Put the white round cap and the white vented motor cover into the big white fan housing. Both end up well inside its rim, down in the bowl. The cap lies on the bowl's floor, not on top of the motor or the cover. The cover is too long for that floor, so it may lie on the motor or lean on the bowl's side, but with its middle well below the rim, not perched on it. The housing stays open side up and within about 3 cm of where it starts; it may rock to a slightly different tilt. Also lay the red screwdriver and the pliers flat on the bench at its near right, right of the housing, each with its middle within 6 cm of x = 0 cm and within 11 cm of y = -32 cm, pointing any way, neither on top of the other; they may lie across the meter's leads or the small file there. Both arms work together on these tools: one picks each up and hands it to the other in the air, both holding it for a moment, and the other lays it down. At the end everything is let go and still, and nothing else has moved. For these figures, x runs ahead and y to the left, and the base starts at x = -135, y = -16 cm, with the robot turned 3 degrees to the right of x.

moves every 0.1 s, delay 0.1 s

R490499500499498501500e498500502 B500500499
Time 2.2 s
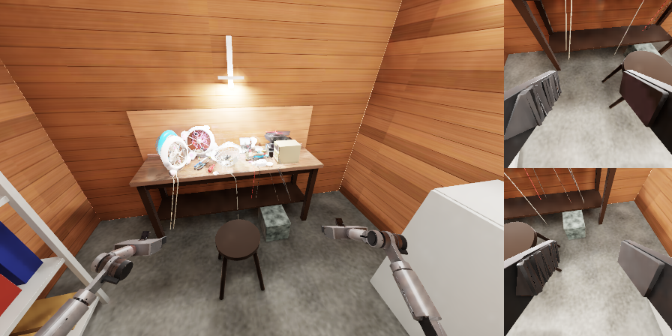C531 R599672391500570571600499500072e602629267 L388680383501566575600497501072e385631254 E500530

R458496500497490502500e492499508 L503498503
R421490499496480503500e485497517 L503498503
R389480493495471504500e478495524 L502498503
R370470481494464503500e473491531 L501498502
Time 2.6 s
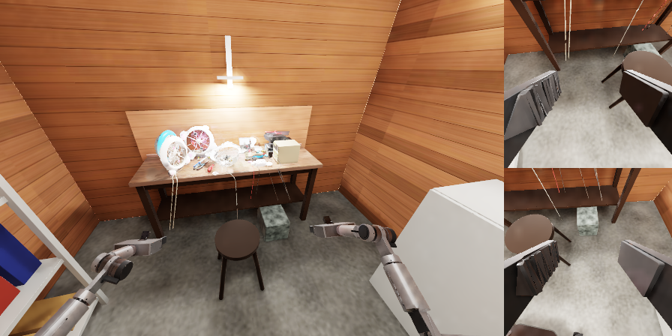C531 R570669389480575563597504526072e597627274 L388680383501566575600497501072e385631254 E500530

R363459467495457502500e469488534 L501498502
R367452451498453500500e468484534
R381450438500451498500e468482532
R403452430502452497500e469480530
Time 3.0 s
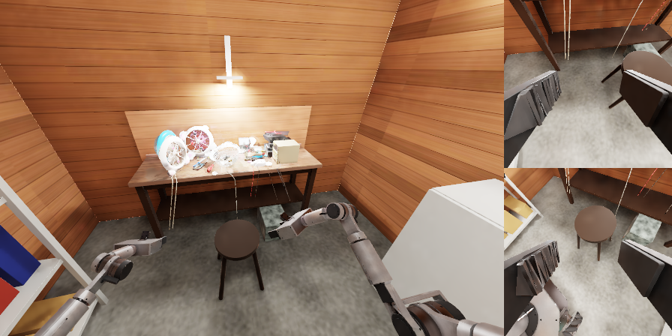C531 R516651369447579531558507581072e586622287 L388680383501566575600497501072e385631254 E500530

R427456431504456496500e473480526
R449466438504462495500e477482521
R468475452504471496500e482485515
R483485471503483498500e489491508
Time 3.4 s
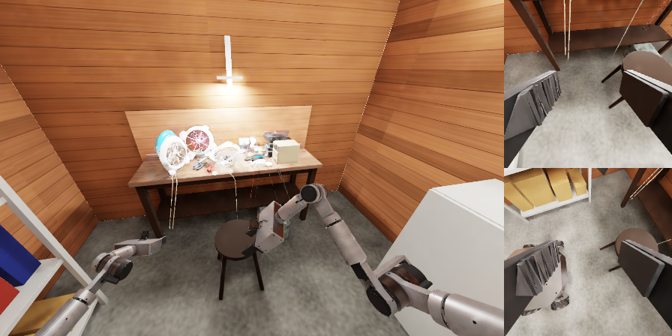C531 R493637344442582503507501600072e577615296 L387680383501566575600497501072e385631254 E500530

R492494489501493500500e495497503
R496498497
R498499498
R498499499
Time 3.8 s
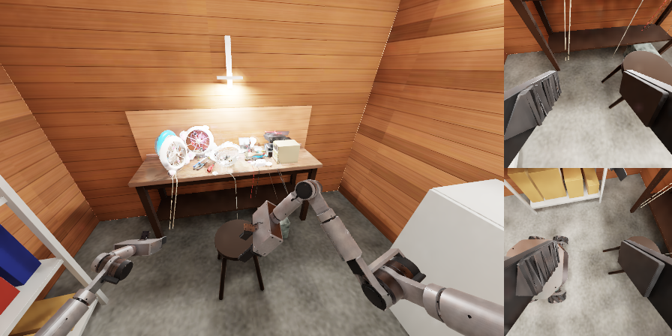C531 R492636341443582500501501600072e575613298 L388680383501566575600497501072e385631254 E500530

R497499499
hold
hold
hold
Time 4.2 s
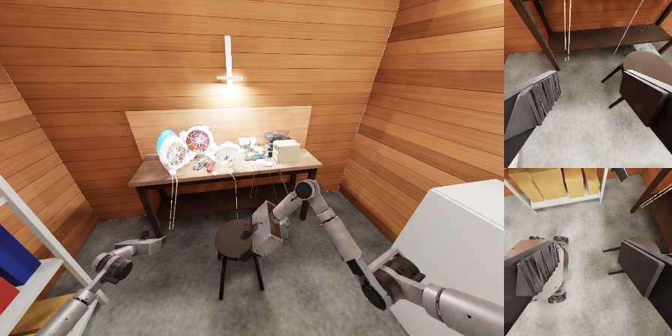C531 R491636341443582500500501600072e575613298 L387680383501566575600497501072e383631253 E500530

hold
L491502496499498500500e497500497
L465508483496494499500e489499490
L434511466492489497500e478496481
L406511447490485497500e467493472
L390502433489482497500e460487464
L385489421489481497500e456481459
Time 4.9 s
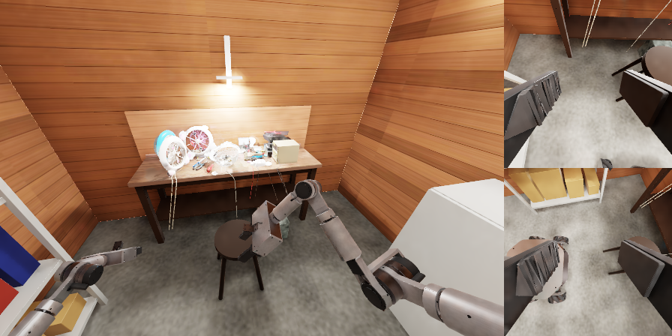C531 R491636341443582500500501600072e574613298 L352683362490577564597493523072e372627243 E500530

L388470416491483497500e454474455
L399454415492485498500e455467454
L414439422494489500500e457461456
L433430432496493501500e462458460
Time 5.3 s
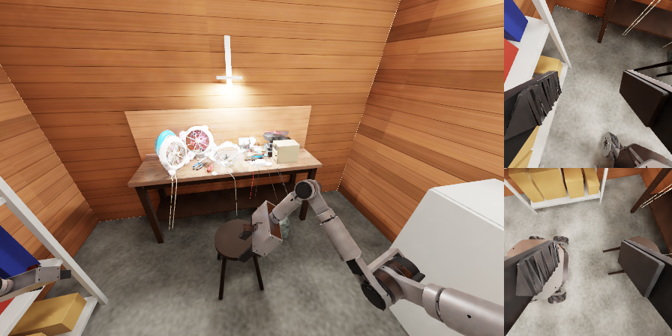C531 R491636340443582500500501600072e574613298 L307662324481584550589494545072e353613224 E500530

L452427442497496502500e467457465
L469431455497500503500e473458471
L481441466497502503500e478463479
L490455477497502503500e485471486
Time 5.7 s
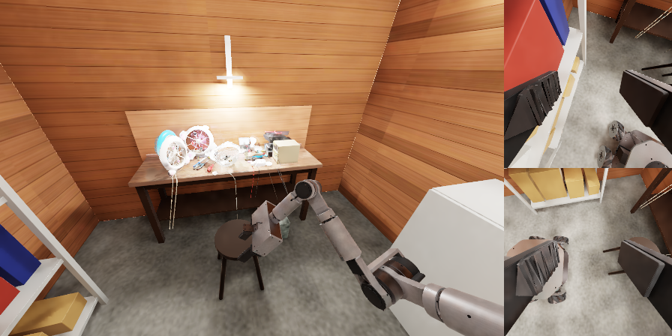C531 R491636340443582500500501600072e574613298 L296637308478586547589498546072e343600214 E500530

L496473487498502502500e491482492
L499490495e497493497
hold
hold
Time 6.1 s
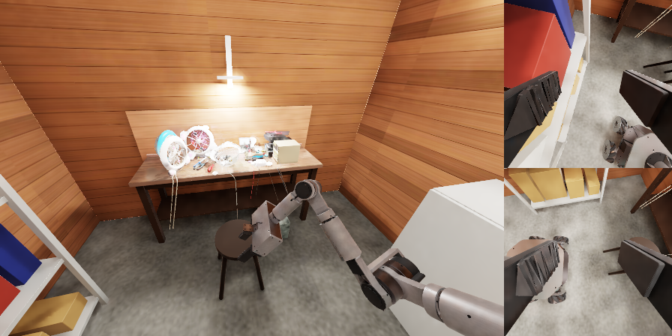C531 R491636341443582500500501600072e575613298 L295630305477586546590500544072e340594212 E500530

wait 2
B505501494
B509502488
B514502483
B517503483
B518503480
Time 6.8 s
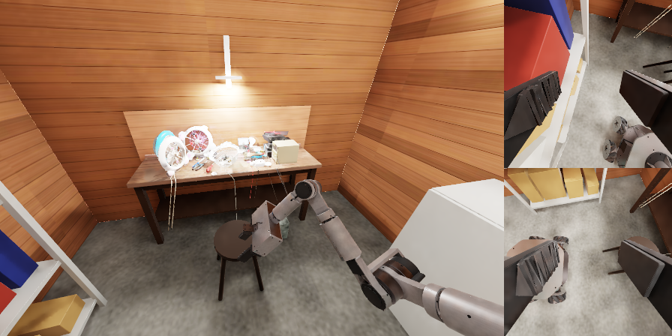C531 R495638343443582500501501600072e578615300 L298632308477586546590500544072e342596214 E500530

B518504480
B517504480
B517504480
B517504480
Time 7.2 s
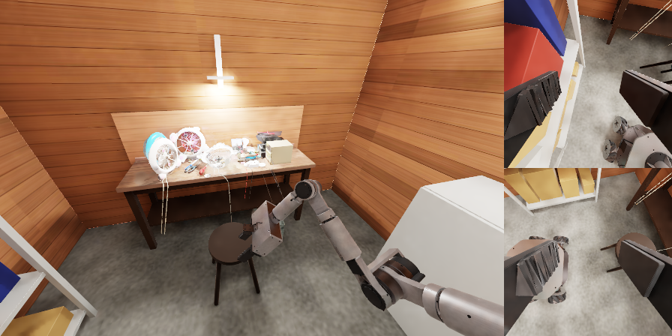C531 R492636341443582500501501600072e575614298 L295631307477586546590500544072e340595213 E500530

B517504480
B518504480
B518504479
B518504480
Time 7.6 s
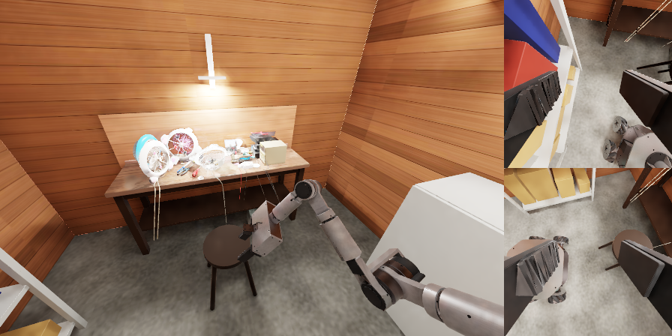C531 R490636340443582500500501600072e573613297 L294630304477586546590500545072e339594210 E500530

B517505480
B517505480
B517504479
B517504480
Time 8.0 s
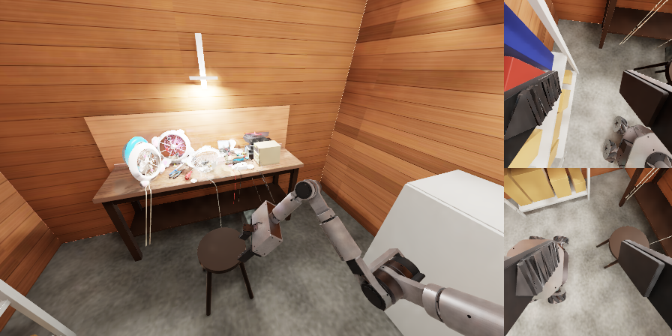C530 R494638343443582500500501600072e577615300 L298632306477586546589500545072e343596213 E500530

B518504480
B518504480
B518504480
B517504479
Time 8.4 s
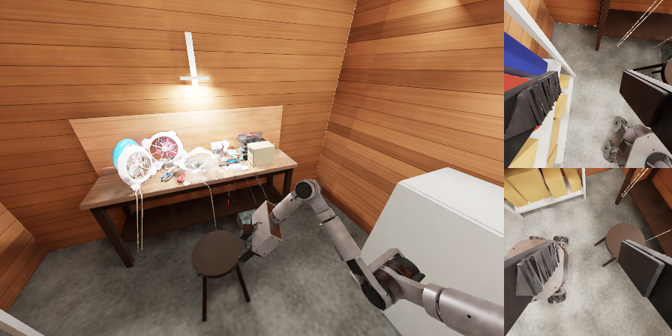C530 R492635344443582499500501600072e575613301 L295630307477586546589500545072e341593214 E500530

B517504479
B517504479
B517504480
B517504480
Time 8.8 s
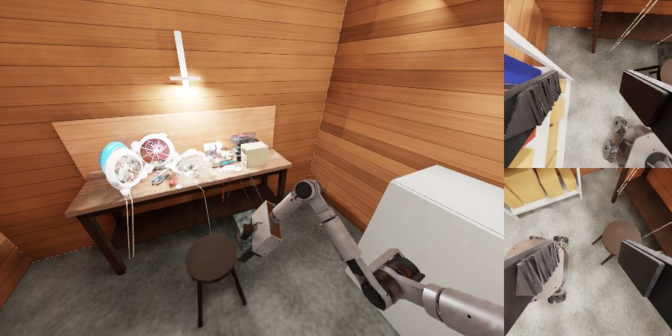C531 R492635344443582500501501600072e575612301 L295629310478586546590500544072e339593216 E500530

B517504480
B517504480
B518504480
B518504480
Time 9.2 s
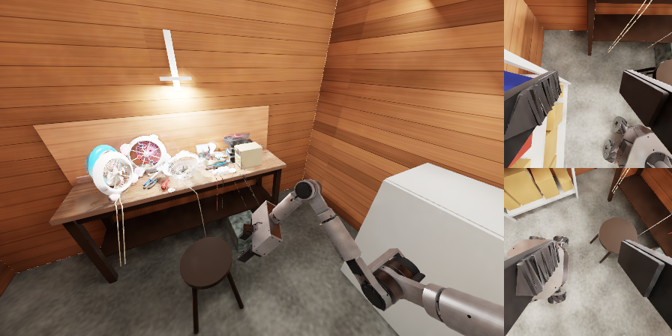C530 R491633343443582499499501600072e575611301 L295628305477586546589500545072e341592212 E500530

B518503480
B518503480
B518503480
B518503479
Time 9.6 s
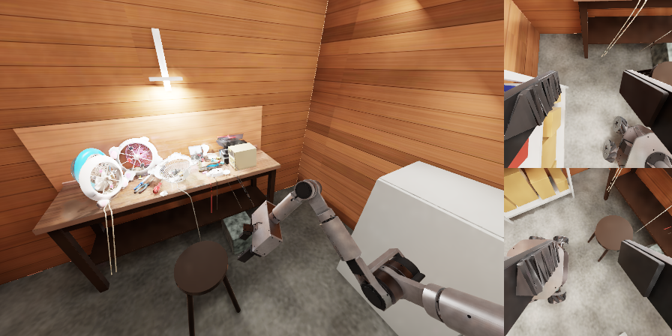C530 R492630341443582499499501600072e576608300 L296625303477586546589500545072e342588210 E500530

B518502479
B518502480
B518502480
B518502480
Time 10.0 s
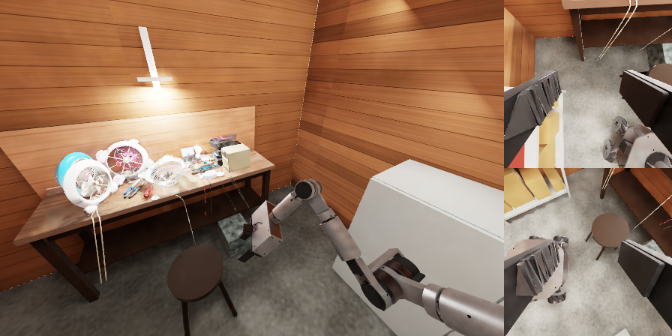C531 R492634345443582500500501600072e575612303 L295629309477586546589500545072e341592215 E500530

B518502480
B518502480
B517502480
B517502480
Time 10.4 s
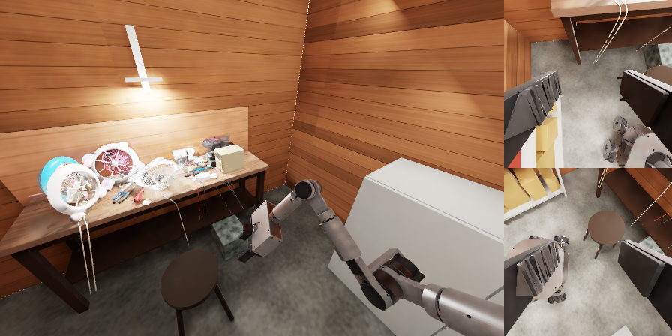C530 R494634351443582500500501600072e577612308 L298629314477586546589500545072e343593221 E500530

B517502480
B518502479
B518502479
B518503480
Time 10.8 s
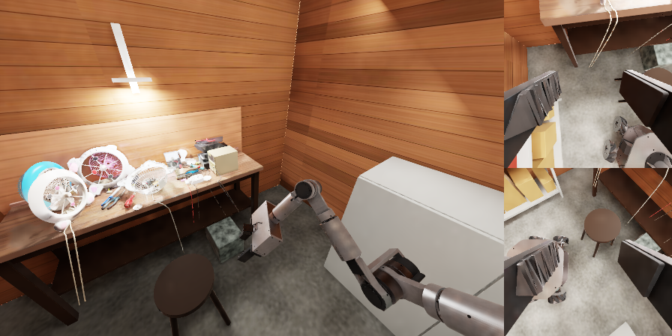C531 R496637342443582500501501600072e579614298 L299631308478586546590500543072e343595214 E500530

B518503480
B518503480
B518502480
B518502480
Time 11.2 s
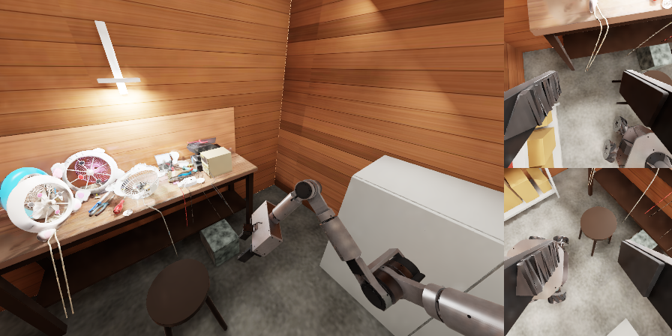C530 R492634343443582499499501600072e576612301 L296629305477586546589500545072e342592212 E500530

B518502479
B518502479
B518502480
B518502480
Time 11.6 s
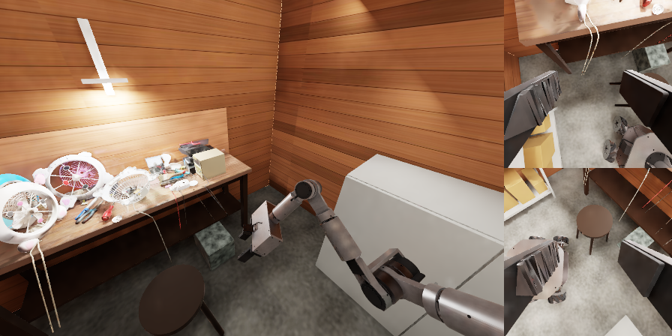C531 R495633342443582499499501600072e579610300 L299627304477586546589500545072e345591211 E500530

B518502480
B518503480
B518503480
B518503479
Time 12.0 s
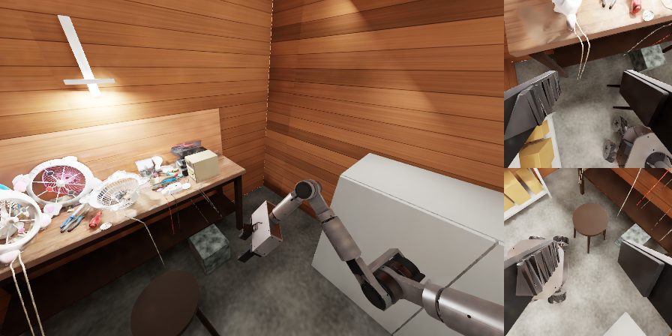C530 R488632344443582500500501600072e571610301 L291627308477586546590500544072e336591215 E500530

B518502480
B518502480
B518502480
B518502480
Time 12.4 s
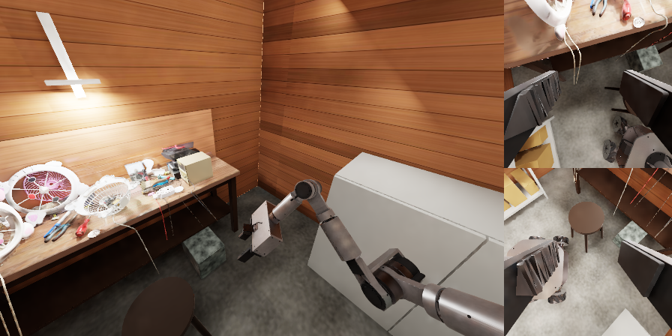C530 R493630345443582499500501600072e577607303 L297624308477586546589500545072e342588215 E500530

B518503479
B518503479
B518503479
B518504482
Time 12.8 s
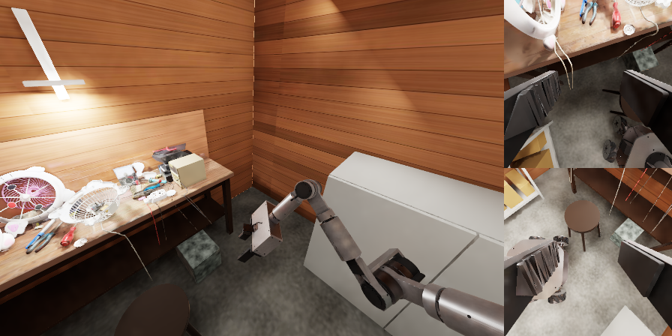C530 R494635343443582500500501600072e577613301 L297630306477586546589500545072e343593213 E500530

B518506485
B517507487
B517508488
B517509488
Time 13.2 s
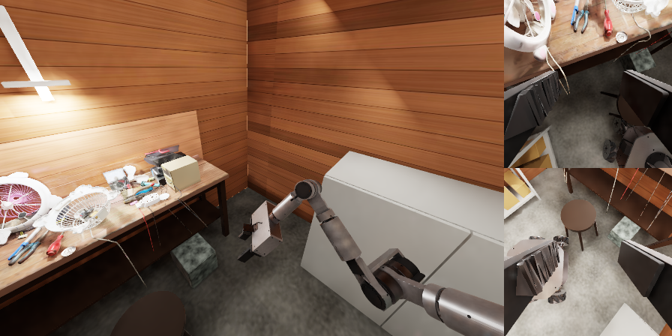C530 R494633343443582498497501600072e578610303 L298627302476586545588500547072e346591210 E500530

B517509488
B517509488
B516509489
B516509489
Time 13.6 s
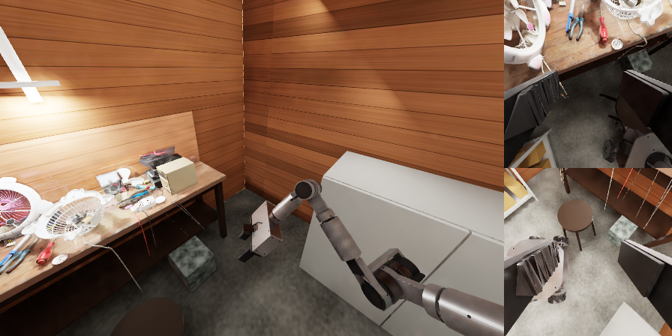C530 R493633345443582499499501600072e577610303 L297627307477586546589500545072e343591213 E500530

B516509489
B517509489
B517508488
B517508488
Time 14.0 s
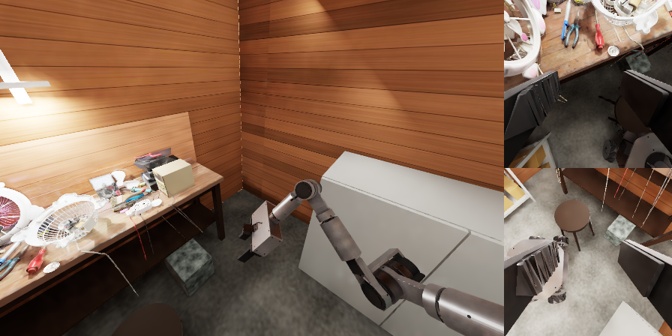C531 R492637345443582499498501600072e576615303 L296632305476586545589500546072e343595212 E500530

B517508488
B516509488
B516509489
B516509489
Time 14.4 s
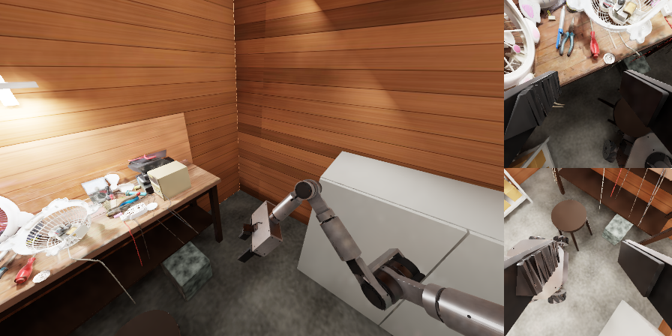C530 R493634343443582500501501600072e576612300 L296629308477586546590500544072e341593214 E500530

B517509489
B517509489
B517509488
B517509488
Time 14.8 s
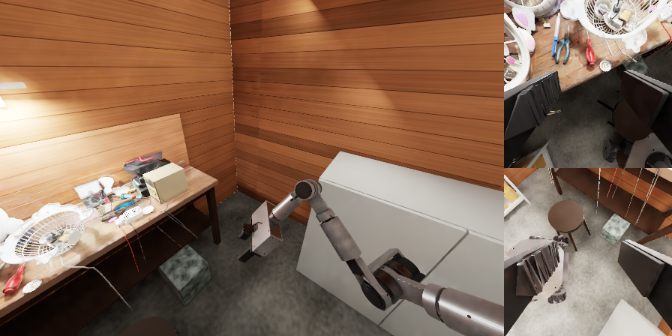C530 R490633346443582499500501600072e574611304 L294628309477586546589500545072e339591216 E500530

B517509488
B517509488
B517509489
B516509489
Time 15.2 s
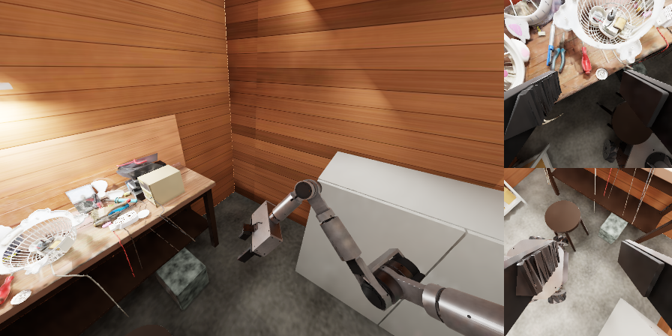C531 R493636343443582499500501600072e576613301 L296631306477586546589500545072e342594213 E500530

B516509489
B516509488
B517509488
B513506491
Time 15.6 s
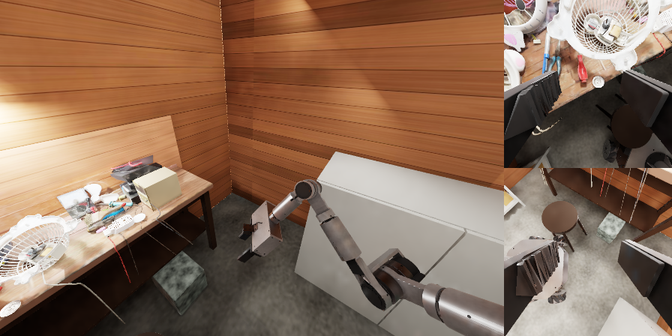C530 R492633344443582500500501600072e575610301 L295627308477586546590500544072e340591214 E500530

B509504495
hold
hold
hold
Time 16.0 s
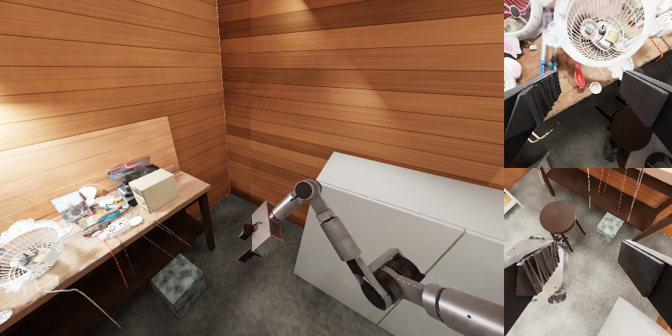C530 R489632347443582499499501600072e573610305 L293627307476586545589500546072e339590215 E502532

hold
E689555
E689555
E646523
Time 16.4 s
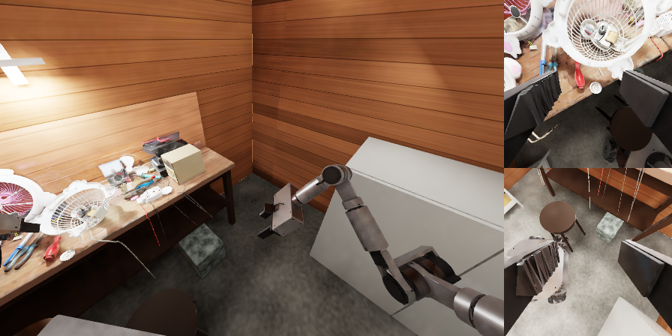C536 R511629345443582508514501599072e587606291 L311623338484586549595500531072e343587239 E519538

E577502
E521501
hold
hold
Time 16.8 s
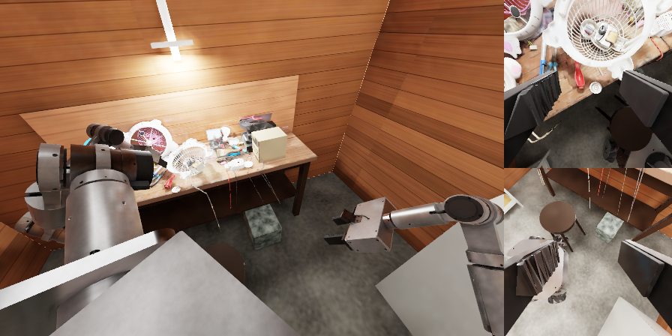C540 R557632324454582534560501580072e597610240 L378627414509586550598500481072e358590312 E538541

L500501501e500500501
L500504501499502501500e501501502
L500508501498505502500e501501504
L499512501497507502500e501501505
L499515501497509501500e502502506
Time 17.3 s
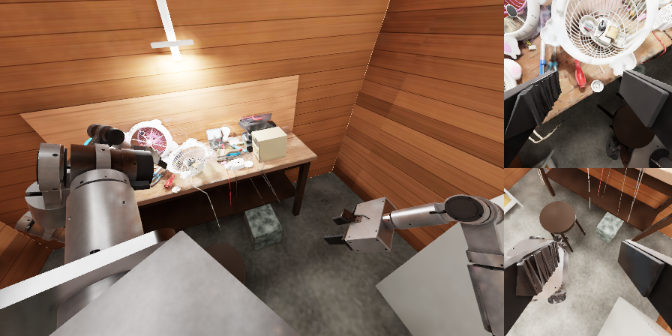C540 R557632324454582534560501580072e597610240 L377630414510587547597502475072e358590313 E538541

L499517502497511501500e502503507
L500520501496513502500e503502510
L501520501496514502500e503502511
L501521501496515501500e503502512
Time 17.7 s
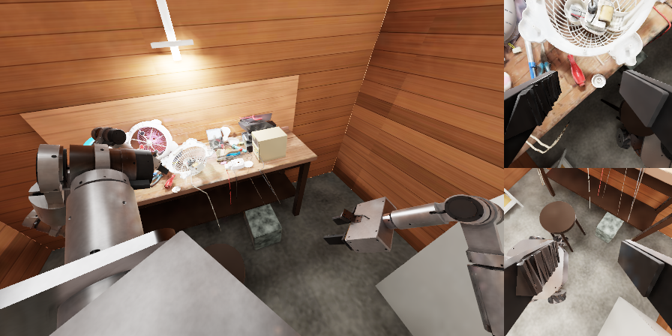C540 R557632324454582534560501580072e597610240 L377639413517591538588503453072e359591317 E538541

L502521501497516500500e503502512
L503521501498517499500e504502512
L504520501498518498500e504502513
L505519501498517497500e504502514
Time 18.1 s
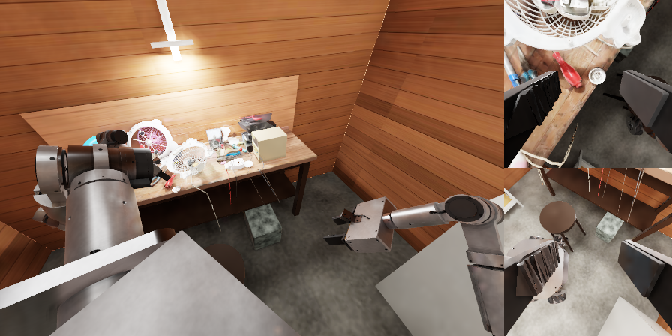C540 R557632324454582534560501580072e597610240 L378648413528592529573499431072e360592322 E538541

L506517501500516497500e504502513
L507516500501516497500e504502511
L507515500501516496500e504501512
L507512501502515495500e504501512
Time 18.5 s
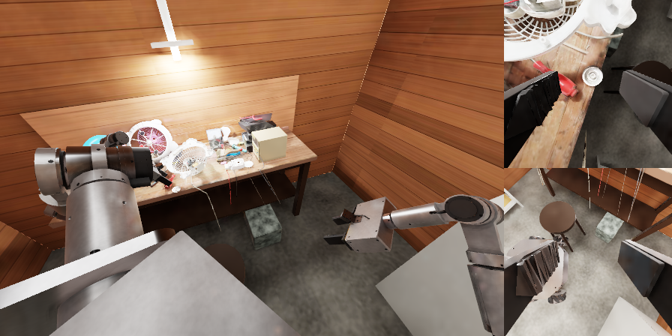C540 R557632324454582534560501580072e597610240 L381655413539590521553497415072e362593327 E538541

L507510501503513495500e504501510
L507509501503512496500e503501509
L507507501503510496500e503500509
L506505501503508496500e502500507
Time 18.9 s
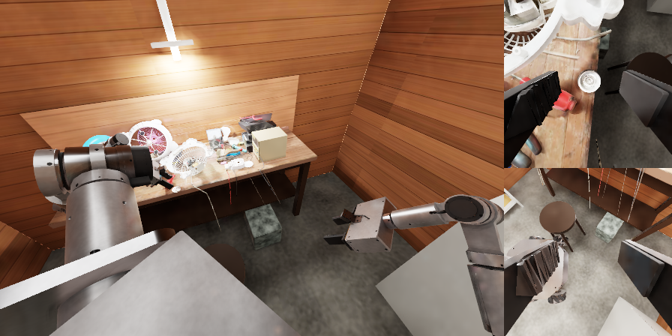C540 R557632324454582534560501580072e597610240 L384658413548586518538499407072e363593330 E538541

L505505501502507497500e502500506
L504503501502505498500e502500505
L503501501501502499500e501500502
Le501500501
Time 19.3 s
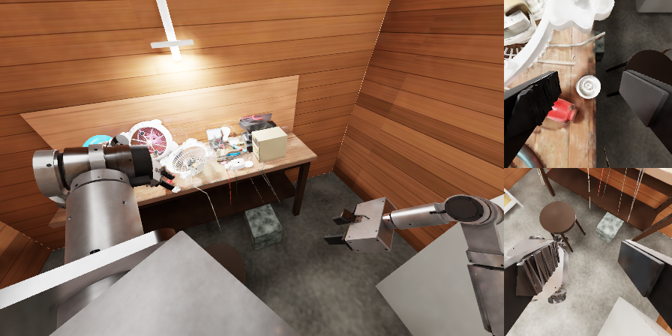C540 R557632324454582534560501580072e597610240 L385659413551584517532500405072e364593332 E538541

hold
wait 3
L501506501501502500500
L503512501501503500500
L503509500
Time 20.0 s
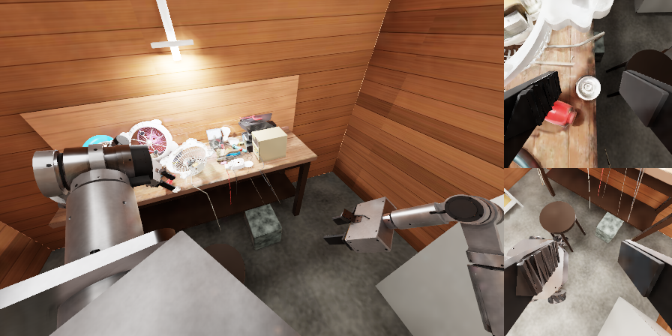C540 R557632324454582534560501580072e597610240 L386662413552584517530500405072e364594333 E538541

L503509500500502500491
L503513500500502500491e500497505
L504514501500502500500e501497506
L502514500
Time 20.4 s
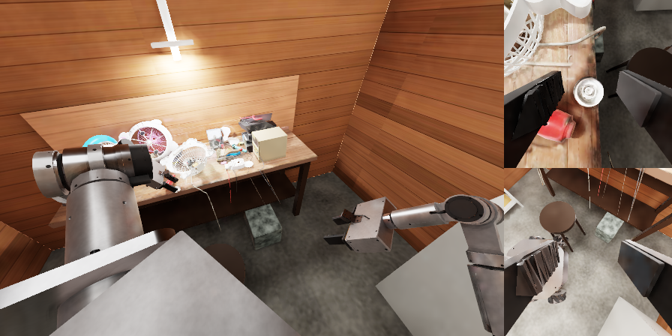C540 R557632324454582534561501580072e597610240 L387667414552584515527501404064e365594334 E538541

L502514500
L503512500
L502507500
L500503500
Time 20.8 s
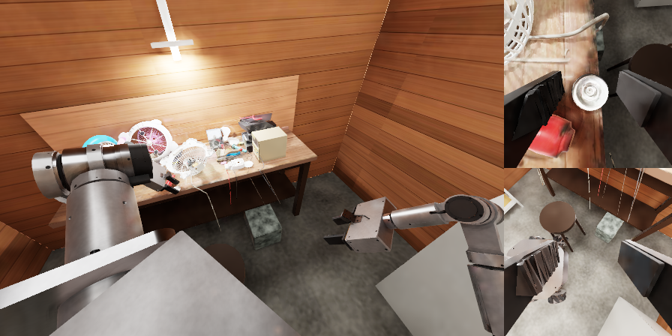C540 R557632324454582534560501580072e597610240 L387670414552584515527501404064e366595335 E538541

L500501500500501500460
L500500500500501500460
L500500500500500499460
L500500500500500500460
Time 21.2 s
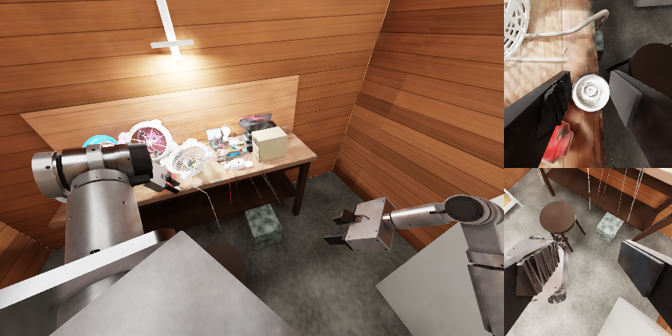C540 R557632324454582534560501580072e597610240 L387671414552584515526501404044e366595335 E538541

L500500500500500500460
L500489500
L500477500
L500461500
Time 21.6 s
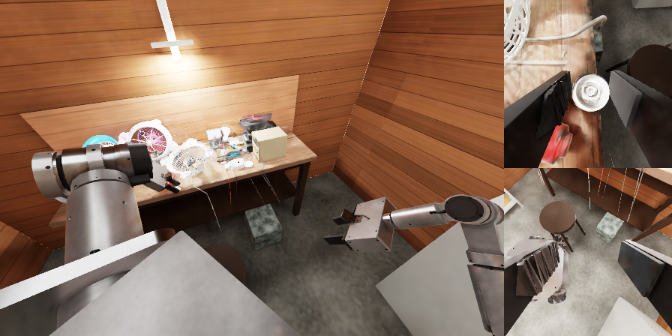C540 R557632324454582534561501580072e597610240 L388665414553584514526500403044e364592335 E538541

L499449500
L498446506500496502490
L498447512499492502490
L500453519499488503490e486472505
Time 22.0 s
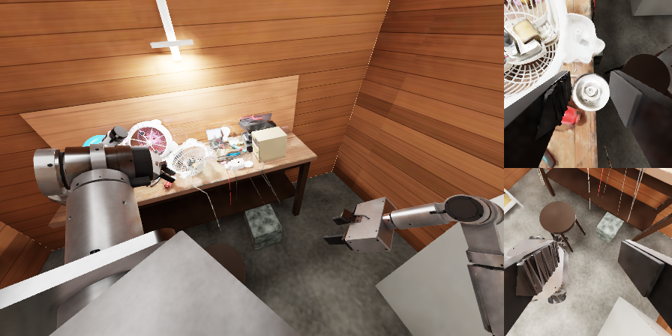C540 R557632324454582534560501580072e597610240 L388642418550585519536500407044e359585334 E538541

L501457525498484504490e488472508
L500477513498491503490
L500493504
hold
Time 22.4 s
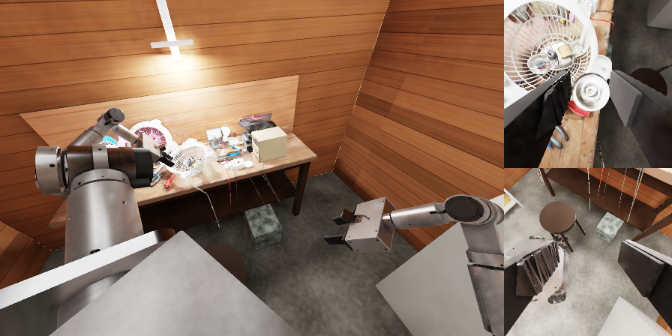C540 R557632324454582534561501580072e597610240 L389633424545586523545500411044e357579337 E538541

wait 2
L499504506501498500490e502502502
L500512521501495499490e508508511
L501522537501491497490e516512522
L504527547502489497490e521514528
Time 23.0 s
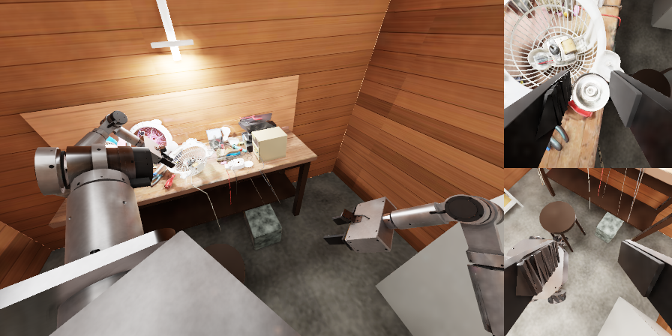C540 R557632324454582534560501580072e597610240 L387641433544585528554500416044e361582342 E538541

L505527546502489498490e523512529
L505523538501491498490e521509525
L504514524500495499490e515505517
L503504510e506502507
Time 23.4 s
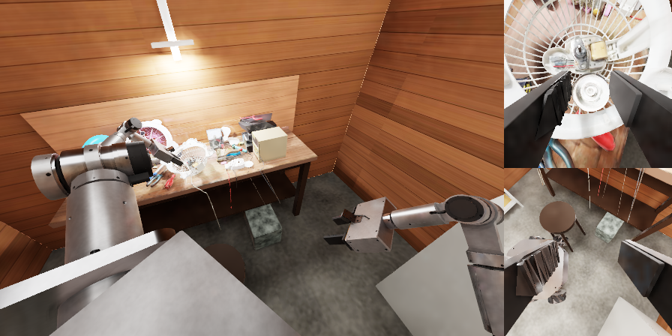C540 R557632324454582534561501580072e597610240 L388649446542584534564499423044e367585350 E538541

L502500502
hold
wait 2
L501506502
L502512503499500502490
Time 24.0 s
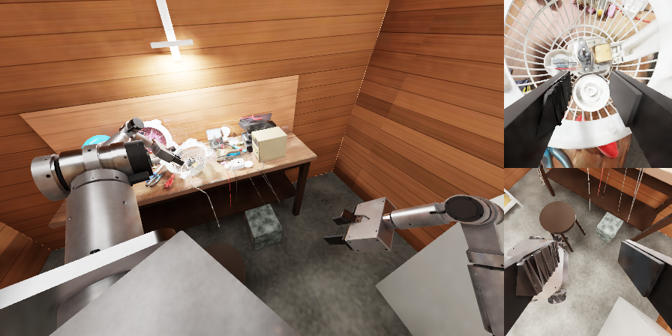C540 R557632324454582534560501580072e597610240 L389650447541585534563500423044e369586352 E538541

L503513503
L504513503498501502490
L503512502
L503511503499500502490
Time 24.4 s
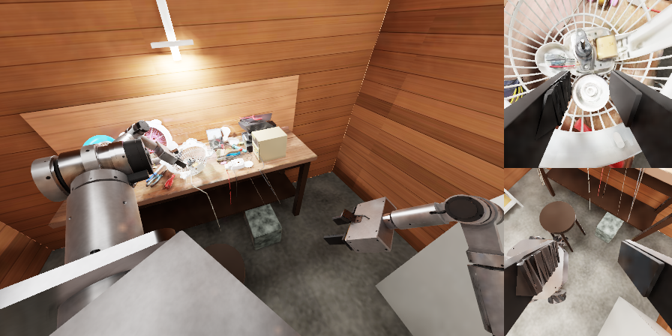C540 R557632324454582534561501580072e597610240 L390656448539587531563500422044e372586354 E538541

L503512503499500502490
L503511503499501502490
L503512503498501502490
L503513504
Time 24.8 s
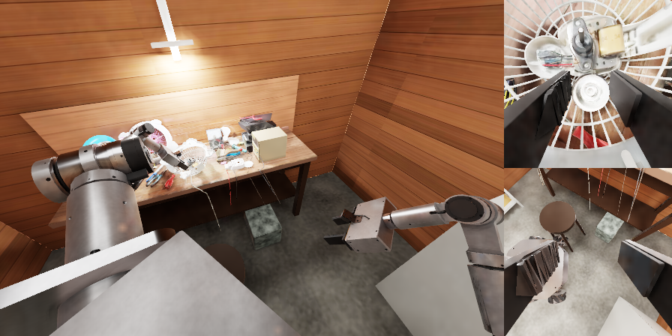C540 R557632324454582534561501580072e597610240 L391661449537588529562500422044e374587357 E538541

L503510504499500501490
L502508502
L501507501
L501503500500500500514
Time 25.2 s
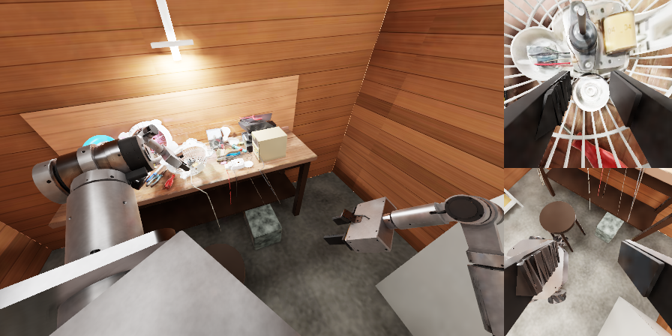C540 R557632324454582534561501580072e597610240 L391664450536589528562500422046e377587359 E538541

L501500500500500500507
hold
L500500500500500500495
hold
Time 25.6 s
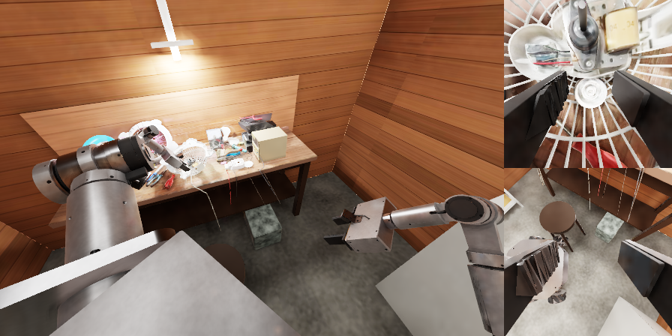C540 R557632324454582534561501580072e597610240 L391665450536589528562500422052e377587359 E538541

hold
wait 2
L500488500
L500477500
L501461501
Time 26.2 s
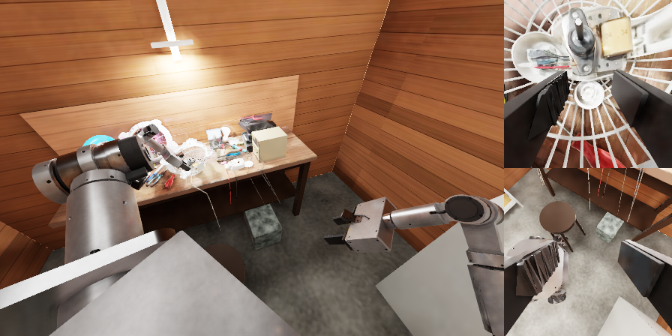C540 R557632324454582534561501580072e597610240 L392660450536589528562500421051e375586359 E538541

L502448500
L512447502501502502500
L521451503500503504500
L532456505500505505500
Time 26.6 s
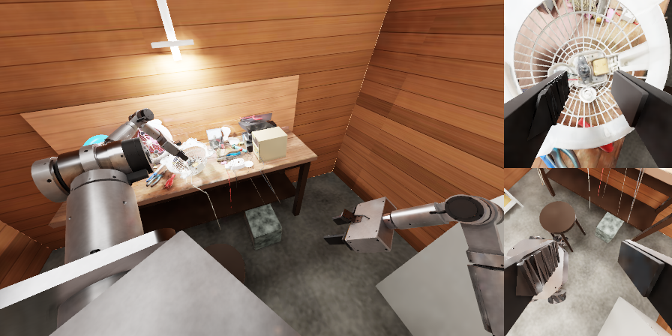C540 R557632324454582534560501580072e597610240 L396639451534590527561501421051e372579360 E538541

L539460507501506505500
L543462507501506504506
L543462507501506505506
L543462507501506505500
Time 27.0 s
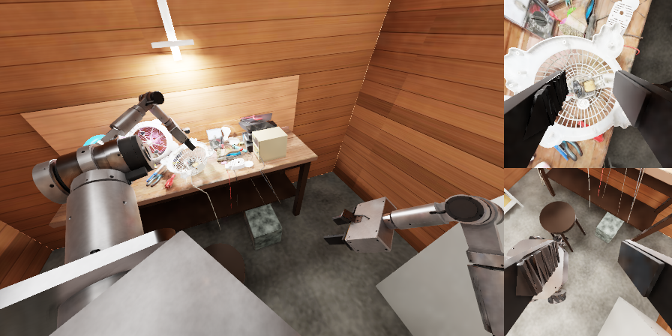C540 R557632324454582534561501580072e597610240 L413623453529592525554505416056e376572368 E538541

L543461507502505504500
L543461507502505504505
L544461506501506505505
L527475505501504502500
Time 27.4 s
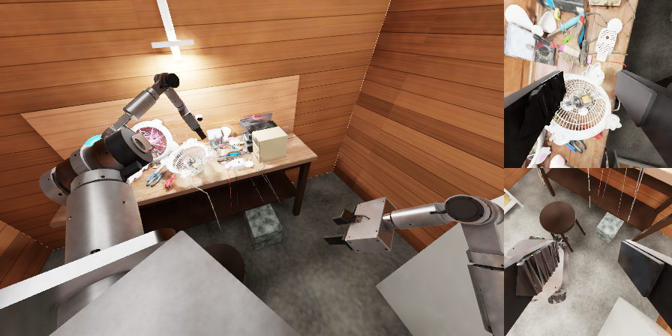C540 R557632324454582534561500580072e597610239 L431608455524594523546510412061e385565376 E538541

L509490503
hold
hold
hold
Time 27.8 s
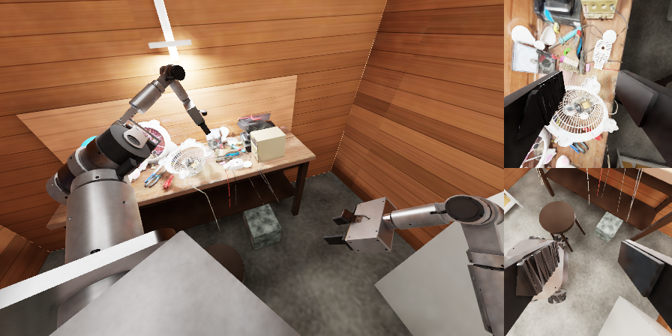C540 R557632324454582534561500580072e597610240 L433605456525594524545510411061e389563379 E538541

hold
L504516504499500502500e508507503
L514556513498503506500e528525507
L530596514497508511500e551542509
L544609506497513515500e567545507
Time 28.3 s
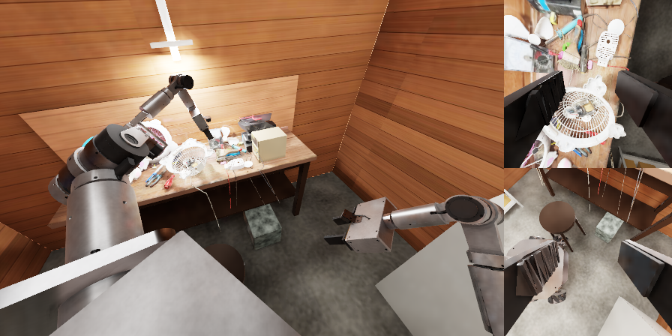C540 R557632324454582534560500580072e597610240 L436627461517596521540513409061e399570381 E538541

L548593498499516516500e567537502
L538557496500513511500e548522499
L518521497500506504500e521508499
L504503500
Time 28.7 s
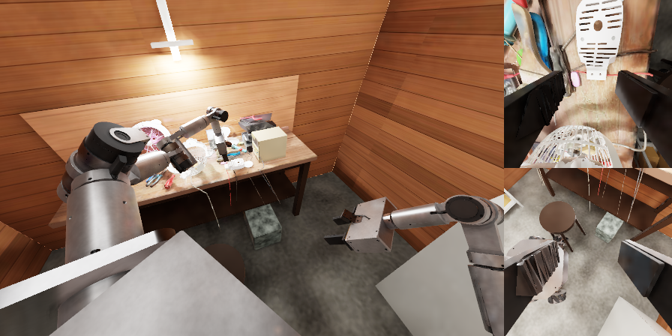C540 R558632323454582535561500579072e597610239 L454654460505598518521517404061e419582382 E538541

hold
hold
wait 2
L497505499
L495511498
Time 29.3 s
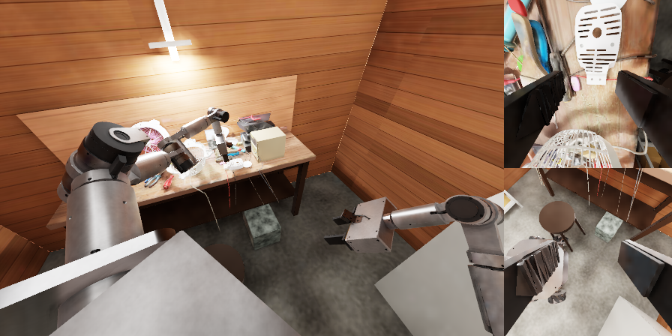C540 R557632324454582534561500580072e597610240 L452654460505598519521517404061e418583382 E538541

L494513498
L493514498
L494511499
L495512499
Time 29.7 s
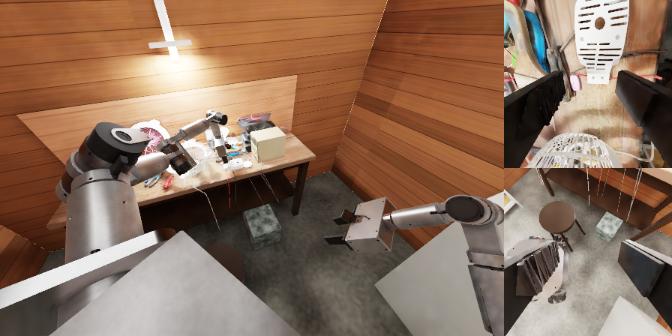C540 R557632324454582534561500580072e597610240 L449659460505598519521518404061e418584381 E538541

L496514499
L497512498
L498512499
L498514500
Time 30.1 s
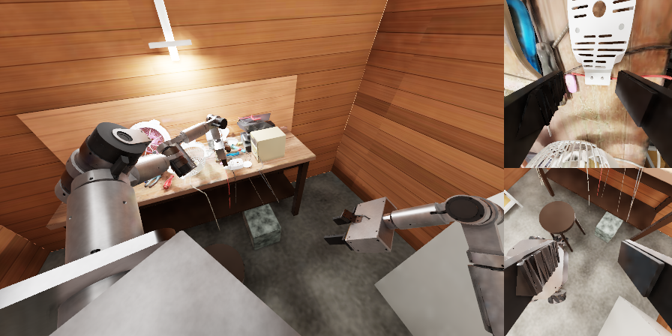C540 R557632324454582534561500580072e597610240 L448664460505598519522517404061e418585380 E538541

L499512499
L499512499
L499513500
L500509499
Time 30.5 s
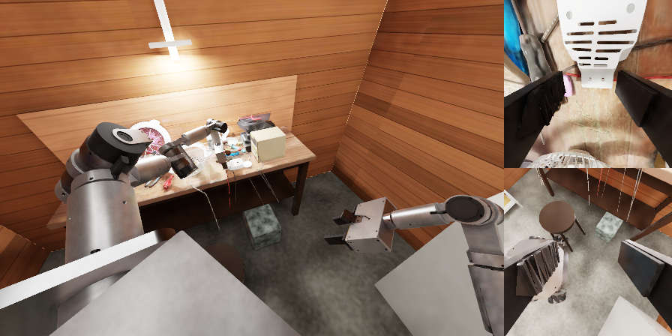C540 R557632324454582534561500580072e597610240 L447670460505598518522517404061e420587380 E538541

L500504499
L500501500500501501460
L500500500500501501460
L500500500500500500463
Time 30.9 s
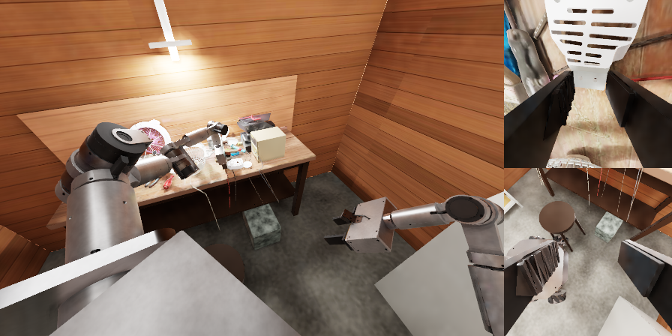C540 R557632324454582534561500580072e597610240 L448670460504598519521517404014e420587380 E538541

L500500500500499500475
hold
hold
hold
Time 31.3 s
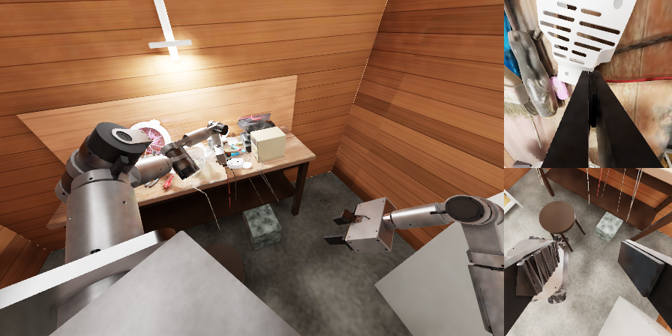C540 R557632324454582534561500580072e597610240 L448670459504598518521517404000e419586380 E538541

hold
L499490499
L499480499
L500468498
L499458497
L500454498
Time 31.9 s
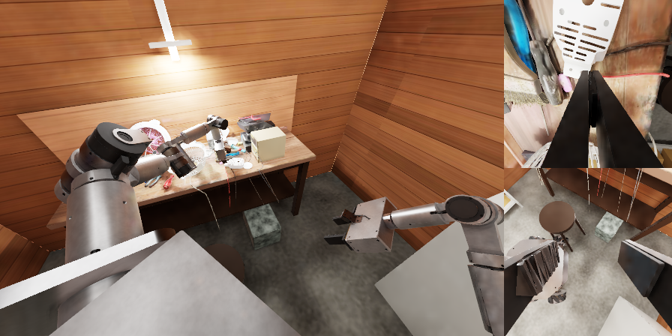C540 R557632324454582534561500580072e597610240 L449655458504598518520517404000e416583381 E538541

L499454497
L494454496501498499500
L490455496501496499500
L484457495500493499500
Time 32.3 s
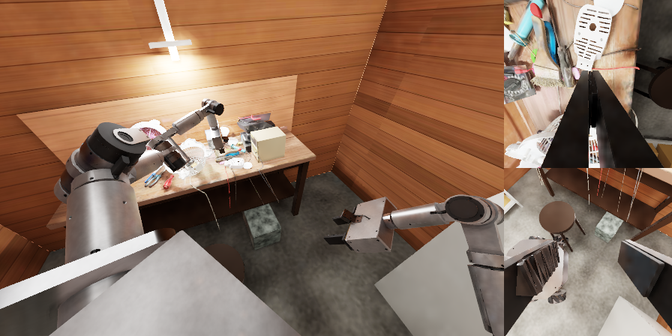C540 R557632324454582534561500580072e597610240 L447638456504598519524517404000e410579382 E538541

L480459494500491498500
L478460494501490498500
L476460494501490498500
L486477497500495499500
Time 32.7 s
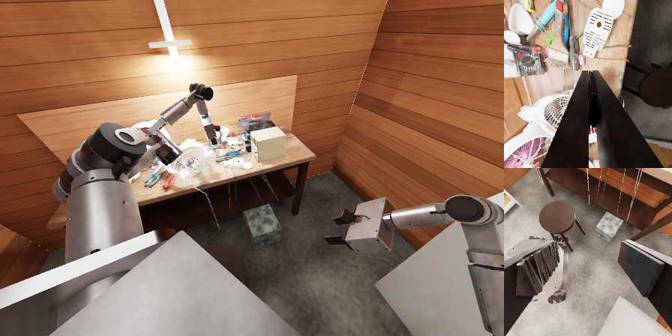C540 R557632324454582534561500580072e597610240 L437620454504598520538517409000e403573382 E538541

L496494500
hold
hold
hold
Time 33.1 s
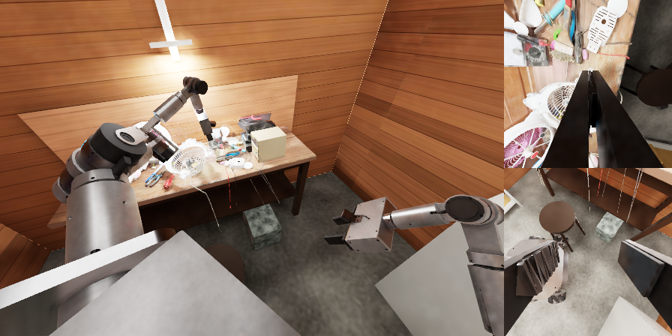C540 R557632324454582534561500580072e597610240 L436619454504598520539517410000e402573382 E538541

L503504503501501500500e501502500
L511515511504504498500e505508499
L522529520506507497500e509516497
L529541525508509497500e512521495
L532547526511511497500e513526492
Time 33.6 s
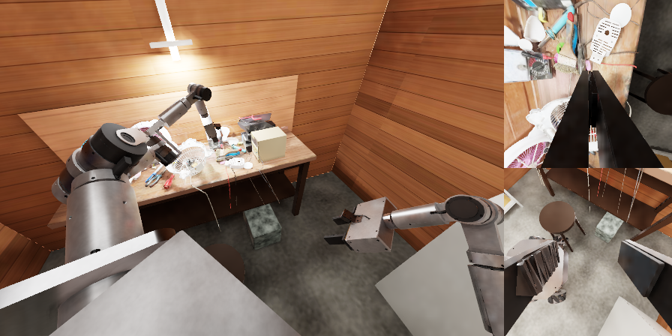C540 R557632324454582534561500580072e597610240 L448631464512594531529527408000e405579380 E538541

L532550523512513497500e512529490
L531549518511513498500e512527489
L526543513510511499500e511523490
L520533508508509500500e508518491
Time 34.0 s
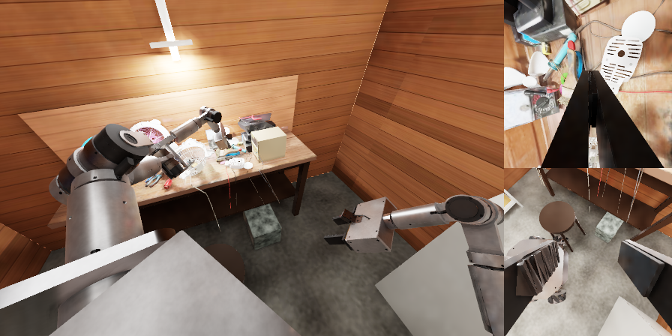C540 R557632324454582534561500580072e597610240 L460649472521587544513542410000e410588377 E538541

L511521503504505500500e505511494
L504509500e502505497
L501502499
hold
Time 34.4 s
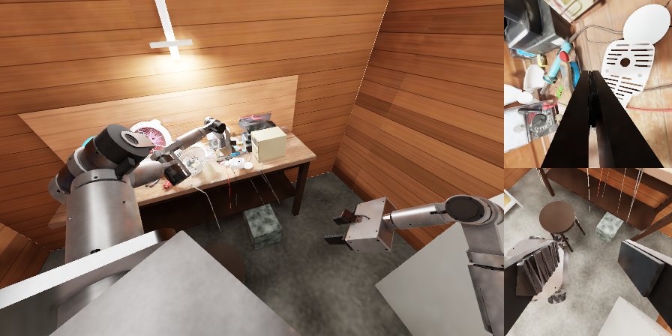C540 R557632324454582534561500580072e597610240 L462653472522587545510544411000e412591376 E538541

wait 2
L500506502
L501511504
L502513505501499500500
L503512506
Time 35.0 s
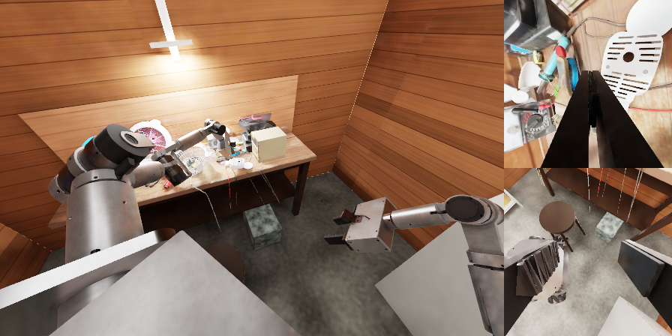C540 R557632324454582534561500580072e597610240 L461657474522586546511544411000e413592376 E538541

L502510504
L503509504
L503512505
L502510504
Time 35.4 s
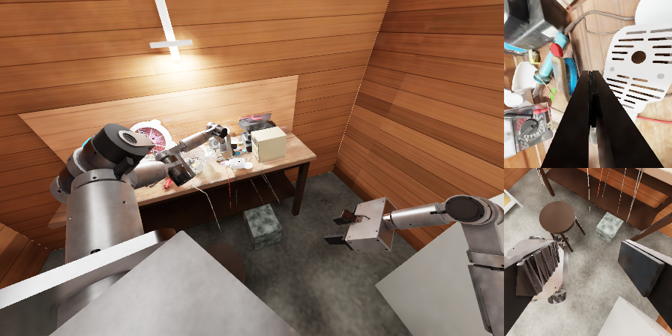C540 R557632324454582534561500580072e597610240 L462662476522586546512544411000e417592376 E538541

L503509504
L503510506500499500500
L503506504
L504506504
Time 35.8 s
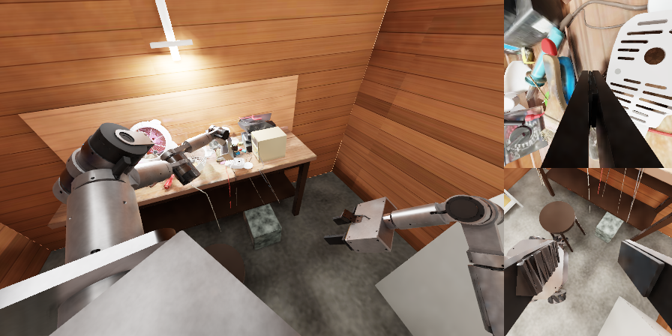C540 R557632324454582534561500580072e597610239 L463666478521586546512544411000e421592377 E538541

L504510505
L504506498
L503501490
L502501487
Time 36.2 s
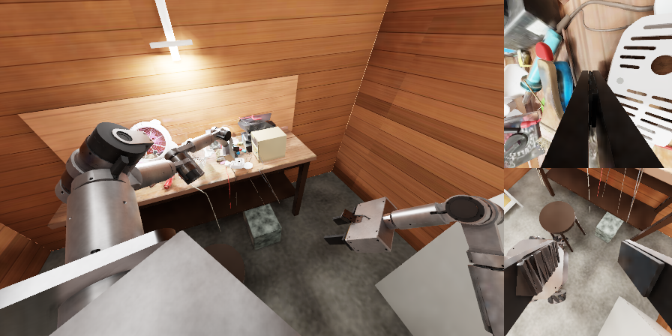C540 R557632324454582535561500579072e597610239 L466667478522586547512545412000e422592376 E538541

L500502486
L500502487
L501501487
L501501487
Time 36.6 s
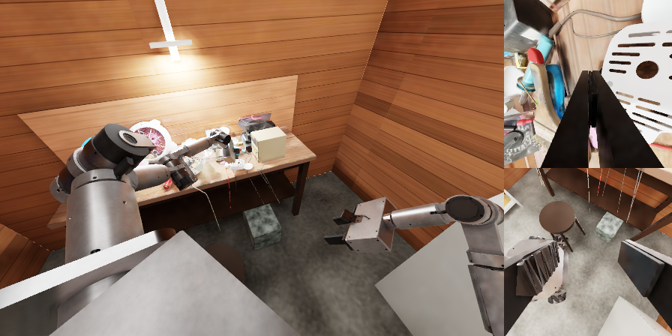C540 R557632324454582534561500580072e597610240 L465668472522586546512545411000e417596373 E538541

L501501487
L500496489
L500491492
L499484495499500501514
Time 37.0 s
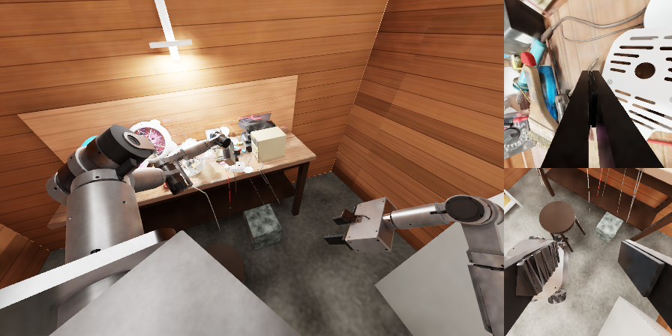C540 R557632324454582534561500580072e597610240 L466666466521587545511544411004e413597372 E538541

L498480497498500501506
L495484495496500501513
L493490492493499502516
L493492492492499502505
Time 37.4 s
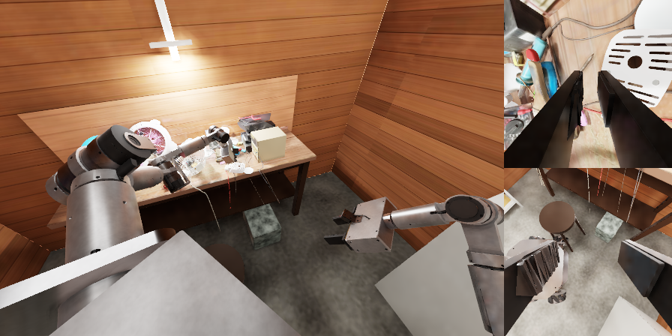C540 R557632324454582534561500580072e597610240 L463661463518590539511538408022e412595373 E538541

L495492493493500501500
L497495496496500500500
L497496496496499501519
L495497494494499502519
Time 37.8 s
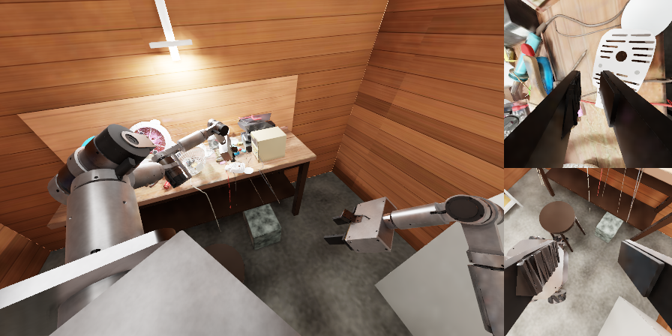C540 R557632324454582534561500580072e597610240 L462659460517593532512530405037e413592375 E538541

L495496494494500501505
L496496495495500501500
L496496495496499501500
L497496496496499501500
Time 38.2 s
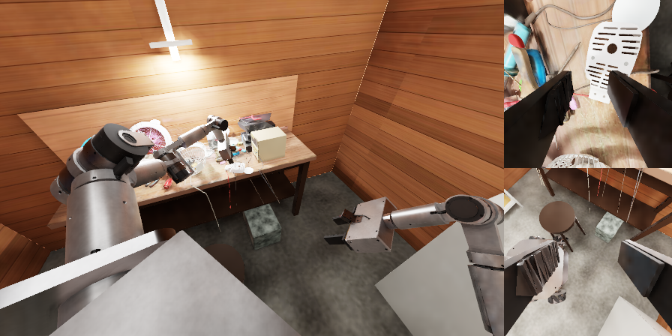C540 R557632324454582534561500580072e597610240 L459658458515596524512523403042e414590377 E538541

L498498497497500501500
L499497497497500500520
L497498496497500501520
L497497498497500501500
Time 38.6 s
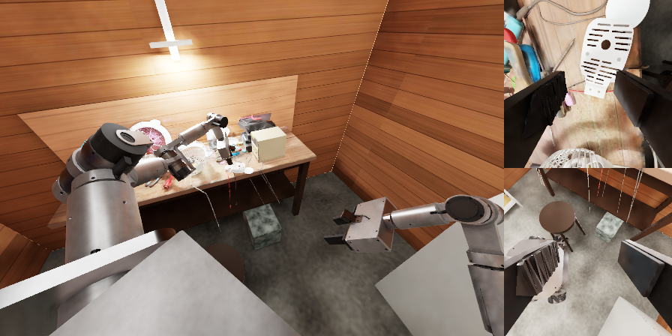C540 R557632324454582534561500580072e597610240 L458657456513597519512517402062e416588379 E538541

L498498498497500500500
L499498497498500500500
L498498497498500501500
L498498498497499501500
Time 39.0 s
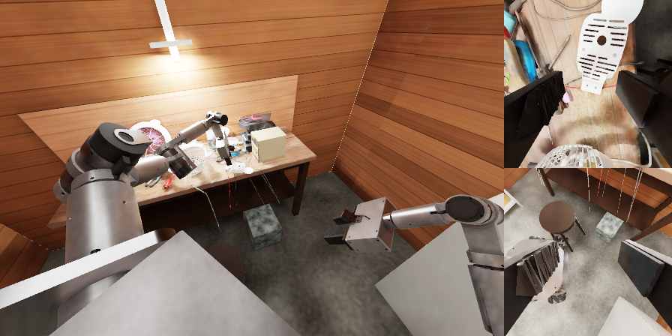C540 R557632324454582534561500580072e597610240 L457656455513598515512514402062e417587379 E538541

L499498498497499500500
L499498497498500500500
L498498497498500501500
L498498497497500501500
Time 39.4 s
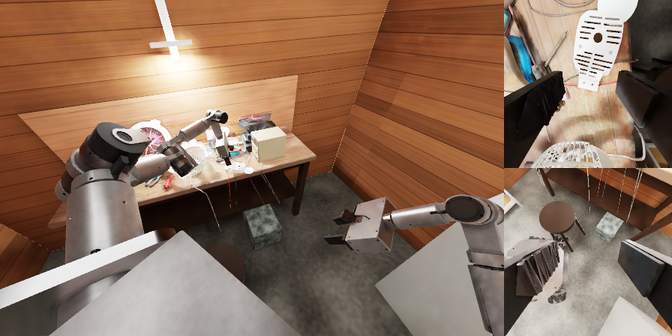C540 R557632324454582534561500580072e597610240 L456656453511599511512510401062e418585380 E538541

L499497498497500500500
L498498498
hold
hold
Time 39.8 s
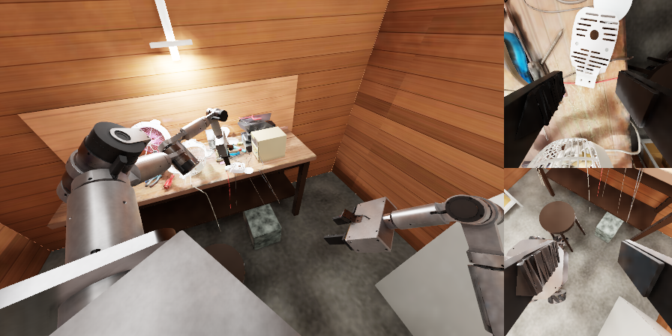C540 R557632324454582534561500580072e597610240 L456655453511599509512508401062e419584381 E538541

hold
hold
L498505502500503501500
L496510504501506502500
L495512504502507501500
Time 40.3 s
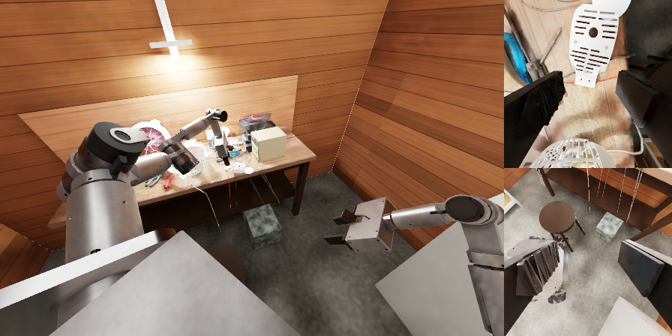C540 R557632324454582534561500580072e597610240 L454657453510599509508508401062e419584381 E538541

L495512504502507501500
L496510503501506501500
L496511502500504501495
L497512503501504500495
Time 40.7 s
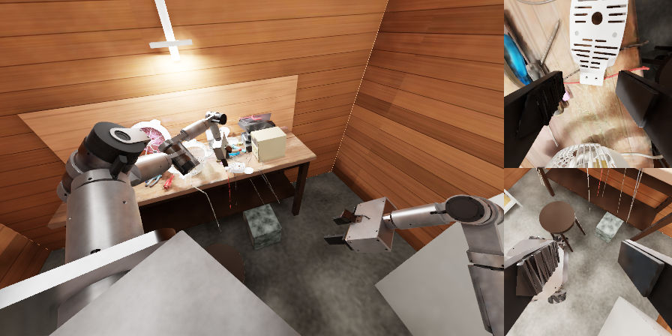C540 R557632324454582534561500580072e597610240 L452662455510599510499510401059e420585381 E538541

L498511502501504500500
L499512500
L500513500
L500512500
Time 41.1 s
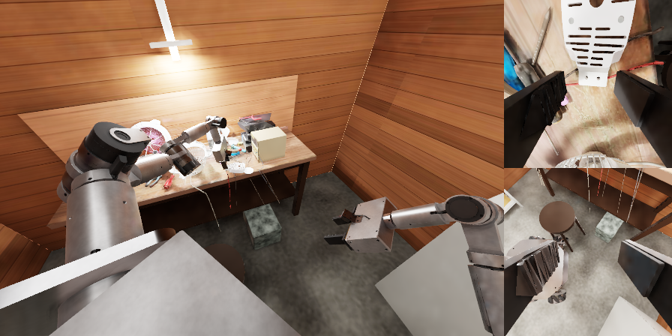C540 R557632324454582534561500580072e597610240 L451667456510599511496511401058e421585381 E538541

L501511500
L501512500
L501509499
L501504499
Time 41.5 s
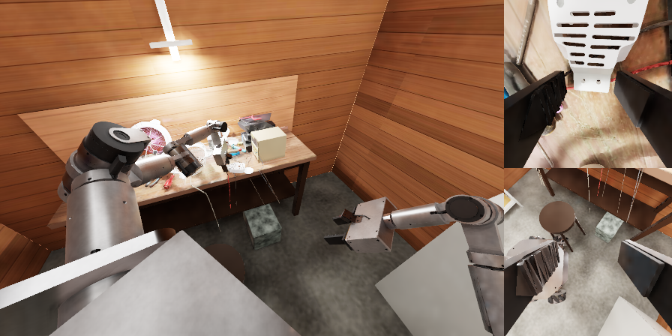C540 R557632324454582534561500580072e597610239 L451672455510599510496511401058e423586380 E538541

L500501500500500500460
L500500500500500500460
L501499500500500500461
L501499501500500500461
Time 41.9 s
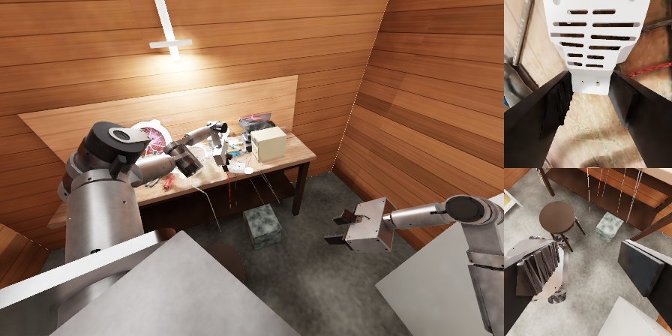C540 R557632324454582534561500580072e597610240 L451672455510599510496511401041e423586380 E538541

L500500501500500500461
L501490500
L501480499
L501466499
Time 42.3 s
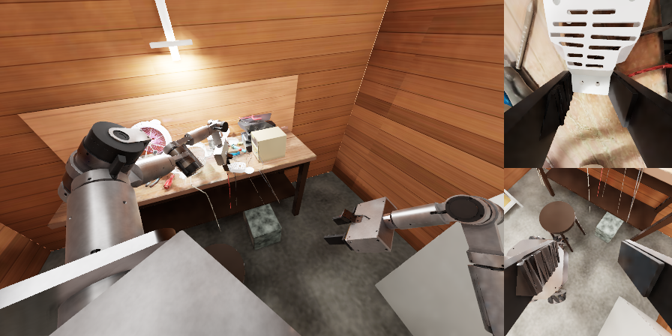C540 R557632324454582535561500580072e597610239 L453668455511599510495511401041e422585381 E538541

L499457498
L499454498
L499454497
L494454497501497500490
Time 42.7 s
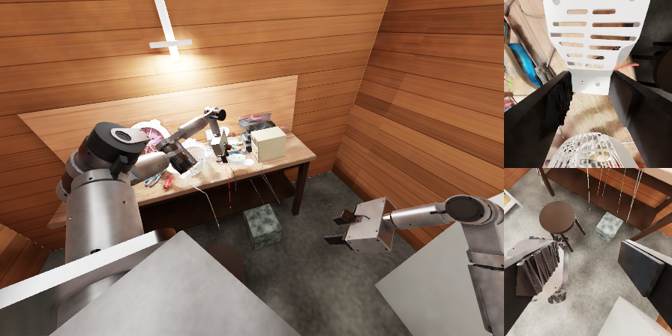C540 R557632324454582534561500580072e597610240 L452649453510599510495511401041e416582382 E538541

L490455497501494499490
L484458497500491499490
L479459497500489499490
L477459496500488498490
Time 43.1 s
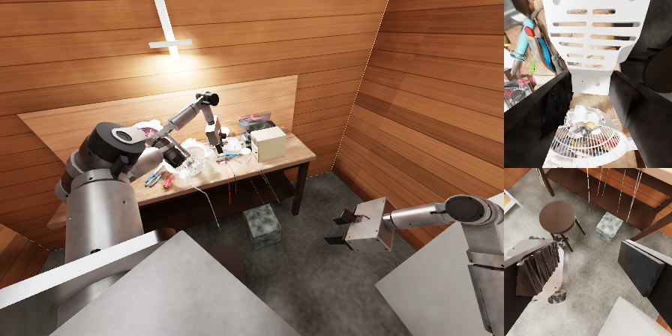C540 R557632324454582534561500580072e597610240 L446631451510599511508511401041e409577382 E538541

L476460496500487498490
L486477499501493499490
L496494501
hold
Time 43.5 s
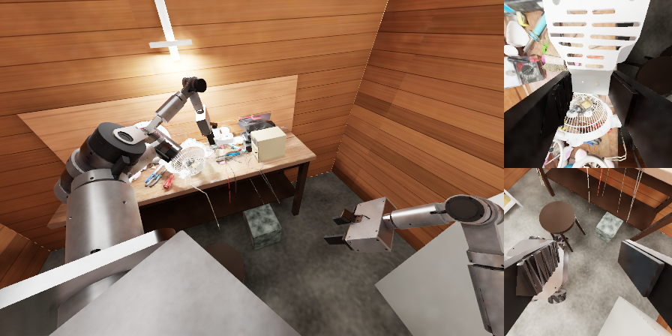C540 R557632324454582534560500580072e597610240 L439620451510599514520511403041e403573382 E538541

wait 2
L498501500499498500490e500501500
L494505500499494499490e498506497
L487509499500489497490e494514493
L479514498500484496490e490520489
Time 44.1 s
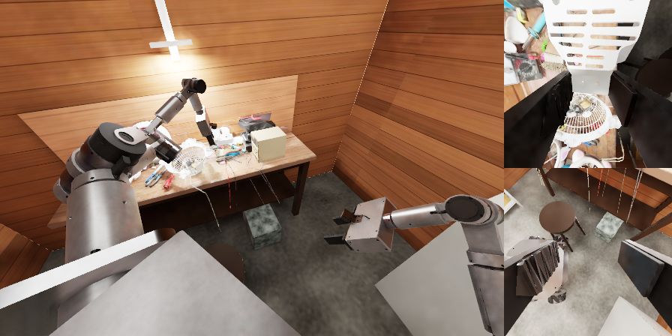C540 R557632324454582535561500579072e597610239 L436623451511598515531510406041e401578380 E538541

L469518497499479495490e487523486
L459520495499474495490e485525482
L450522493499471496490e483526479
L443523490498470496490e482525477
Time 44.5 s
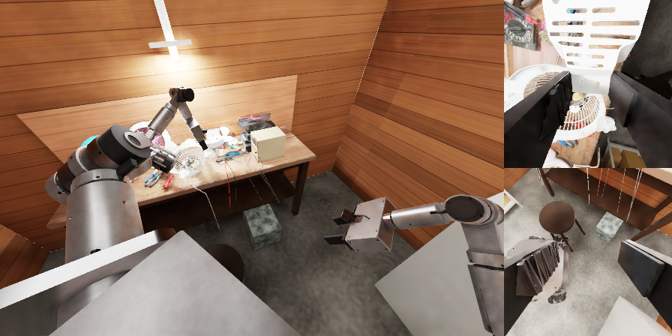C540 R557632324454582534561500580072e597610240 L421629449512598518562507422041e396586374 E538541

L438522487498469497490e482523476
L438519485499470498490e483520476
L444516483499475499490e485516478
L455512485499481499490e488511483
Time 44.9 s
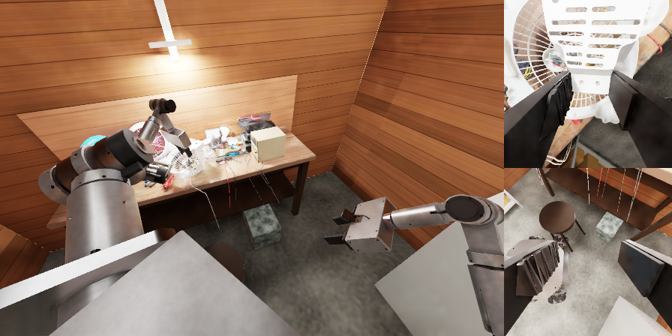C540 R557632324454582534561500580072e597610240 L396637443507598521589503454041e390594365 E538541

L472507490499488499490e493506490
L489503496500495500490e497502496
hold
hold
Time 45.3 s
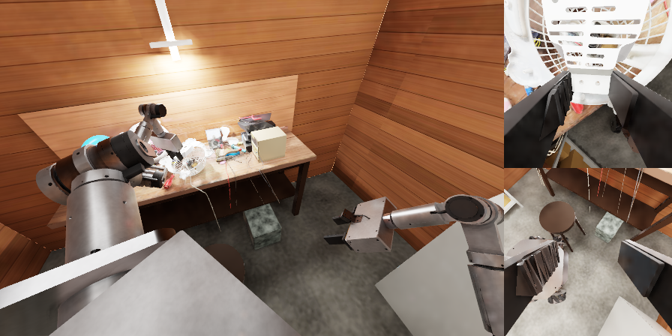C540 R557632324454582534561500580072e597610240 L389639440505598521593503464041e388597361 E538541

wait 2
L500506499
L500512499
L500510499
L500510499
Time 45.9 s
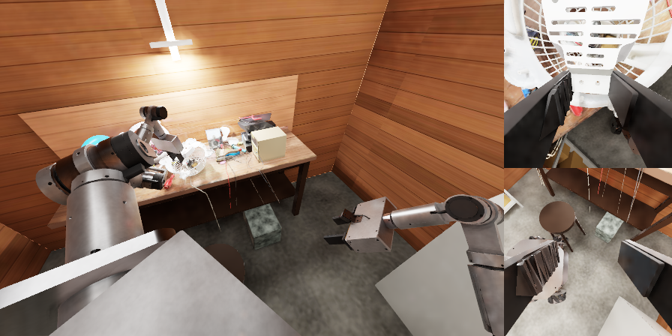C540 R557632324454582534561500580072e597610240 L389641440505598521593503464041e388598360 E538541

L499512499
L499514498
L499514498
L500514499
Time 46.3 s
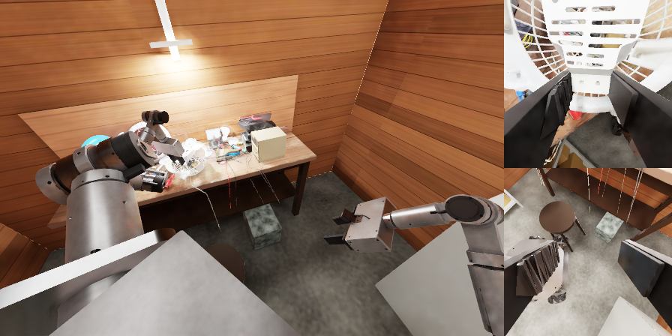C540 R557632324454582534561500580072e597610240 L389648440505598521593503464041e388600358 E538541

L500514499
L500514498
L500515498499500500490
L500514499
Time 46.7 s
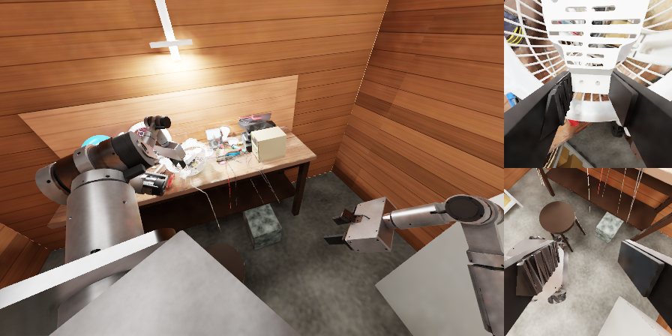C540 R557632324454582534561500580072e597610240 L389653440505598521593503464041e389602357 E538541

L499511499
L500510499
L500506499500500500514
L500502500500500500507
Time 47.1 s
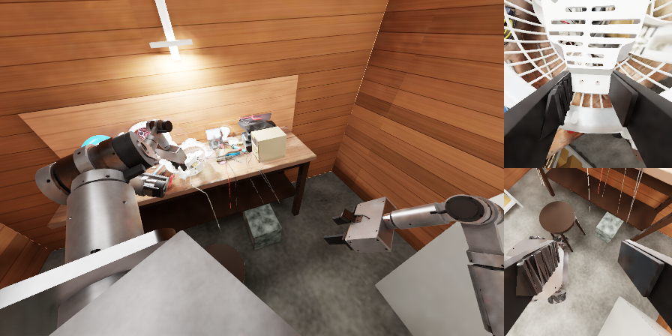C540 R557632324454582534561500580072e597610240 L389657439505598521593502464044e389603356 E538541

hold
L500500500500500500495
hold
hold
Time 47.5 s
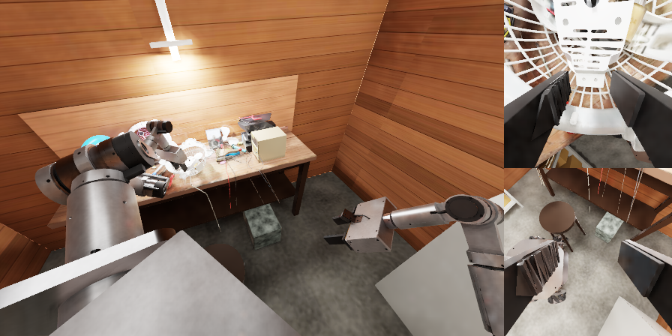C540 R557632324454582534561500580072e597610240 L389657439505598521593502464047e389603356 E538541

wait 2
L500489500
L499478500
L497465498501499500500
L496454496502498500500
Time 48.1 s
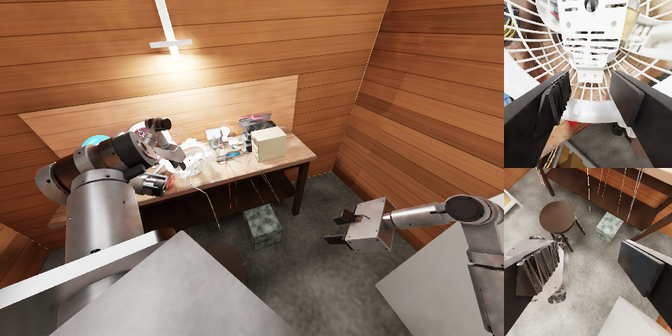C540 R557632324454582534561500580072e597610239 L389647438505598520594502465047e387601357 E538541

L492452492504497499500
L488454487505496499500
L484456483506494499500
L483457482507494498500
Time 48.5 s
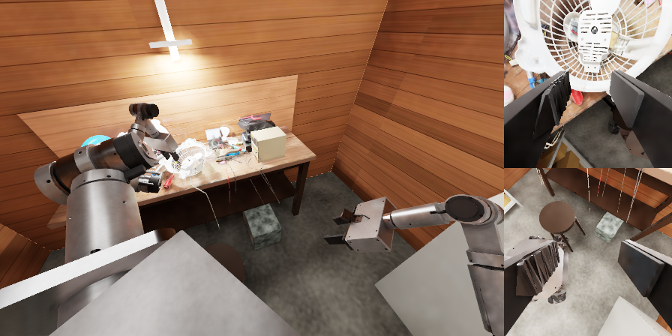C540 R557632324454582534561500580072e597610240 L384630433505596527596503471047e384598356 E538541

L483458481506494498500
L483457481506494499500
L483457481507494499500
L483457481507494499500e485489496
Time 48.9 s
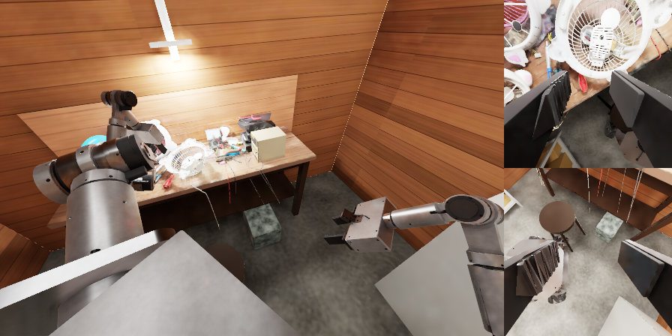C540 R557632324454582534561500580072e597610240 L377609423504593537598503481047e379596354 E538541

L490475490504497499500e489492497
L496493498
hold
hold
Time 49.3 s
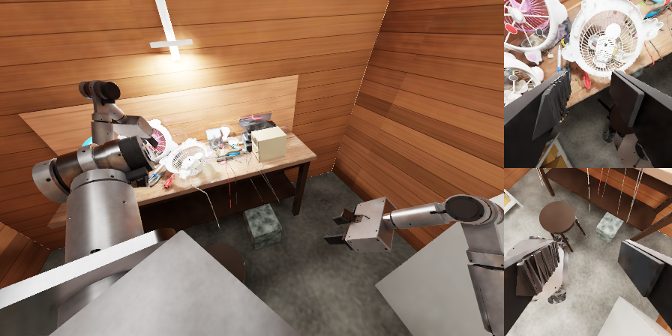C540 R557632324454582534561500580072e597610240 L375604422504591540599503483047e377594353 E538541

hold
L500504501e501503497
L501514504502498499500e502510492
L502527508503497498500e504519483
L501540508503496497500e506525475
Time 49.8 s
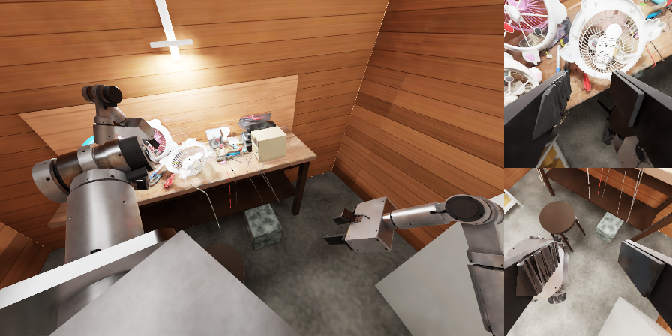C540 R557632324454582534561500580072e597610240 L375610424505590543599502485047e378599349 E538541

L499549506504495497500e508529468
L498554503504494498500e510530461
L496557498505494498500e511529457
L495556493505494499500e512527453
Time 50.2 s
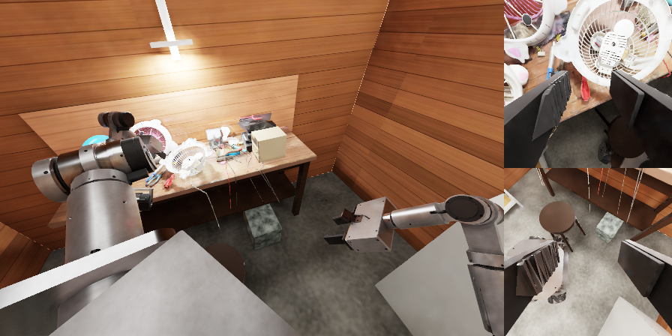C540 R557632324454582534561500580072e597610240 L374634427504586552600499494047e382611332 E538541

L494553488504494500500e512522454
L493547485504495500500e511517457
L494538484503496500500e510512462
L495528486502497501500e508507472
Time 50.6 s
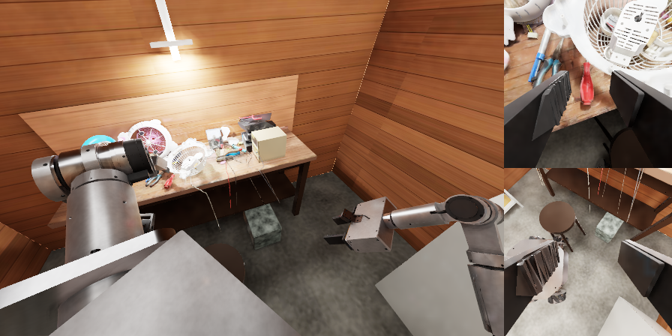C540 R557632324454582534561500580072e597610240 L371651421500582557600499502047e387618317 E538541

L497517491e505504483
L499507495e502501493
hold
hold
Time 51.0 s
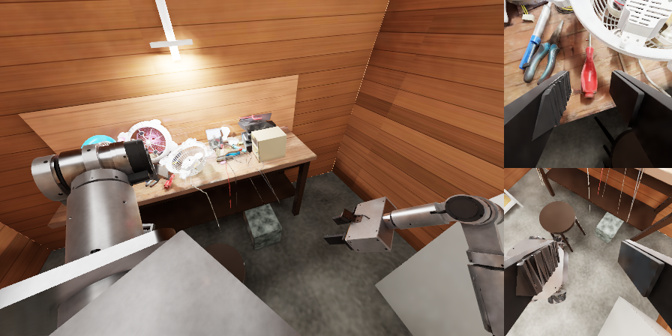C540 R557632324454582534561500580072e597610240 L371655419499582557600500502047e388619312 E538541

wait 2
L499506503
L499511506
L500509504e485491495
L500509503500501500500e481489493
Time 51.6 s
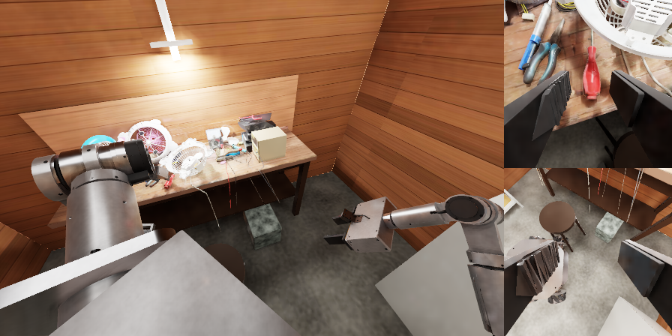C540 R557632324454582535561500580072e597610240 L371658422499582558600500502047e387618312 E538541

L497512502
L498513504500501500500
L499513504e491494498
L500514502e489492496
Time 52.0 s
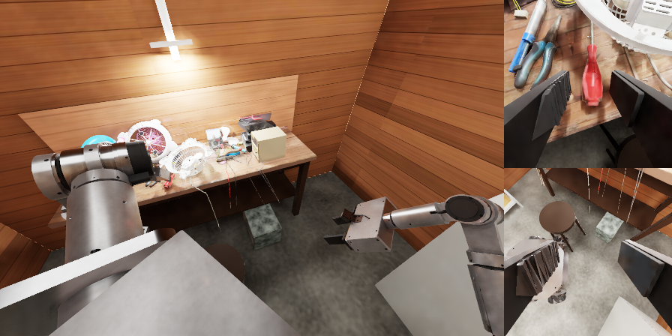C540 R557632324454582534561500580072e597610240 L371662423500581558600500500047e384616311 E538541

L498515499
L499515500
L500515500
L501512500e495496498
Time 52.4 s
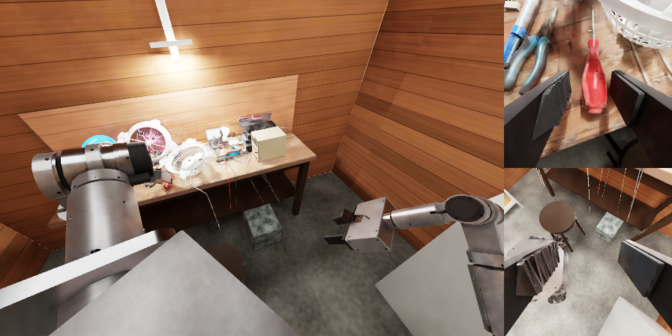C540 R557632324454582534561500580072e597610240 L370668424499581558600501500047e381615310 E538541

L501507499e491494498
L499504498
L499502499499501500460
L500500500499500500460
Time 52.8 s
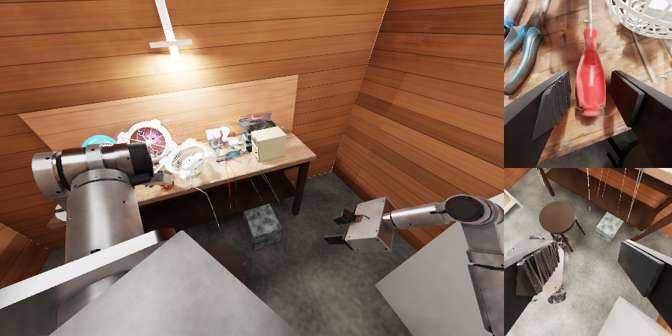C540 R557632324454582534561500580072e597610240 L370670423500582557600500500033e380614309 E538541

L499500500500500500468
L500500500500500500468
L500500500500500500468
L500493493
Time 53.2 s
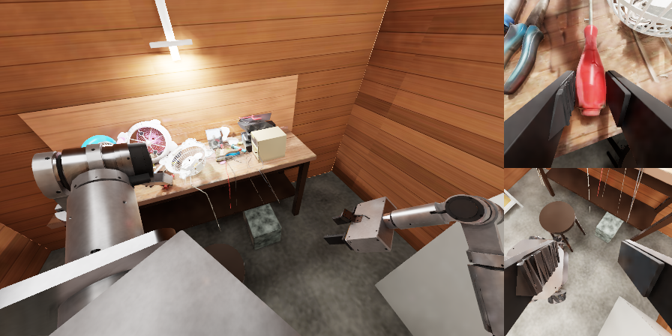C540 R557632324454582534561500580072e597610240 L370670423500582557600500500033e380614308 E538541

L500487484
L497488484
L494492487
L494494488
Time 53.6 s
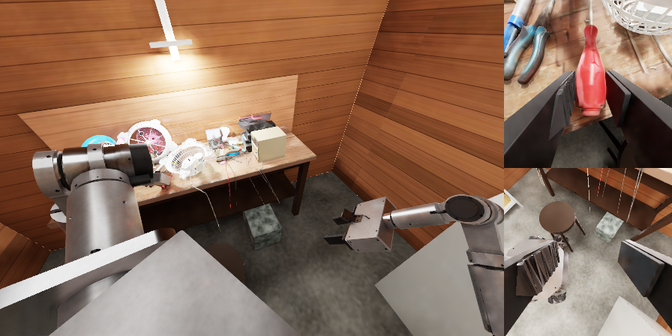C540 R557632324454582534561500580072e597610240 L369666418500582557600501499033e378612304 E538541

L494494488e489490487
L494494488e488489487
L492494487
L495495490
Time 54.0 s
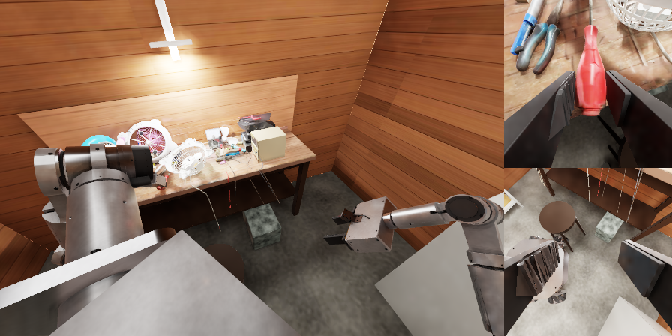C540 R557632324454582534561500580072e597610240 L367663413500582557600501500033e375609299 E538541

L493497491
L490498491
L488498490
L489498490e489487489
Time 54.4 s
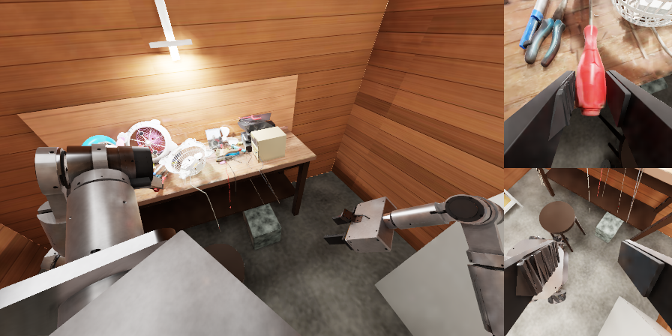C540 R557632324454582534561500580072e597610240 L363662409500582557600500500033e373606295 E538541

L489499490e488486489
L487499489
L488498490
L493499494
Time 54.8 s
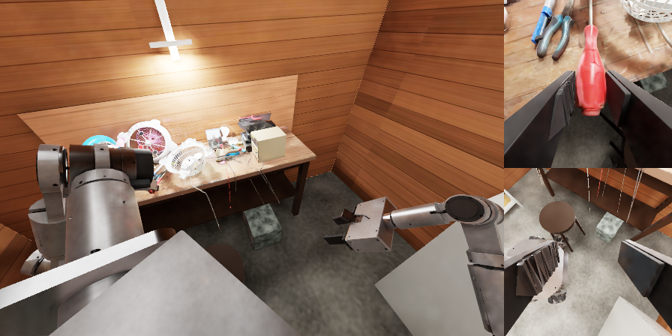C540 R557632324454582534561500580072e597610239 L360661405500582557600500499033e369602292 E538541

L490485491498500500490
L484472485497500500490e477470492
L489459491496501501490e471462498
L498453496494502501490
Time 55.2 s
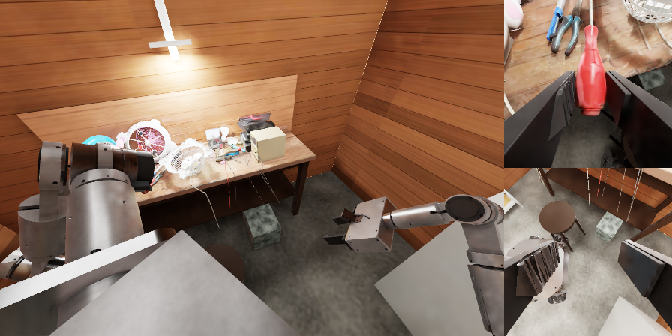C540 R557632324454582534560500580072e597610240 L355649400501586552600500499033e362592290 E538541

L511452500495507501490
L518454500497512502490
L523456500498515501490e478459510
L526458500498516501490e480456511
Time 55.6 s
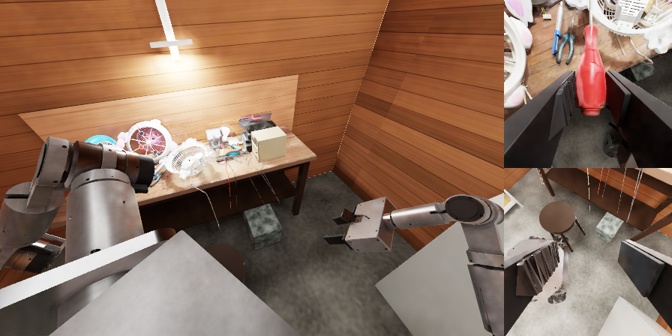C540 R557632324454582534561500580072e597610240 L363632400508588547599499485033e354579295 E538541

L526459498497516502490
L527459499497517501490
L515476501499510501490
L503493501e497489501
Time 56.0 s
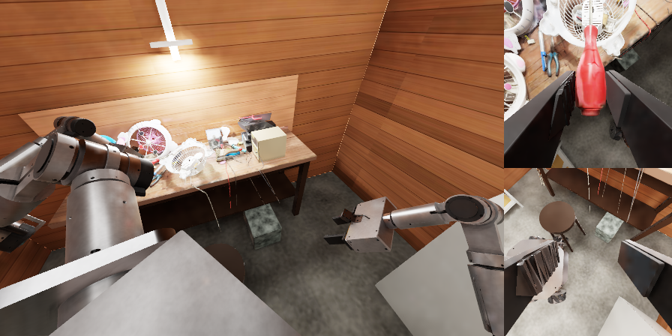C540 R557632324454582534561500580072e597610239 L373616401516589543593501463033e348566300 E538541

Le499493498
hold
hold
hold
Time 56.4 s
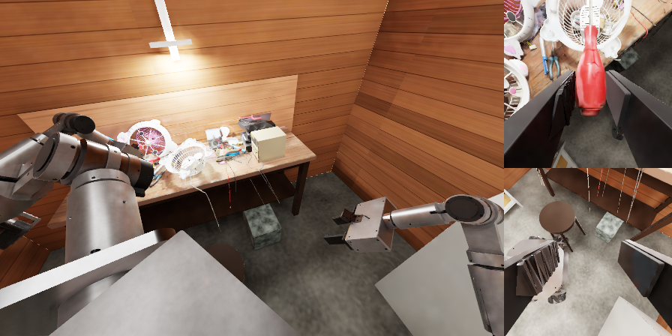C540 R557632324454582534561500580072e597610240 L373617400516589543593501463033e348565301 E538541

L503502500500500499490e500501501
L511510500499502497490e501507504
L524520499497505496490e503514508
L538529497495507494490e505521513
L551536496495510492490e508528517
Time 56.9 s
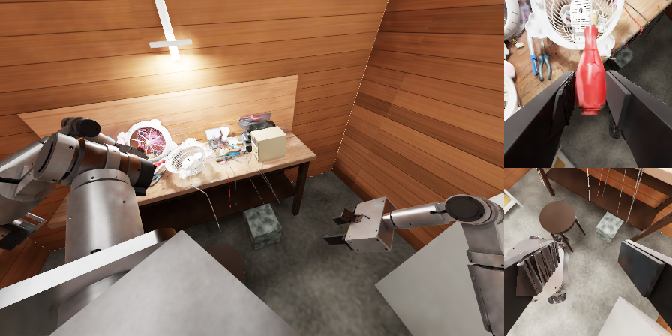C540 R557632324454582534561500580072e597610240 L382625399523590538591494459033e349570303 E538541

L564540494495513490490e512534520
L577540491494515489490e516537525
L588539487494518489490e520539529
L597535482495521489490e526541533
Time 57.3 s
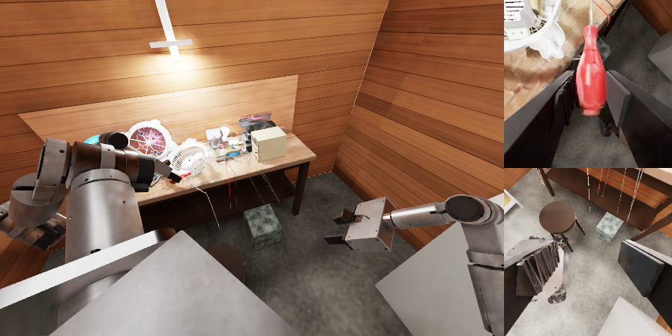C540 R557632324454582534561500580072e597610240 L418644394545587520575475438033e357586315 E538541

L604529477495523488490e531541535
L609522472497525488490e537539538
L610515467499526489490e543536540
L609507461500528490490e548532542
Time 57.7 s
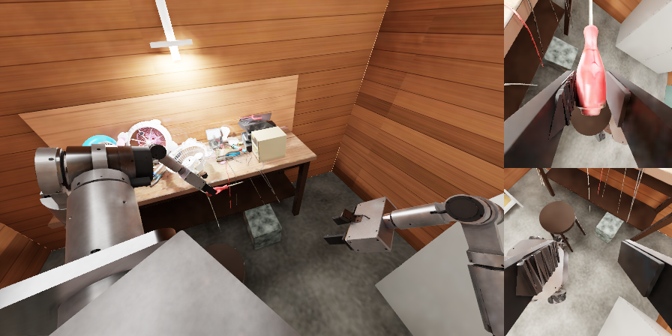C540 R557632324454582534561500580072e597610240 L463653382561579496542462418033e373601331 E538541

L605500457502529491490e553527543
L598494454504529492490e556521542
L589491452506529493490e558514540
L580488452508528494490e558508537
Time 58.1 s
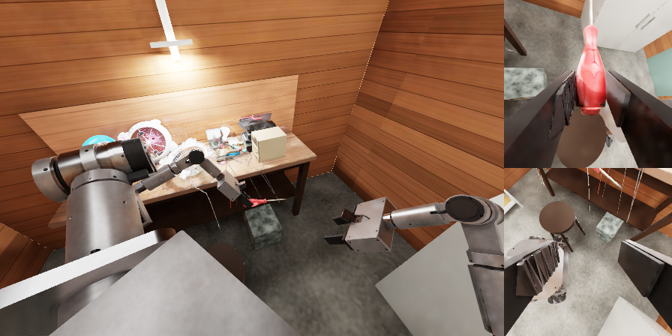C540 R557632324454582534561500580072e597610239 L502651362563573473500465406033e395609347 E538541

L569487454510527495490e558502535
L559487458511526496490e557496531
L550489463512524497490e554492528
L542490468512521498490e550489524
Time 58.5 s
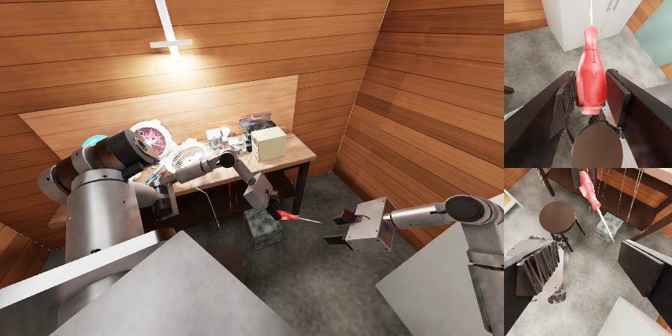C540 R557632324454582534561500580072e597610239 L526647345554575463464481409033e417608359 E538541

L534492473512519498490e544487520
L528493479511516498490e538486516
L522495484510513499490e532486513
L517496489509510499490e526488510
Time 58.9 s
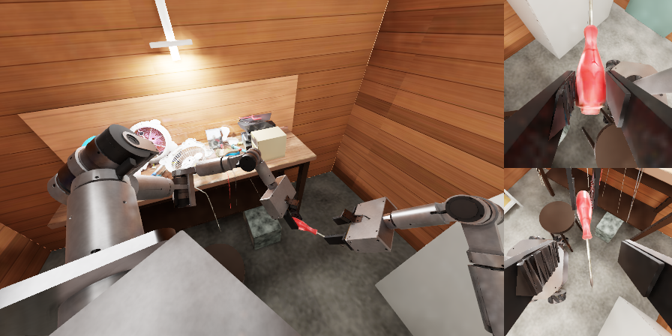C540 R557632324454582534561500580072e597610239 L536645337548580463445494416033e430604366 E538541

L511497493506507500490e519491507
L506498496503505500490e511494504
L503499498e504498502
hold
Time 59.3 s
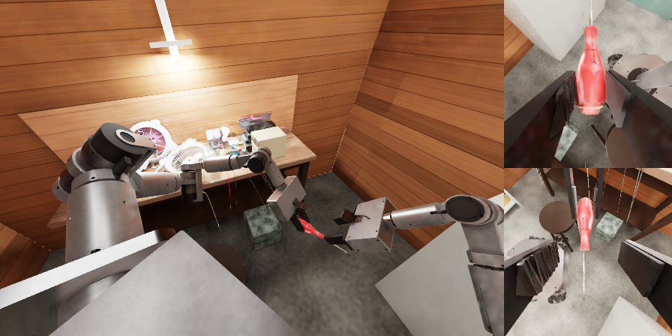C540 R557632324454582534561500580072e597610239 L539644336546582465439500420033e436601368 E538541

hold
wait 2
R495509502e499502498
R485528506e498506493
R479543507500501500500e498509490
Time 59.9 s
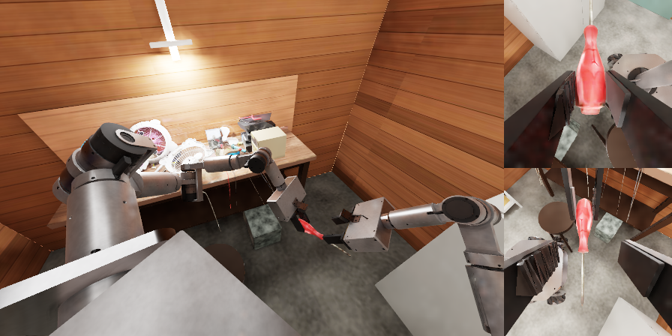C540 R554637326454582535561500579072e597610239 L539644335546582465439500421033e436601368 E538541

R483538504e499507491
R493518500e499503497
R499504499
hold
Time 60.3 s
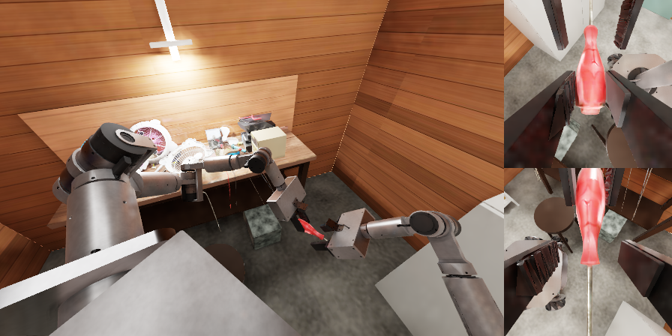C540 R550647326454582535561501579072e597613236 L539644335546582465439500421033e436601368 E538541

hold
hold
R500500500500500500460
R500500500500500500460
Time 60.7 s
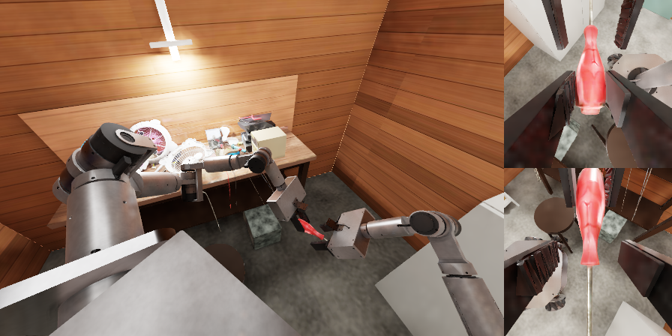C540 R550647326454582535561501579042e597613236 L539644335546582465439500421033e436601368 E538541

R500500500500500500460
R500500500500500499464
R500500500500500500477
R500500500500500500477
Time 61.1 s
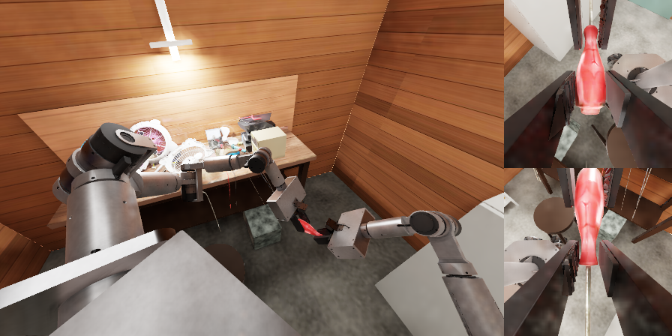C540 R550647326455582535561500579024e597613236 L539644335545582465439500421033e436601368 E538541

R500500500500500500477
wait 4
L500500500500500500514
L500500500500499500514
L500500500500500500509
hold
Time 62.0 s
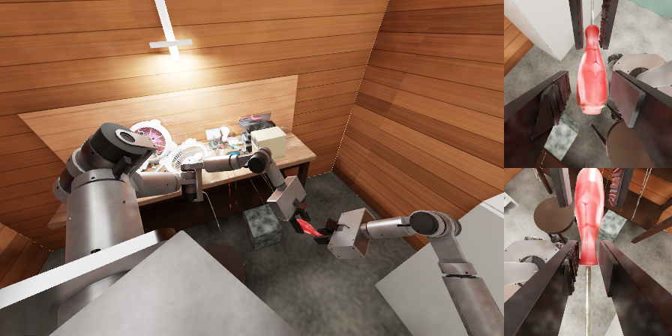C540 R550647326455582535561500579024e597613236 L539644336546582465440500420048e436601369 E538541

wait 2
L494486505
L489472510500499500500
L487465520501492502500
L485464527502486504500
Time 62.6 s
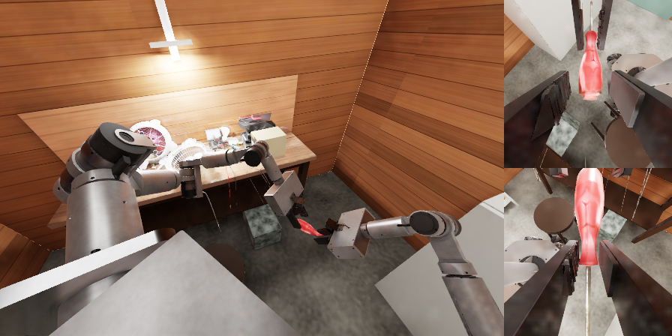C540 R550647326455582535561500579024e597613236 L534634341545583469446498416048e434596373 E538541

L485463530503485504500
L485463530503485504500
L486463531503484504500
L486463531503484504500
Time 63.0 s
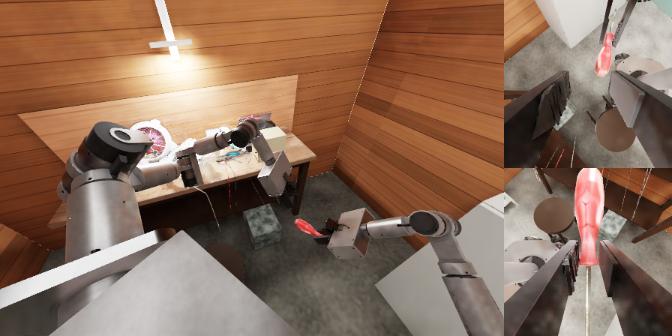C540 R550647326455582535561500579024e597613236 L527619354545588483468498405048e434588379 E538541

L486462530503485504500
L486462530503485504500
L493477517502491501500
L499492504
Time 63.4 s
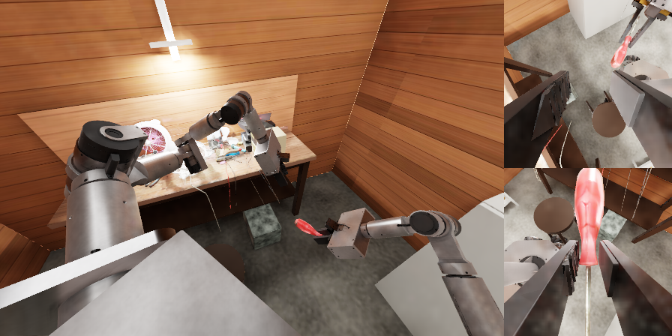C540 R550647326455582535561500579024e597613236 L522607364543590494485500401048e434581382 E538541

hold
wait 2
L500501501499500500500e499501499
L499503503497499499500e495506498
L498505505495496497500e489512495
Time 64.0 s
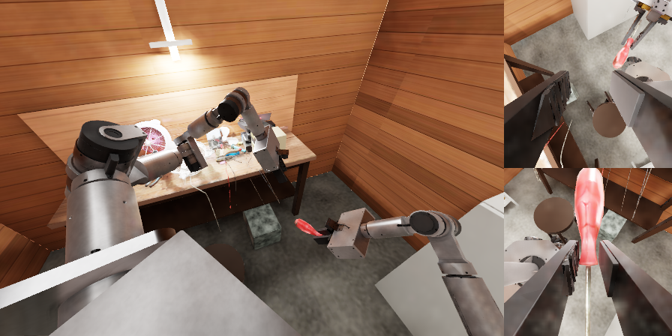C540 R550647326455582535561500579024e597613236 L522607364544589493485499401048e432582382 E538541

L496507509493494496500e483518492
L493510515491492495500e478522489
L490513521489489494500e471526485
L483517528489486494500e466527481
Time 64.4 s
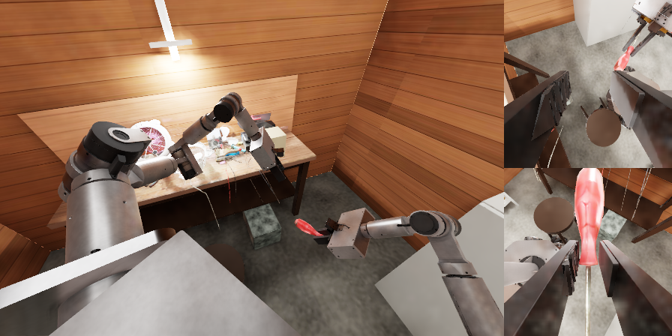C540 R550647326455582535561500579024e597613236 L519611371554583487499486401048e421591376 E538541

L475521535489483494500e460527477
L466525543490480494500e455526472
L454530550491478496500e451523468
L440532554492476497500e449518464
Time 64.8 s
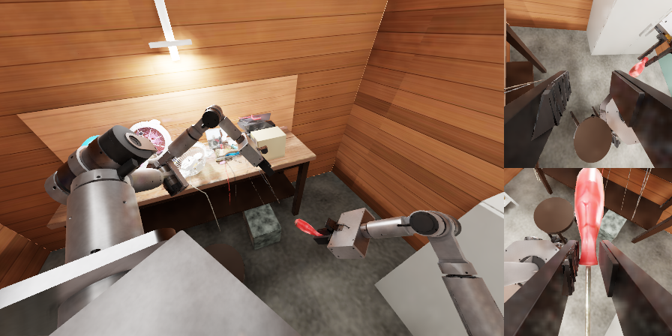C540 R550647326455582535561500579024e597613236 L504621390564577494526472407048e403600364 E538541

L426534557494474498500e446513460
L410535557496472500500e445507457
L396534554498472503500e447500454
L384530548501472505500e449494454
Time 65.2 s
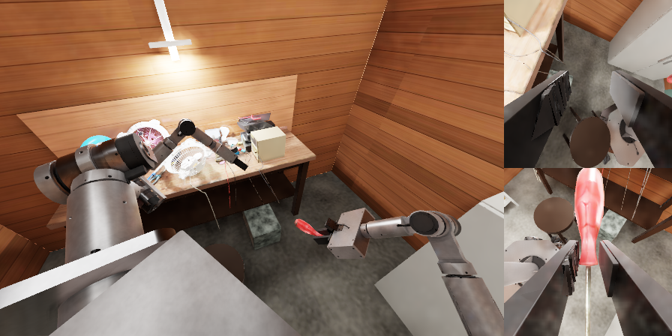C540 R550647326455582535561500579024e597613236 L471632411563576514555469423048e385603349 E538541

L375523541503473507500e452488453
L369516531503474509500e457483455
L370507522504476510500e462480457
L376498513505478511500e467478460
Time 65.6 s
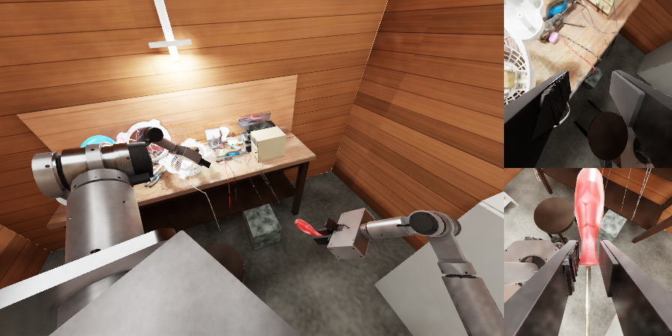C540 R550647326455582535561500579024e597613236 L419638426544581539583480448048e368597331 E538541

L386491506505481511500e473477464
L400486500505484510500e478479470
L419485497504487509500e484482476
L441487496503491507500e489486483
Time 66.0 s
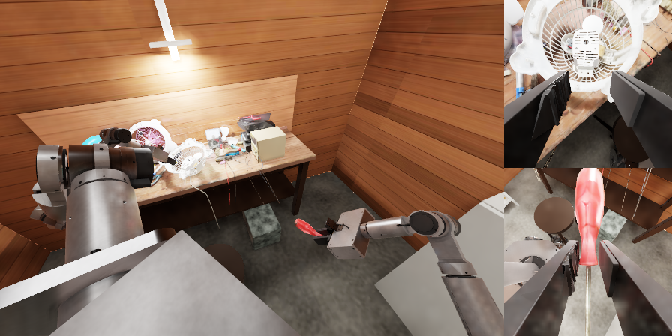C540 R550647326455582535561500579024e597613236 L377633427520582553595497469047e358590319 E538541

L466492497502495504500e494491490
L487497498e497496496
L497500499
hold
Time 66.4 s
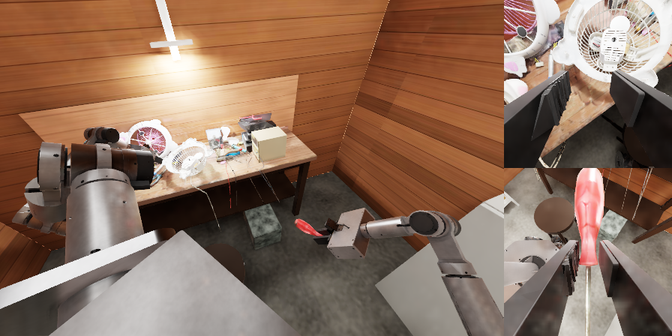C540 R550647326455582535561500579024e597613236 L369631426515582556596501473047e356587315 E538541

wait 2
L497504501e500499501
L491514504499501499500e500500502
L483526505e501501504
L476535506499501499500e502502504
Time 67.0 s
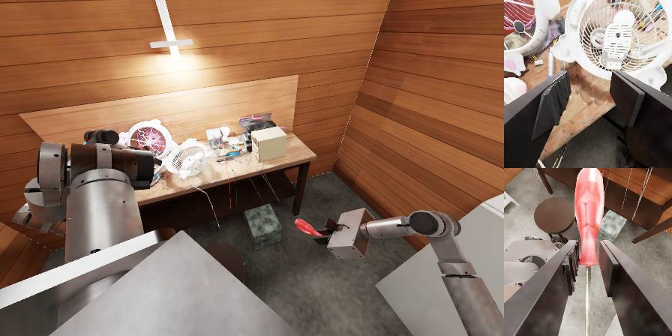C540 R550647326455582535561500579024e597613236 L363639427516582554596500472047e356587316 E538541

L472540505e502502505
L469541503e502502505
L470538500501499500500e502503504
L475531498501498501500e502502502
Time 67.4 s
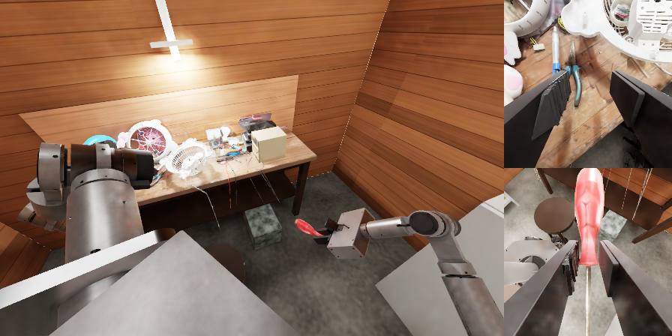C540 R550647326455582535561500579024e597613236 L350655428516582555596500472047e357588317 E538541

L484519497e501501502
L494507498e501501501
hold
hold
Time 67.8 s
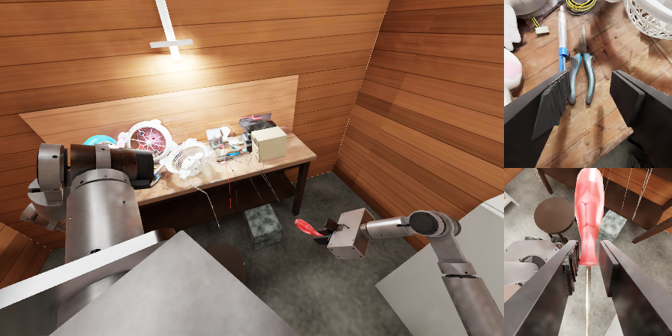C540 R550647326455582535561500579024e597613236 L347659426515583554596500473047e357588318 E538541

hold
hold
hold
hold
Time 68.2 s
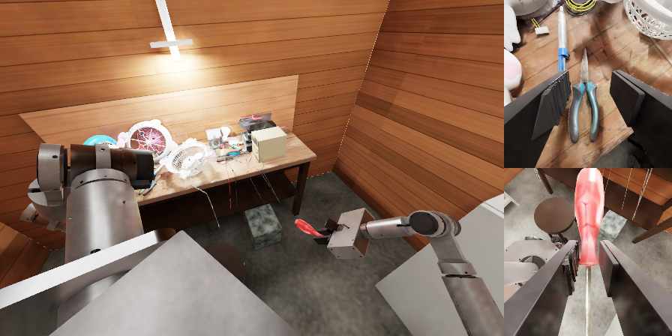C540 R550647326455582535561500579024e597613236 L347659426515583554596500473047e357588318 E538541

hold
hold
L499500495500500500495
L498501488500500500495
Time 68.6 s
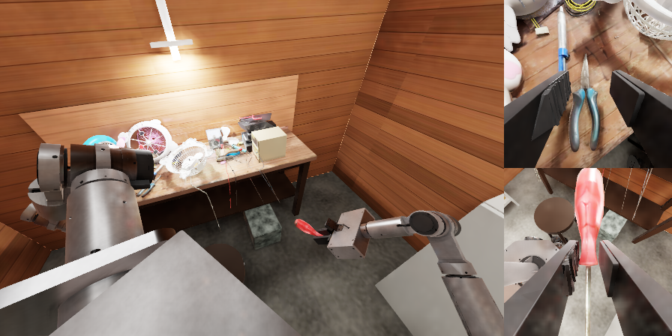C540 R550647326455582535561500579024e597613236 L348658427515582555596500473045e357588317 E538541

L498501490
L497501490500500500493e494491491
L497500487500501500493e493489489
L496501484
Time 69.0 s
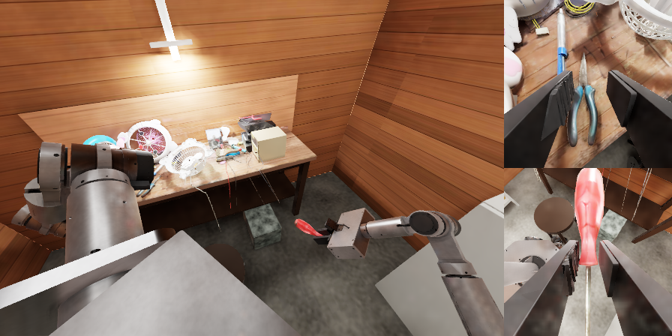C540 R550647326455582535561500579024e597613236 L347658423516581556596500472038e356587313 E538541

L497501485499500501493
L497500486499500500493
L497501485
L498506489
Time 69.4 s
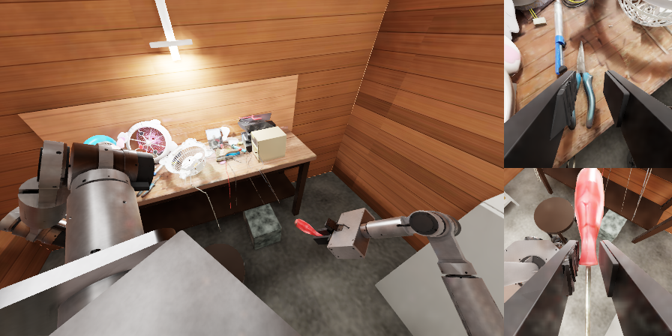C540 R550647326455582535561500579024e597613236 L346659416516582554596500471031e355585309 E538541

L498512493e499498496
L499511496500501501500e498497498
L499512497
L500513500
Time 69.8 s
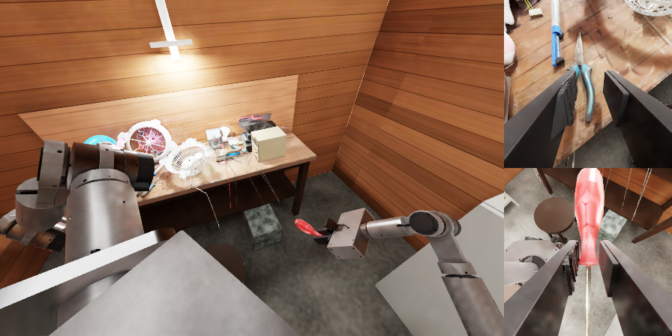C540 R550647326455582535561500579024e597613236 L346663415516582555596501471031e355585307 E538541

L500514501
L501514502
L501514501
L501512500
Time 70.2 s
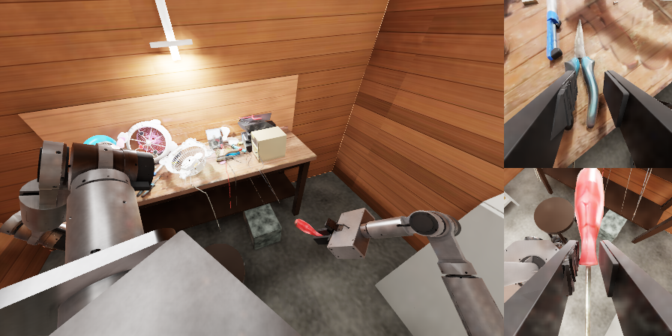C540 R550647326455582535561500579024e597613236 L345669415516582555596502471031e356588309 E538541

L501507500
L500503500
L500502499500500499469
L500501499500500499470
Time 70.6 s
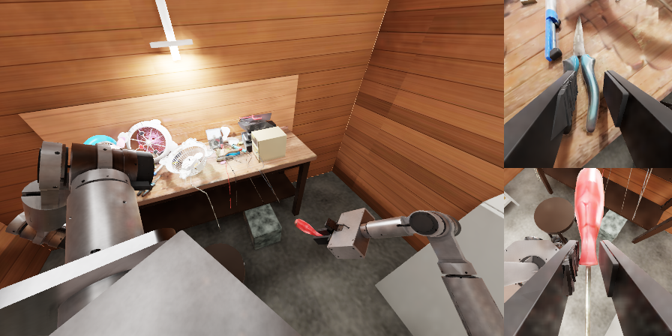C540 R550647326455582535561500579024e597613236 L345669416516581556596501471004e357589309 E538541

L500500500500500500504 B500500500
L500500500500500500508
L499503496
hold
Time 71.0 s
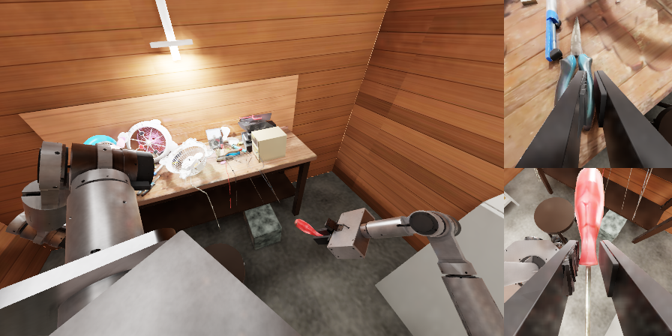C540 R550647326455582535561500579024e597613236 L346669416516581556596501470008e357589309 E538541

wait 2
L500495499
L500490499
L499487499500500500520
L497485499500500500520
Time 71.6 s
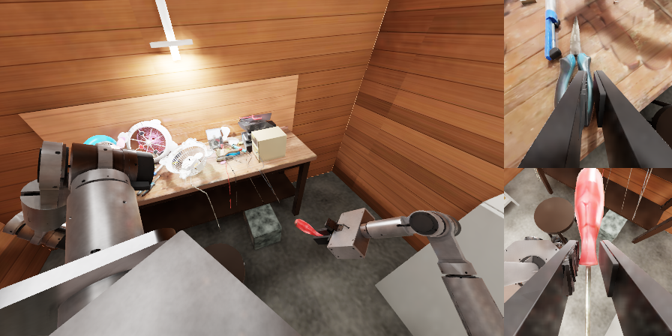C540 R550647326455582535561500579024e597613236 L346667415516582555595501470022e356587309 E538541

L497491499499500500505
L498498499
hold
hold
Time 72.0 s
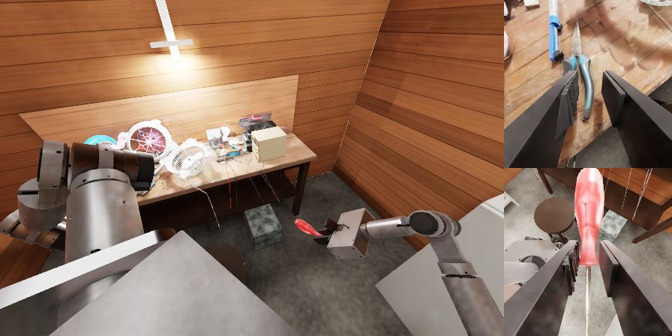C540 R550647326455582535561500579024e597613236 L346665415517582554595500470028e356586308 E538541

hold
L499503498
L497507497501501500500
L497510497
L498512497
L500512499
L500510500
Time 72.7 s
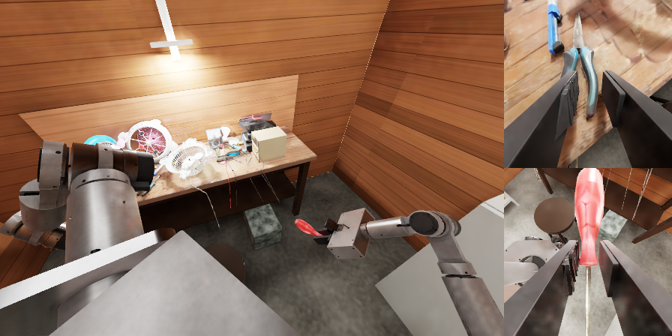C540 R550647326455582535561500579024e597613236 L344669413517582554595501469028e356587308 E538541

L501506500e498497503
L501503500e497495503
L501502499500501500473
L499500500500501500473
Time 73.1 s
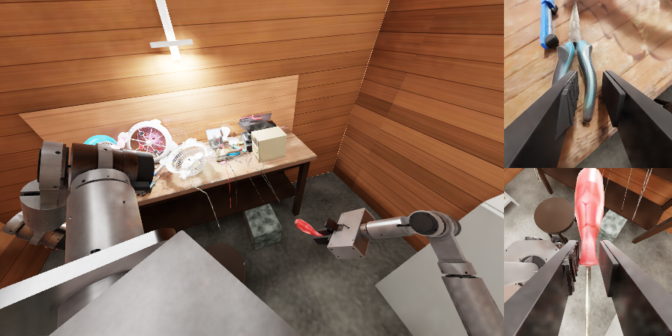C540 R550647326455582535561500579024e597613236 L345671413518582555595500469020e357588309 E538541

L499500500500500500481
L500500500500500500481
L500500500500500500481
L500488500
L501477500
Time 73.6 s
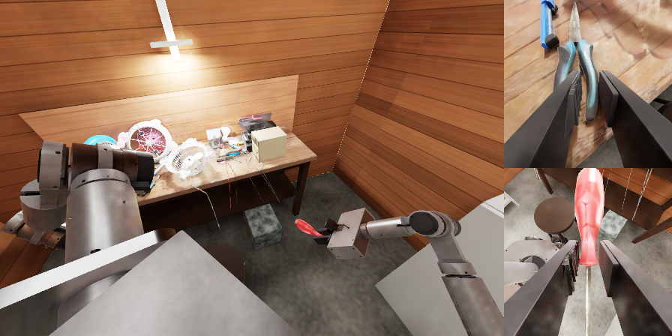C540 R550647326455582535561500579024e597613236 L345669413518582554595500469020e355584308 E538541

L499461500498500501490
L498449499497500501490
L507449492497507502490
L516454483497513502490
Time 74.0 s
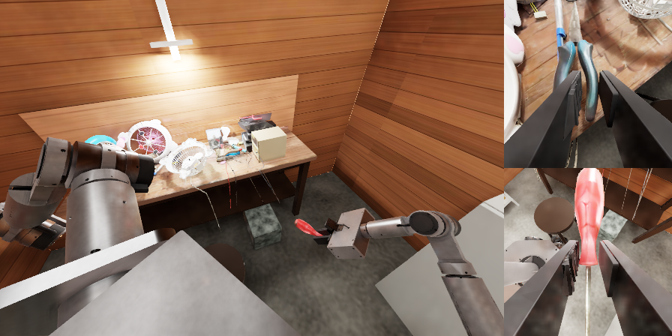C540 R550647326455582535561500579024e597613236 L346652411519584551594499466020e351576305 E538541

L522461478499516502490
L525467475499518502490
L527468475499519501490e494471488
L526469474499518501490e494469488
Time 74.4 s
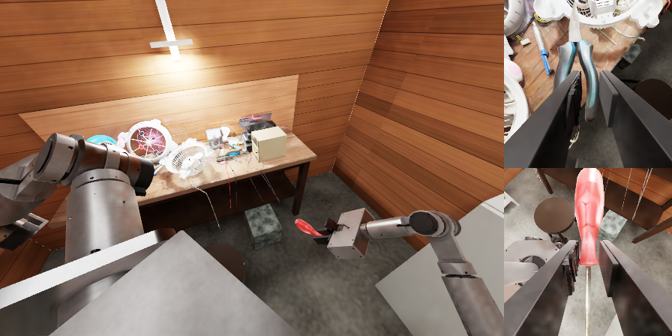C540 R550647326455582535561500579024e597613236 L358637402530585542581500442020e348566301 E538541

L513483484499510501490
L502495496
hold
hold
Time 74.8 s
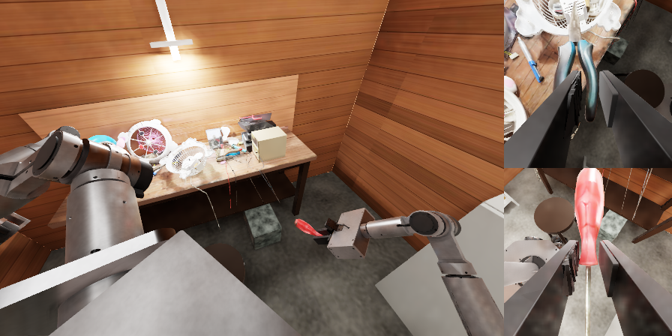C540 R550647326455582535561500579024e597613236 L362632398534586539576500435020e347560299 E538541

hold
L504501502e500501502
L517504507499501498490e500504510
L536507514497503496490e500508522
L554508520495505495490e501511534
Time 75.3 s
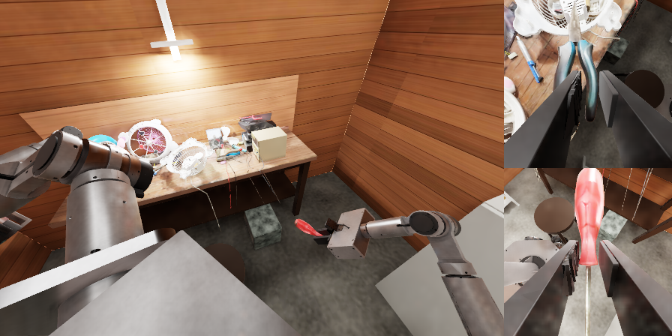C540 R550647326454582535561500579024e597613236 L370634401537586535575495434020e347562306 E538541

L567507523494506496490e503512543
L577504524494507496490e506511549
L583500523495508497490e510509554
L585495521496508499490e514506557
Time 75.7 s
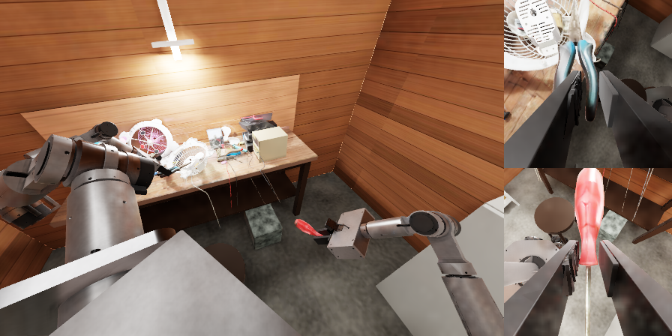C540 R550647326455582535561500579024e597613236 L403636411544587523568485428020e350565326 E538541

L584489518497507500490e518501558
L579483516498506502490e521496556
L571479513500505504490e523490553
L563476512502503504490e523485548
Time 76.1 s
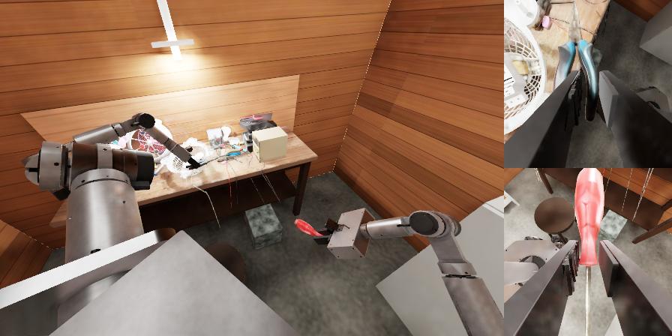C540 R550647326455582535561500579024e597613236 L431631417542589518564485425020e357564345 E538541

L553475511504502505490e523482541
L543474511505500505490e522479535
L534474510505499504490e519478528
L525476509506498504490e516479521
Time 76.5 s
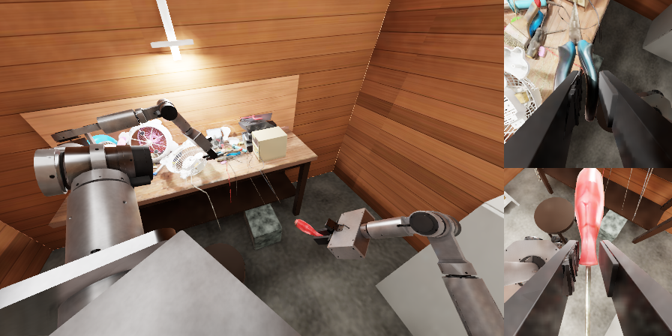C540 R550647326455582535561501579024e597613236 L449621422536591523565493425020e365557361 E538541

L518479509506497503490e513482516
L512484506504498502490e509486511
L507490504e506492506
L503496502e503497503
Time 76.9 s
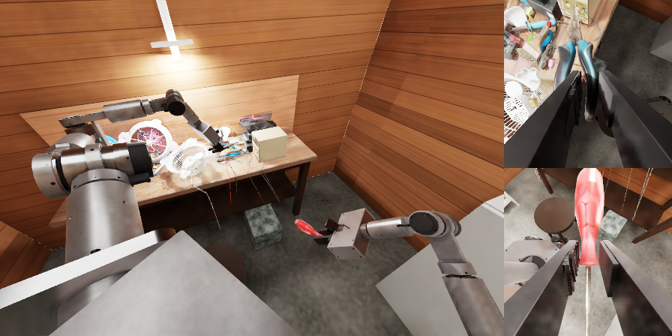C540 R550647326455582535561501579024e597613236 L455614424532590529568499426020e369551366 E538541

hold
hold
hold
hold
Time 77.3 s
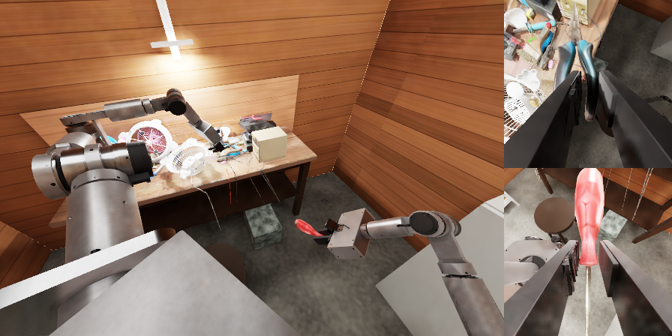C540 R550647326455582535561501579024e597613236 L455614424532590528567499426020e370550366 E538541

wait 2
B498498506
B496496511
B494493516
B492492516
B492491520
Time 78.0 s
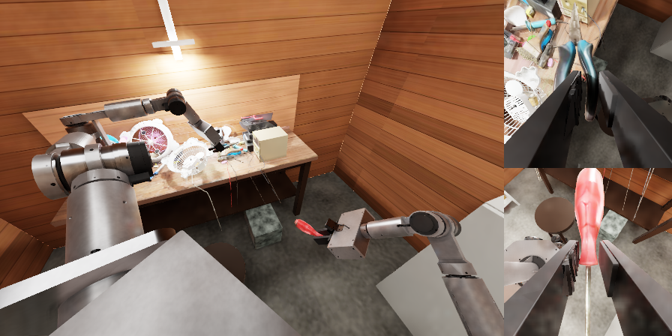C540 R549647326454582534560501580024e597613236 L452614422532590529568499427020e368550363 E538541

B491491521
B492491521
B492491521
B492491521
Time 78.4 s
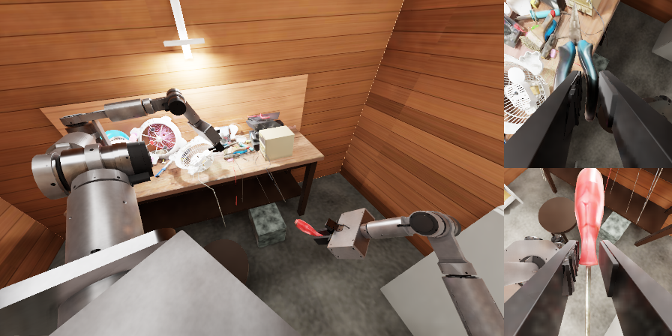C541 R552652324454582534560501580024e600618234 L456619420532590529568499427020e371555362 E538541

B492491520
B492491520
B492491520
B492491520
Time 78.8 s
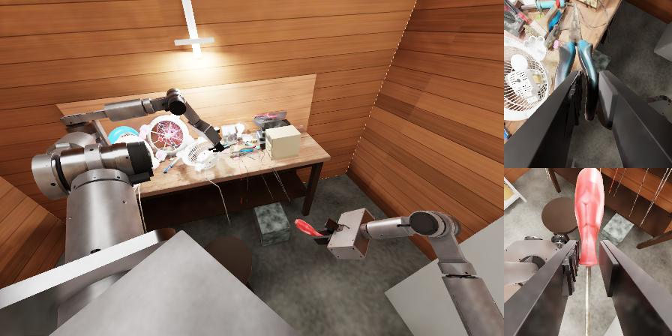C541 R550649325454582534560501580024e598614235 L453616421531590529569499427020e369552362 E538541

B492490521
B492490521
B493490521
B493491521
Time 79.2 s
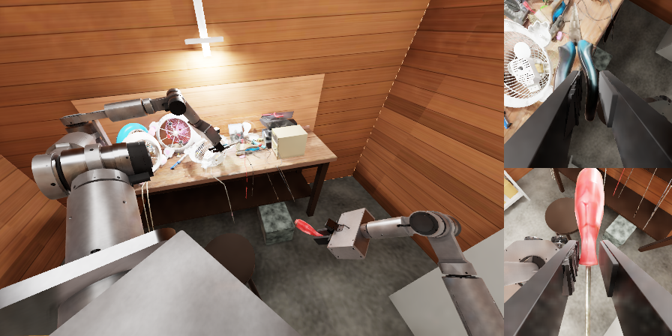C541 R551648324454582534559501580024e599613235 L454615419531590529569499428020e370551360 E538541

B493491520
B492491520
B492490520
B492490520
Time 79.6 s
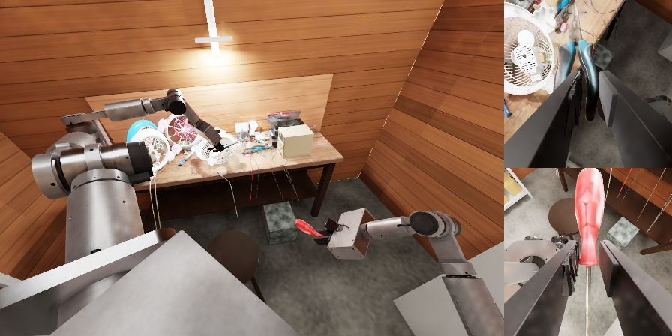C541 R551644325454582534560501580024e599610236 L455611422532590529568499427020e370547364 E538541

B492490520
B492491521
B492491521
B492491521
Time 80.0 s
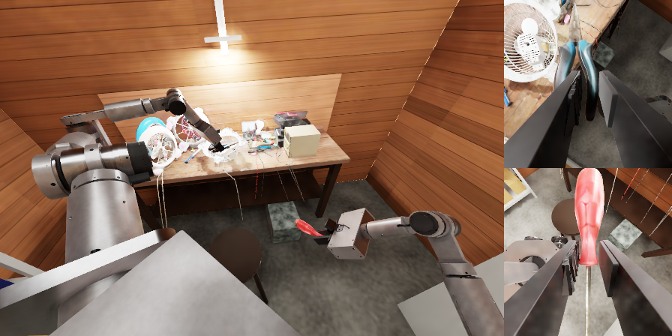C540 R551647327454582534561501580024e599612237 L455614424532590529568499427020e371550366 E538541

B492491521
B492490520
B492490520
B492490520
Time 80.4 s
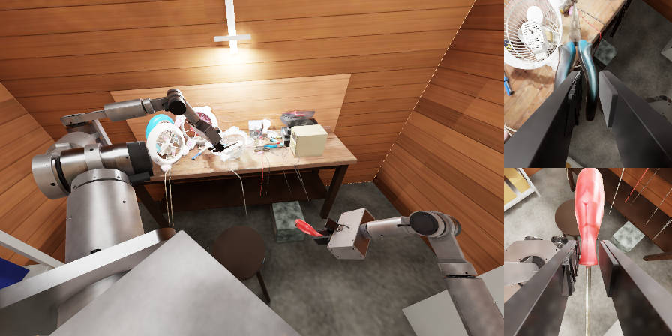C541 R553647326454582534560501580024e601612237 L457614422531590529569499427020e372550363 E538541

B492490520
B492491521
B492491521
B492491521
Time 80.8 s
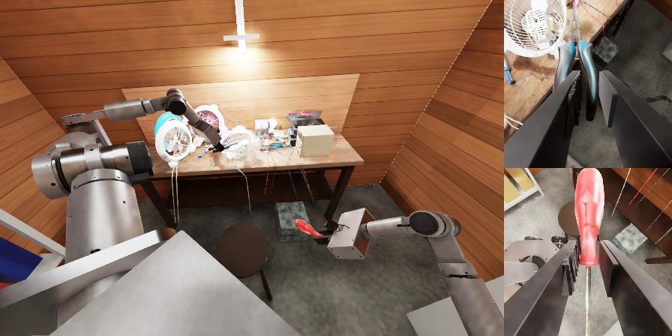C540 R552647325454582534559501580024e600612236 L455614421531590529569499428020e371550362 E538541

B492491521
B492490520
B492490520
B492490520
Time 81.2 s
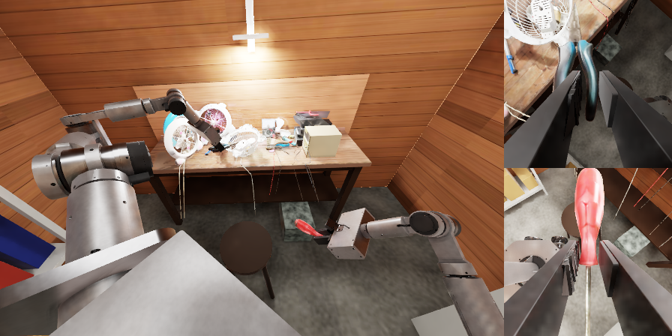C540 R550646325454582534559501580024e599612236 L453613420531590529569499428020e369549361 E538541

B492491520
B492491520
B492491521
B492491521
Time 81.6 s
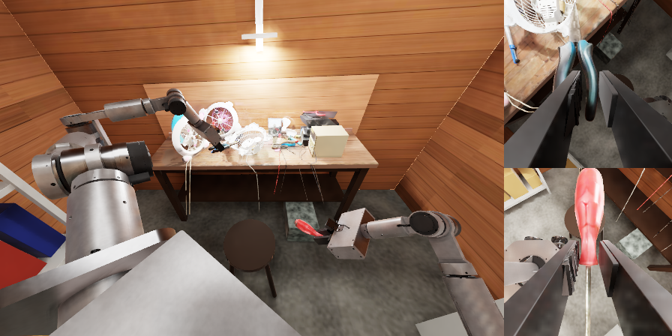C540 R549648326454582534560501580024e597614236 L453616422532590529568499427020e368551364 E538541

B492490521
B492490521
B492490520
B492491520
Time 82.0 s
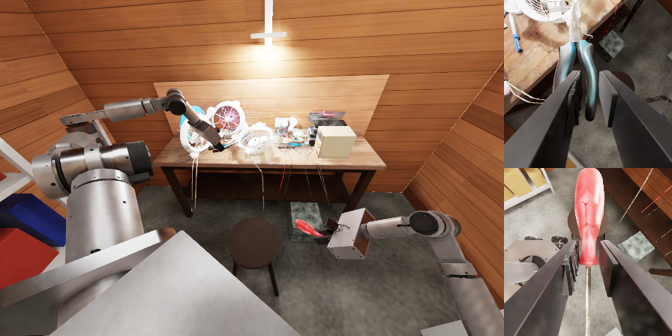C540 R552642328454582533559501581024e600608239 L454609423531590529569499428020e370545363 E538541

B496494520
B500497520
B503499521
B505500521
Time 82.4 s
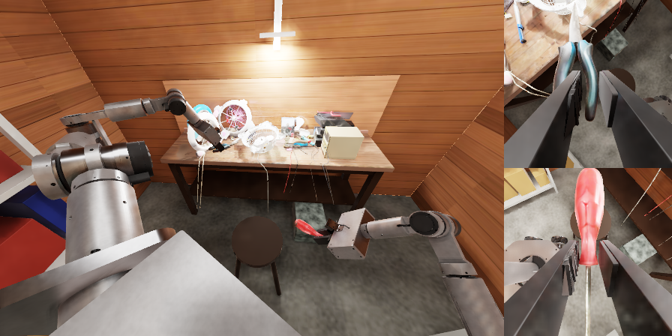C540 R552642329454582534559501580024e600608240 L455609424531590529569499428020e371545365 E538541

B506501521
B507501521
B507501520
B507502520
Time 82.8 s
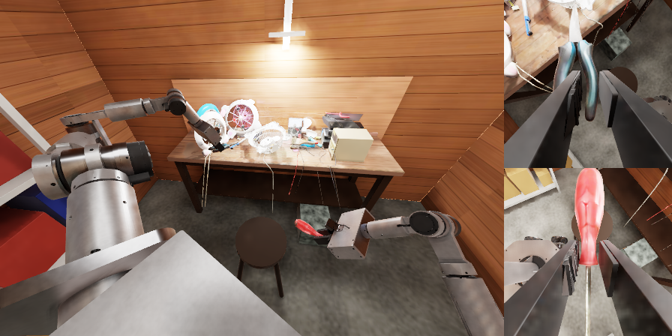C540 R551642329454582533559501581024e601608240 L454609424531590529569499428020e370545365 E538541

B507502520
B507502520
B507502520
B506502521
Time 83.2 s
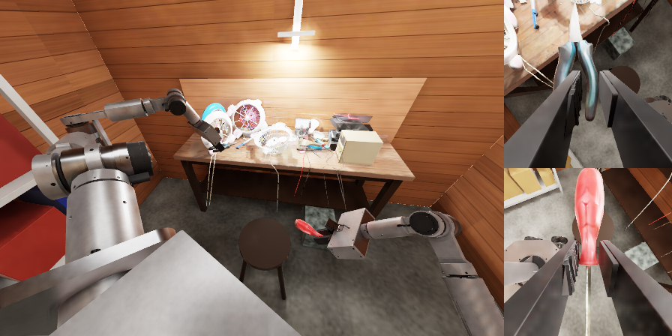C540 R549646331454582534561501579024e596611241 L453613428532590529568499427020e368549370 E538541

B506502521
B506502521
B507502520
B507503520
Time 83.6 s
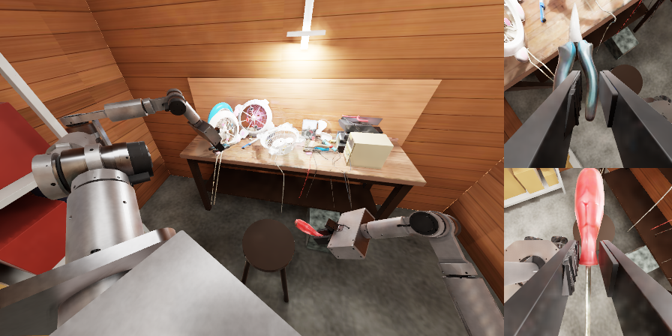C540 R549646331454582534561501579024e596611241 L453613428532590529568499427020e368549370 E538541

B507503520
B507503520
B506503521
B506503521
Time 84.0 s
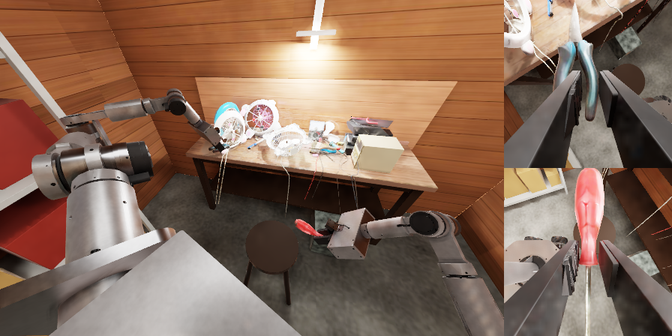C540 R550648325454582534560501580024e597614236 L454615422532590529568499427020e369551363 E538541

B506503521
B507504520
B507504520
B507504520
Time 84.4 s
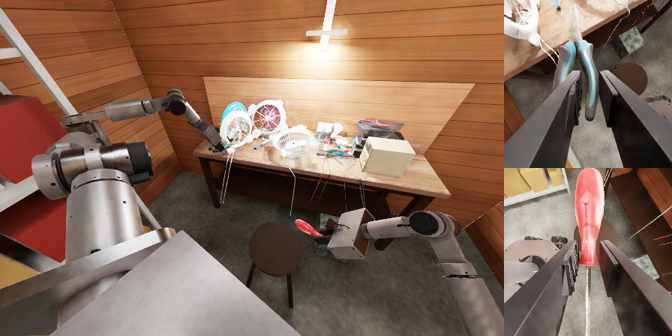C541 R550647327454582534560501580024e598613238 L453615423531590529569499427020e369551364 E538541

B507504521
B506503521
B506503521
B506503521
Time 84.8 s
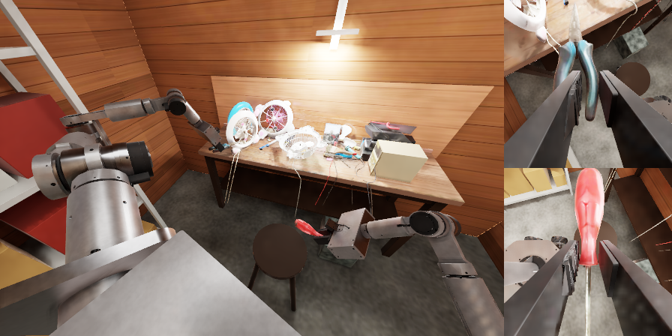C541 R549651324454582534560501580024e598617235 L452619420531590529569499428020e368554361 E538541

B507504520
B507504520
B507504520
B507503520
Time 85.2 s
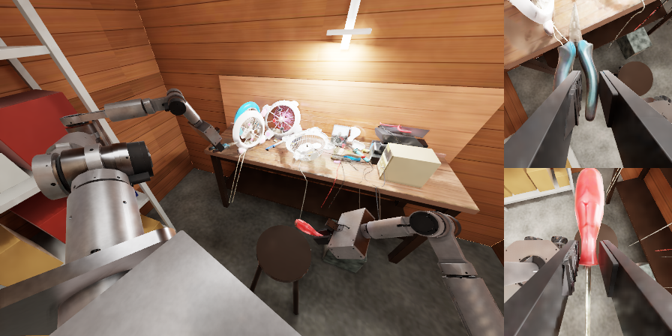C540 R552645329454582534560501580024e600611240 L455613425532590529569499427020e371548366 E538541

B507503520
B507503520
B506503520
B506504521
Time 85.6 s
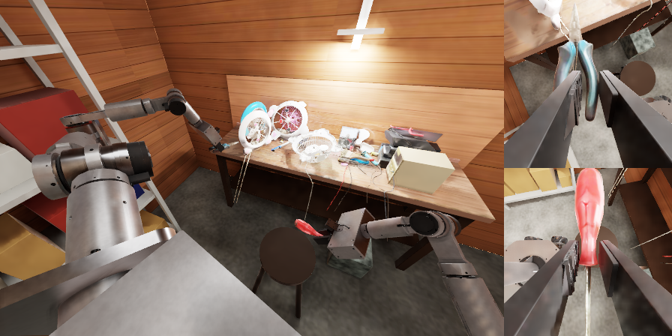C540 R553647327454582534559501580024e602613238 L456615422531590529569499428020e372551363 E538541

B506504521
B507504521
B507503521
B507503520
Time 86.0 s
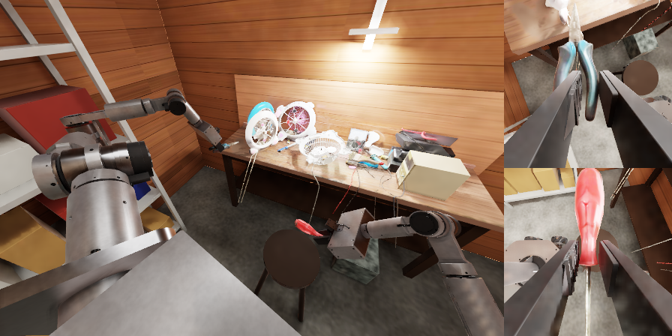C541 R550643324454582534560501580024e597609234 L453610420532590529568499427020e369546361 E538541

B507503520
B507503520
B507503520
B507503520
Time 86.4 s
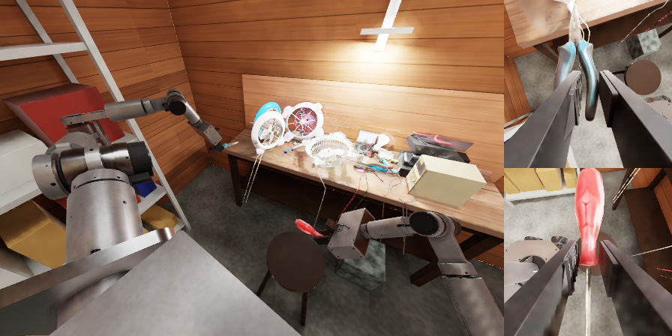C540 R551647328454582534560501580024e599613238 L455615424532590529568499427020e370550365 E538541

B506504520
B506504521
B507504521
B507503521
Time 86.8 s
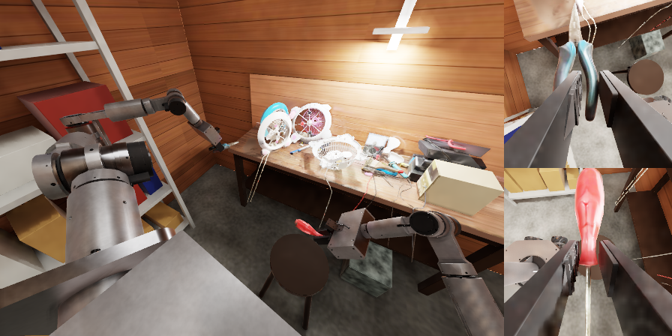C540 R551647326454582534560501580024e599613237 L455615423532590529568499427020e370550364 E538541

B507503521
B507503520
B507503520
B507503520
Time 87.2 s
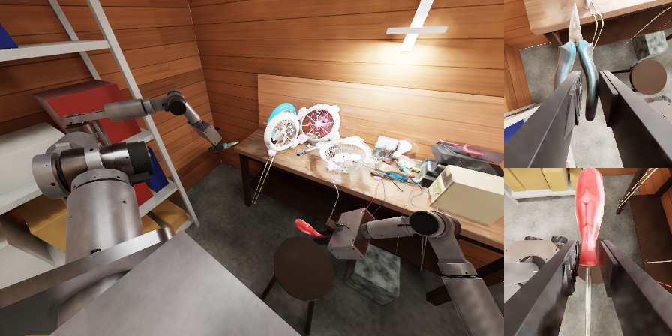C540 R552649325454582534559501580024e601615236 L455617421531590529569499428020e371553361 E538541

B507503520
B507503520
B507503520
B507503520
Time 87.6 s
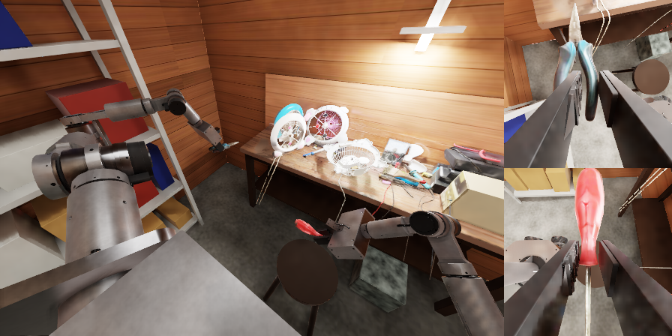C540 R552649326454582533559501581024e601615237 L454617421531590529569499428020e370553361 E538541

B507503521
B507503521
B507504521
B507504521
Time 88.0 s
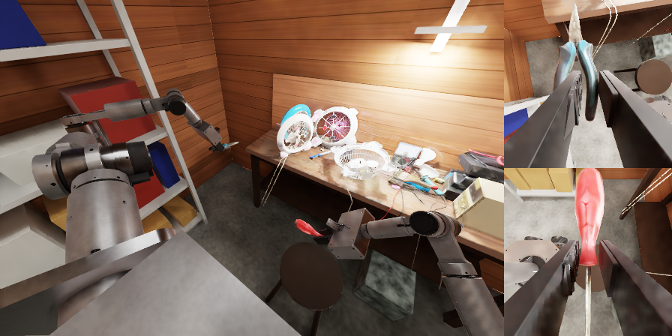C540 R547645329454582534560501580024e594611240 L451613426532590529568499427020e366548368 E538541

B507504520
B507503520
B507503520
B507503520
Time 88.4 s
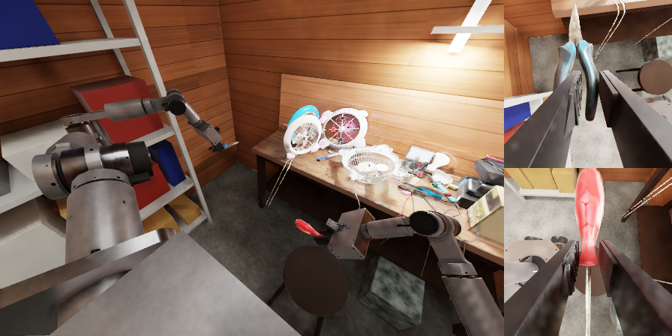C541 R551648326454582533559501581024e600613237 L453615421531590529569499428020e369551362 E538541

B507503520
B507503521
B507503521
B507503521
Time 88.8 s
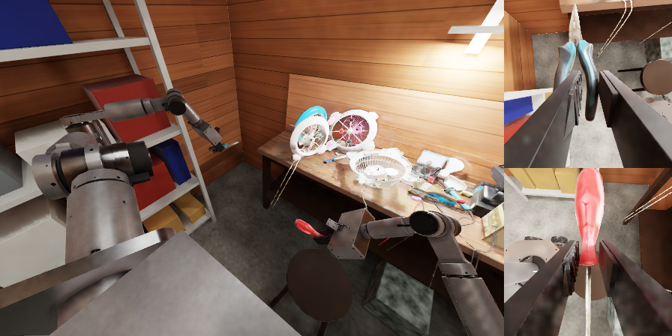C540 R547646326454582534560501580024e594611237 L450613422532590529568499427020e366549364 E538541

B507503520
B507503520
B507503520
B507503520
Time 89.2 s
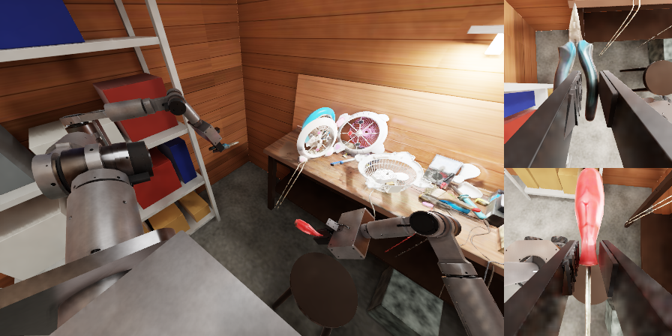C541 R551649327454582534560501580024e599615238 L454616423531590529569499428020e370552364 E538541

B507503520
B507503521
B507503521
B507503520
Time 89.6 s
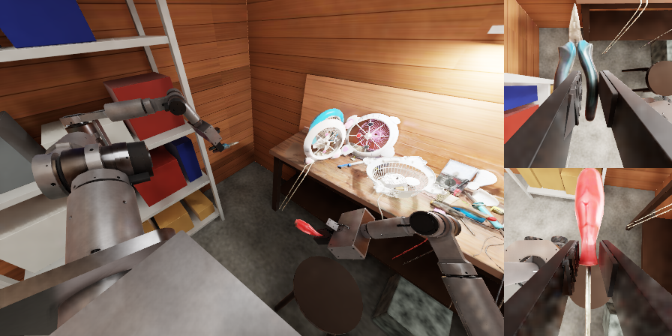C540 R550647330454582534560501580024e598613241 L454614427532590529568499427020e369550368 E538541

B507503520
B507503520
B507503520
B507503521
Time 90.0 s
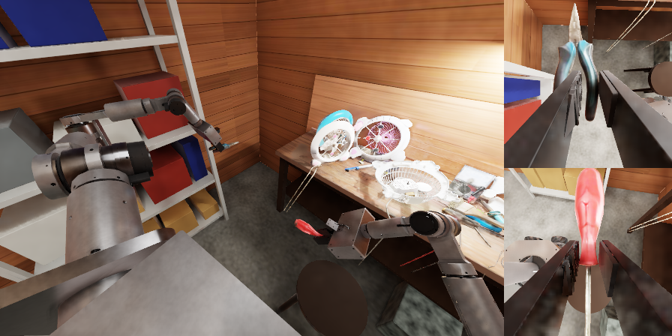C540 R550647330454582534560501580024e598613241 L454614427532590529568499427020e369550368 E538541

B507502521
B507502521
B507503521
B505502515
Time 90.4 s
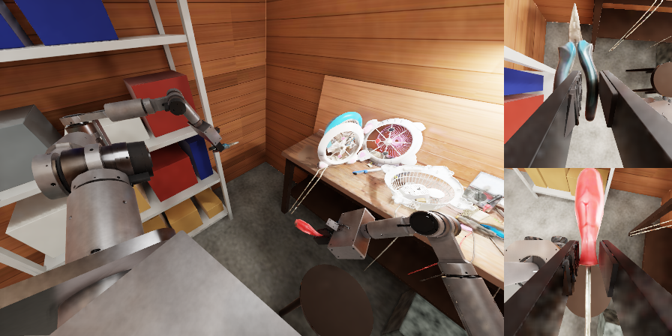C540 R549647326454582534560501580024e597613236 L452614422531590529569499427020e368550363 E538541

B504502509
hold
hold
hold
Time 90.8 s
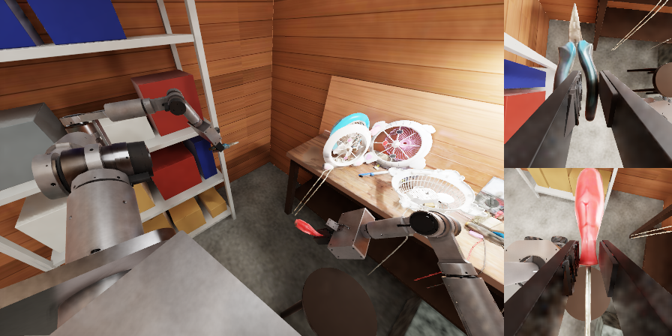C540 R550649330455582535561501579024e597615239 L456617428532590528567499426020e370553371 E538541

hold
hold
E154500
E154500
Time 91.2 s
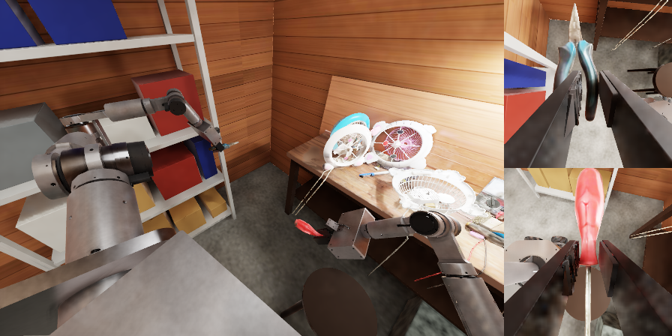C540 R550649330455582535562501579024e597615239 L456617428532590528567499426020e370553371 E525541

E196500
E266500
E338500
E409500
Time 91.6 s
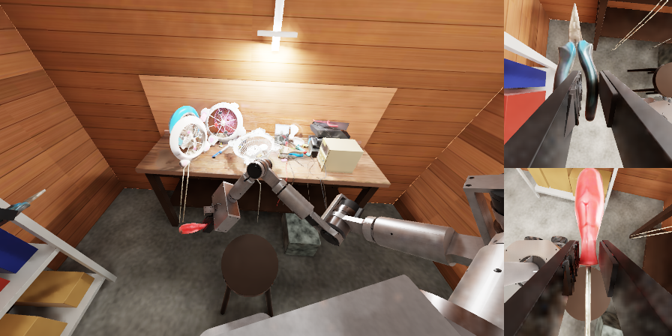C541 R459642333444582487477501597024e559608312 L324610321498590543600499506020e314546219 E482541

E473500
hold
hold
R500502511500503499490e501500503
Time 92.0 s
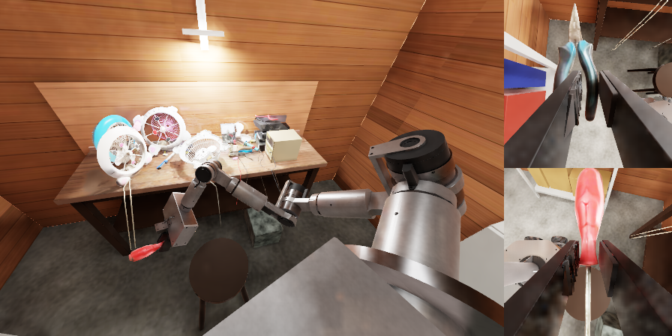C540 R435648317451582470449501586024e537614329 L310616264485590540593499536020e332552164 E469541

R503506542499511499490e507500509
R510511583498520500490e515501517
R524518619498528499490e523501524
R544521643498534499490e530499529
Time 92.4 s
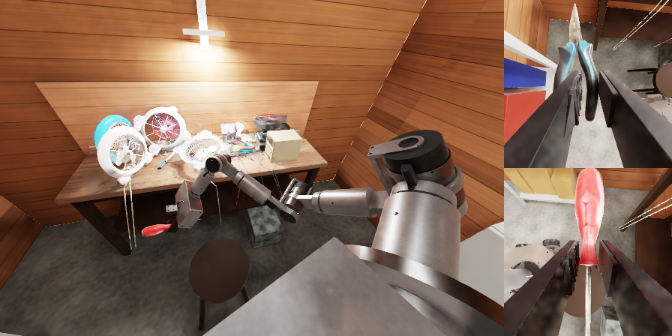C540 R441653357444582486480503598024e543614336 L309616264485590540593499536020e332552164 E469541

R566521655499538499490e535498532
R546513591499522499490e522498519
R556510586500522499490e523496519
R586510618501531499490e533494525
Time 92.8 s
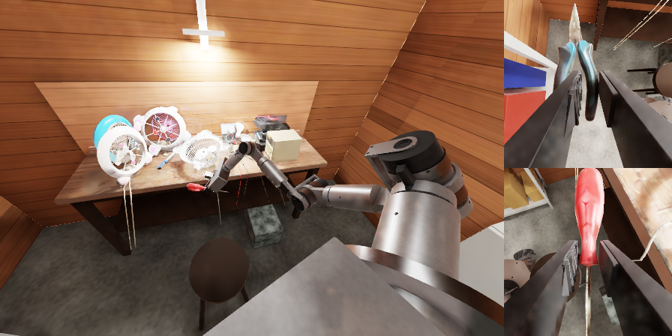C540 R466658406444582510522503598024e554613346 L309616264485590540593499536020e332552164 E469541

R564506580501521499490e523495517
R562502563501518500490e521495514
R581501577502522500490e527492518
R583498572502521499490e527491517
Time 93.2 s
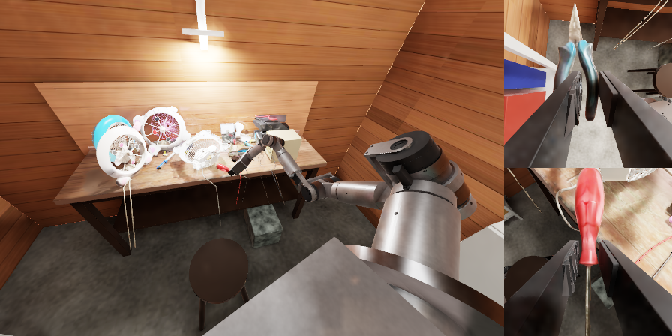C540 R497660439451582529551500586024e563610352 L309616264485590540593499536020e332552164 E469541

R550498539501512500490e515494510
R519499514500505500490e506498504
R503500502
hold
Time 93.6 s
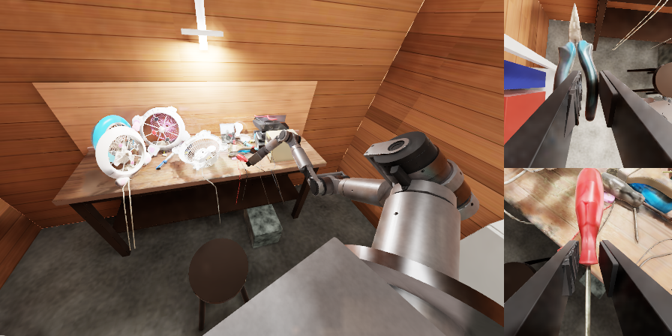C540 R506659445453582533557500582024e568609355 L310616264485590540593499536020e332552164 E469541

hold
hold
R496503503
R492505506
R489505507
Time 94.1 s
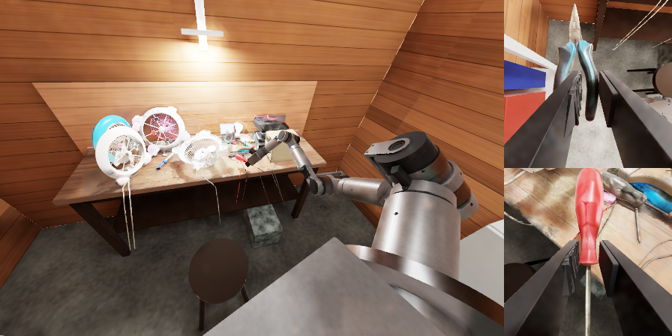C540 R504661446453582532558501582024e567608356 L310616264485590540593499536020e332552164 E469541

R489505508
R491504506
R491503506
R490505507
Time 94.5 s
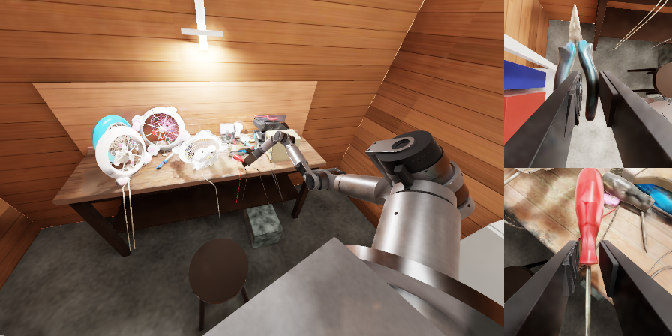C540 R500663449453582532558501582024e563604359 L310616264485590540593499536020e332552164 E469541

R491503506
R491504506
R490506507
R492504505
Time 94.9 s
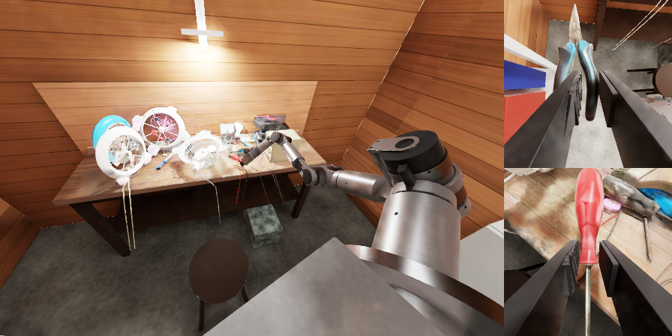C540 R496666451453582532558501582024e560601361 L310616264485590540593499536020e332552164 E469541

R494506504
R494510504
R495508503
R497505502
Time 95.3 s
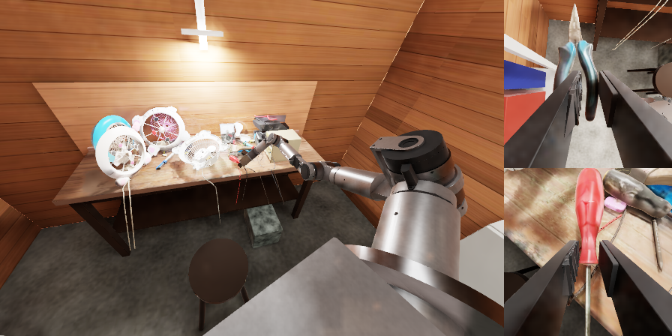C540 R494669452453582532557501582024e559598363 L310616264485590540593499536020e332552164 E469541

R498504501
R499502500501499500515
R500500500501499500515
R500501500500500500507
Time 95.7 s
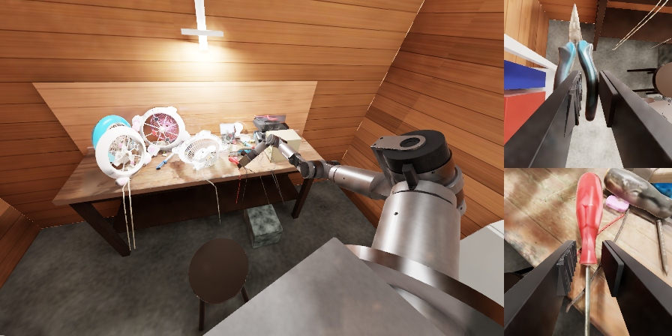C540 R494670453453582533557500582039e558597364 L310616264485590540593499536020e332552164 E469541

hold
hold
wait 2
R502490498
R504480496
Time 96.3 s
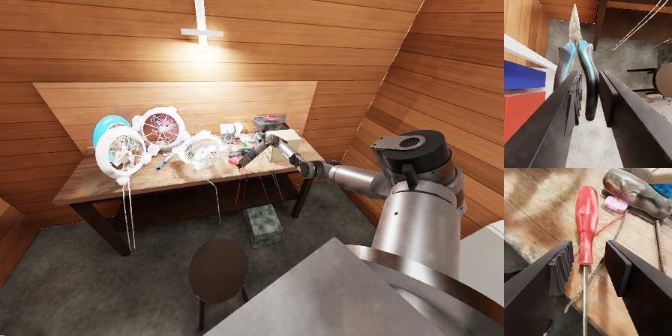C540 R494667453453582533557500582038e559599363 L310616264485590540593499536020e332552163 E469541

R503470487500494500500
R502464477500488500500
R500463475501485500508
R499465473501484500508
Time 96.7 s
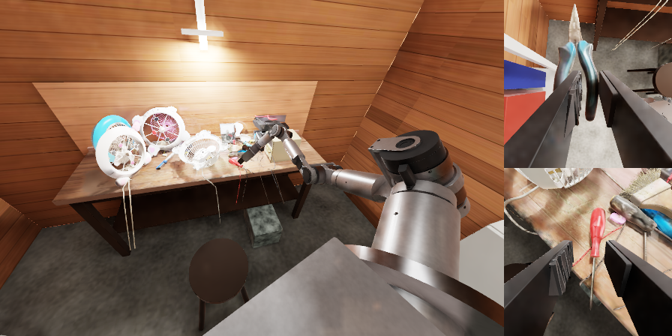C540 R495654445448582525544500590043e561601361 L310616264485590540593499536020e332552164 E469541

R499480485500491500500
R500495498
hold
hold
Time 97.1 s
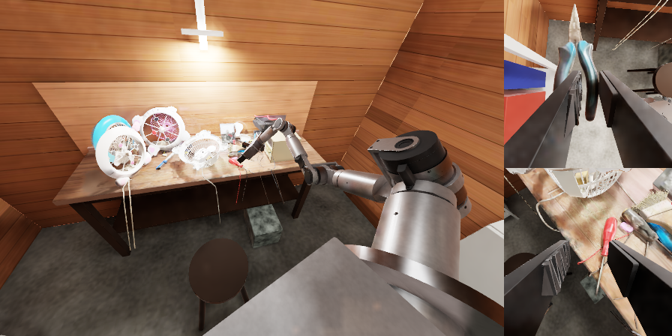C540 R495648441446582521537500593045e562602361 L310616264485590540593499536020e332552164 E469541

hold
L502504501e500504501
L509516504500503498490e500516503
L521531510500507495490e501533508
L536544519500510493490e503549516
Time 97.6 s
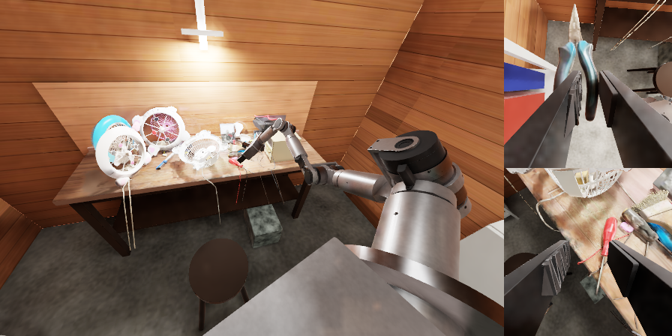C540 R495648441446582521537500593045e562602361 L313622266489591541595497532020e333560167 E469541

L553552531501515491490e506561526
L573554544502521490490e511567539
L593549557504526491490e517568553
L612538565506531492490e524564566
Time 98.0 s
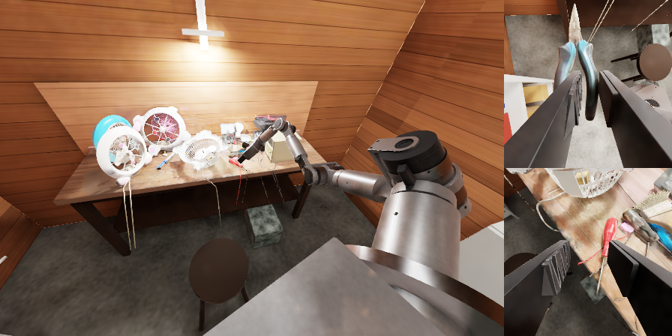C540 R494649441446582521537500593045e562602361 L347647285517589542599483497020e339587186 E469541

L628524567507535494490e531555577
L636508565508538497490e537543584
L637495556510539500490e542530585
L629484545512537502490e545517578
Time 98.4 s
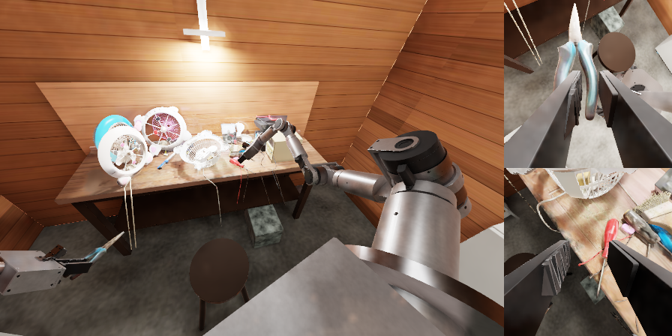C540 R495649441446582521537500593045e563602361 L396651309539584537585483450020e351603212 E469541

L616479531512534504490e544507568
L596478520511528505490e540500556
L571481511509521505490e531496541
L541488505505512503490e519496524
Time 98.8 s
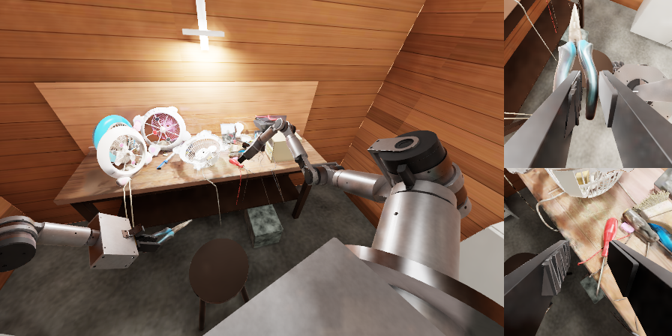C540 R495649441446582521537500593045e563602361 L438643318549582531556498417020e365606235 E469541

L515495502502505501490e508498509
L503499501
hold
hold
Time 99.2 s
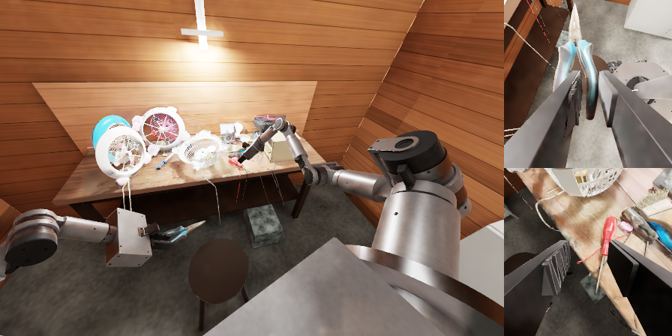C540 R495649441446582521537500593045e562602361 L441643318549582529553499415020e369606239 E469541

hold
R492499490500498500500e498503497
R471495465500490500500e490508490
R446490430499481500500e481513481
R430485395498473500500e474517473
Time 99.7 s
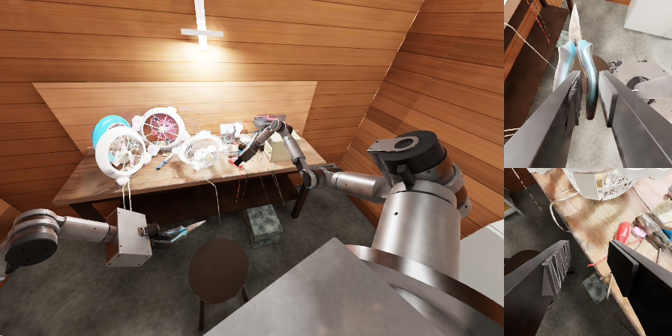C540 R480646419444582509517501599045e557606354 L441643318549582529552499415020e369606239 E469541

R428480367499467501500e471519466
R439476351500464501500e471519461
R457474348500464500500e473515461
R476475362501467501500e477511465
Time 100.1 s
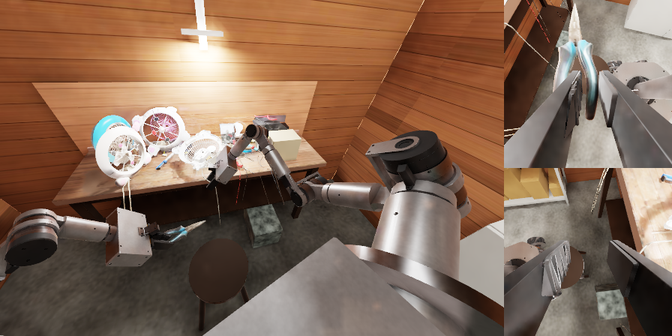C540 R459637365446582482472502596045e548612343 L441643318549582529553499415020e369606239 E469541

R491479392502474501500e484508471
R499488435501484501500e490504482
R500495476500494501500e496502493
R500499496
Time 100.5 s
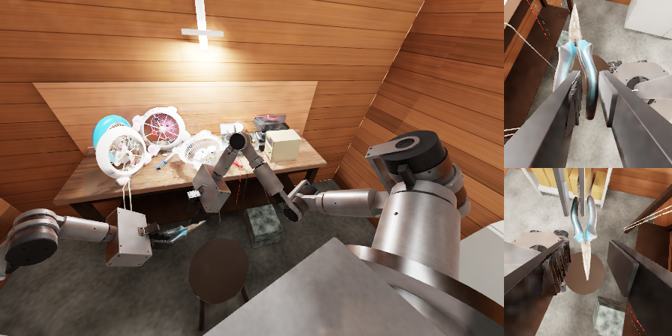C540 R457631334451582470448500585045e542615333 L441643318549582529552499415020e369606240 E469541

hold
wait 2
R497513497500498500500e503503497
R491539493500496500500e509509489
R493546491500496499500e510510487
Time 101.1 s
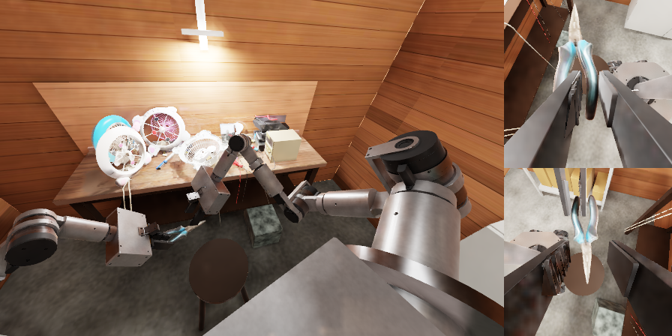C540 R455641333452582468445500584045e544616332 L441643318549582529552499415020e369606240 E469541

R499525493e505505493
R500506498
hold
hold
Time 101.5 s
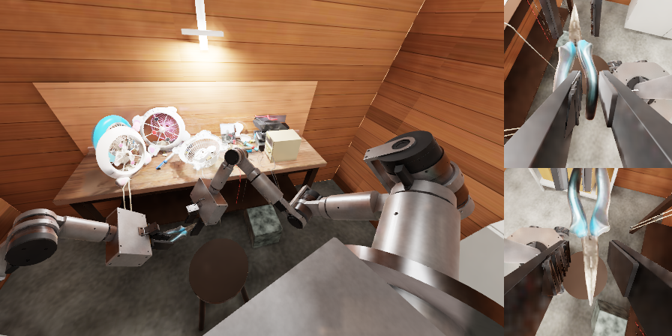C540 R455645332453582468444501583045e545618330 L441643318549582529552499415020e369606240 E469541

hold
R500500500500500500460
R500500500500500500460
R500500500500500500479
R500500500500500500482
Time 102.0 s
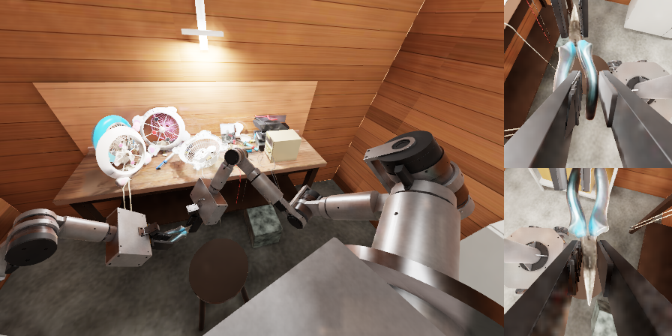C540 R455645332453582468444501583018e545618330 L441643318549582529552499415020e369606240 E469541

R500500500500500500482
R500499500500500500482
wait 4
L500500500500500500514
L500500500500500500512
hold
hold
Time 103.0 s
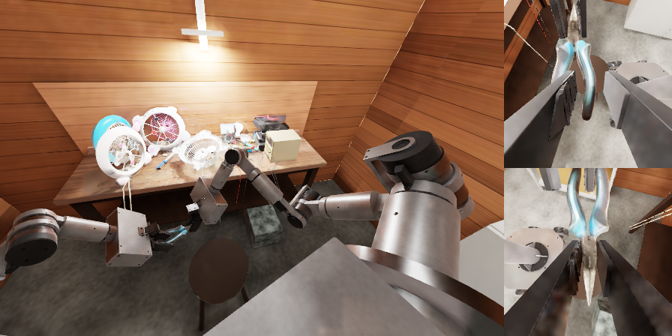C540 R455645333453582468445501583018e545618330 L442642318549582529552499415032e368605240 E469541

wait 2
L494487496
L488473493
L482465491500500500519
L478463487500500500519
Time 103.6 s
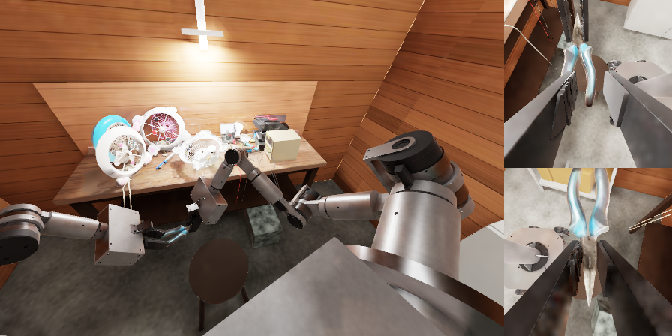C540 R455645332453582468445501583018e545618330 L437634315549582529552499415046e365603240 E469541

L476462487501499500527
L476463487501500500522
L486479493500500500505
L496493499
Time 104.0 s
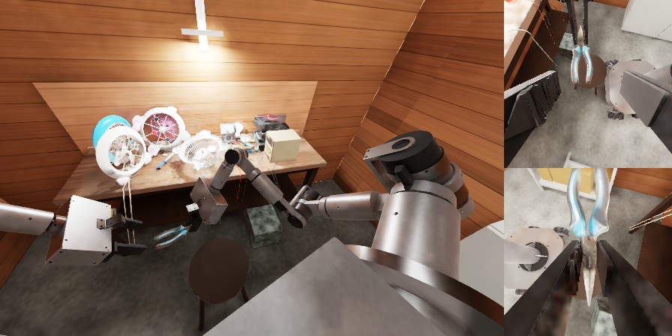C540 R455645332453582468445501583018e545618330 L427620311548582531553500415073e359598240 E469541

hold
hold
hold
R503505517499505499490e505500504
R513517563498518498490e517500516
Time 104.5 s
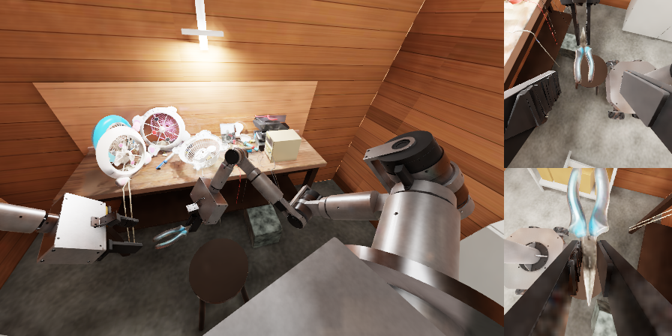C540 R455646338451582470449501586018e550618334 L427619311548582531553500415073e358597239 E469541

R534530620496534497490e534499529
R567536662496546497490e549496538
R550521602499529498490e533497524
R569516605500530498490e537493524
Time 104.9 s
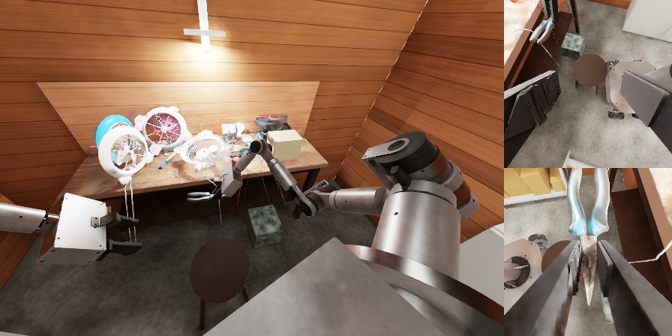C540 R474657385445583492495506600018e562616343 L428620311548582530553500415073e358597240 E469541

R609513648502544499490e551485533
R583507600502530499490e537489522
R579498576503524500490e532488516
R596493588504529500490e536483519
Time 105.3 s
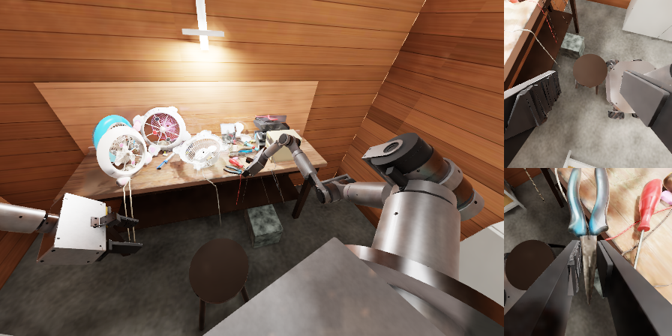C540 R507659430447582520540503592018e576612352 L428619311548582530553500415073e358597240 E469541

R581490568504522500490e529485516
R531495524501508500490e511494506
R506499504
hold
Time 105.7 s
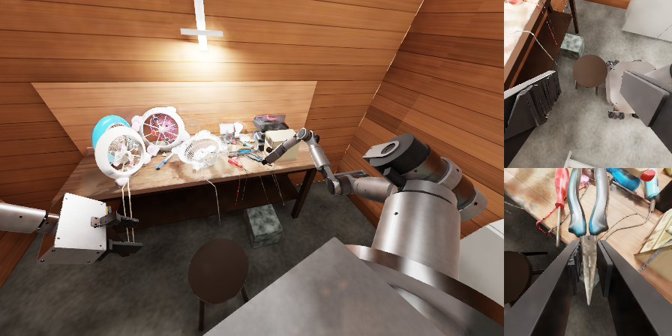C540 R528658447453582532557500582018e584608356 L427619311548582530553500415073e358597240 E469541

hold
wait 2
R496504503
R493507506
R491508506
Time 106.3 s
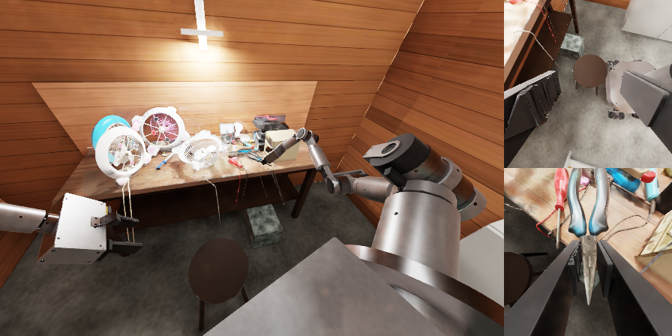C540 R526659449453582532558501582018e582607357 L427619311548582530553500415073e358597240 E469541

R491508507
R492506506
R492506505
R492508506
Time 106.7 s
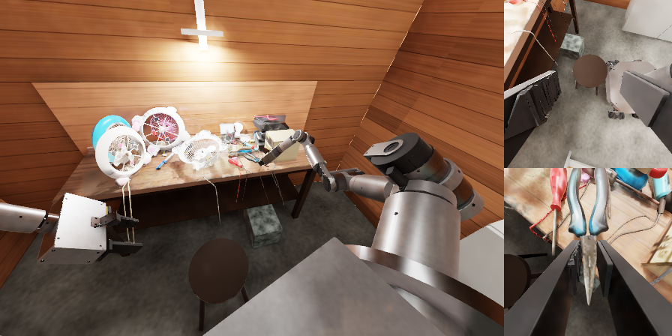C540 R524662451453582532558501582018e579606358 L428619311548582530553500415073e358597240 E469541

R493507505
R492507505
R491508506
R493506506
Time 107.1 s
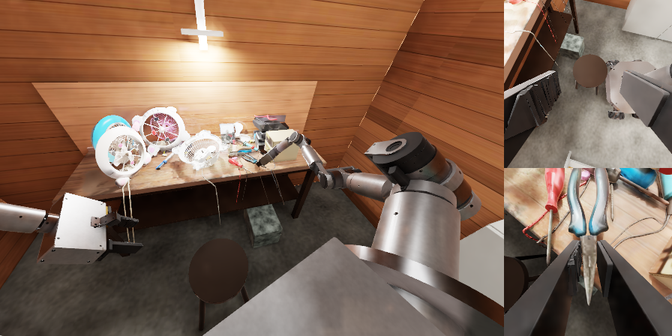C540 R521666453453582532558501582018e576604360 L428619311548582530553500415073e358597240 E469541

R495508505
R495511504
R495508503
R497506501
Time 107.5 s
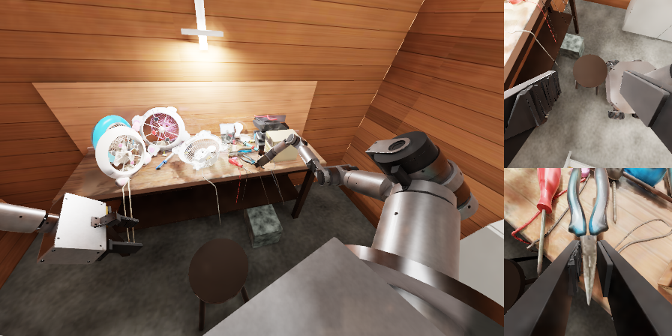C540 R519670454453583532557501582018e574603362 L428619311548582530553500415073e358597240 E469541

R499505501
R499503500500499500515
R499500500501499500515
R499499501501500500507
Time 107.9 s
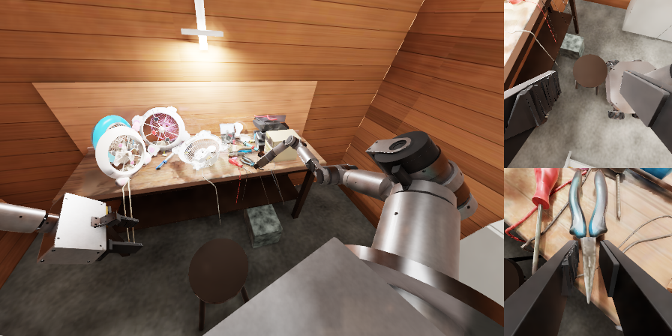C540 R518670455453582533557500582033e574602362 L428619311548582530553500415073e358597240 E469541

hold
hold
hold
R502489497
R505478495
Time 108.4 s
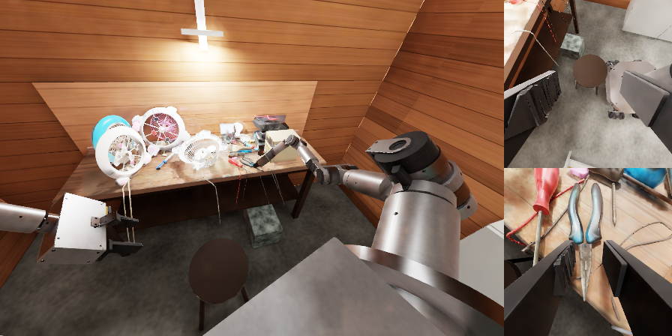C540 R518669455453582533557500582033e575603361 L427619311548582530553500415073e358597240 E469541

R507466487500500500511
R507457477500500500511
R507456472501500500517
R507457471500500500514
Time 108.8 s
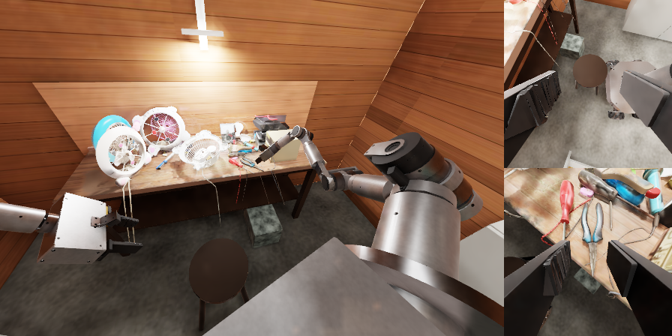C540 R521651447452582533557500582054e580607358 L428619311548582530553500415073e358597240 E469541

R507457471500500499518
R506456471501500499514
R504475484
R502494497
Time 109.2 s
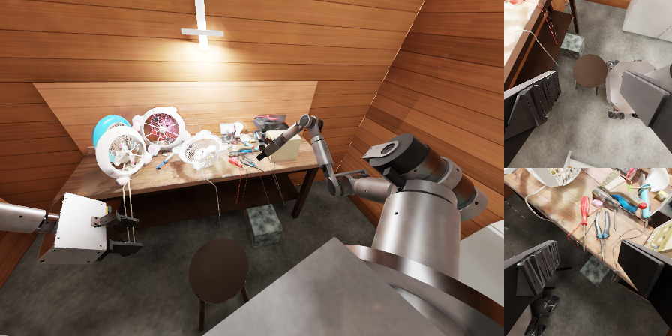C540 R523635436453582533557500582072e585609355 L428619311548582530553500415073e358597240 E469541

hold
hold
hold
hold
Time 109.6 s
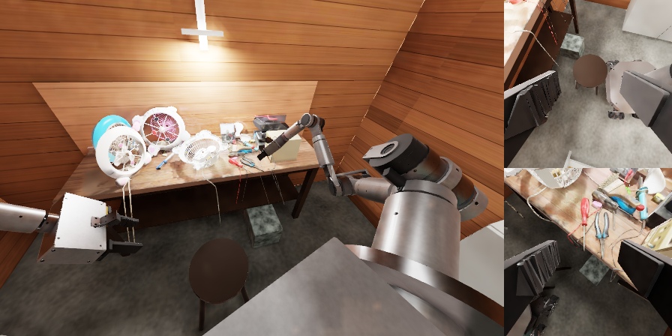C540 R524636436453582533557500582072e585609355 L428619311548582530553500415073e358597240 E469541

hold
hold
hold
hold
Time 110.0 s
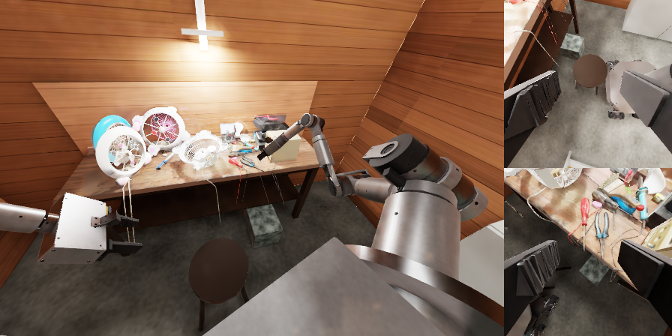C540 R524636436453582533557500582072e585609355 L428619311548582530553500415073e358597240 E469541

hold
hold
hold
hold
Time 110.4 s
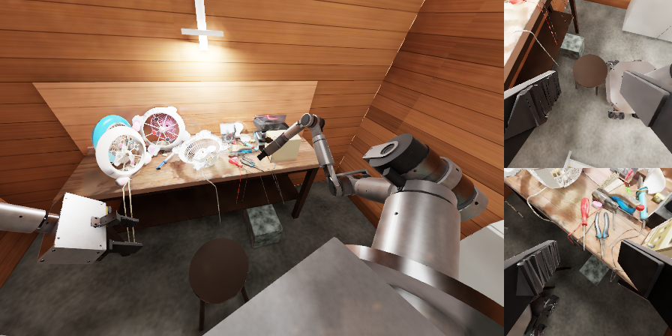C540 R524636435453582533557500582072e585609355 L428619311548582530553500415073e358597240 E469541

hold
hold
hold
hold
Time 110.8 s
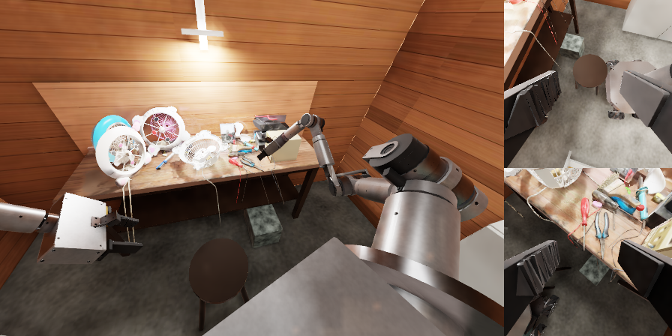C540 R524636435453582533557500582072e585609355 L428619311548582530553500415073e358597240 E469541

done
